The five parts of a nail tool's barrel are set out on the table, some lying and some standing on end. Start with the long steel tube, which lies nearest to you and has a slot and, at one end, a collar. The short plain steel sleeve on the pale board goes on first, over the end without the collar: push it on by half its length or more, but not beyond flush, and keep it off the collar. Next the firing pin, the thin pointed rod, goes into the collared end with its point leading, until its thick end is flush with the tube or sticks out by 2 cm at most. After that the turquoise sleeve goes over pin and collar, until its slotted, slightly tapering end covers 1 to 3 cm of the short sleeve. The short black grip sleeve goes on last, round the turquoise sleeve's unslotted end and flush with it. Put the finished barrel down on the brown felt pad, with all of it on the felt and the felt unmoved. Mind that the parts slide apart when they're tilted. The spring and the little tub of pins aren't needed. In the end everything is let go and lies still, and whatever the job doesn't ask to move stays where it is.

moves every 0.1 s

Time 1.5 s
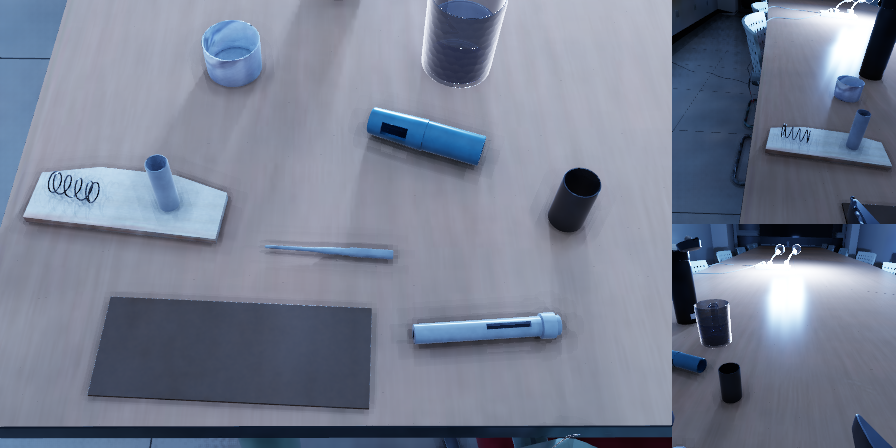C558 R575606293500500600600502500087 L428616301506512599600495494087

R498501501499498499460 L502501503498502503460
R496503503498495497460 L504502505497504506460
R492504505497491495467 L508498509496507512471
R489503506498488494486 L510495512495509516490
R487501506498486493495 L511495514494510518500
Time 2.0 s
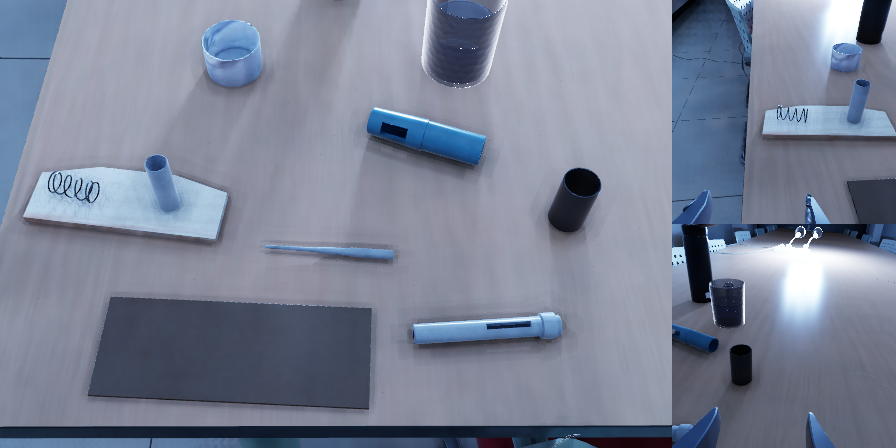C558 R573610295490508599599497511041 L430618304511525596599509486045

R487500506499486493500 L511497514494511518500
R486500506499486493500 L511498514494511518500
R487500507499486493500 L511498514494511518500
R488499507499486492500 L511499514494512518500
R488499506499486492500 L511501514493511518500
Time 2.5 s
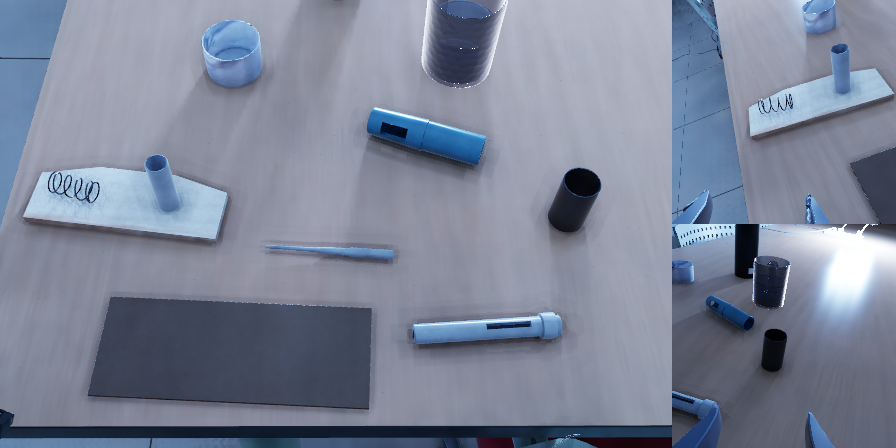C558 R568614298470517594594489532040 L435619310518541589589532467045

R487500506499486492500 L511502513492511518500
R488502506498487493500 L510502513492510518500
R488502507498487493500 L509503512491510519500
R489502507498486493500 L509504512491510519500
R489503506498486492500 L508504512491510518500
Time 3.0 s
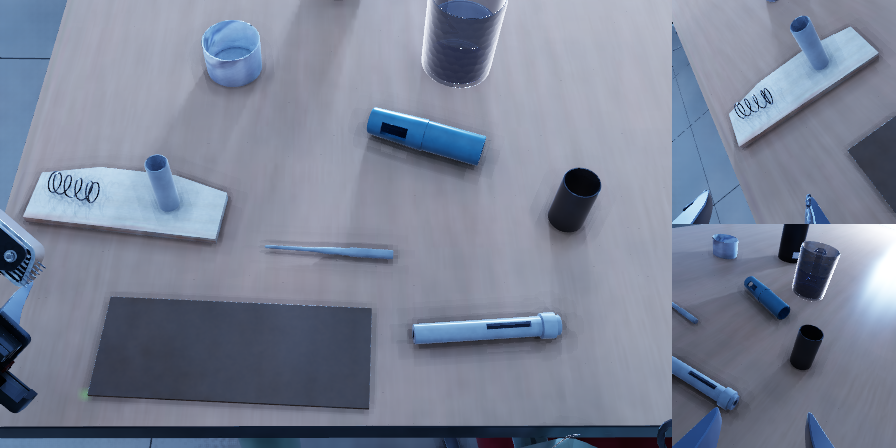C558 R563617302455527585584482551040 L440621317518558579570549448045

R488504505498486492500 L508504512491510518500
R488506505497486493500 L508503512491511518500
R488506505496486493500 L508504512491511518500
R488506505496486493500 L508504511491510518500
R488507504496486493500 L508504511491510518500
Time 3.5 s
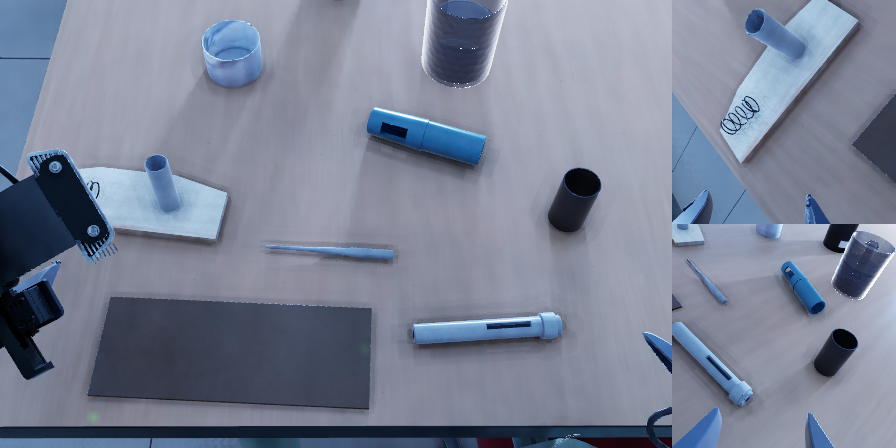C558 R559620305443538572570477567040 L445622323512573567545556431045

R487508503496486494500 L507504511491510518500
R487507503496486494500 L507504511490510518500
R488506504496486494500 L507504510490510518500
R488506503496486494500 L507504510490510518500
R488507502496486494500 L507505510490510518500
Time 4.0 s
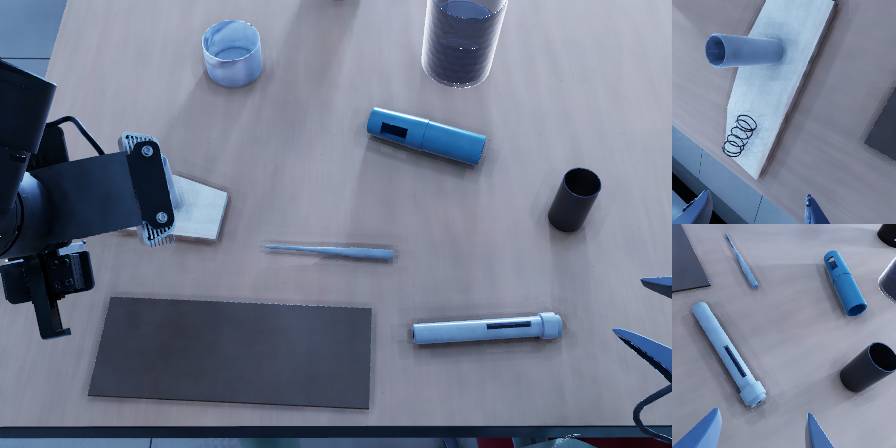C558 R555623309435550557553476581040 L449624329500584555517554418045

R488507502496485494500 L506505510490510519500
R488507502495485494500 L506504509490511519500
R488507502495486495500 L506503509490511518500
R488507502495486495500 L505503509490510518500
R489508502495487494500 L505503509490510519500
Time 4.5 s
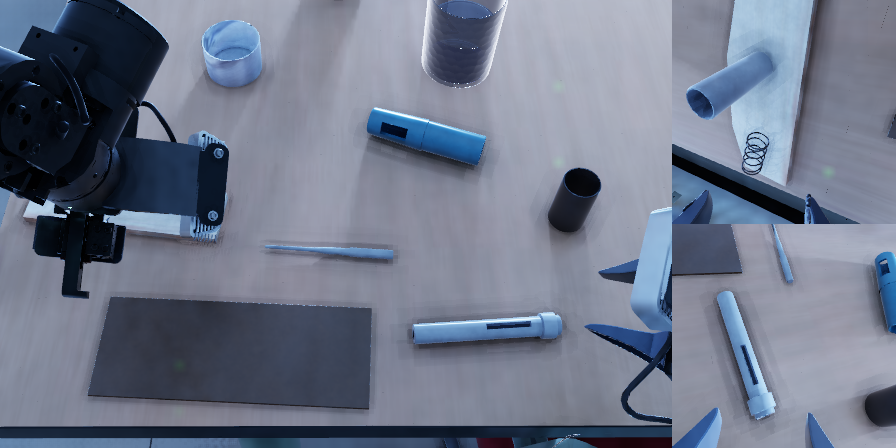C558 R550627312430560538532478592040 L454626336483588544489543410045

R490508502495487493500 L505503509489510519500
R490508502495487493500 L505503509489510519500
R490508501495487494500 L504503508489510519500
R490508501494487494500 L504503508489510519500
R491508501494488494500 L504502508490510518500
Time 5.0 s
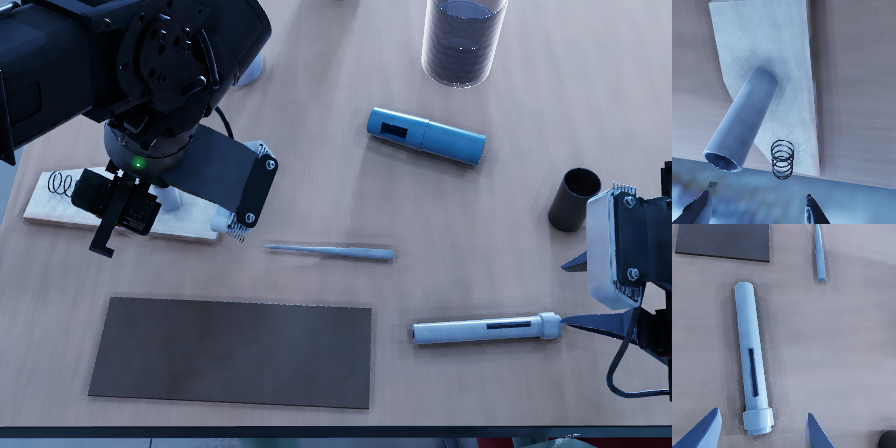C558 R546631315431570520510482598040 L458628343465587535466523409045

R492508499495489495500 L502501506491509516500
R493506498496491496500 L500500503492507513500
R495505498496494497500 L499499502493505511500
R495505498497495498500 L500499502494505510500
R495506498497496498500 L500499501495505509500
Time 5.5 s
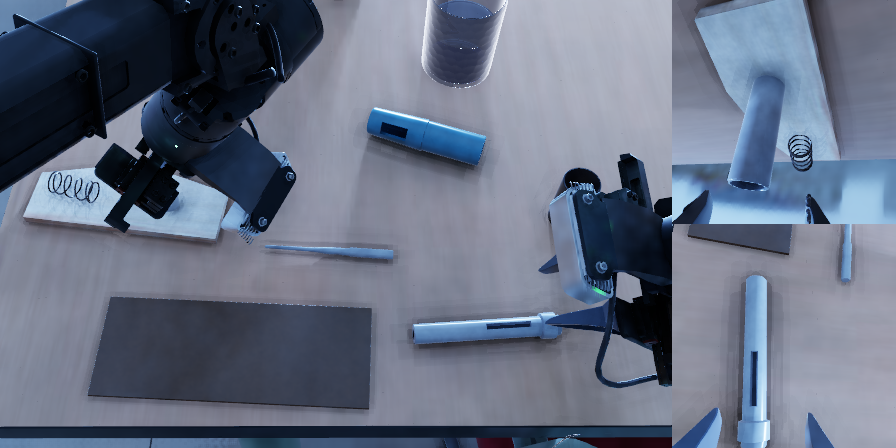C558 R543634316434575509498486599040 L461628346454583532454509411045

R495505498497495498500 L500499501495504509500
R495505498497495498500 L500499502495504509500
R496503497498497499500 L498499500496503507500
R498501496 L497498498497502504500
R499499497 L497497498498501502500
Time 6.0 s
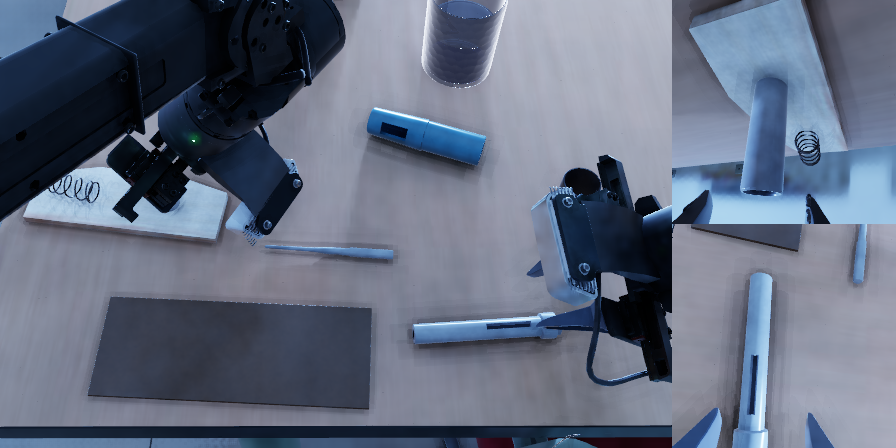C558 R542636317436577505493488599040 L462629347449581531450502413045

R499499497 L497498498
R499499497 L497498498
R499499497 L497499498
R499499497 L497499498
R499499498 L498499499
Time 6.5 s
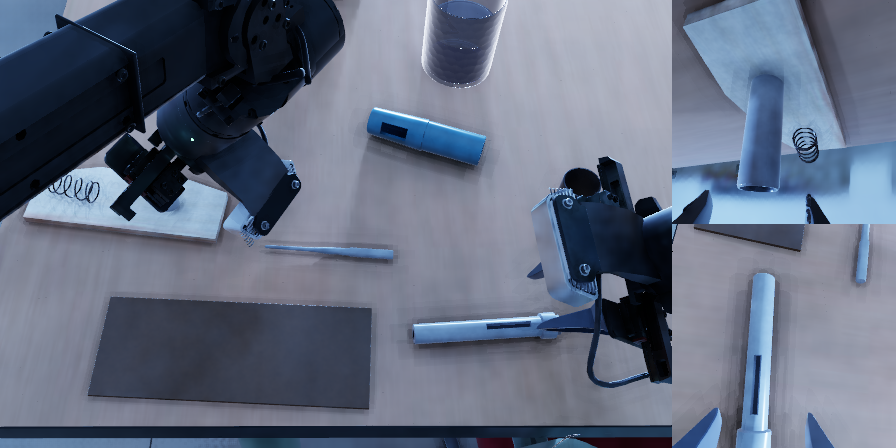C558 R542636316436577504493489599040 L461628347449580530450500413045

R499499499
hold
hold
hold
R497507499499499501492 L501508501
R495514499499499501492 L502514501
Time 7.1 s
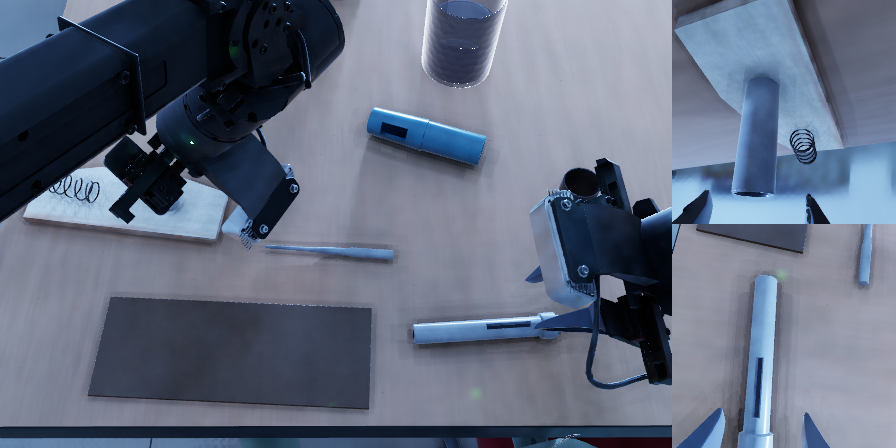C558 R541637316435576503493489599035 L461630346448580529450499414045

R495518499500499501495 L502516503
R497514500 L502513503
R498511501 L501511502
R497510501 L500510502
R497509500 L500510502
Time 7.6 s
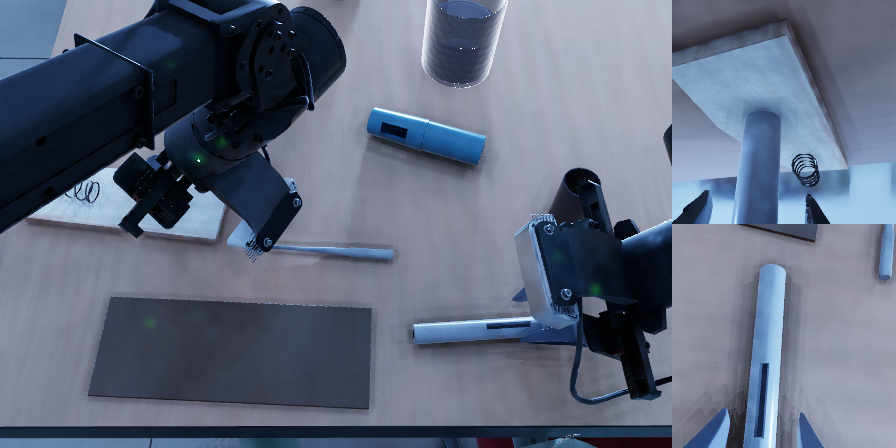C558 R540643315435576503491489599032 L461635347448580530450499414045

R497509500 L500509502
R498509500 L500509502
R498509501 L500509502
R498507501 L500508502
R499505500 L500505501
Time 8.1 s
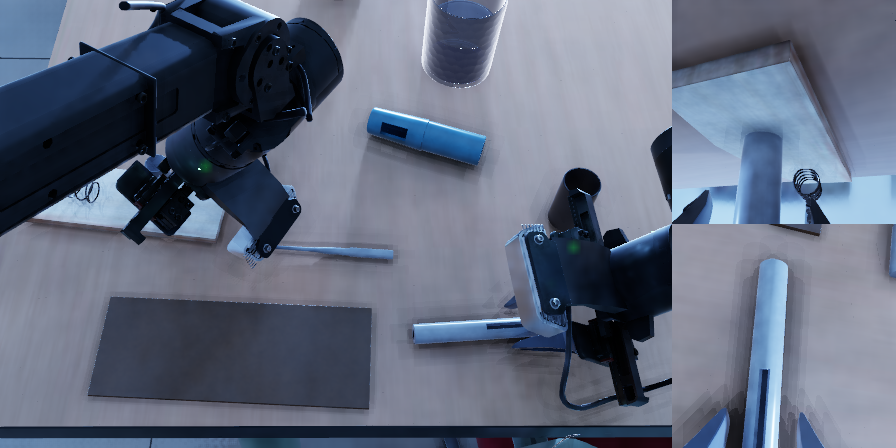C558 R539646315435576503491488599032 L461638347448580530450500414045

R500503500 L501503501
R500502500 L501502501
L501502501
hold
hold
hold
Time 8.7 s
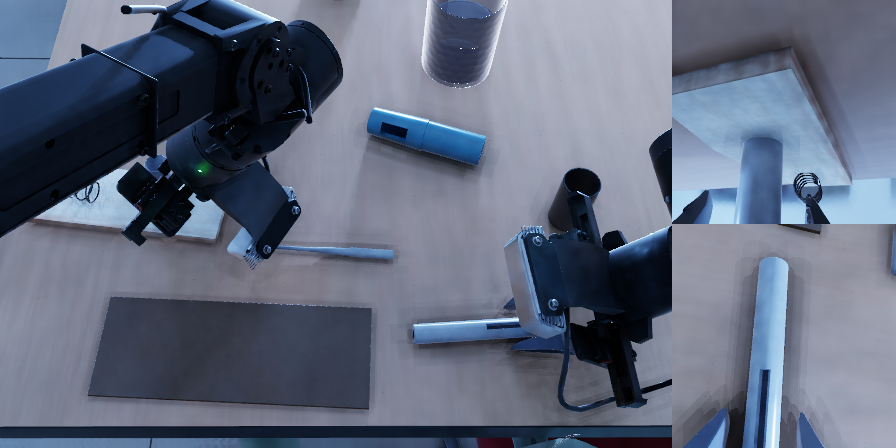C558 R539646315435576503492489599032 L461638347448580530450500414045

hold
hold
R500500500499500500468 L500500500501500500460
R500500500499500500468 L500500500501500500460
R500500500500500500482 L499500499500500500469
R500499500500500500484 L500499499500500500481
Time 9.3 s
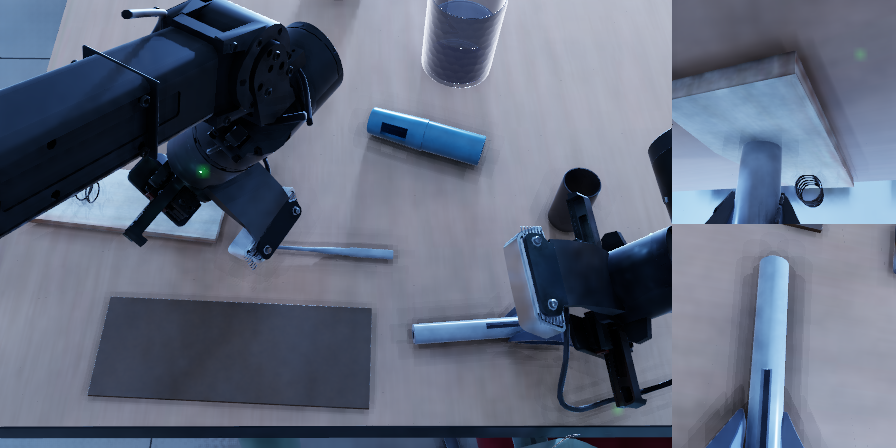C558 R539647315435576503492489599017 L461639348448580530450500414020

R500499501500500500484 L500499499500500500481
R500500501500500500484 L499499499500500500481
R500497500 L499492499499499498490
R500494500 L500485499499499495490
R500489500500500501490 L502485494497498488490
R500485502500501502490 L503488490496497483490
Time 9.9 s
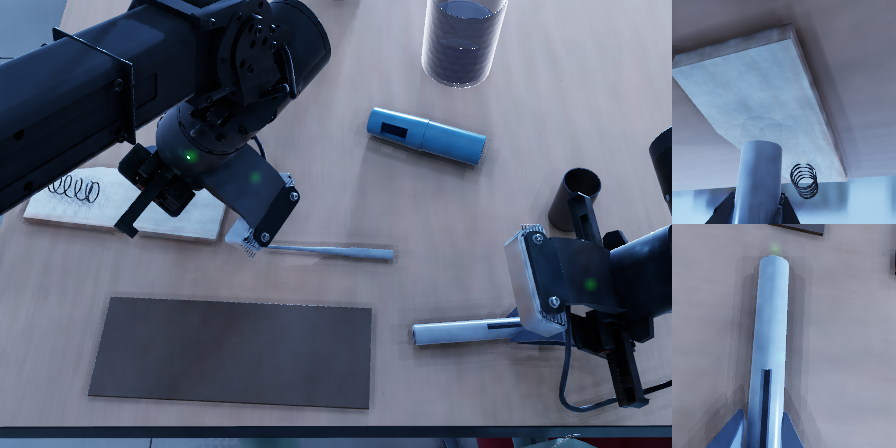C558 R539645315435576502492491599017 L461635346455585527452502412020

R495483501500501503490 L504494486494497480490
R490483499499501505490 L506499486494497479490
R485484498499502506490 L508501486495497479490
R481486497499501506490 L508501486495497479490
R478488496499501506490 L508502486495497479490
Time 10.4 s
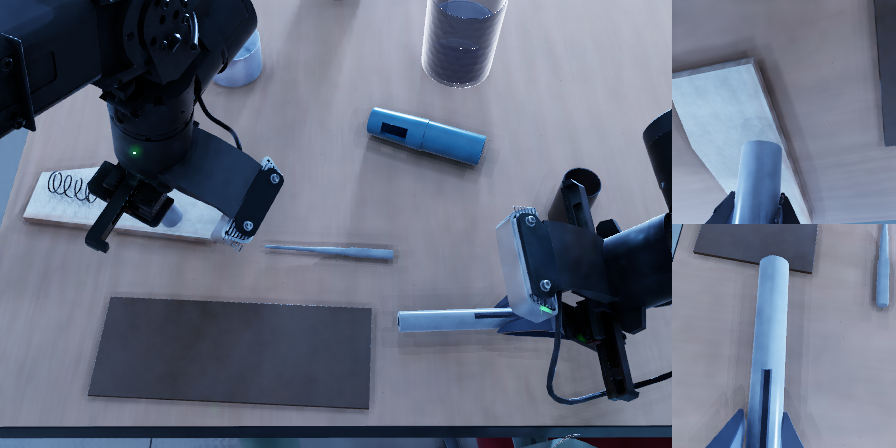C558 R534640314432573502495493600017 L461634339482597516460507409020

R478490496499502506490 L509502486495497478490
R477490497499502506490 L509501487495497478490
R476490498499502506490 L510500487496497478490
R476490497499502507490 L510501486496497478490
R476490497499502507490 L510500487495497477490
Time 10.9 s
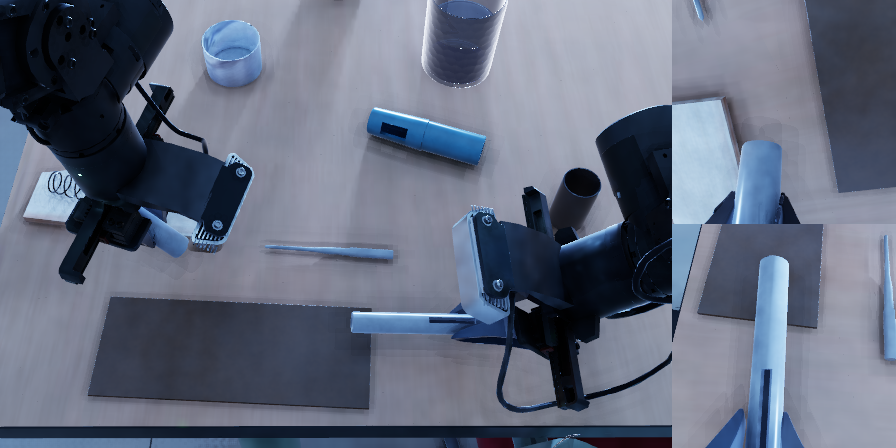C558 R525639312428569501498496600017 L463635331513599506469510405020

R476490497500502506490 L510500488495497477490
R475490497500501506490 L511499487495498477490
R476490498500501506490 L511499486496498477490
R477490498500502507490 L511498486496497476490
R477490498500502506490 L511497487496497476490
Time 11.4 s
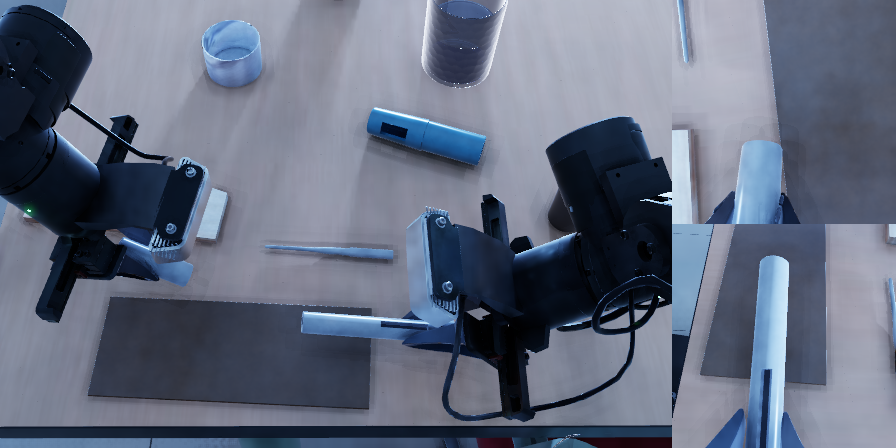C558 R515637310424565502501499600017 L464637324543590499480509403020

R477490498500501506490 L511496488496497476490
R479491499500501506490 L511496487496498476490
R480492499500501505490 L511496487496498476490
R481492500500501505490 L511495487496497476490
R482493500501500505490 L511494488496497476490
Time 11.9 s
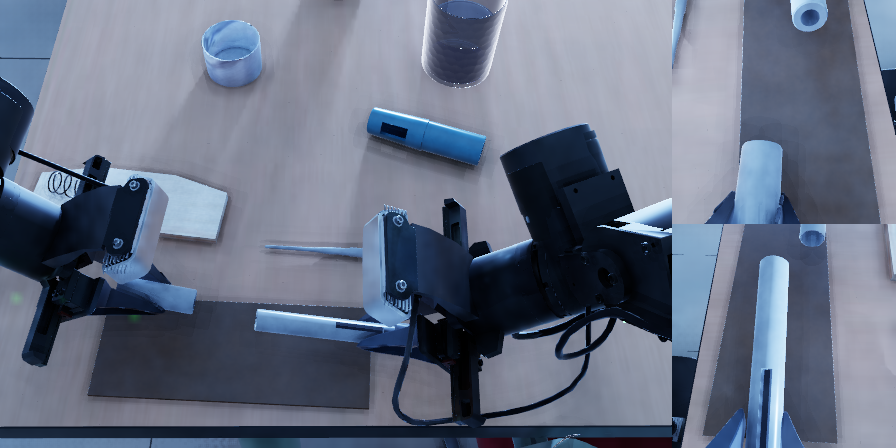C558 R506636309421562502503501600017 L466638317569572496489505401020

R489495501501500503490 L509493494498499483490
R490497501 L508493494498499484490
R490498501 L507495492498498484490
R490497503 L507495491497498484490
R493496505503500502490 L506493497499499488490
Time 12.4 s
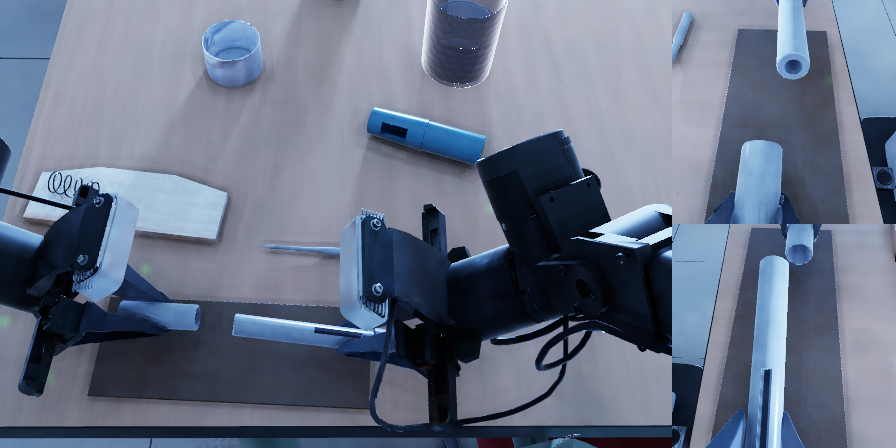C558 R502636308421561501503502600017 L467638313582557496493502400020

R494497505503501502490 L506493497499499488490
R493497504502501502490 L506495494498499487490
R492498503 L506495493497499485490
R492499504 L505494494497498485490
R494498504 L504495496499499489490
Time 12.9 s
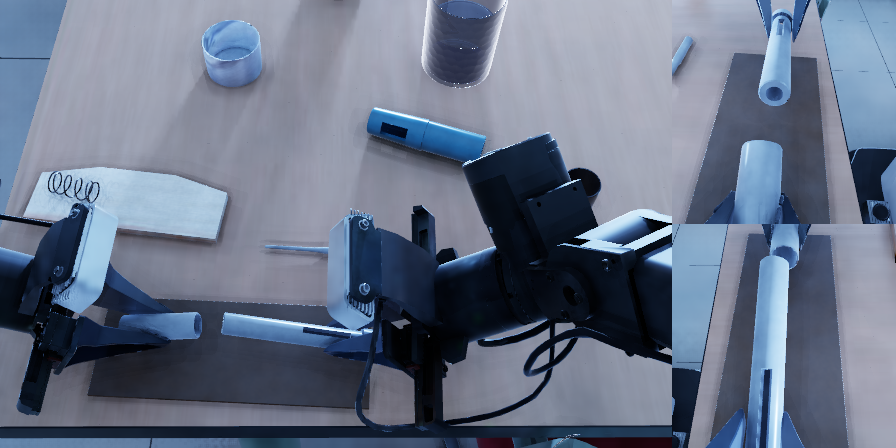C558 R500636308420560501504503600017 L468637310589545496496500400020

R496496505503500501490 L504494499500500493490
R497495505503500501490 L504494501500500495490
R498496505503500501490 L504495500499500496490
R498497504503500501490 L504495500499500496490
R498497504503500501490 L503495500499500496490
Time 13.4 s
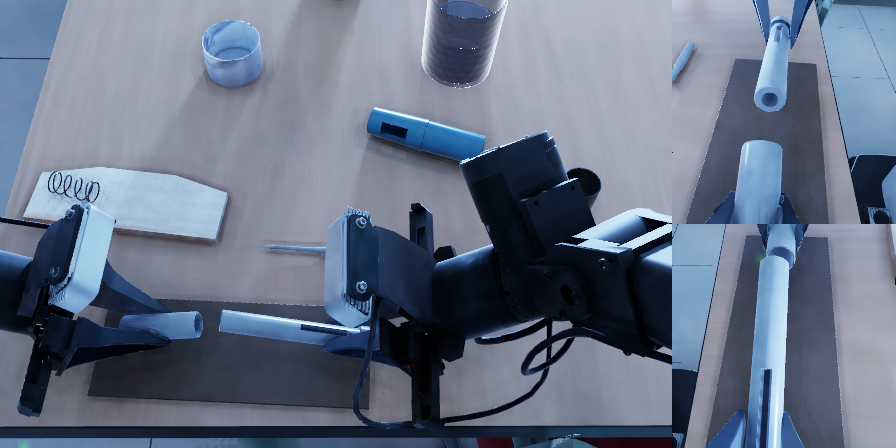C558 R500636308420560502504502600017 L469637310590543497497500400020

R498497503 L502496500500500496490
R499498502 L502498500
R499498501
hold
hold
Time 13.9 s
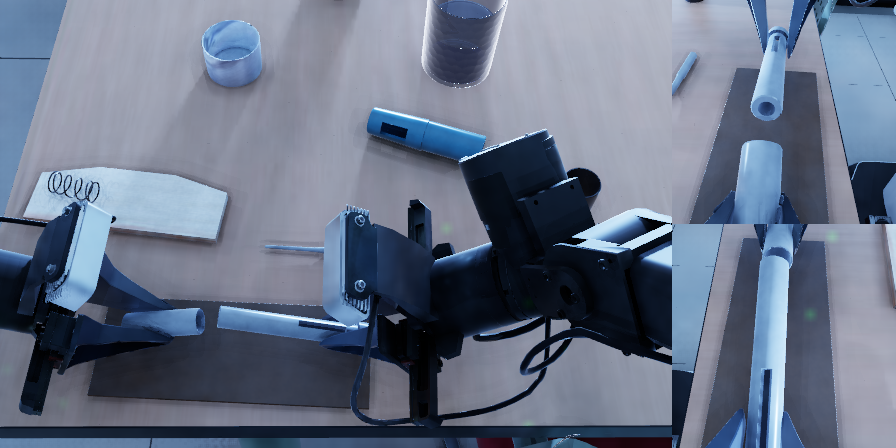C558 R499636309420560503504500600017 L469636310591541497497500400021

hold
R497500500
R495502501 L500500500500500499490
R493503501500499500490 L500501500500500498490
R494505501
R494505500
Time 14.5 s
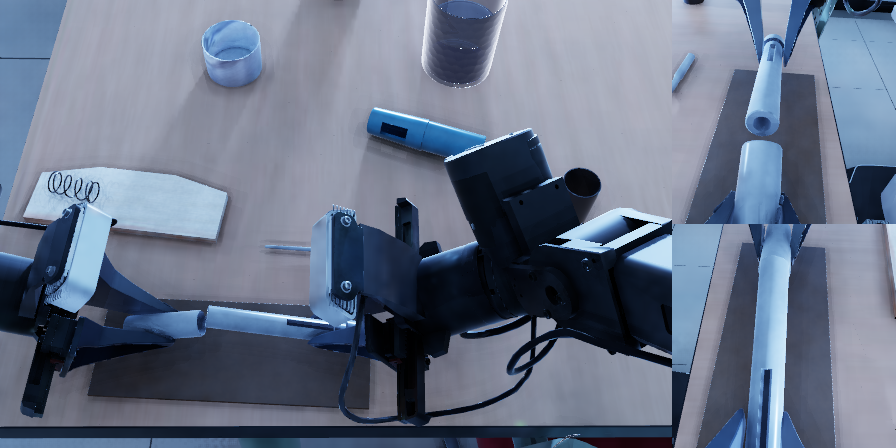C558 R497636309420559503503499600017 L469636310592539496496499400021

R494504500
R494505500
R495506500
R497506500
R498506499
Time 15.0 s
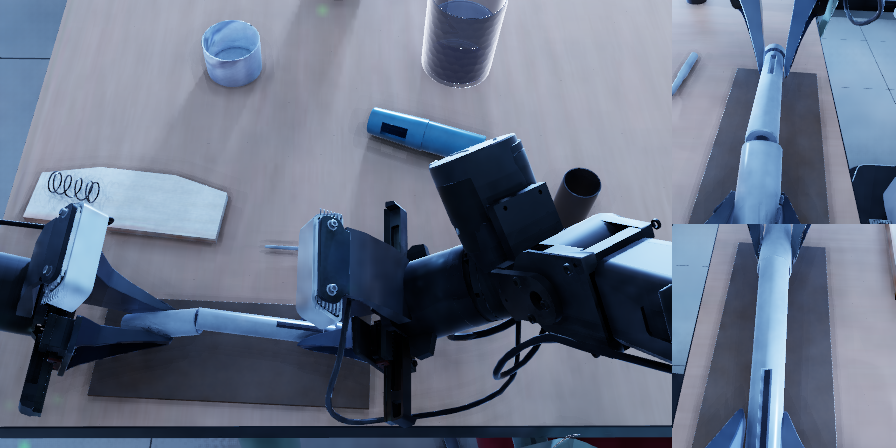C558 R495638310420559503503499600017 L469636310592539497497500400021

R498503499499500496490 L501499500500501502490
R498500499499500492490 L500498499500501505490
R498497498499500490490 L500498499500500507490
R499495498499500490490 L500498499499500508490
R499496498500500492490 L501497499499500506490
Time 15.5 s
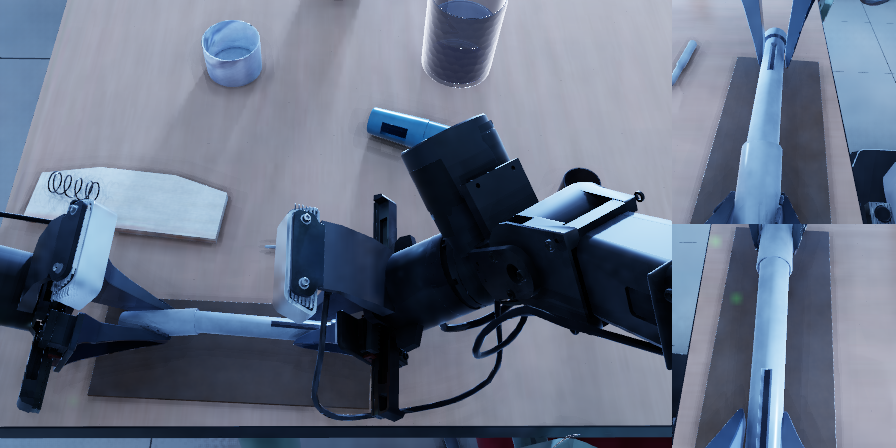C558 R494637310427569502503500600017 L468636310588547497497500400021

R498495498500500493490 L501497499499500505490
R497494499500500493490 L501497499499500505490
R496493499500500493490 L501496499499500505490
R494495498500499495490 L501497499499500505490
R493498499 L500499499499500505490
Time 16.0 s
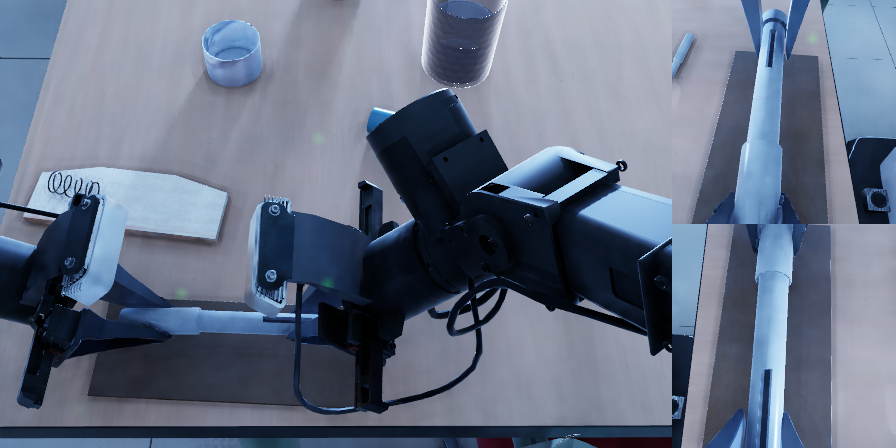C558 R493634310435576502503499600017 L469635310585553497496500400021

R492499499499500499490 L500500499500500504490
R491499499 L499499500500500503490
R491498499499500499490
R492499499
R492500499
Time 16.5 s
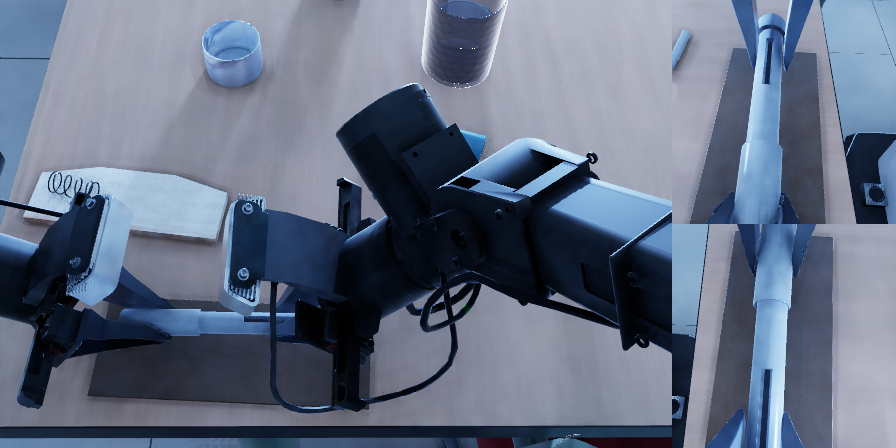C558 R489633310436577502503500600017 L469635310584554496496499400021

R492501500
R492501500
R493501500
R492501499
R492500500
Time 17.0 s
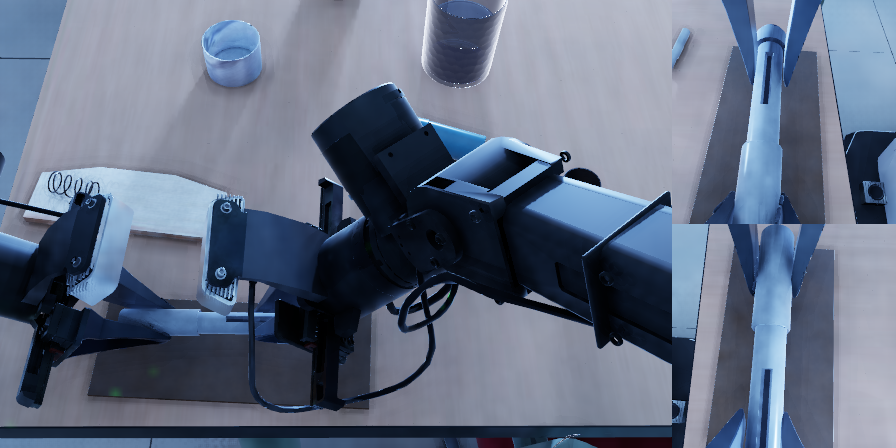C558 R486634310436577502503500600017 L469635310583555496496499400021

R495500500
hold
hold
hold
R499501500499500500516
R500501500500500500516
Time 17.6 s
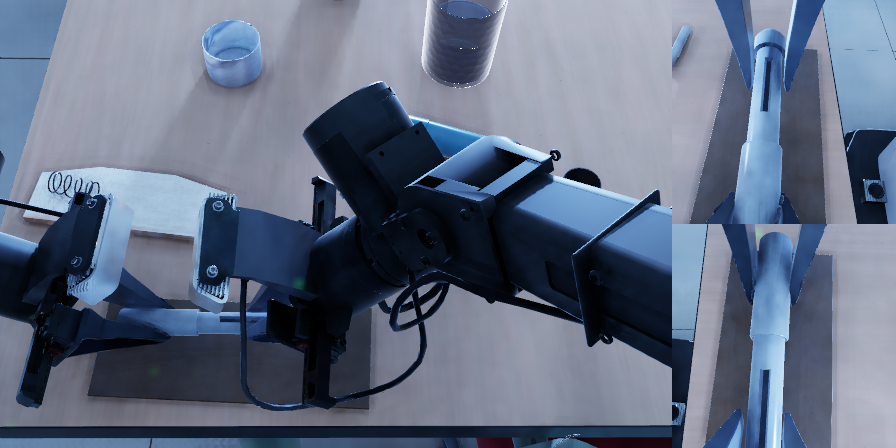C558 R484633310436577502503500600024 L468635310583556496496499400021

R500501499500500500513
R502503498 L502497500
R502503498 L502497500
R502502499 L502497500
R502501499 L502497500
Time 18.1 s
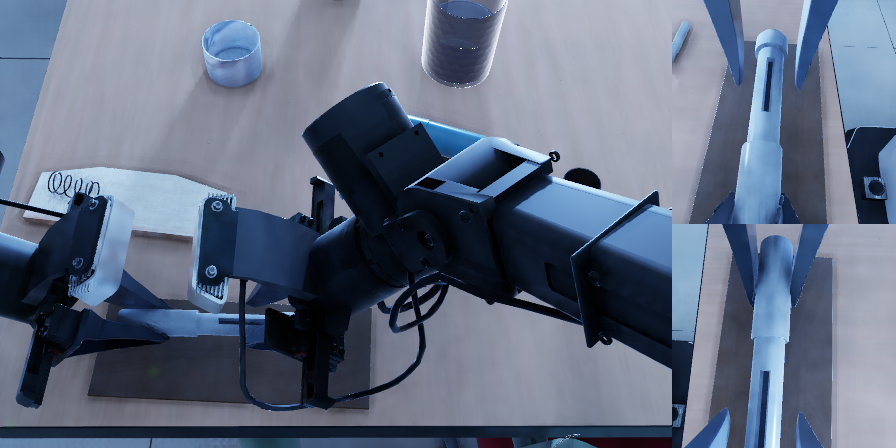C558 R484633310436577502503500600031 L468635310583556496496499400021

R506496499499501498500 L502498500
R509491499
R517482503500501498500
R523475506502501497500
R527480515501501496500
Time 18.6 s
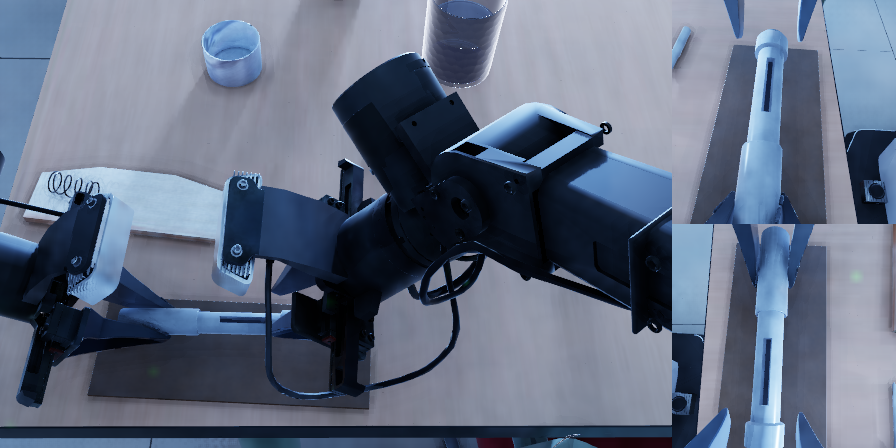C558 R491627311438578502505501600031 L468635310583555496496499400021

R529487522501500495500
R524496519500500495500
R524505520499500495500
R524510523500500495500
R523510523500500495500
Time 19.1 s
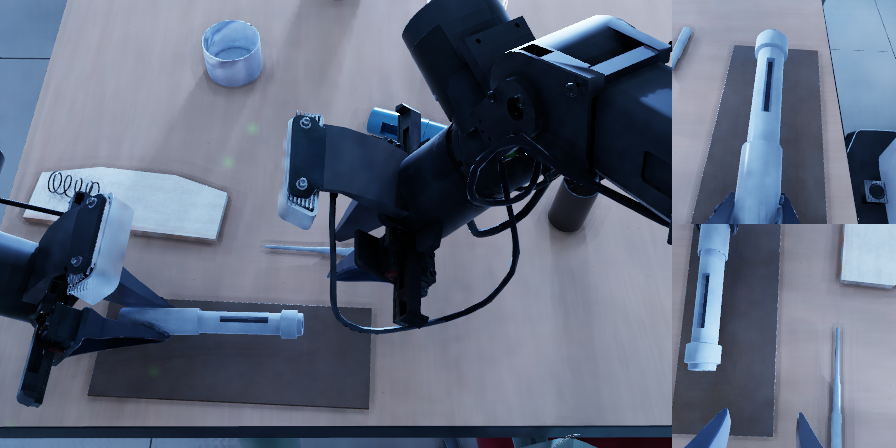C558 R502625321443582503506500600031 L469635310583555496496499400021

R523513523500500495500
R522516521500500495500
R520518518500500495500
R514512513500500496500
R509511510
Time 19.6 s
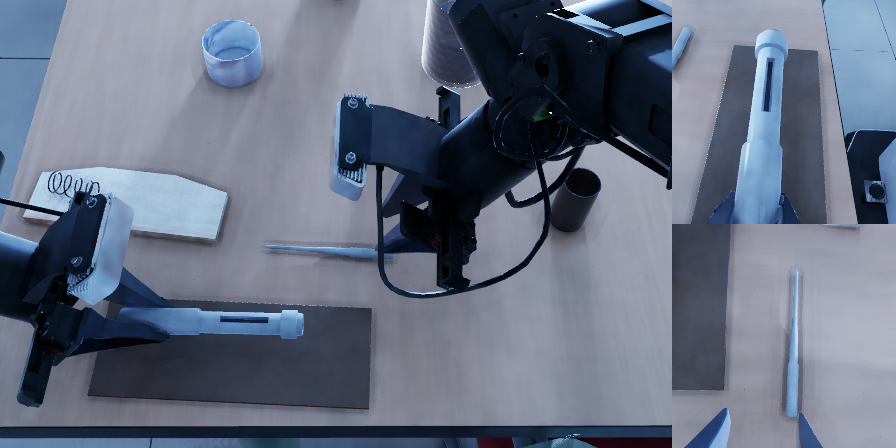C558 R511631330447585504508500600031 L469635310583555496496499400021

R506512507
R507513507500500498500
R506511507
R505510506
R505509506
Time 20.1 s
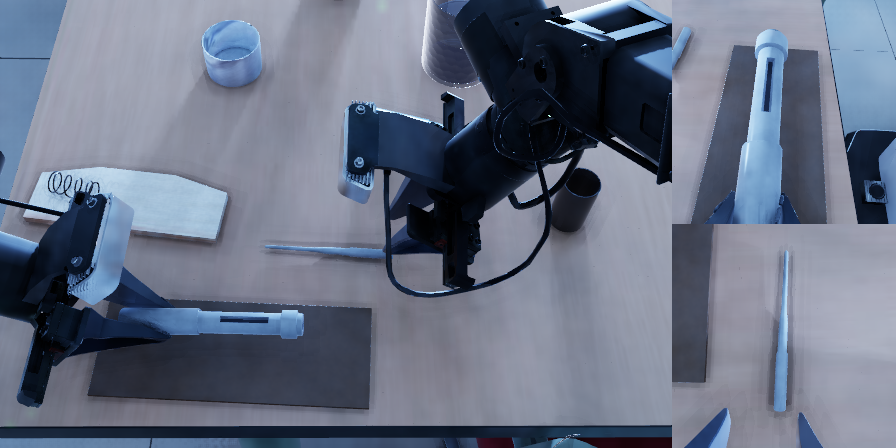C558 R513636332448586503508501600031 L469635310583555496496499400021

R505508506501500498500
R504509505
R504508505
R503505504
R502503503
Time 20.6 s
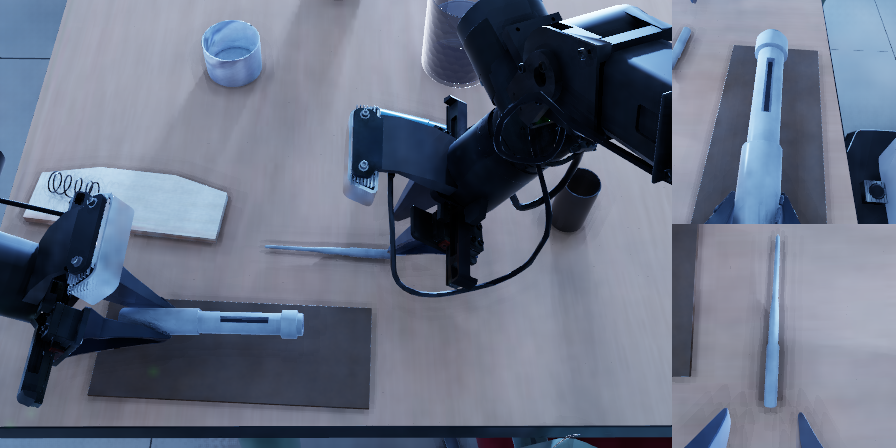C558 R514638333449586504508500600031 L469635310583555496496499400021

R502502502
R502502502
R502502502
R502502502
R501501502
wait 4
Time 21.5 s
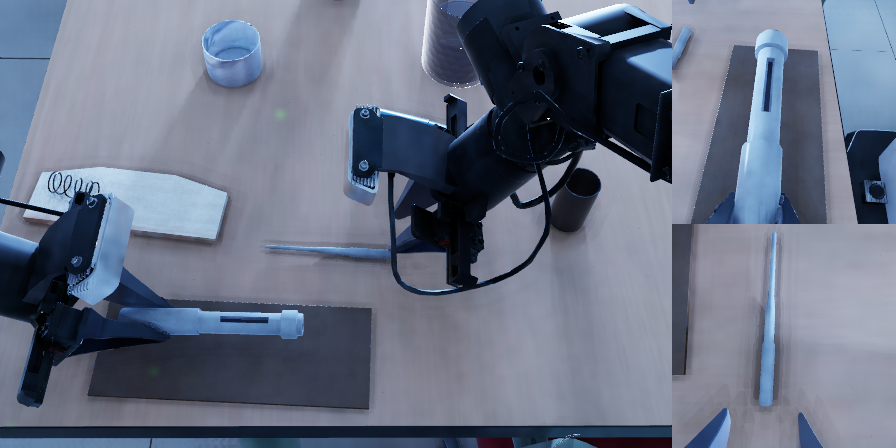C558 R514638334450586504507500600031 L469635310583555496496499400021

R500504499500500499490
R500507499500499499490
R500509499500499500495
R499509499
R499508500
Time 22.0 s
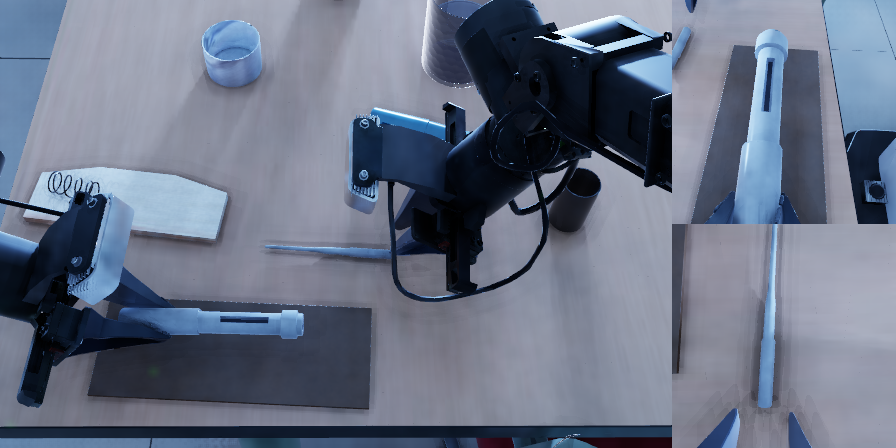C558 R514641334450587504507499600022 L469635310583555496496499400021

R498508500
R499508499
R498508499
R497508499
R497508499
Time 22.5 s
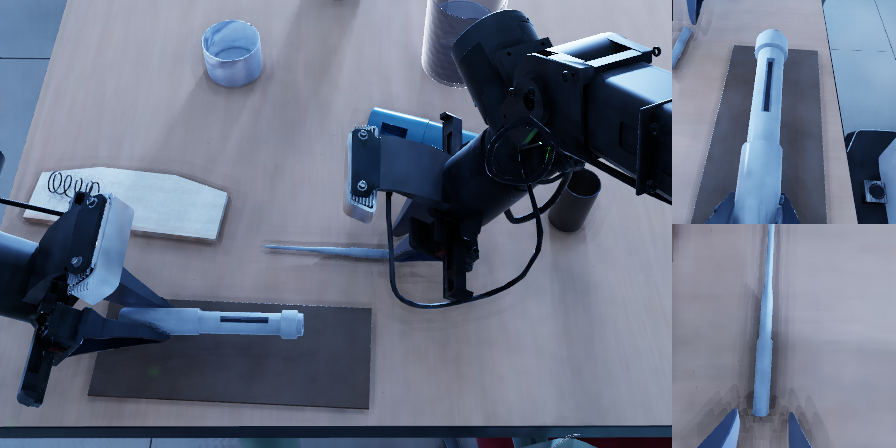C558 R514645334450587504507499600022 L469635310583555496496499400021

R497506498
R498505498
R498506499
R498505499
R499504499
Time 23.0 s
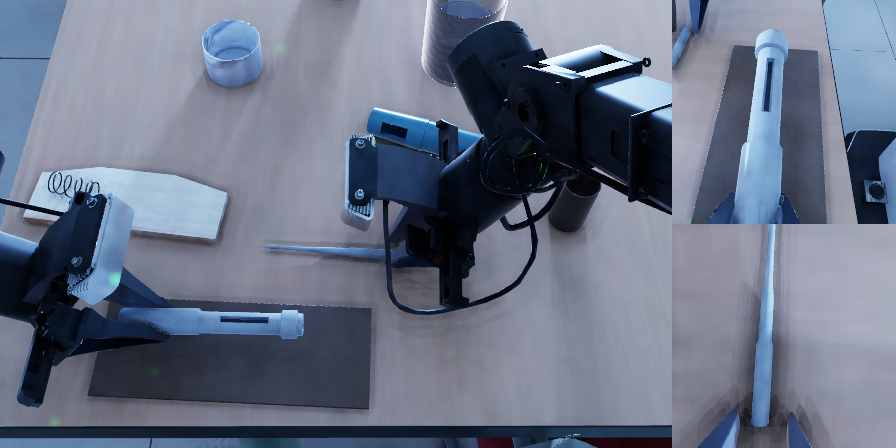C558 R514647334450587504506499600022 L469635310583555496496499400021

R499503498
R499503498
R499503499
R499503499
R499502499
R500500500
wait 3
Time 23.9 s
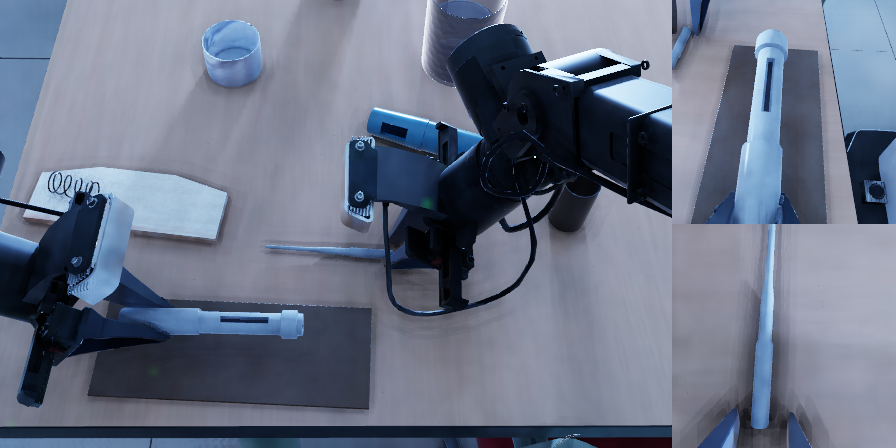C558 R514647334450587504506499600022 L469635310583555496496499400021

R500500499500500500478
R500500499500500500478
R500500500500500500490
R500500500500500500493
R500500500500500500493
R500500500500500500493
R500493500
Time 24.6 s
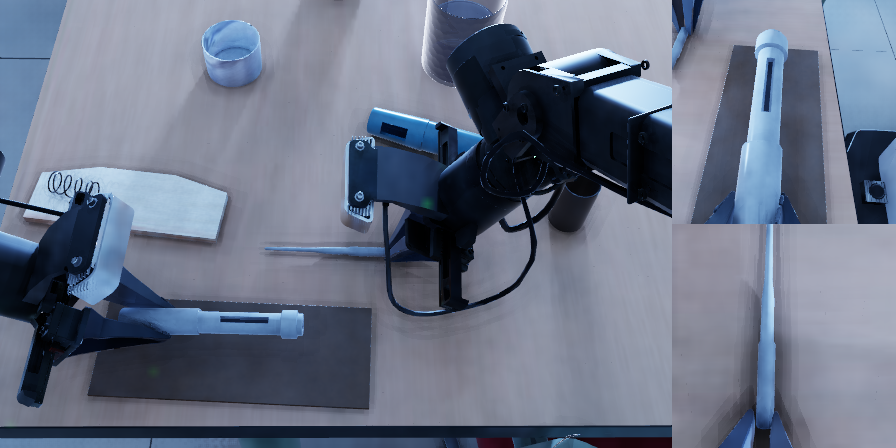C558 R514647334450587504506499600007 L469635310583555496496499400021

R500487500
R508478489500499500493
R516471478
R521474472501498500493
R522483472
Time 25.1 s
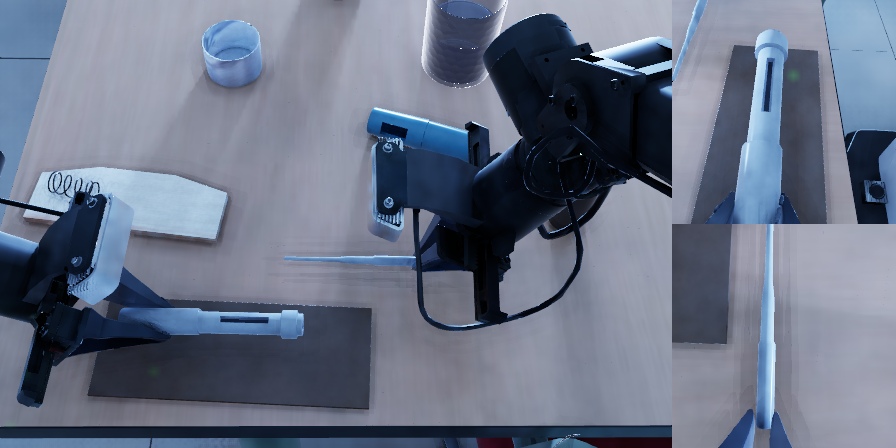C558 R520639326451587503506500600007 L469635310583555496496499400021

R521489471
R518489473500498500493
R513489478
R511491481
R508493484
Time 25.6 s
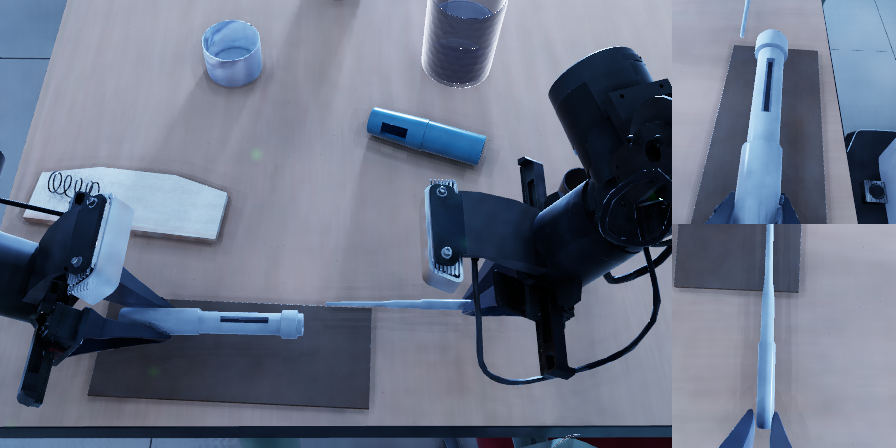C558 R528636314452588502505500600007 L469635310583555496496499400021

R506493487
R503494492
R498495493
R494496493500498502493
R492495494
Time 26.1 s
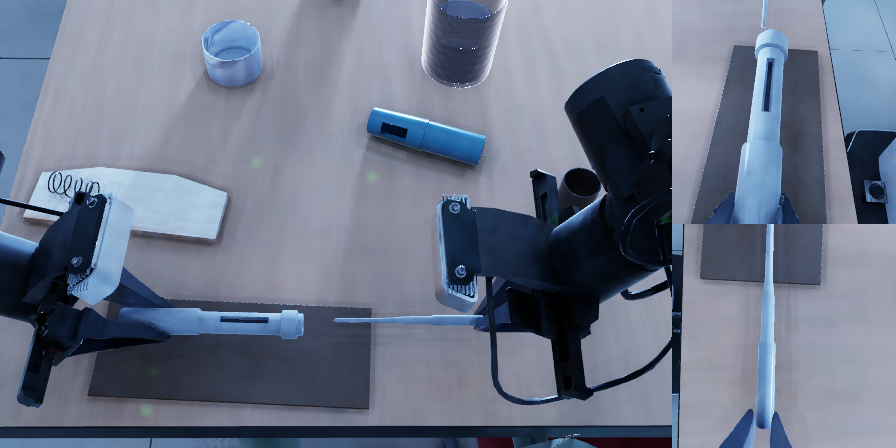C558 R529634311453588502504500600007 L469635310583555496496499400021

R491495494
R491495494
R492496495
R494496497
R496496499
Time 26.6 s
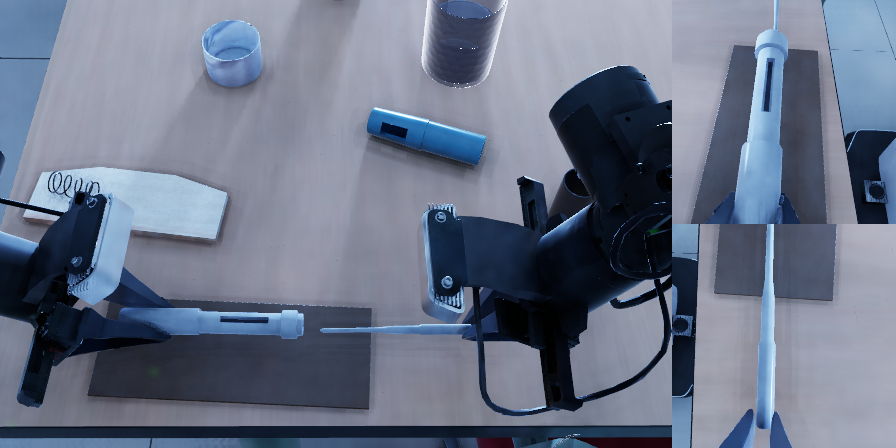C558 R527634309452588501503500600007 L469635310583555496496499400021

R498497500
R498497500
R498497500
R498497500
R498497499
R498498499
hold
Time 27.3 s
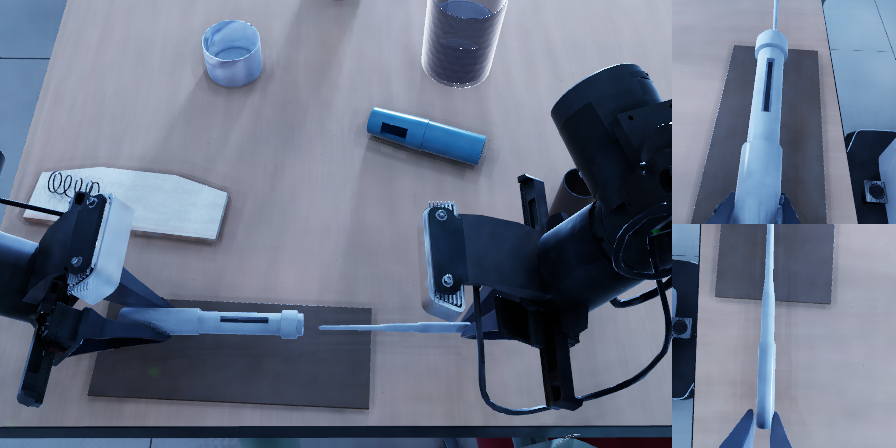C558 R527633309451587502503499600007 L469635310583555496496499400021

hold
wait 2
R499499499500501500493
R498498498500503499493
R495498499
R494500501
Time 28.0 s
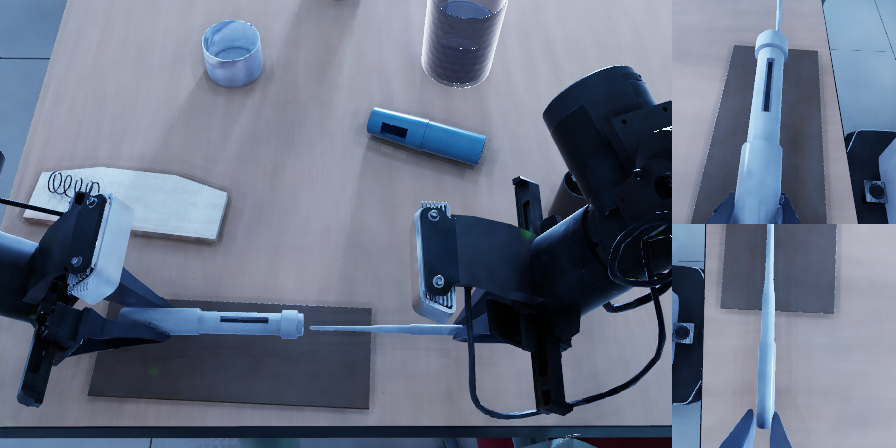C558 R525632308451587502504500600007 L469635310583555496496499400021

R498501502
R501501503
R502502503
R502501503
R502501503
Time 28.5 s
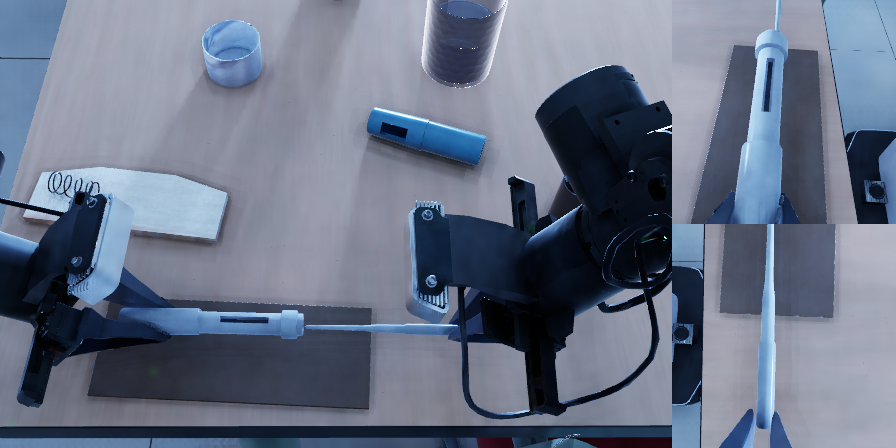C558 R524632308451587503505500600007 L469635310583555496496499400021

R501501502
R501502501
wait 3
R498500500
R496500500
R495500500
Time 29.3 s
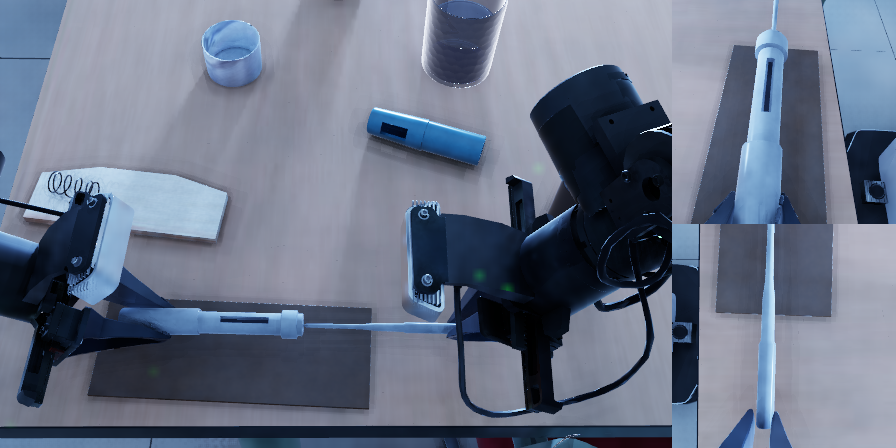C558 R524633308452588503505499600007 L469635310583555496496499400021

R495500500
R491500500
R486500500
R483500500
R483500500
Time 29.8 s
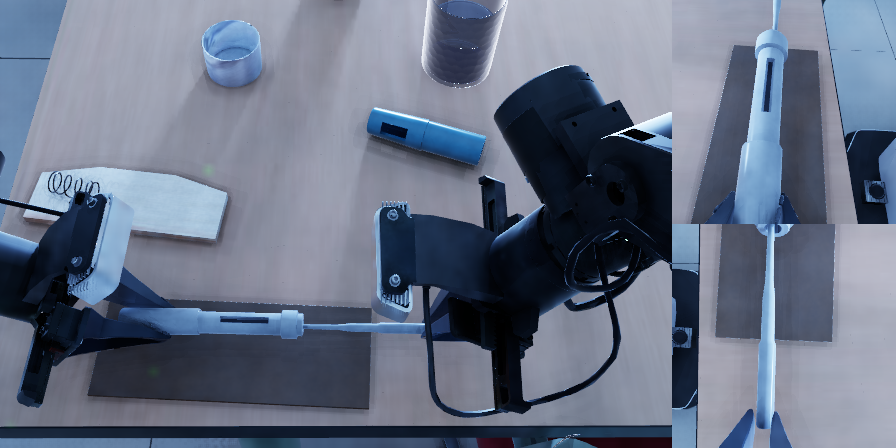C558 R518633308452588503505500600007 L469635310583555496496499400021

R490500500
R492500500
R491500501
R489500500
R493499500
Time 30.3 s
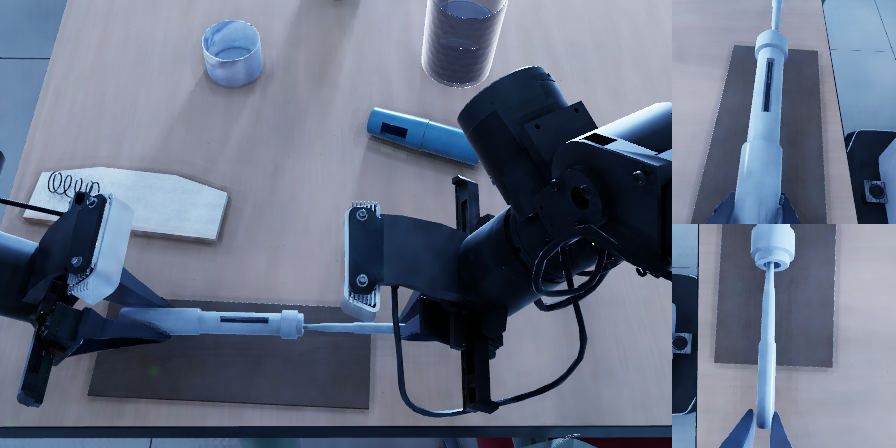C558 R514633308452588503505500600007 L469635310583555496496499400021

R495499501
R494500501
R492500500
R491500500500500501493
R494500500
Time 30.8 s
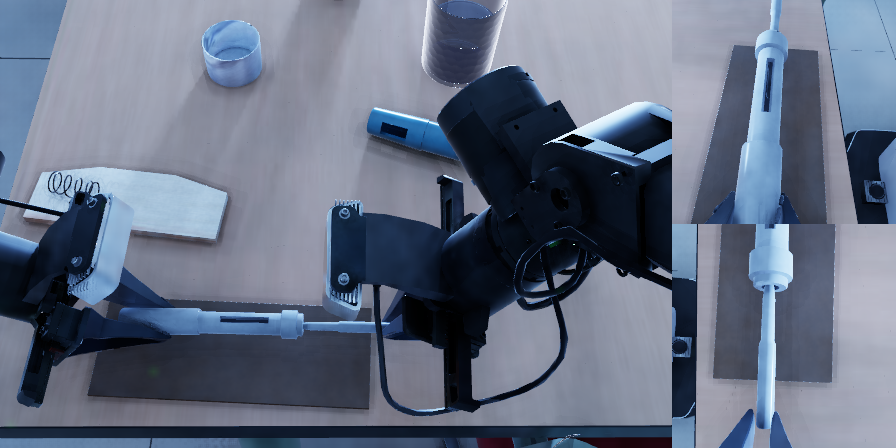C558 R511633309452588503505500600007 L469635310583555496496499400021

R497500500
hold
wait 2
R498500499
R497500499
R496500500
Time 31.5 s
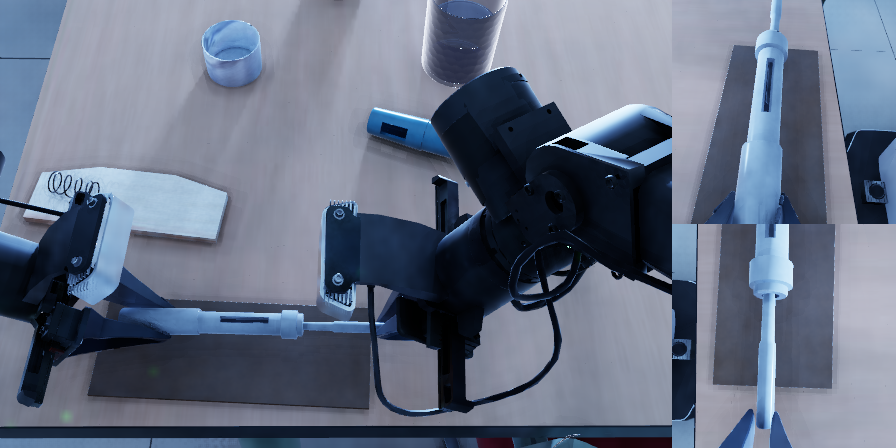C558 R510633309452587503505500600007 L469635310583555496496499400021

R496500500
R496499500
R496499501
R496500501
R495500500
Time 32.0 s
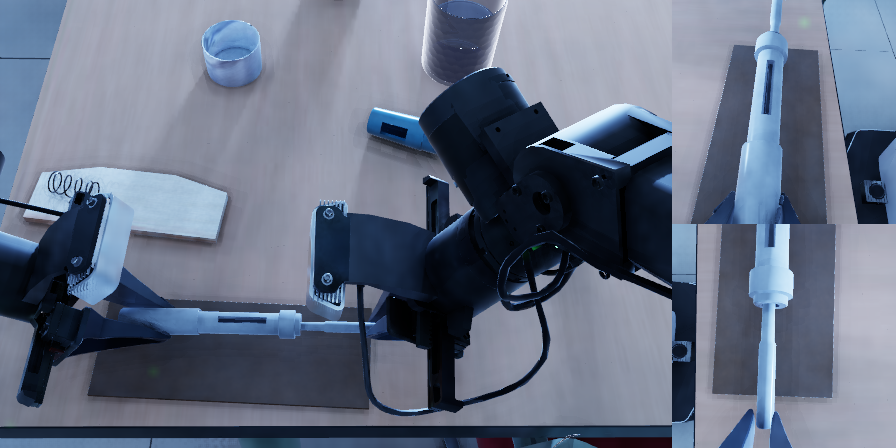C558 R508633309451587503505500600007 L468635310583555496496499400021

R497500500
hold
hold
hold
R494500501500500501493
R488501501
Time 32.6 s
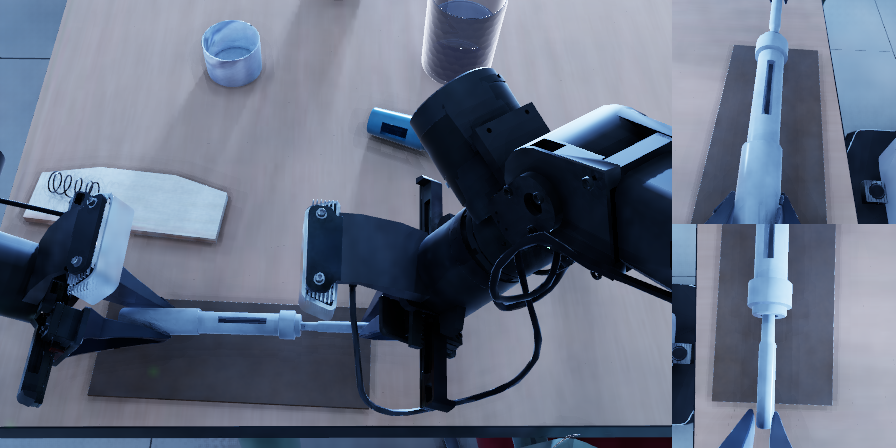C558 R506633309451587503505500600007 L469635310583555496496499400021

R485501500
R485500500
R492500500
R493500501
R492500501
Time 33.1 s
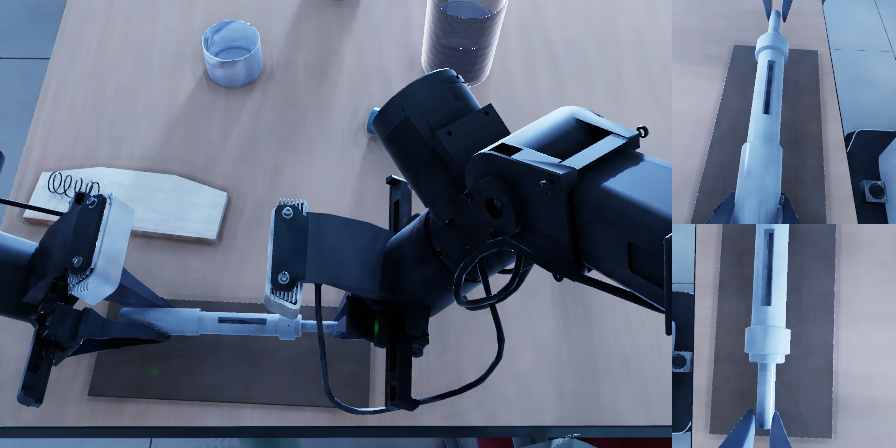C558 R501633309450587503505500600007 L469635310583555496496499400021

R491500500
R495500500
R496500501
R495500501
R493500500
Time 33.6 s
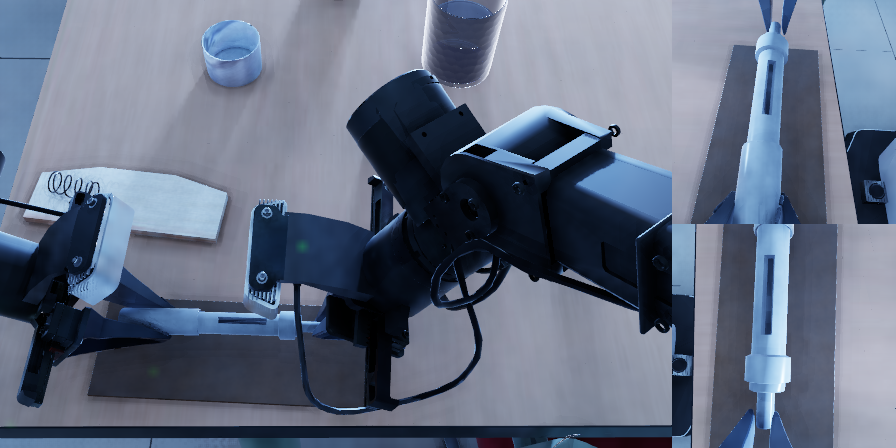C558 R498634309451587502505500600007 L469635310583555496496499400021

R493500500
R496499500
hold
hold
hold
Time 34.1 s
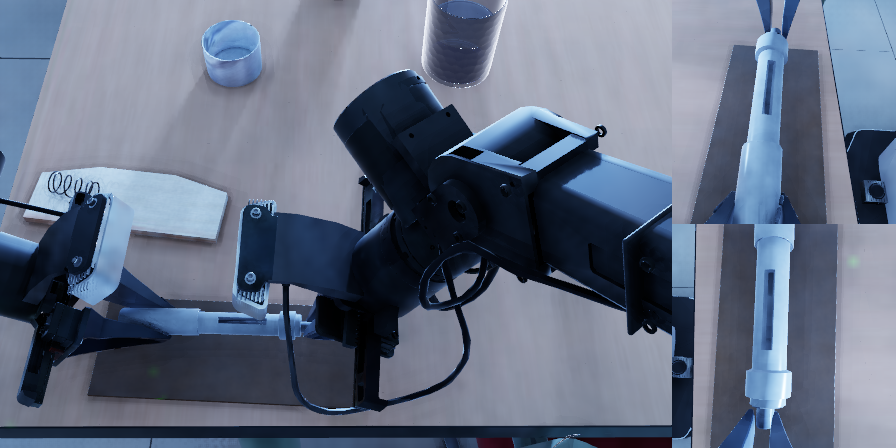C558 R496634309451587503505500600007 L469635310583555496496499400020

R500500501500501500540
R500500501500501500540
R500500500500500500540
R500500500500500500522
R500500500500500500508
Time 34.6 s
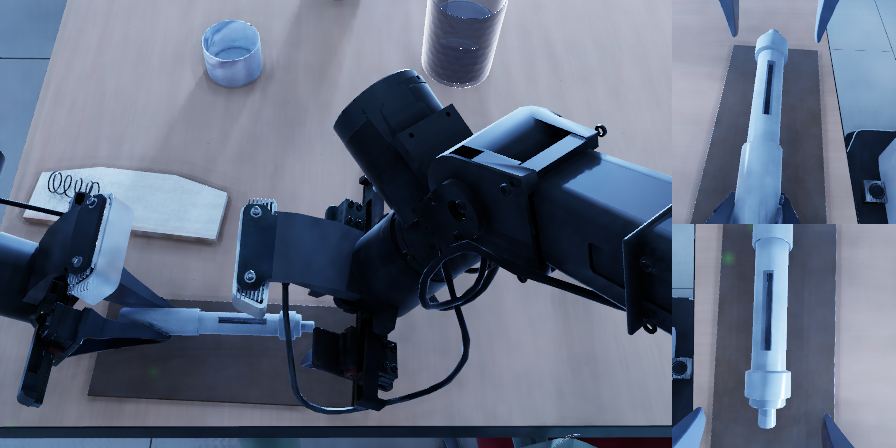C558 R496633309451587503506500600057 L469635310583555496496499400020

hold
hold
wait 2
R504495500
R508489500501501500500
R516480505502503501500
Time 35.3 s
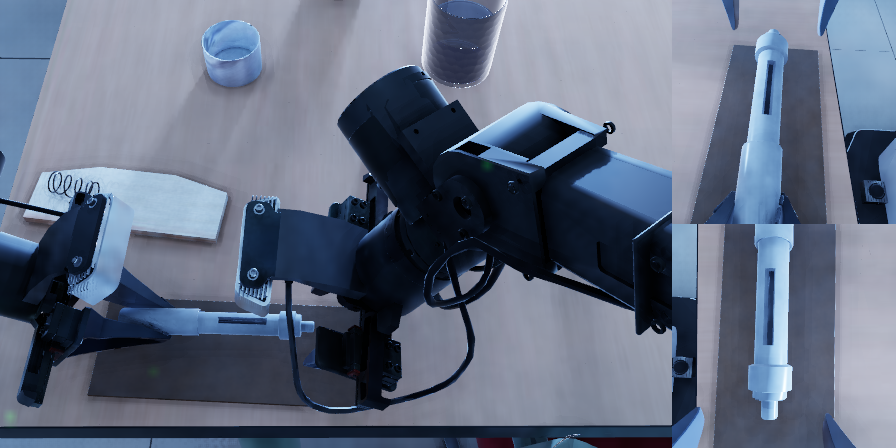C558 R498631309450587504507500600057 L469635310583555496496499400020

R523475511502505502500
R525485520502505501500
R522494526502504501500
R518499526501503502500
R517503526500503502500
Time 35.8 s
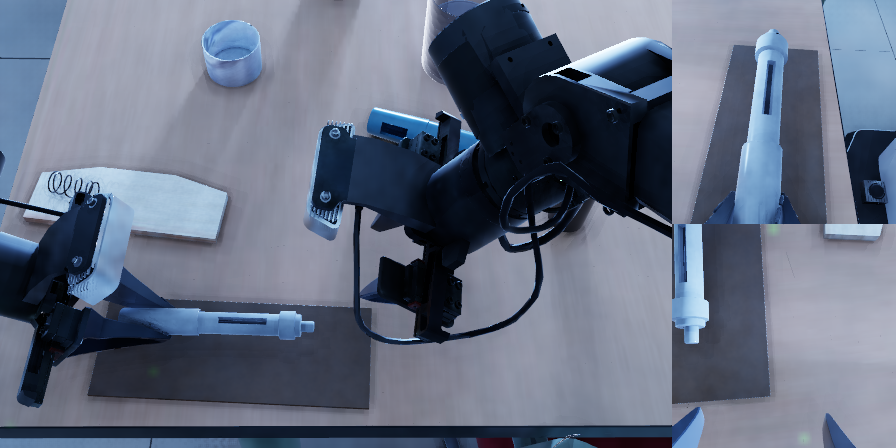C558 R509626321450586512516495599057 L469635310583555496496499400020

R517504528501503502500
R517504529501503502500
R516504530501502502500
R516504531501502502500
R516504529501503502500
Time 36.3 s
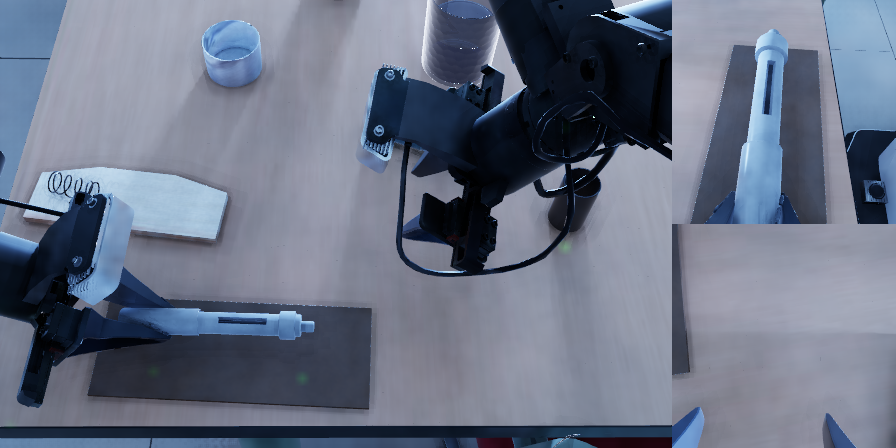C558 R518629336449584518523493597057 L469635310583555496496499400020

R517504529501503502500
R517504530501503502500
R517504529501503502500
R517505528501503502500
R516504527501502502500
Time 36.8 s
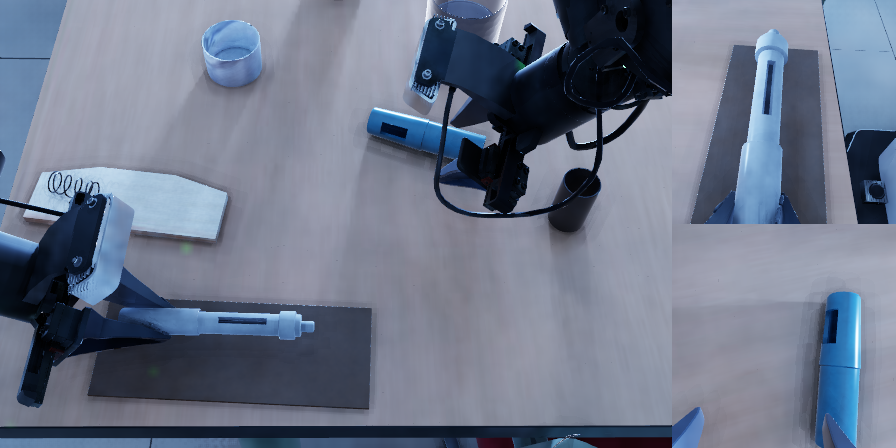C558 R527631352450583524529490595057 L469635310583555496496499400020

R513504524500502502500
R509502516
R507503512500501502500
R504505510
R504505510
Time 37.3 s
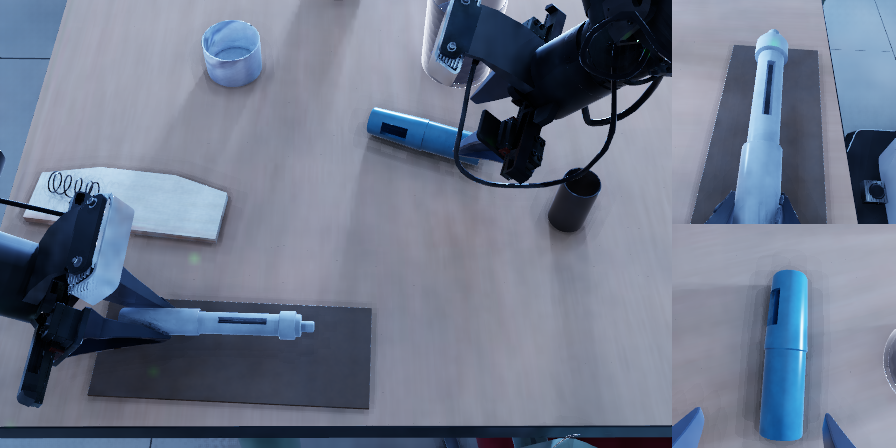C558 R531633360449582527532489594057 L469635310583555496496499400020

R503504508500500501500
R503502506
R502502505500501501500
R502503505
R503503506
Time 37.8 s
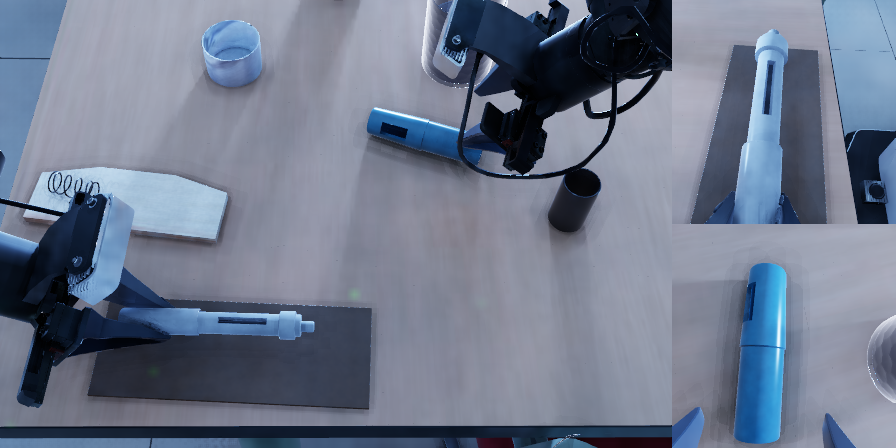C558 R533634364450582528533489594057 L469635310583555496496499400020

R503503505
R502502502
hold
hold
hold
hold
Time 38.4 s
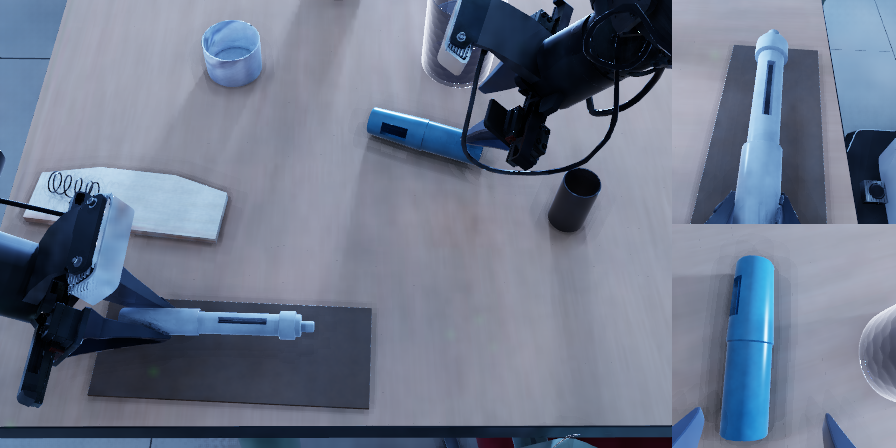C558 R534635365450582528534489593057 L469635310583555496496499400020

hold
hold
hold
hold
R498509498
R496516497
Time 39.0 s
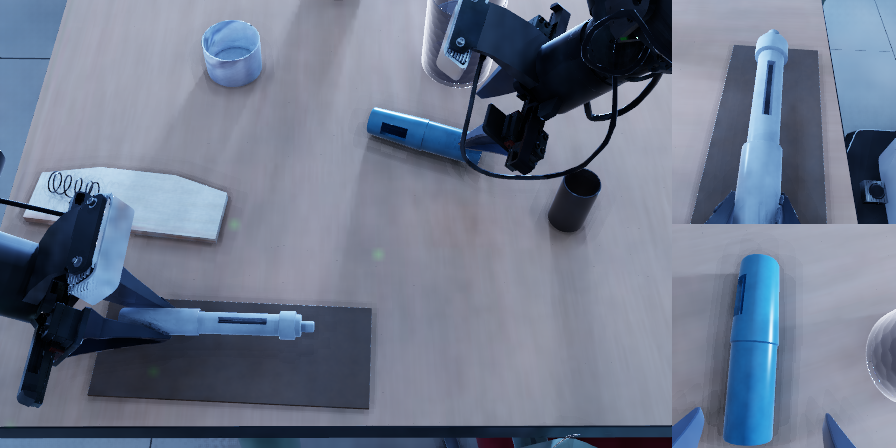C558 R534638364449582527534490594057 L469635310583555496496499400020

R496517498
R496509500
R497507502
R497507502
R497507502
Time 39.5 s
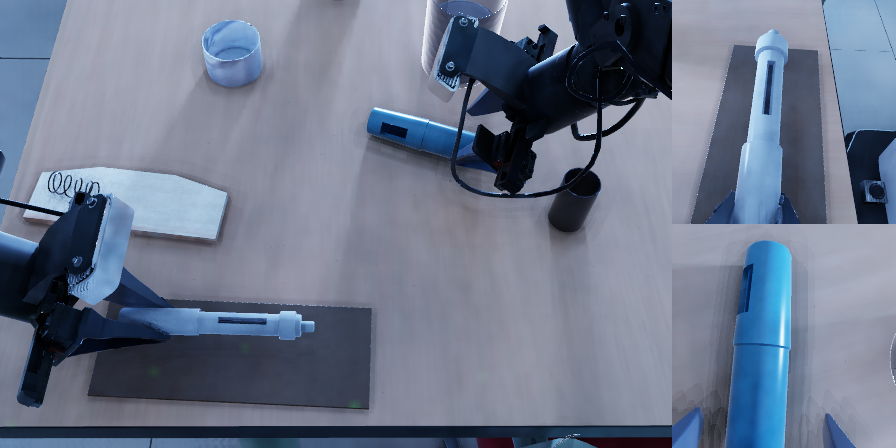C558 R532642364449581527533489594057 L469635310583555496496499400020

R497510501
R498510501
R498509502
R498508502
R499505501
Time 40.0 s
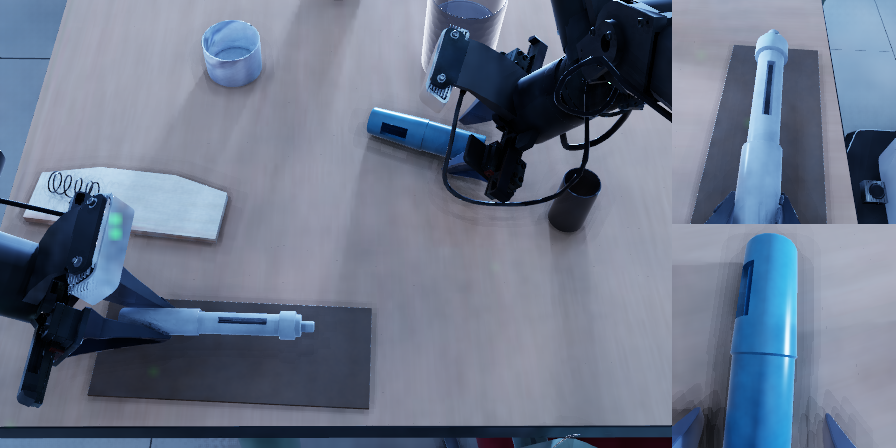C558 R531646364448581527533490594057 L469635310583555496496499400020

R501503500
R501502501
hold
hold
hold
hold
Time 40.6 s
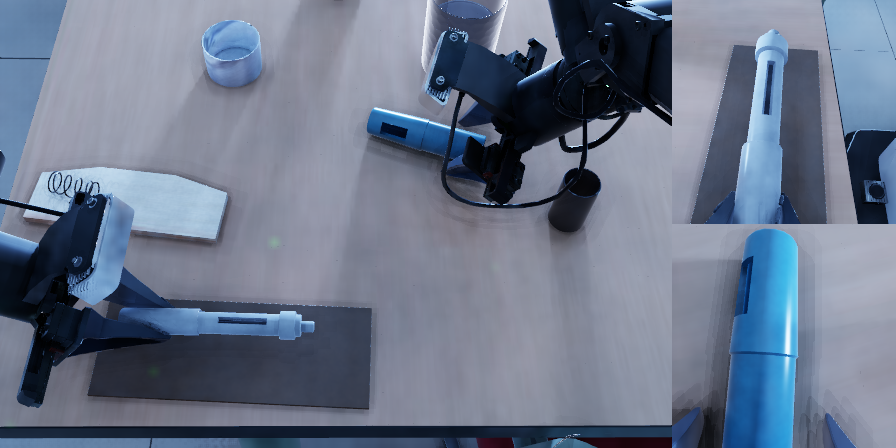C558 R531646364449581527533490594057 L469635310583555496496499400020

hold
hold
hold
R500500500500500501460
R500500500500500501460
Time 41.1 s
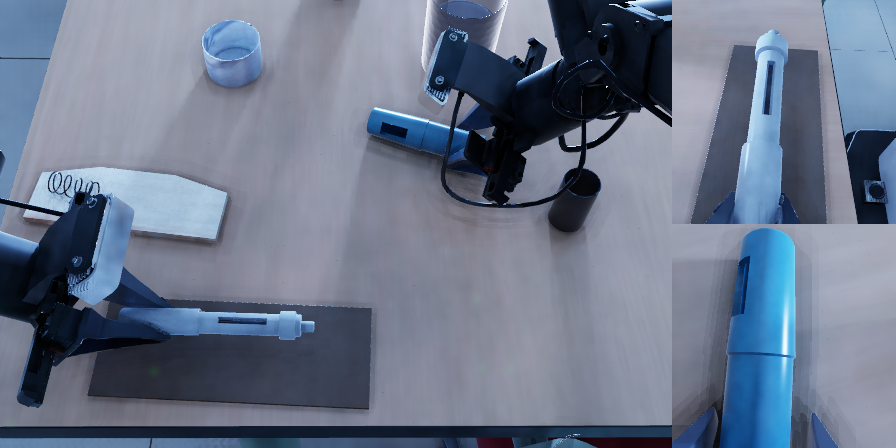C558 R531647365449581528534489593036 L469635310583555496496499400020

R500500499500500501460
R500499499500500501472
R500499499500500500472
R500500499500500500472
R500492499499498500490
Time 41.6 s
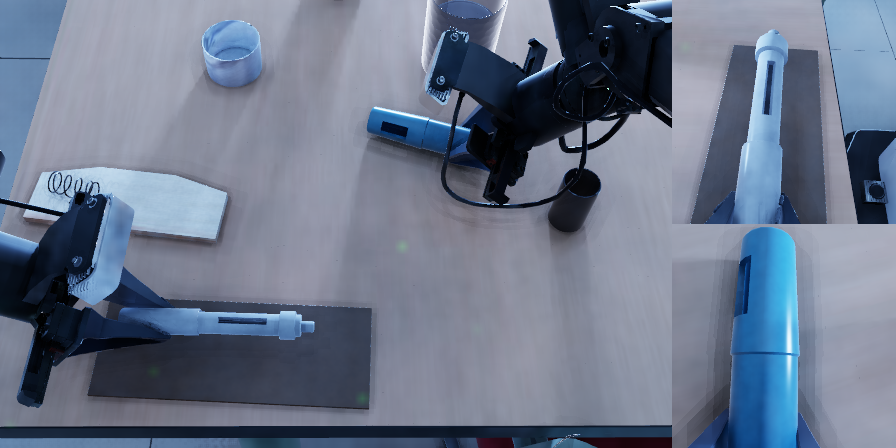C558 R531646364449581528534490594029 L469635310583555496496499400020

R500485499499497500490
R499481486499495500490
R498483471498492501490
R498484473498493501490
R495486472499493502490
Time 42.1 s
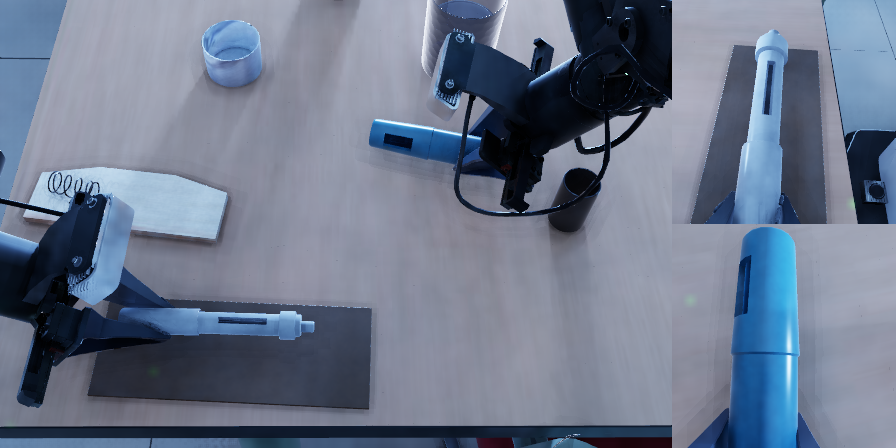C558 R531641356448583521527493596029 L469635310583555496496499400020

R495491466499493501490
R494492462499493501490
R495491478501495502490
R495492478501495502490
R496494471501495502490
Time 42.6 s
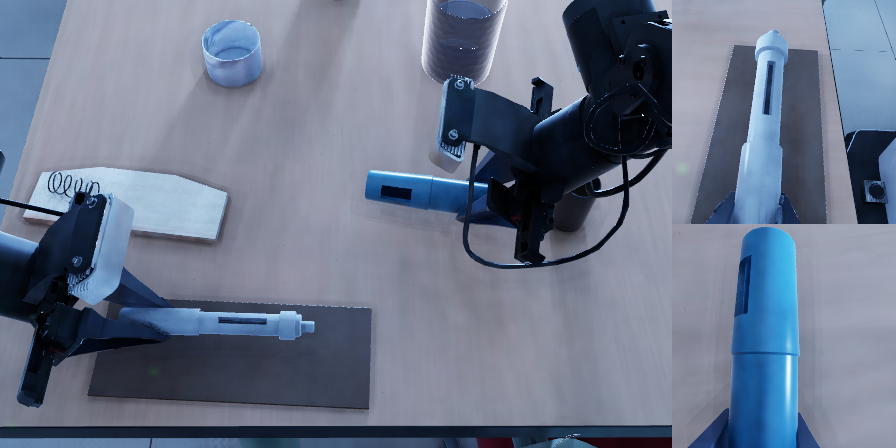C558 R530639340447583514520496598029 L469635310583555496496499400020

R495493464500494502490
R494492478501495502490
R495493477501495502490
R496495469500494502490
R495493463499493502490
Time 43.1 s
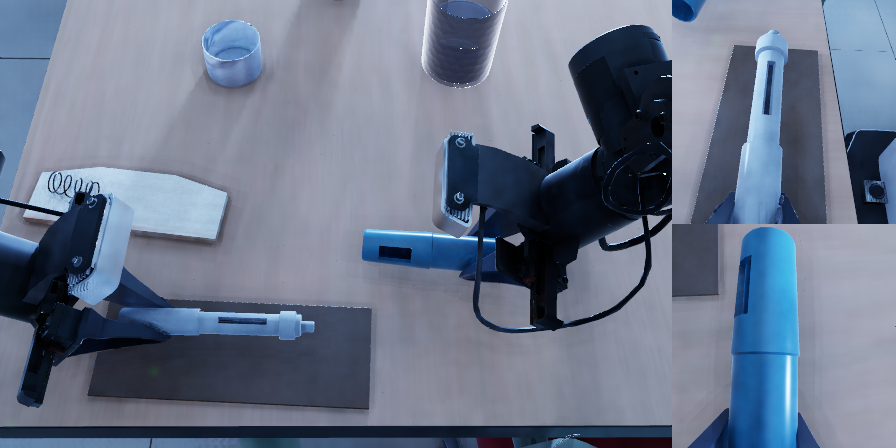C558 R529638325445583509513498599029 L469635310583555496496499400020

R495494477500495502490
R495495478500496502490
R495496475499496501490
R493494475499495501490
R494495479499496502490
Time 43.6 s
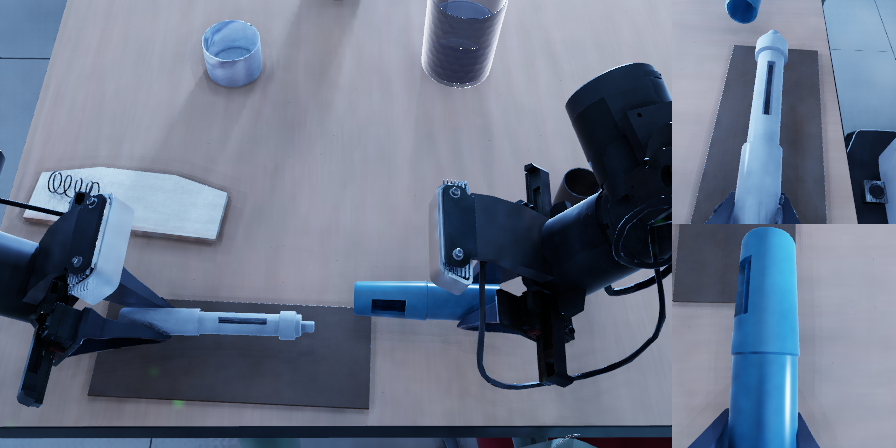C558 R527636314445583504507499600029 L469635310583555496496499400020

R496497485499497502490
R493497490
R490497494
R489497495
R490497497500499501490
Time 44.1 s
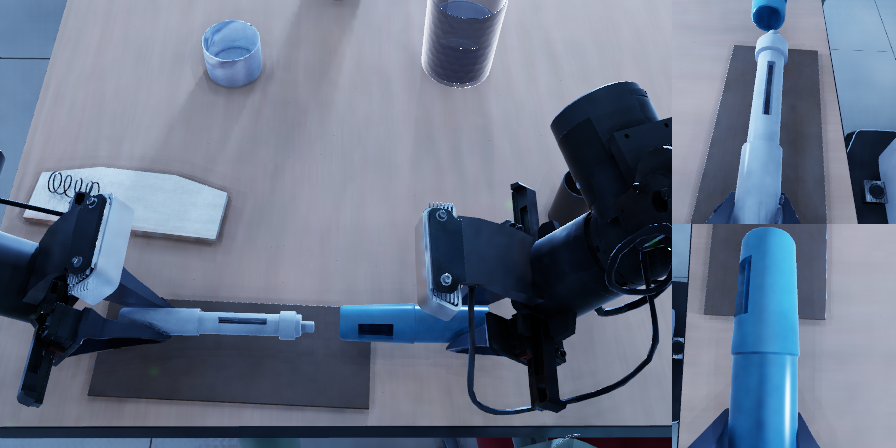C558 R524636310444583502505500600029 L469635310583555496496499400020

R491497497
R492498497
R492498498
R495498499
R498498501
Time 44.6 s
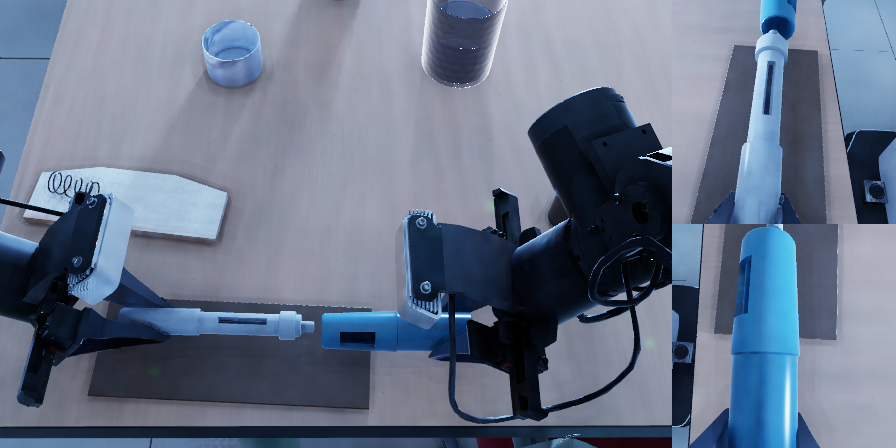C558 R521636308444583502504501600029 L469635310583555496496499400020

R500498501
R499498501
R500498501
R500498501
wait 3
R496500501
R494500501
R491499501
R492500500499501501490
R495502500
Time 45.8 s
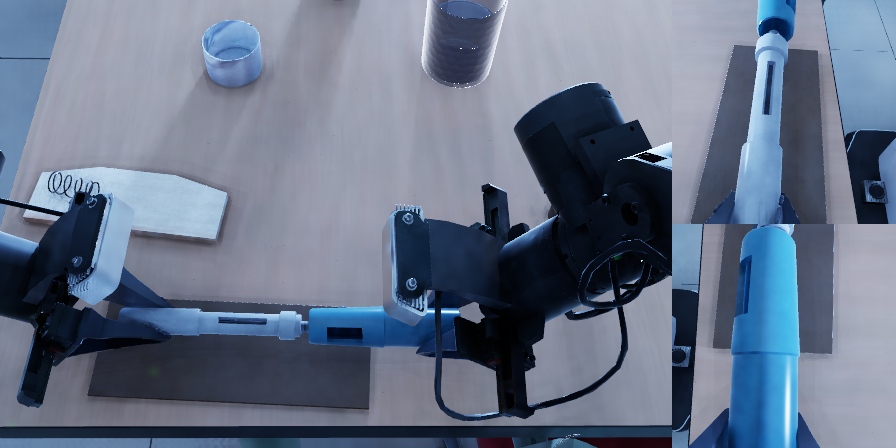C558 R518635309443582503504500600029 L469635310583555496496499400020

R498503500
R499503499
R499503499
R499503499
R499502499
hold
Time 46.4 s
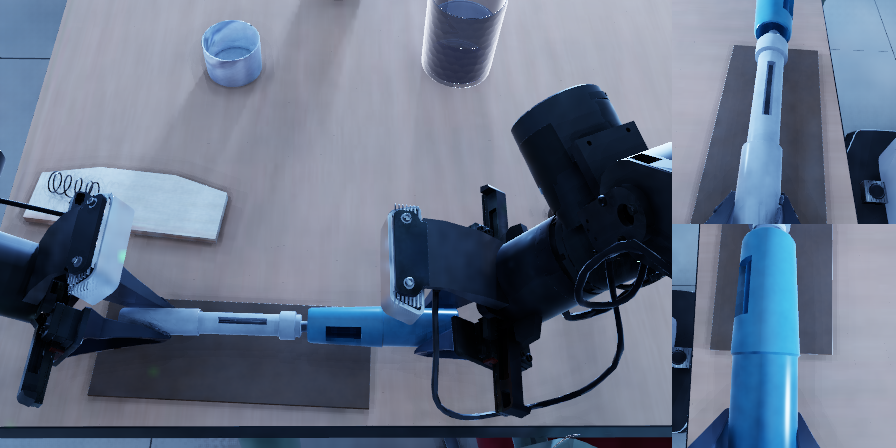C558 R518635309443582502505500600029 L469635310583555496496499400020

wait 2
R497500499
R495500499
R494500500
R494500501
R491499501
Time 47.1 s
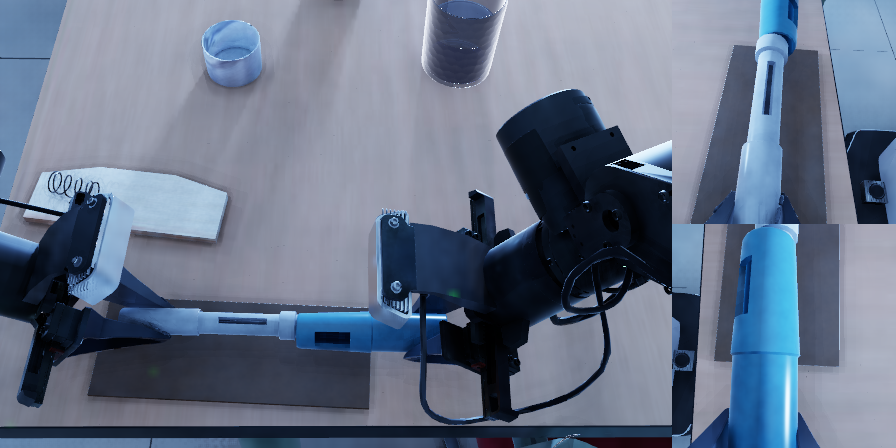C558 R515636308443582501504502600029 L469635310583555496496499400020

R488498502
R487498503
R488499503
R489500503
R488499503
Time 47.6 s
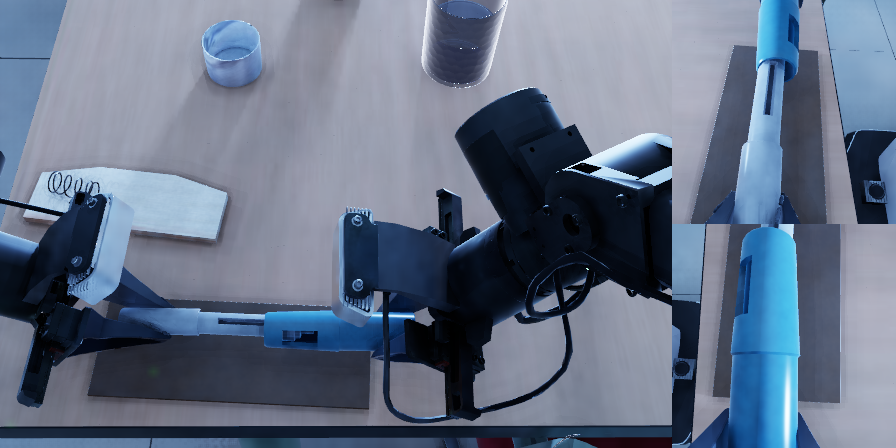C558 R509636308442582501504502600029 L469635310583555496496499400020

R488499503
R488499503
R488499503
R488499502
R493499502
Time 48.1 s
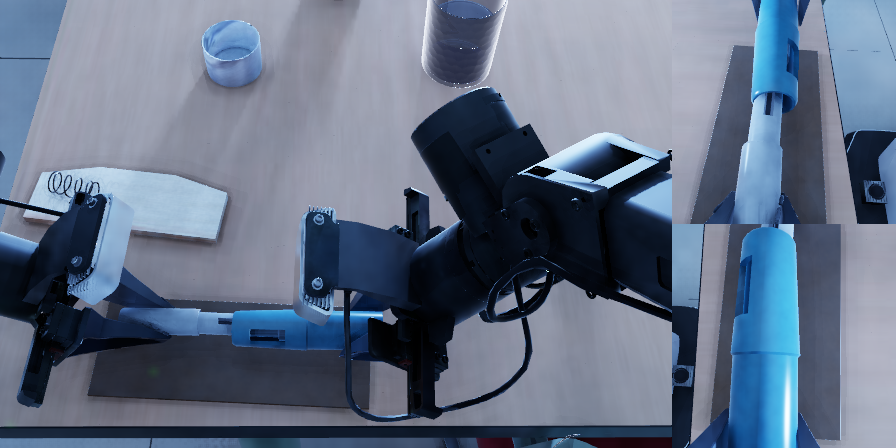C558 R503636308443582501504502600029 L469635310583555496496499400020

R494498503
R493497503501501498490
R492497502
R496499501
R497499502
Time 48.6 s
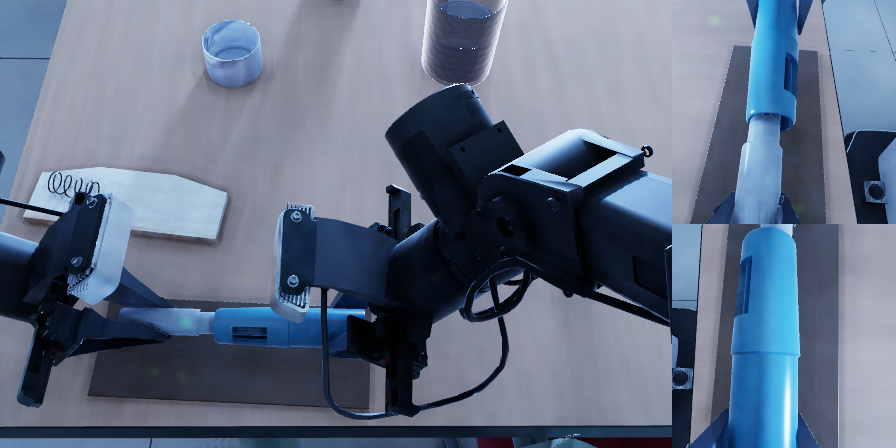C558 R500635309443582501505501600029 L469635310583555496496499400020

R495499502
R493499502
R496499502
R499499502
R500499502
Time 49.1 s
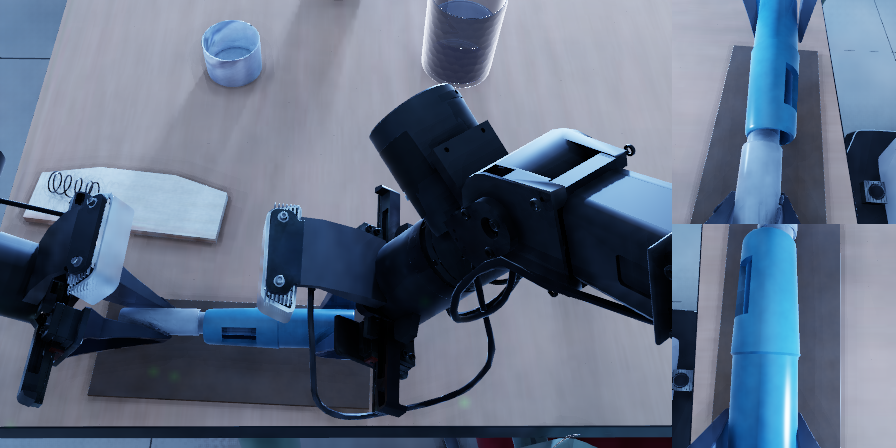C558 R498635309444583501505502600029 L469635310583555496496499400020

R500499503
R500499503
R500499502
R500499502
R500499502
R500499502
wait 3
R499500500
R497501500
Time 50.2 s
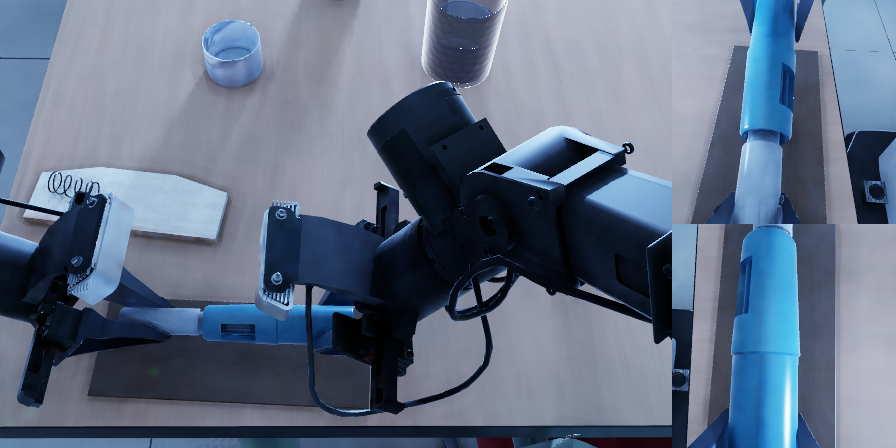C558 R498635309444583502505501600029 L469635310583555496496499400020

R496501500
R496501500
R497500500
R496500500
R494501500500501501490
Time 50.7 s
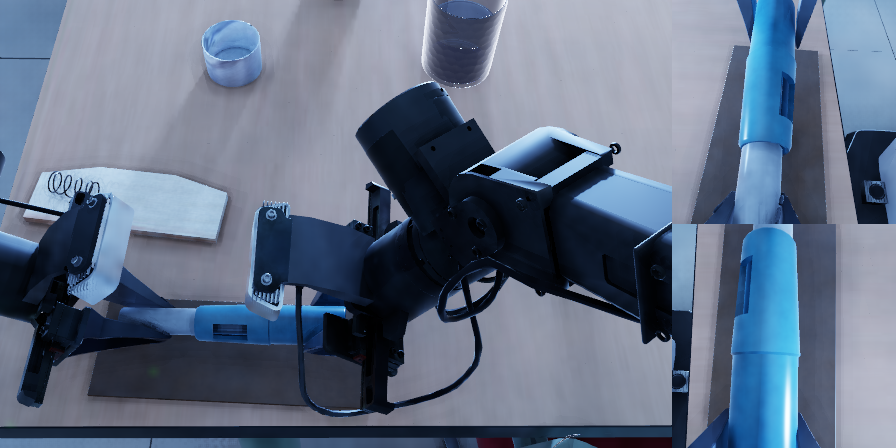C558 R496635309444583502505501600029 L469635310583555496496499400020

R493502500500501502490
R492502500
R492502499
R492501499
R492500501
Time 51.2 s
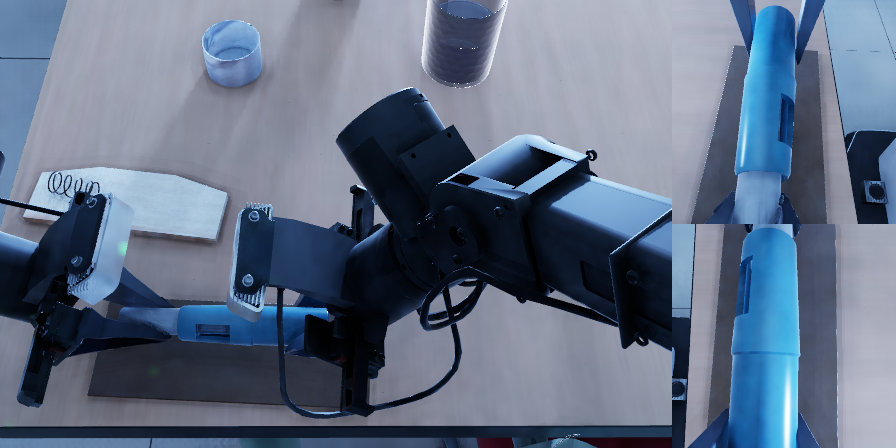C558 R493636309443582503506501600029 L469635310583555496496499400020

R495500501
R498500500
hold
hold
R500500500500500500534
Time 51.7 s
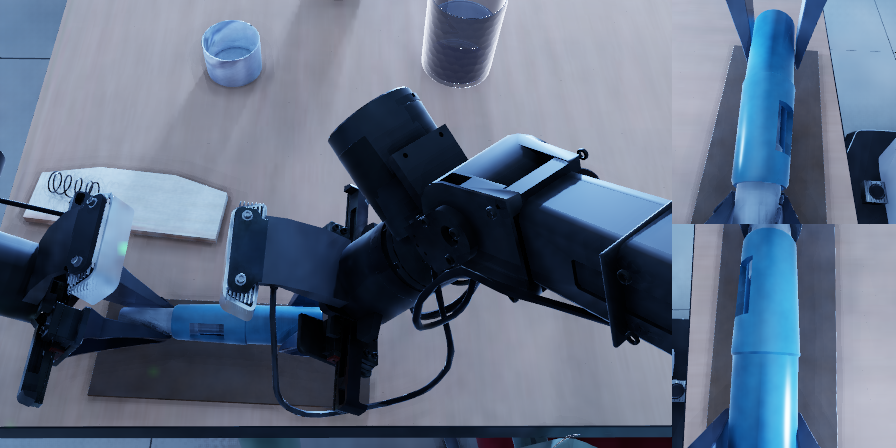C558 R492636309443582503506501600032 L469635310583555496496499400020

R500500500500500500534
R500500500500500500527
R500500500500500500508
hold
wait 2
R504494500500499499500
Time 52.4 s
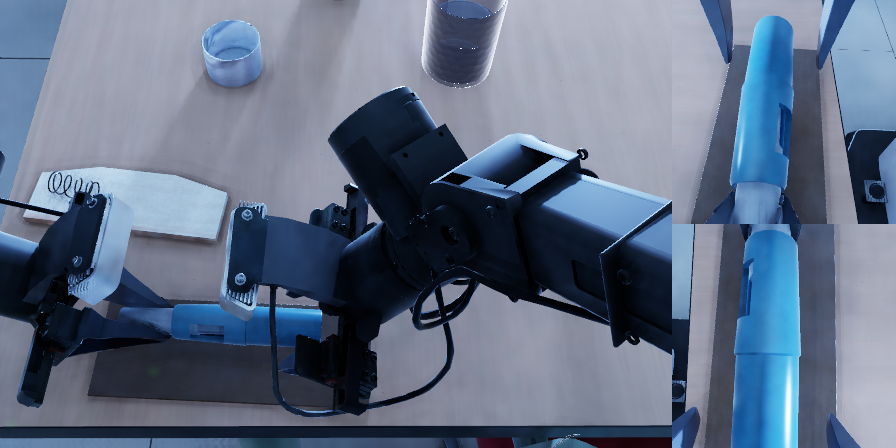C558 R492635309443582503506501600061 L468635310583555496496499400020

R508489499500499498500
R520482502501498492500
R530477505503496488500
R536483511504494483500
R538493513503493480500
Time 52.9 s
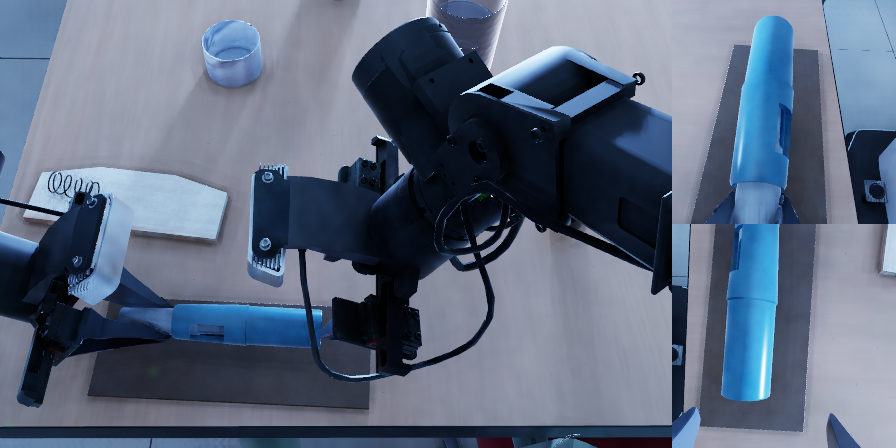C558 R501627314456590504501496600061 L468635310583555496496499400020

R538502514503493478500
R538506513502493477500
R537504515503493477500
R537503515503492478500
R538503516503492478500
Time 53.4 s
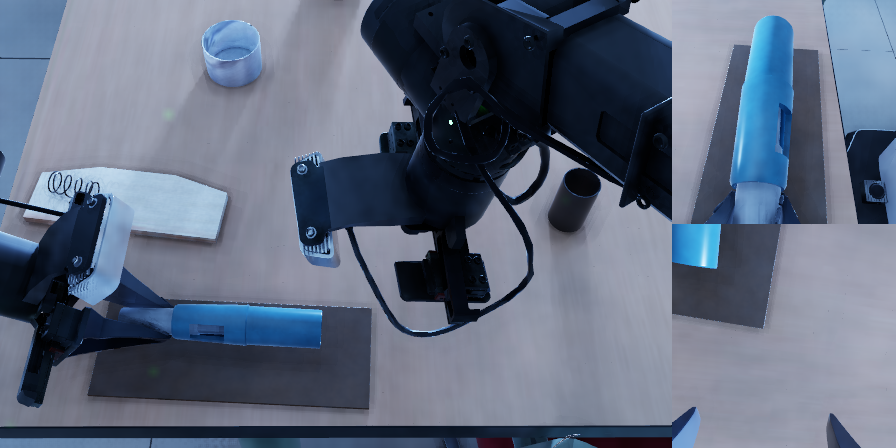C558 R517627322487599508489491599061 L468635310583555496496499400020

R537503516503493478500
R537502516503493477500
R537501516502493477500
R537501517502493477500
R538501516502493478500
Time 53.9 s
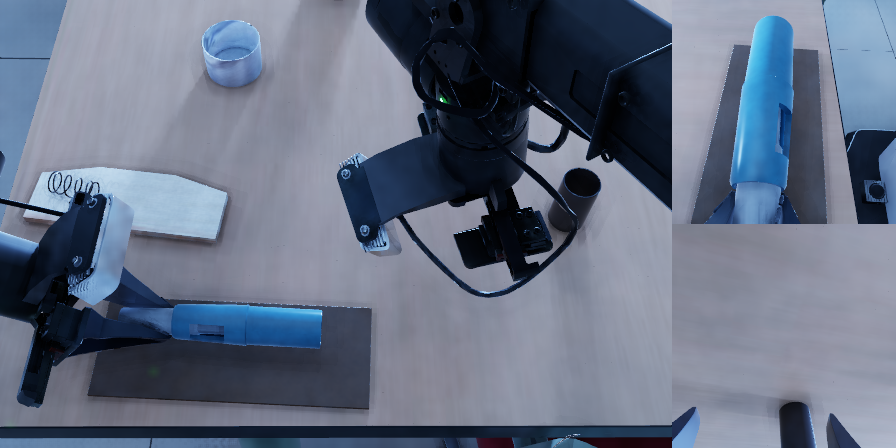C558 R532628331519597514476491597061 L468635310583555496496499400020

R538500517503493478500
R537499517503493478500
R534499516503493479500
R530499514502494481500
R525499512501495484500
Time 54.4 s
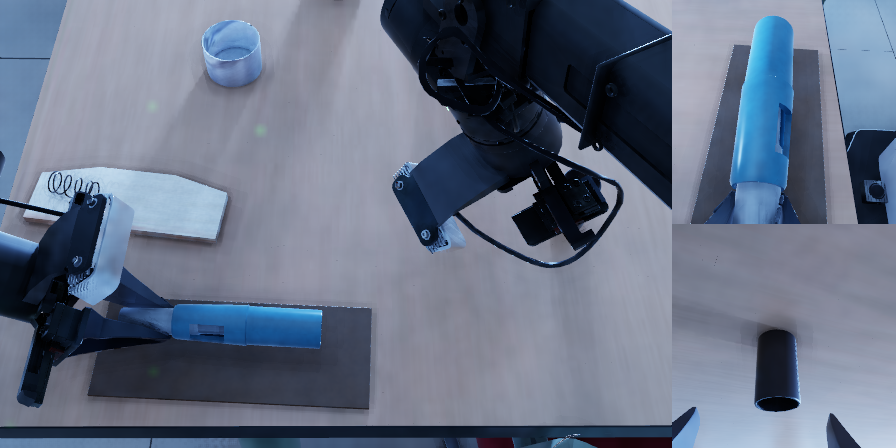C558 R546628339544587522465495593061 L468635310583555496496499400020

R516500506500497489500
R513499505500497491500
R513499505501497492500
R515499505500498491500
R513499504500498492500
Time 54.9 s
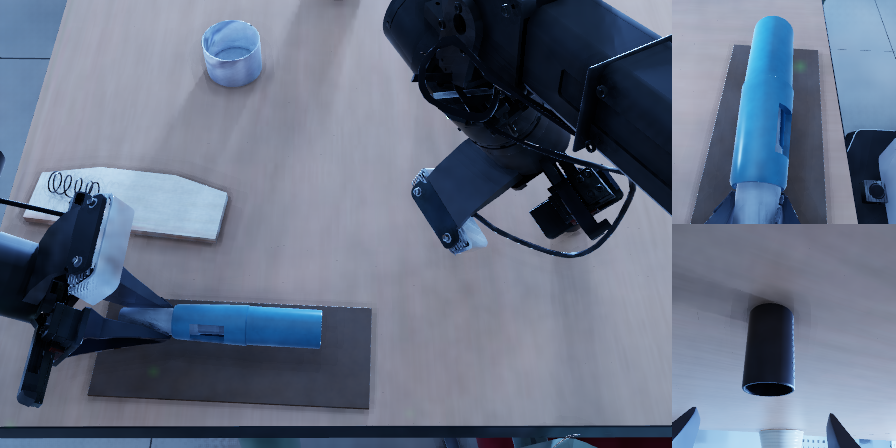C558 R550628342552582525461497592061 L468635310583555496496499400020

R513498504500498492500
R512499504500498493500
R512500503500498493500
R511500502499498493500
R509499501499499495500
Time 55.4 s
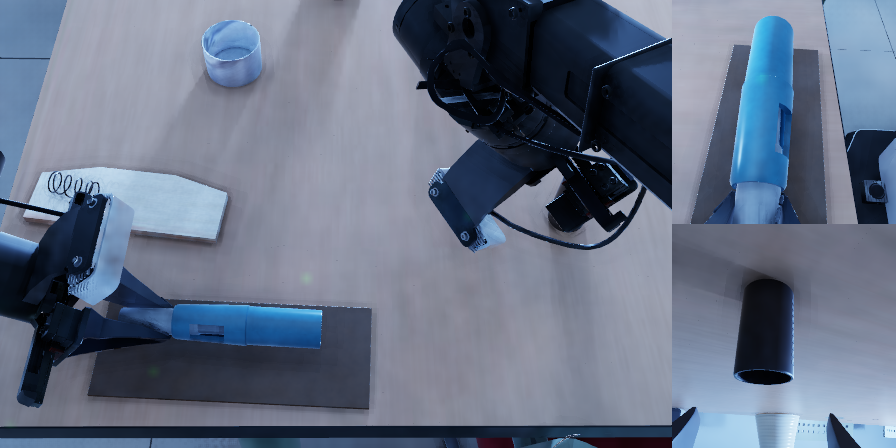C558 R554628344557578527459498591061 L468635310583555496496499400020

R507499500499499496500
R505499499499500497500
R505499499499500497500
R505500498499500497500
R505499498499500497500
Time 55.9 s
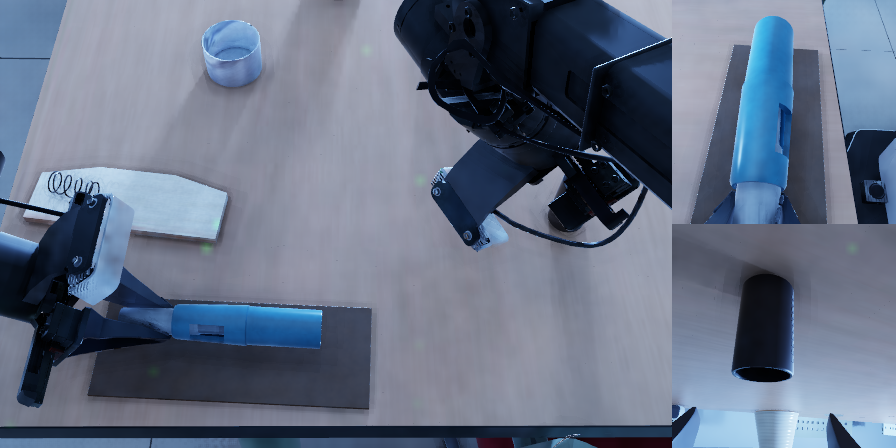C558 R554627345558577527458499591061 L468635310583555496496499400020

R504500498
R503500499
hold
hold
hold
R502509501
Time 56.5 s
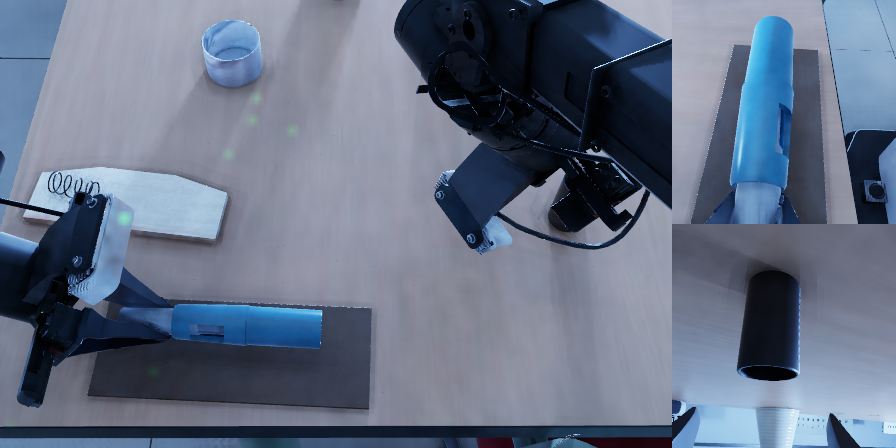C558 R555628344559576527458500591061 L468635310583555496496499400020

R503515502
R503516503
R501511504
R500509503
R500509503
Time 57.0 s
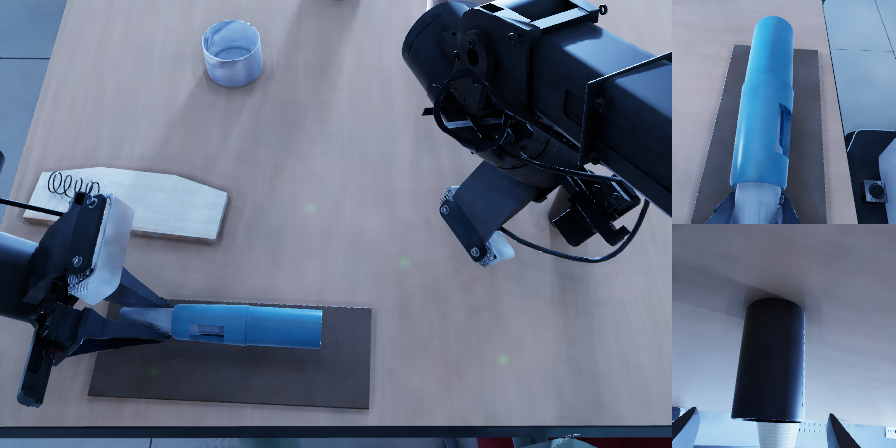C558 R557634345559576526458501591061 L468635310583555496496499400020

R500509502
R501508502
R501508502
R500508503
R500506503
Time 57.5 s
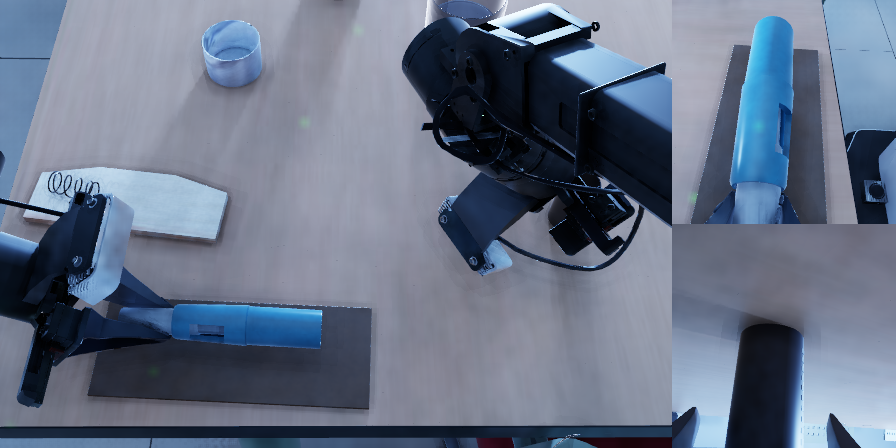C558 R557637345559576527458501591061 L469635310583555496496499400020

R500503502
hold
hold
hold
R499501501500500500460
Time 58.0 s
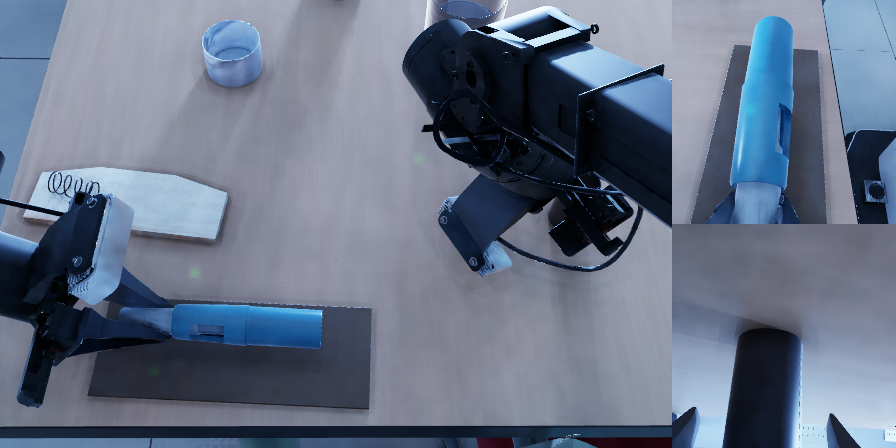C558 R557638345559576527458500591054 L469635310583555496496499400020

R499500500500500500460
R499500500500500500460
R500499500500500500467
R500499500500500500467
R500499500500500500467
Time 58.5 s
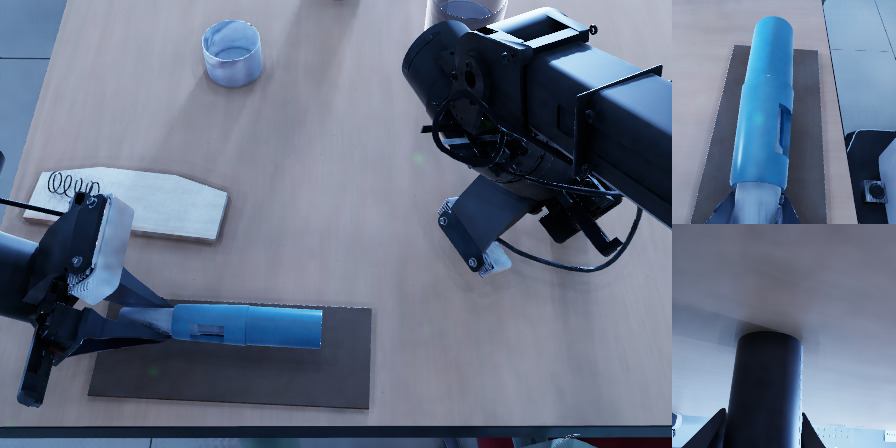C558 R557638345559576527458501591033 L469635310583555496496499400020

R499493500500500502490
R499486500499501505490
R494486494498502512490
R490489489496503518490
R485494486496503521490
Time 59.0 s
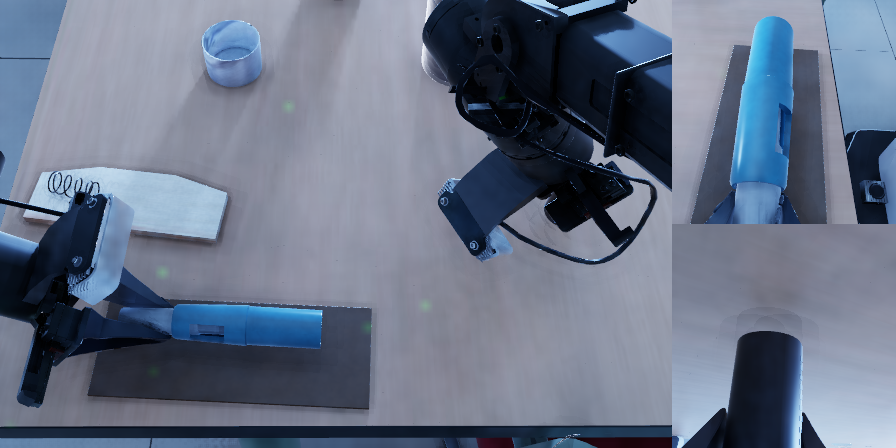C558 R555634343548585523461497592033 L469635310583555496496499400020

R483500484495503522490
R483502484495503522490
R482503485496504522490
R481502486496504522490
R480502486496504522490
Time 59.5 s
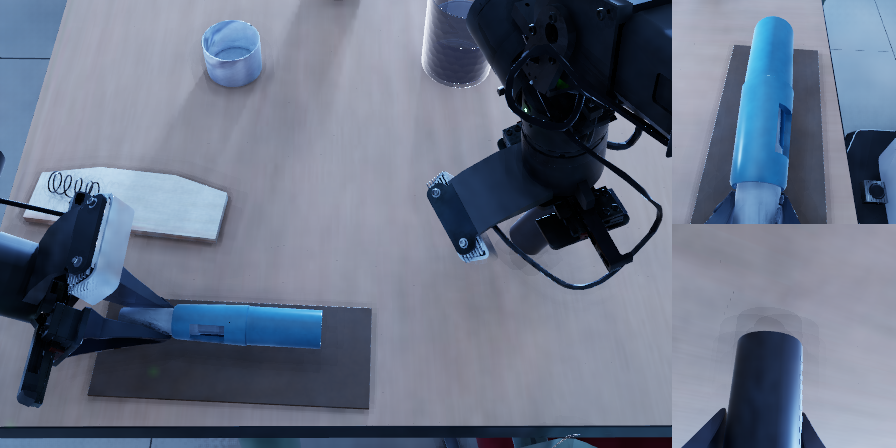C558 R548635336519597514468493594033 L469635310583555496496499400020

R480502485496503523490
R480502485496503523490
R479501486497504523490
R479501487497504523490
R478500487496504523490
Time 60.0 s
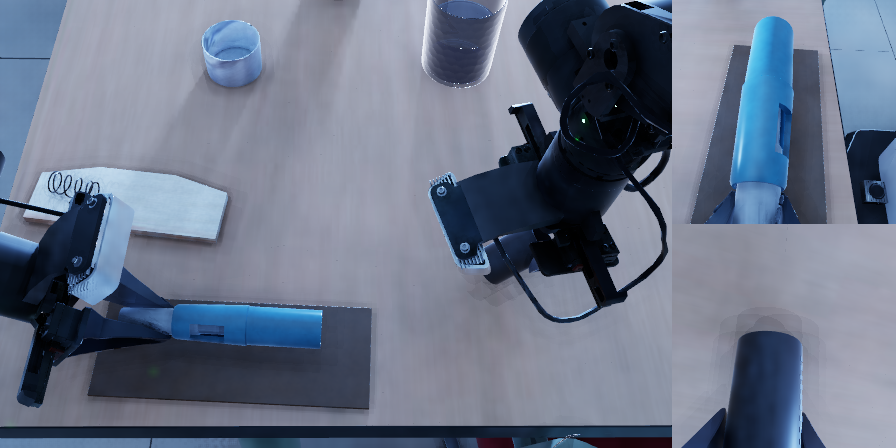C558 R541637329488599507476490597033 L469635310583555496496499400020

R478500487496503523490
R478500486496503524490
R478499487497504524490
R478498487497504524490
R478497488497503524490
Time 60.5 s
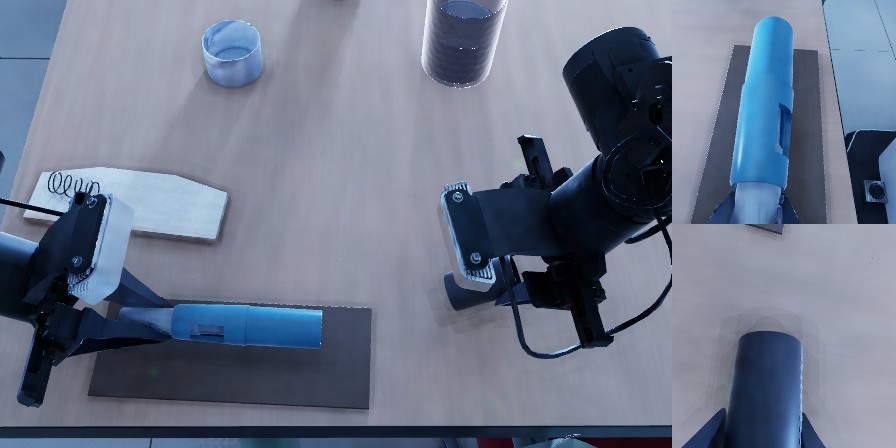C558 R534639322457590503486490599033 L469635310583555496496499400020

R477496487496503524490
R478496487496503524490
R478496487496503524490
R478495487496503525490
R478494487497504525490
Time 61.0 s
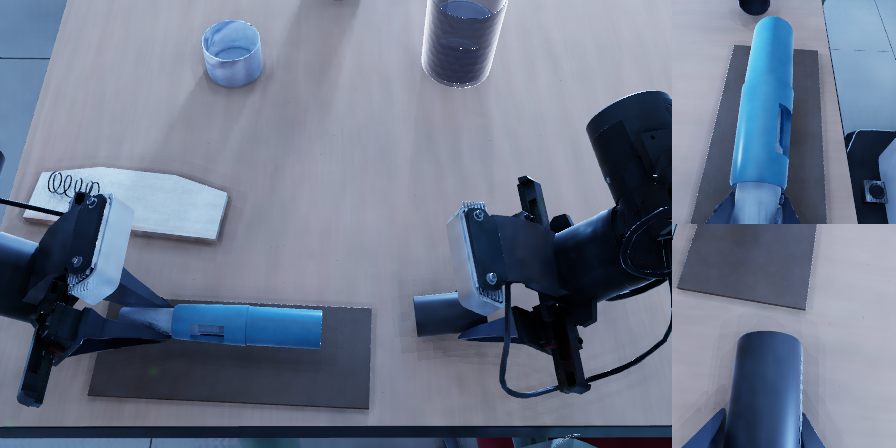C558 R526641315431572501495494600033 L469635310583555496496499400020

R478493488497504525490
R477492489497503524490
R478492490497502522490
R483491493498501518490
R484491496499500513490
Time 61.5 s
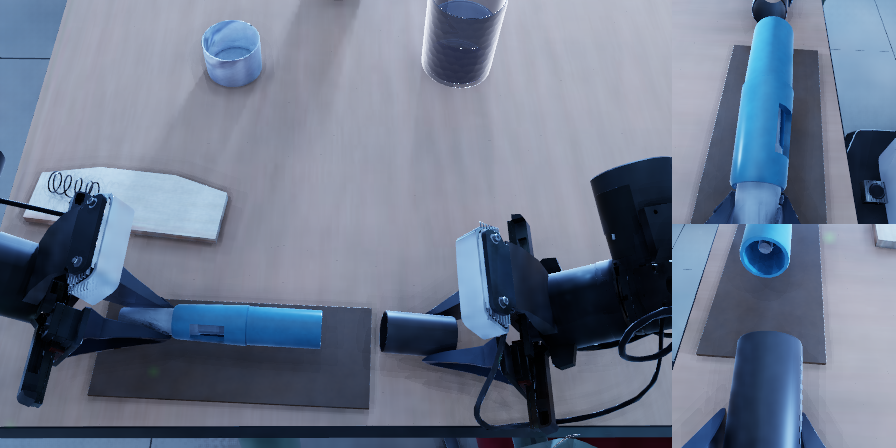C558 R519642310414551503502498600033 L469635310583555496496499400020

R485492497500499509490
R486493496500499507490
R488494496499499506490
R488494496499499506490
R488494496499499506490
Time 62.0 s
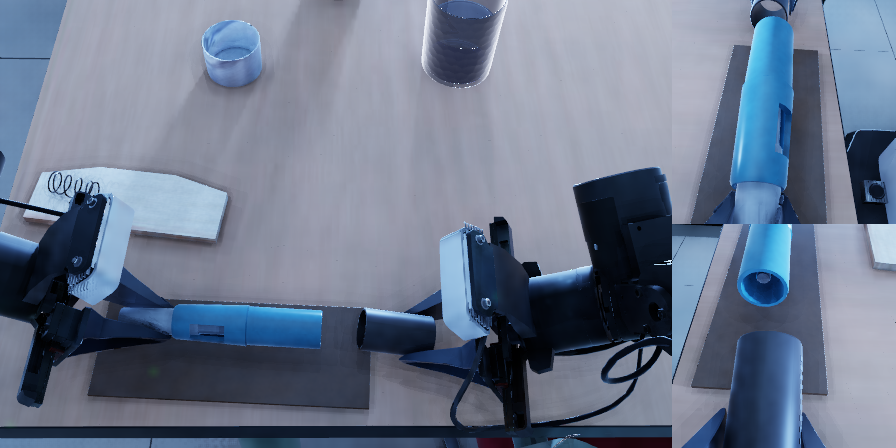C558 R515641310412547504504498600033 L469635310583555496496499400020

R489495496499498506490
R492495496499498505490
R495496496499498504490
R496496496499498504490
R497496496500498504490
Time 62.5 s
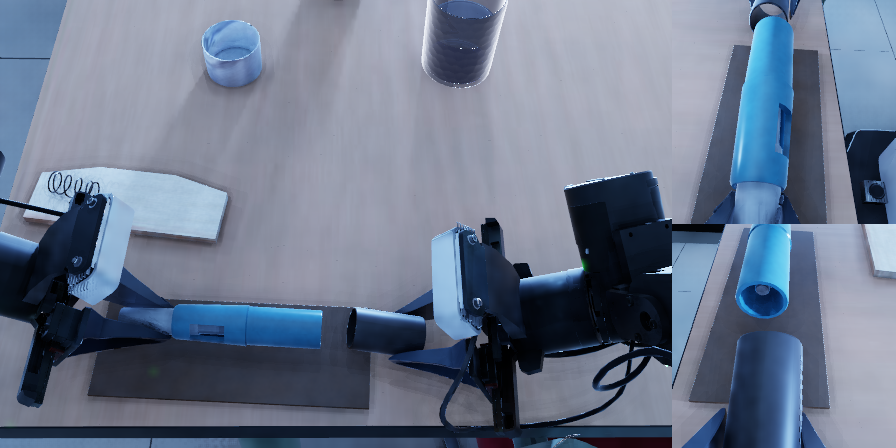C558 R513641310411545504504499600033 L469635310583555496496499400020

R497496496500498503490
R497496496499498503490
R497496497499498503490
R498497499
hold
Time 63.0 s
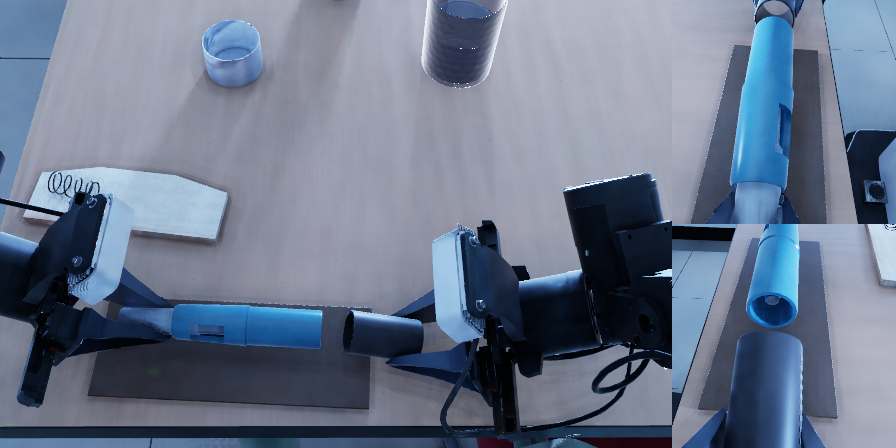C558 R512640309409542502502500600033 L469635310583555496496499400020

hold
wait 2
R498501499
R495503498500501501490
R493504498
R495503499
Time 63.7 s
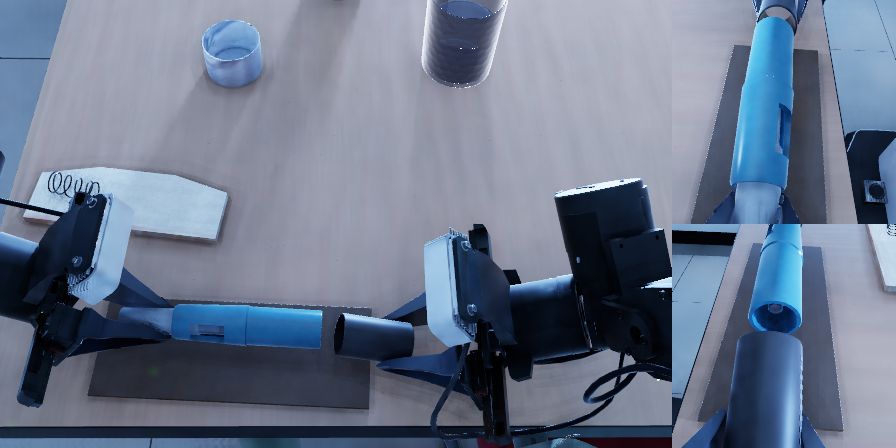C558 R510640308409541502502499600033 L469635310583555496496499400020

R496502501
R495502501
R494503501500502500490
R494502502
R496502502
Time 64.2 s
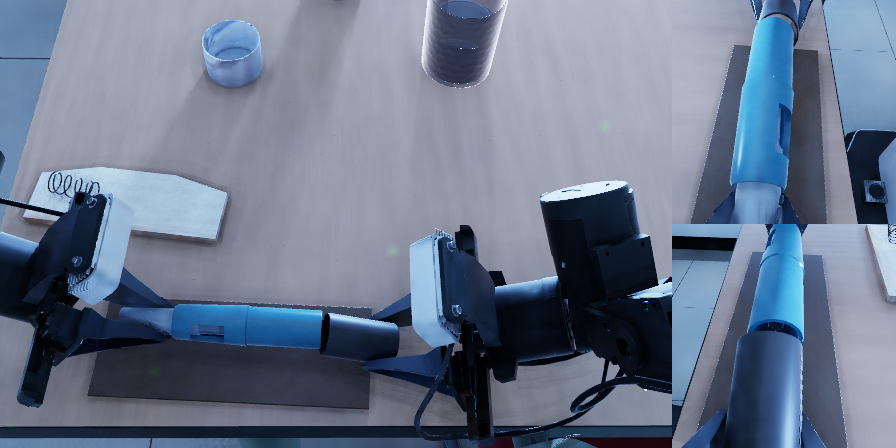C558 R507640308408539502503500600033 L469635310583555496496499400020

R498501502
R500499502
R500497501
R501495501500501498490
R501493502
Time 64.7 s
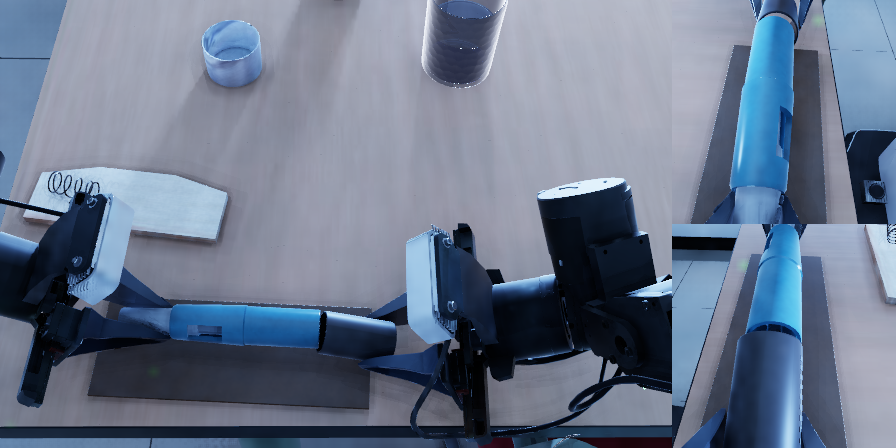C558 R507639308408540503503501600033 L469635310583555496496499400020

R500494501501500496490
R500496501501500495490
R498497501501501493490
R497497500501500492490
R495496500502500492490
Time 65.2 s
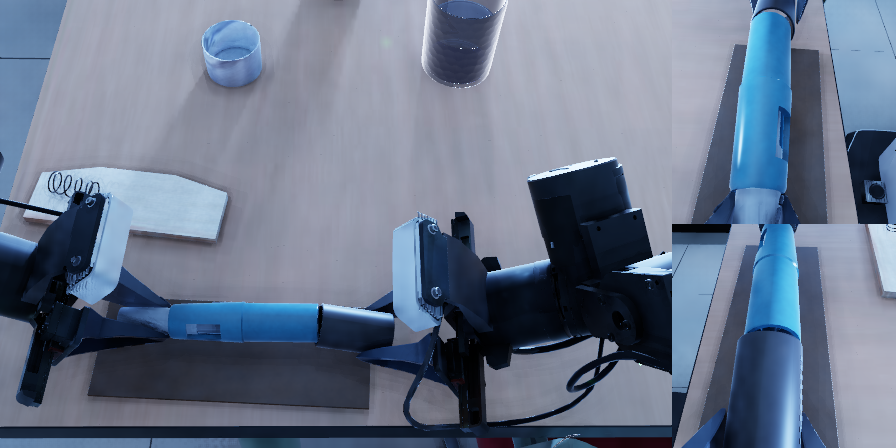C558 R507637309412548503505501600033 L468635310583555497496499400020

R494496498502499492490
R492495497501499492490
R491494497501498493490
R500500500500500500490 L502498499
R500500500500500500490 L503498499
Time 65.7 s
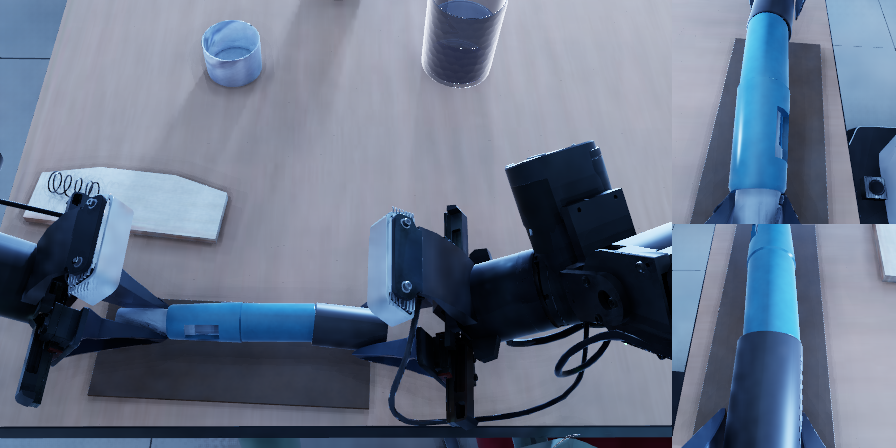C558 R506638310418557504507502600033 L468636310582557497497499400020

L503498499
R498499500 L501498500
R498499500 L501498499
R498499500 L501498499
R501498502501495497490 L501498500
R504498503502491495490 L501498500
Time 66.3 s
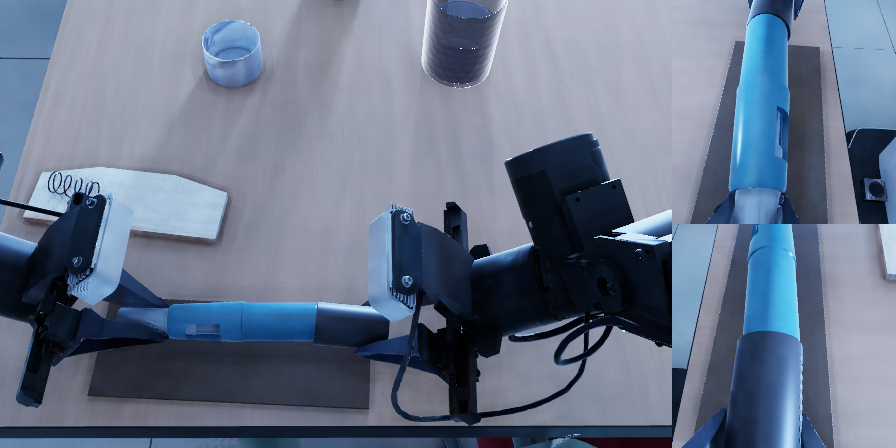C558 R506637310419559502504502600033 L468635310583556497497499400020

R507502502502493501490 L501499499
R508505500501497507490
R507507500501499509490
R506506501501500507490 L497502501
R503504501501500509490 L496504502500499503490
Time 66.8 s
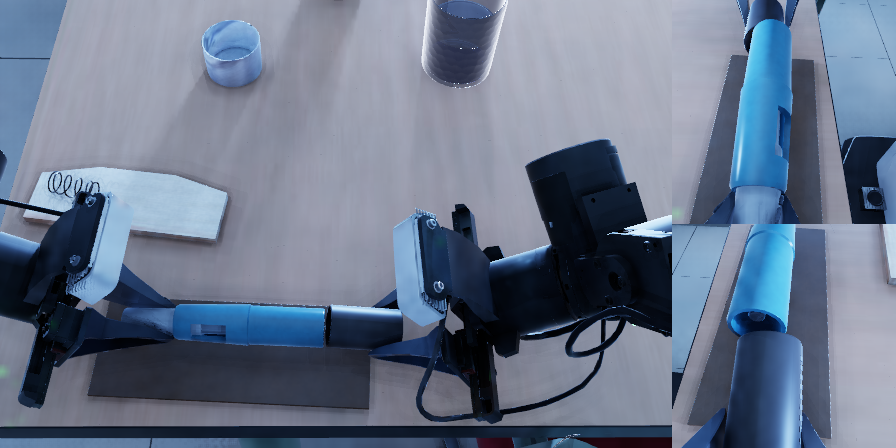C558 R509639311414551499499501600033 L470634310585553496495499400021

R501504500501500510490 L496504502500499503490
R498503500500500507490 L497504502500499503490
R497500501500500503490 L497504501500499503490
R498499500 L498503501
L499501501
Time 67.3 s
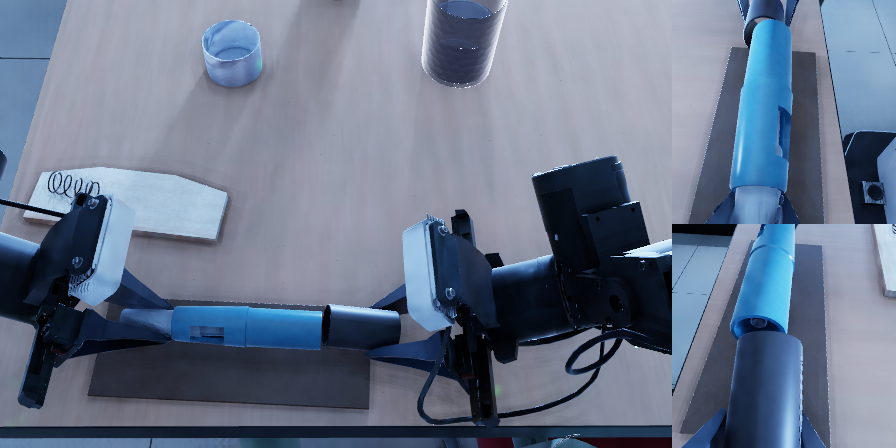C558 R508640311410544499499499600033 L469635310583555496496499400021

hold
hold
hold
R501502498499501502490
R500504495499503503490
R499504494499504504490
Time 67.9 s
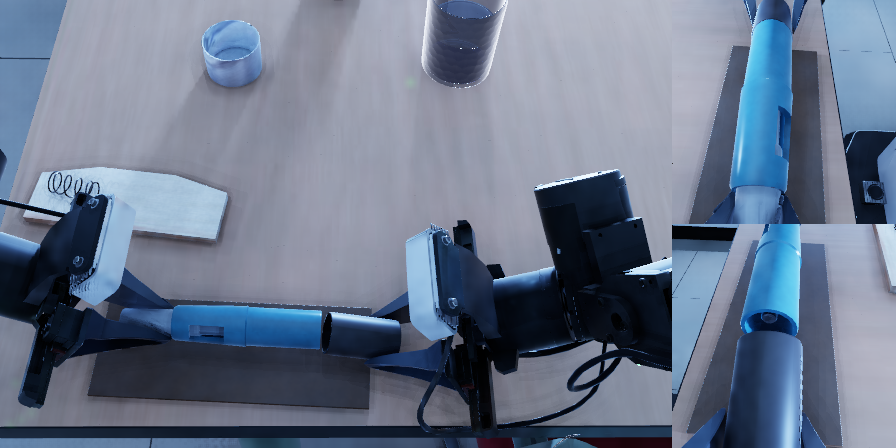C558 R508642309409542500501501600033 L469635310583555496496499400021

R499501498500503503490
R498497501
R497496501
R497497500
R497497500
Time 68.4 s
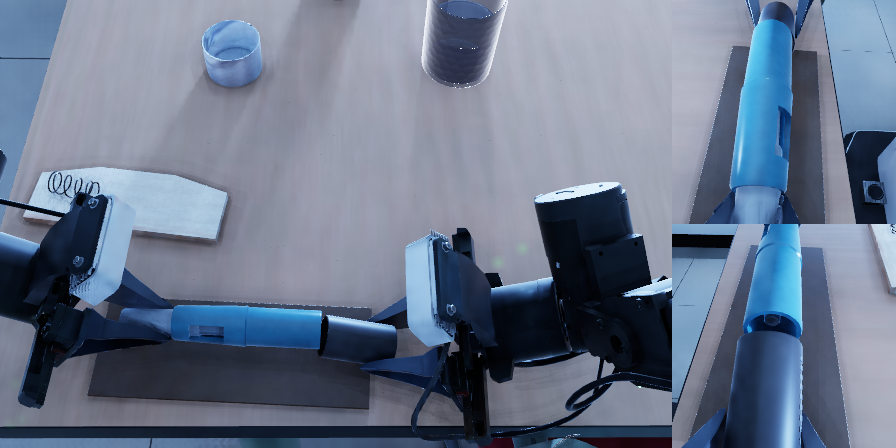C558 R507642309409540502503502600033 L469635310583555496496499400021

R498495501
R499492502
R500491502
R501491501500500499490
R500494501500500497490
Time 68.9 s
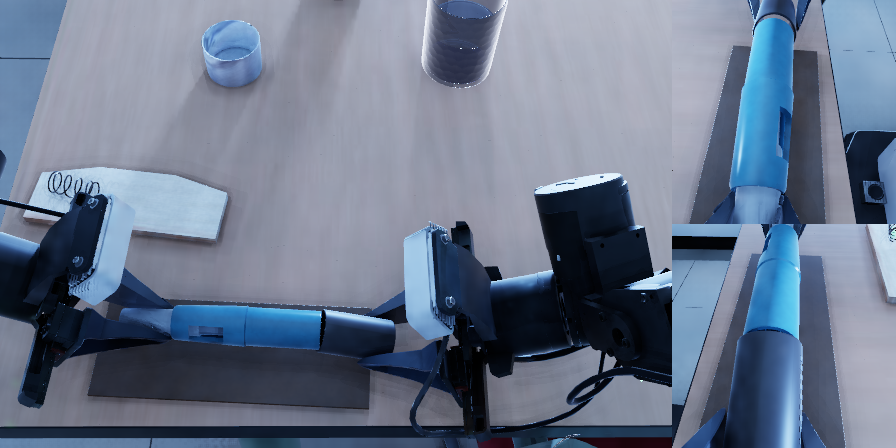C558 R507639309409541501502502600033 L469635310583555496496499400021

R500495501501500496490
R498497501501501494490
R497497501502501492490
R496497501502501491490
R497497502501501491490
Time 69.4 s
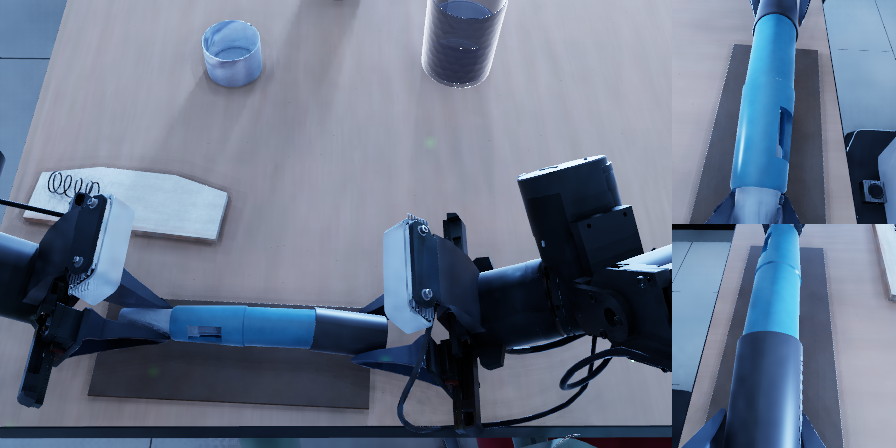C558 R505637309413549502503502600033 L468635310583556497497499400021

R496497501501500491490
R495497500501500491490
R494497500501500491490
R493497500501500492490
R496497500502500495490
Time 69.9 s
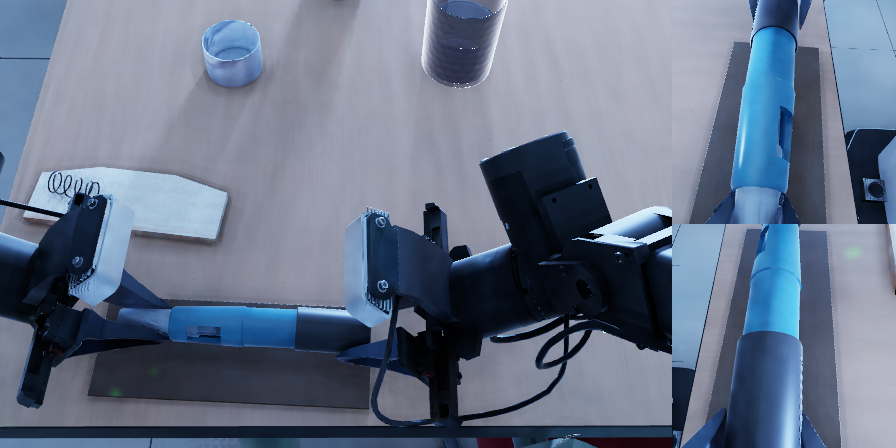C558 R502637309420559501503502600033 L468635310583556497497499400021

R496497501502500496490
R496497502501501495490
R495497502501501496490
R495499501501501496490
R494499502501501497490
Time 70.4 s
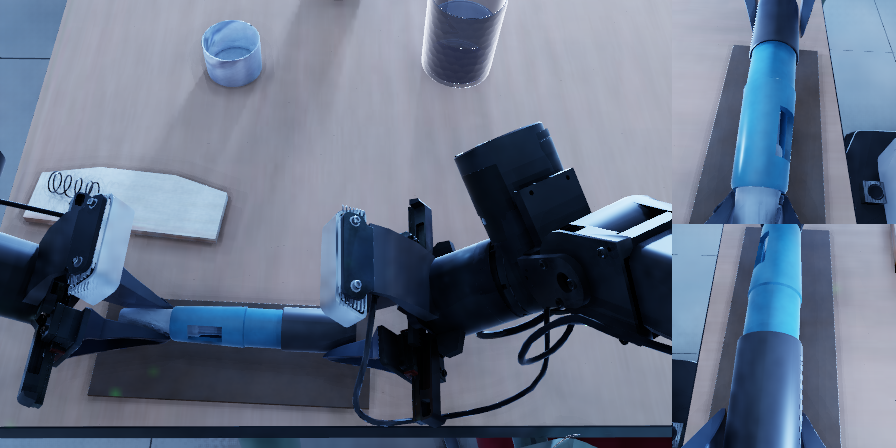C558 R500636309423563502503501600033 L469635310583555496496499400021

R496499502
R496500502
R494501502
R495500502
R495499503
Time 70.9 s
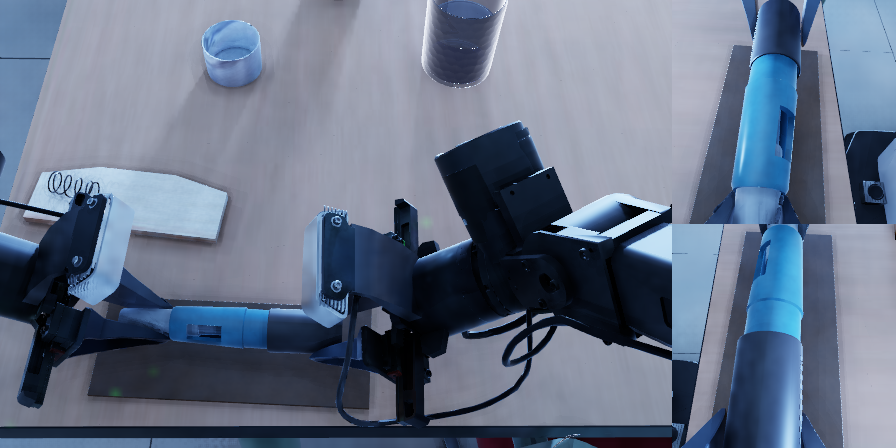C558 R497636308423564501503501600033 L469635310583555496496499400021

R494499503
R494500502
R494499503
R493499503
R495499503
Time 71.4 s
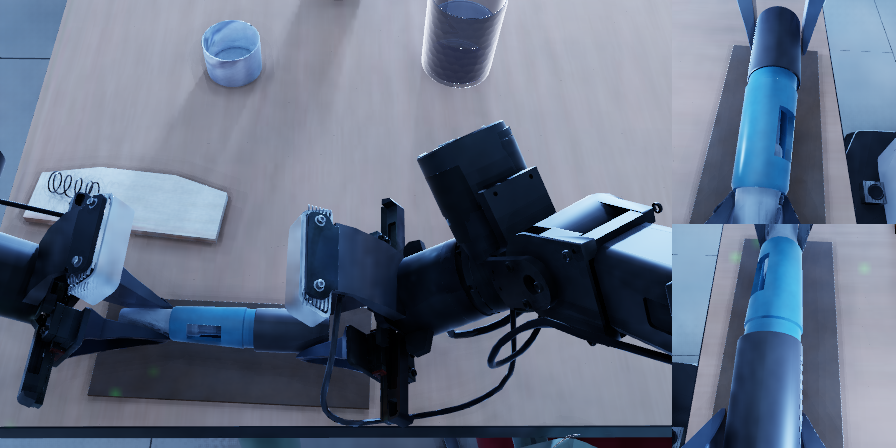C558 R495636308423564501503502600033 L469635310583555496496499400021

R497499503
R499499503
R499499503
R499499503
R499499503
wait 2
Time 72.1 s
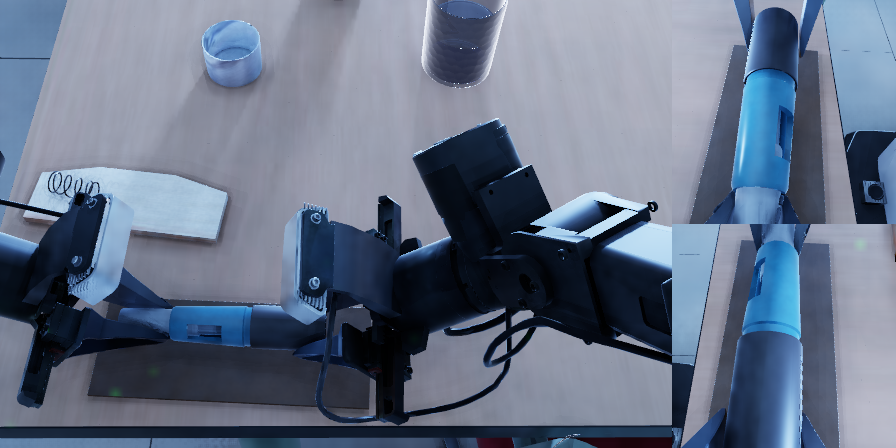C558 R494636309424564502503501600033 L469635310583555496496499400021

hold
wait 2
R500504500 L500504500
R500508499499500500490 L500508500
R500513499 L500514499499500501490
R499515498 L500517498
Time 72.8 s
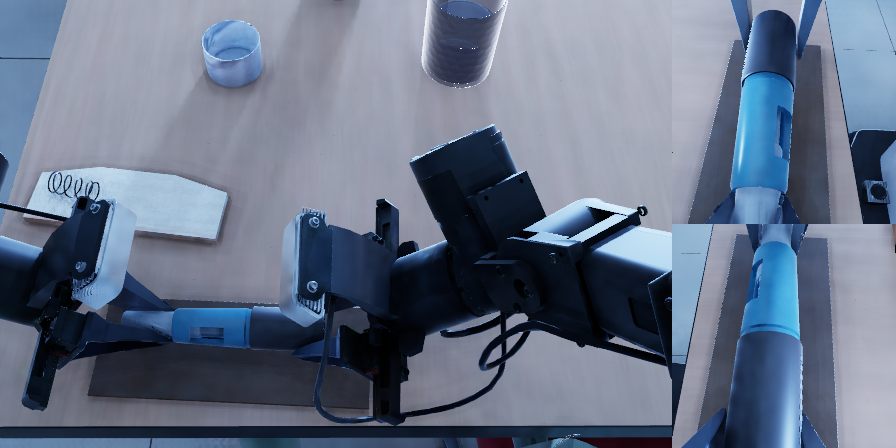C558 R494638310424564503504500600033 L469638310583555497496499400021

R499512498 L500514499
R500509498 L499512500
R501509498 L499511499
R501509499 L499512499500500502490
R500508499 L499511499
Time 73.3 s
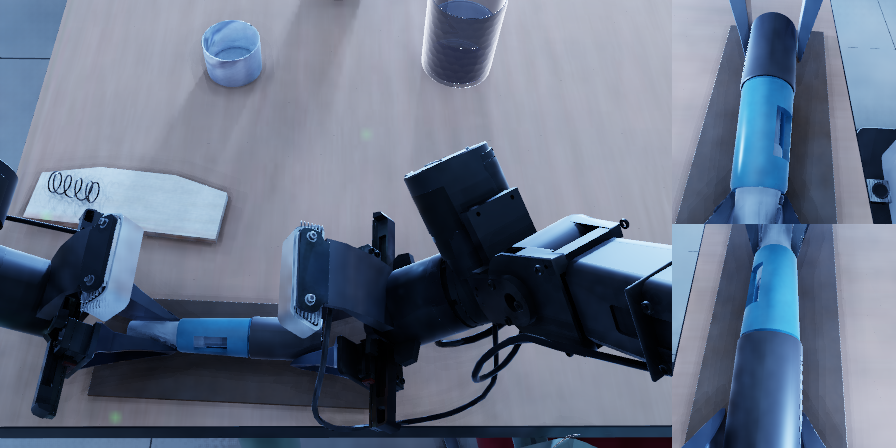C558 R494642310424565502504501600033 L469642310583555497496500400021

R500508498 L499511499
R501508498 L499512499
R501506498 L499510499
R500503498 L499507499
R500501498 L499505498
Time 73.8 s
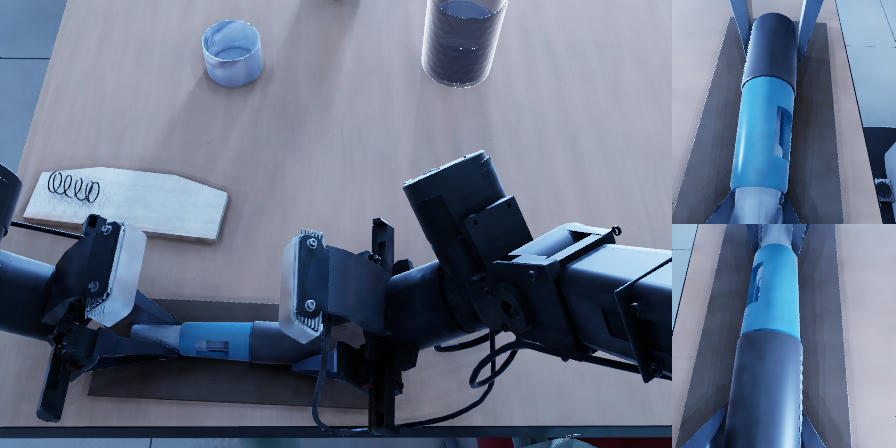C558 R494645310424565503504501600033 L469644310583555497496500400021

R501501498 L499505498
R500501498 L499505498
R500501498 L499504499
L499503499
L499502500
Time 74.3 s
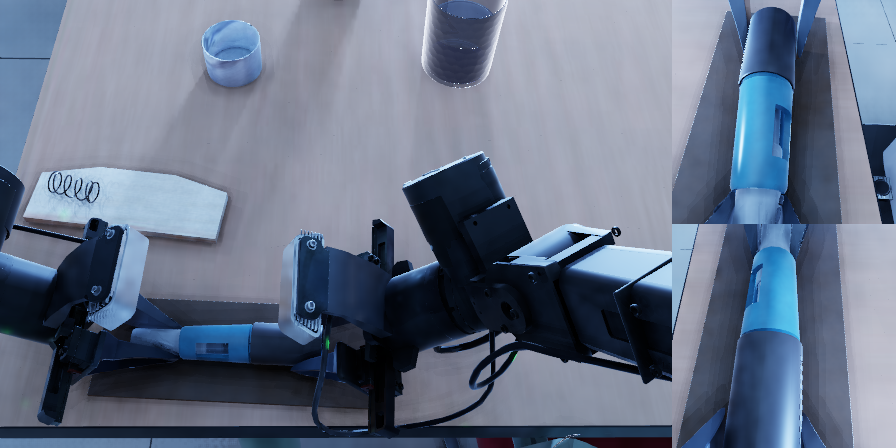C558 R494645309424565502504501600033 L469645310583556497496499400021

hold
hold
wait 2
R500500499500500499529 L499500500500500501529
R500500499500500499529 L499500500500500501529
R501500499500500499525 L500501500500500501523
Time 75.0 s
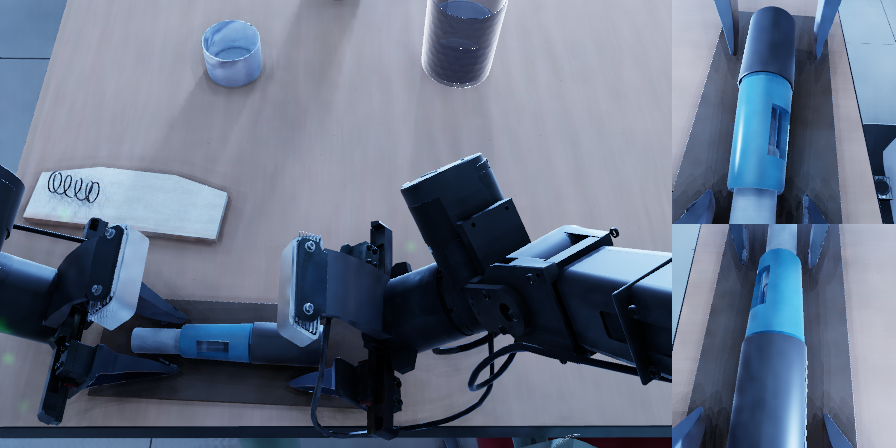C558 R493645309424565502503501600058 L469645310583556497496499400045

R501500500500500499507 L499501500499500501505
hold
hold
R501499502 L500502499
R501499502 L500502499
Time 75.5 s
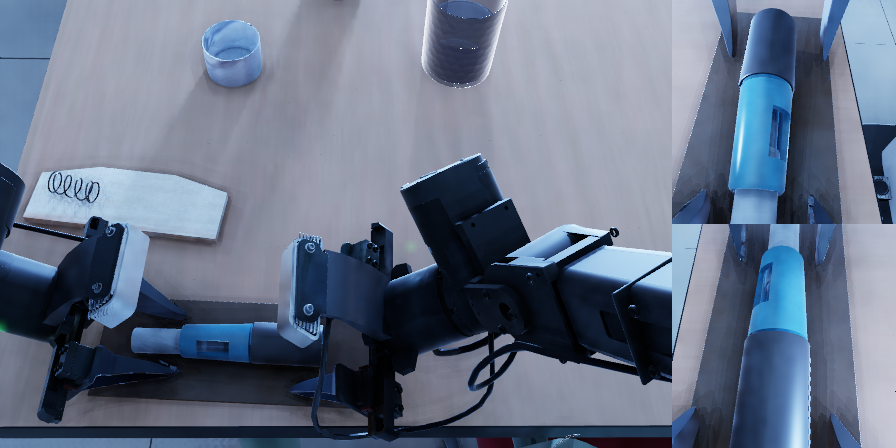C558 R493645309424565501503502600062 L469644310582557496496499400048

R505486501 L495489500
R510474501 L490475500
R517459501 L482459500
R524454499 L476452499
R516471496 L484469497
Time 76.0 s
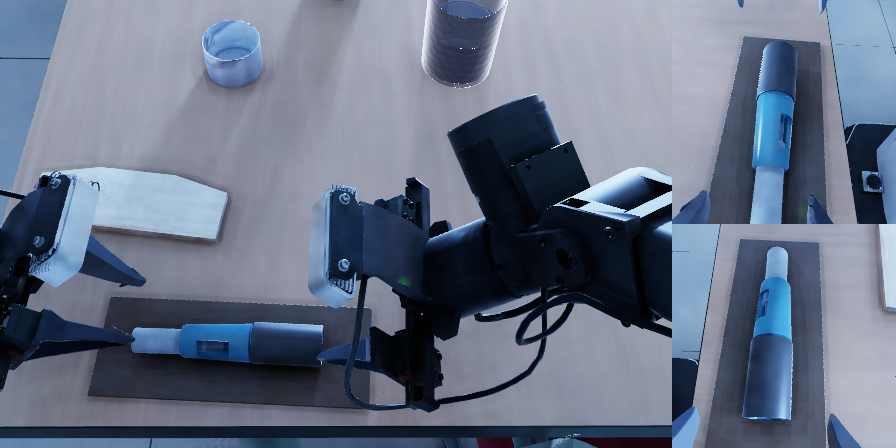C558 R500629310424565504505500600062 L462630311582557497497499400048

R506491495 L495488495
R500503495 L501498496
R499502497 L501498499
R499502498
R499502498
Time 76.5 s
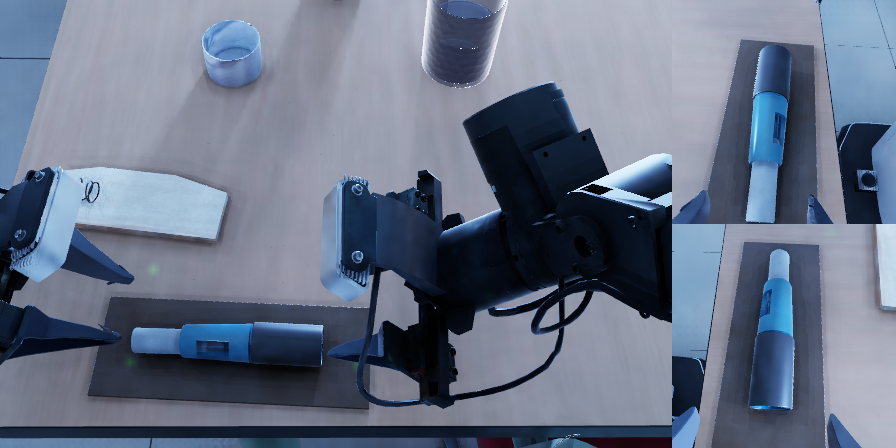C558 R501628309424565503504500600062 L461629310582557496497498400048

R499502498
hold
hold
hold
hold
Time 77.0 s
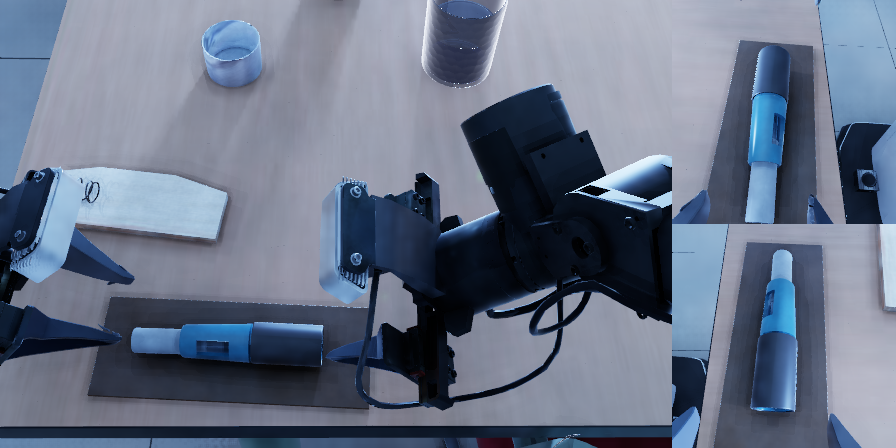C558 R501628309424565502504501600062 L461629310582557496496498400048

hold
hold
hold
hold
hold
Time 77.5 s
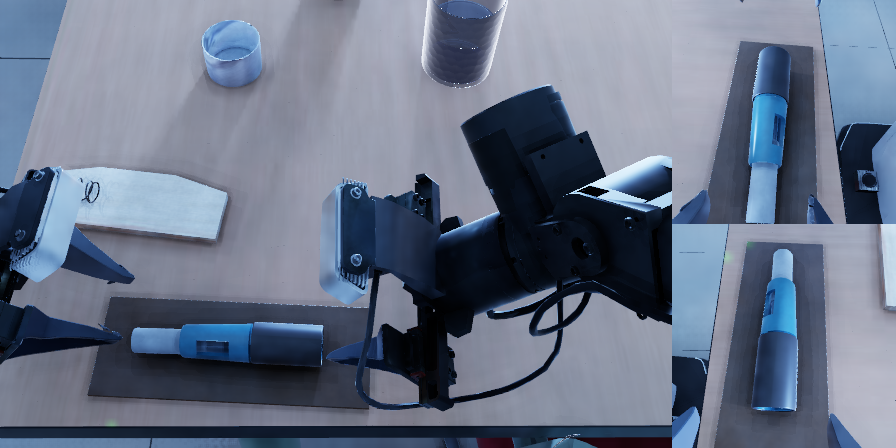C558 R501629309424565502504501600062 L461629310582557496496498400048

hold
hold
hold
hold
hold
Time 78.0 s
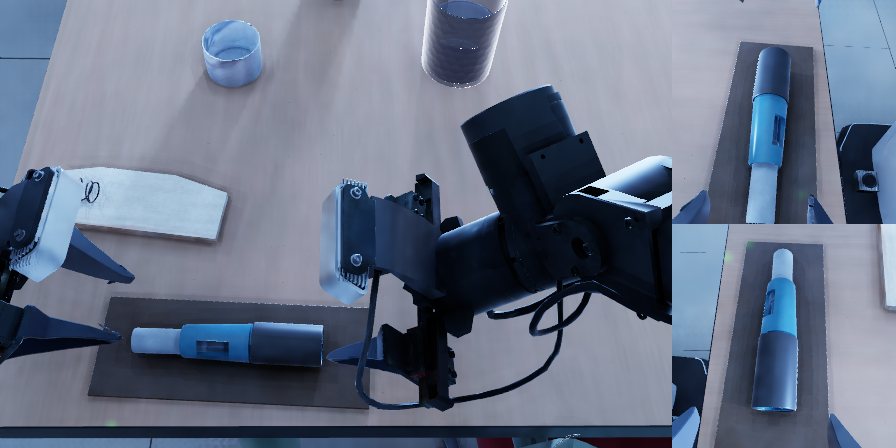C558 R501629309424565502504501600062 L461628310582557496496498400048

done
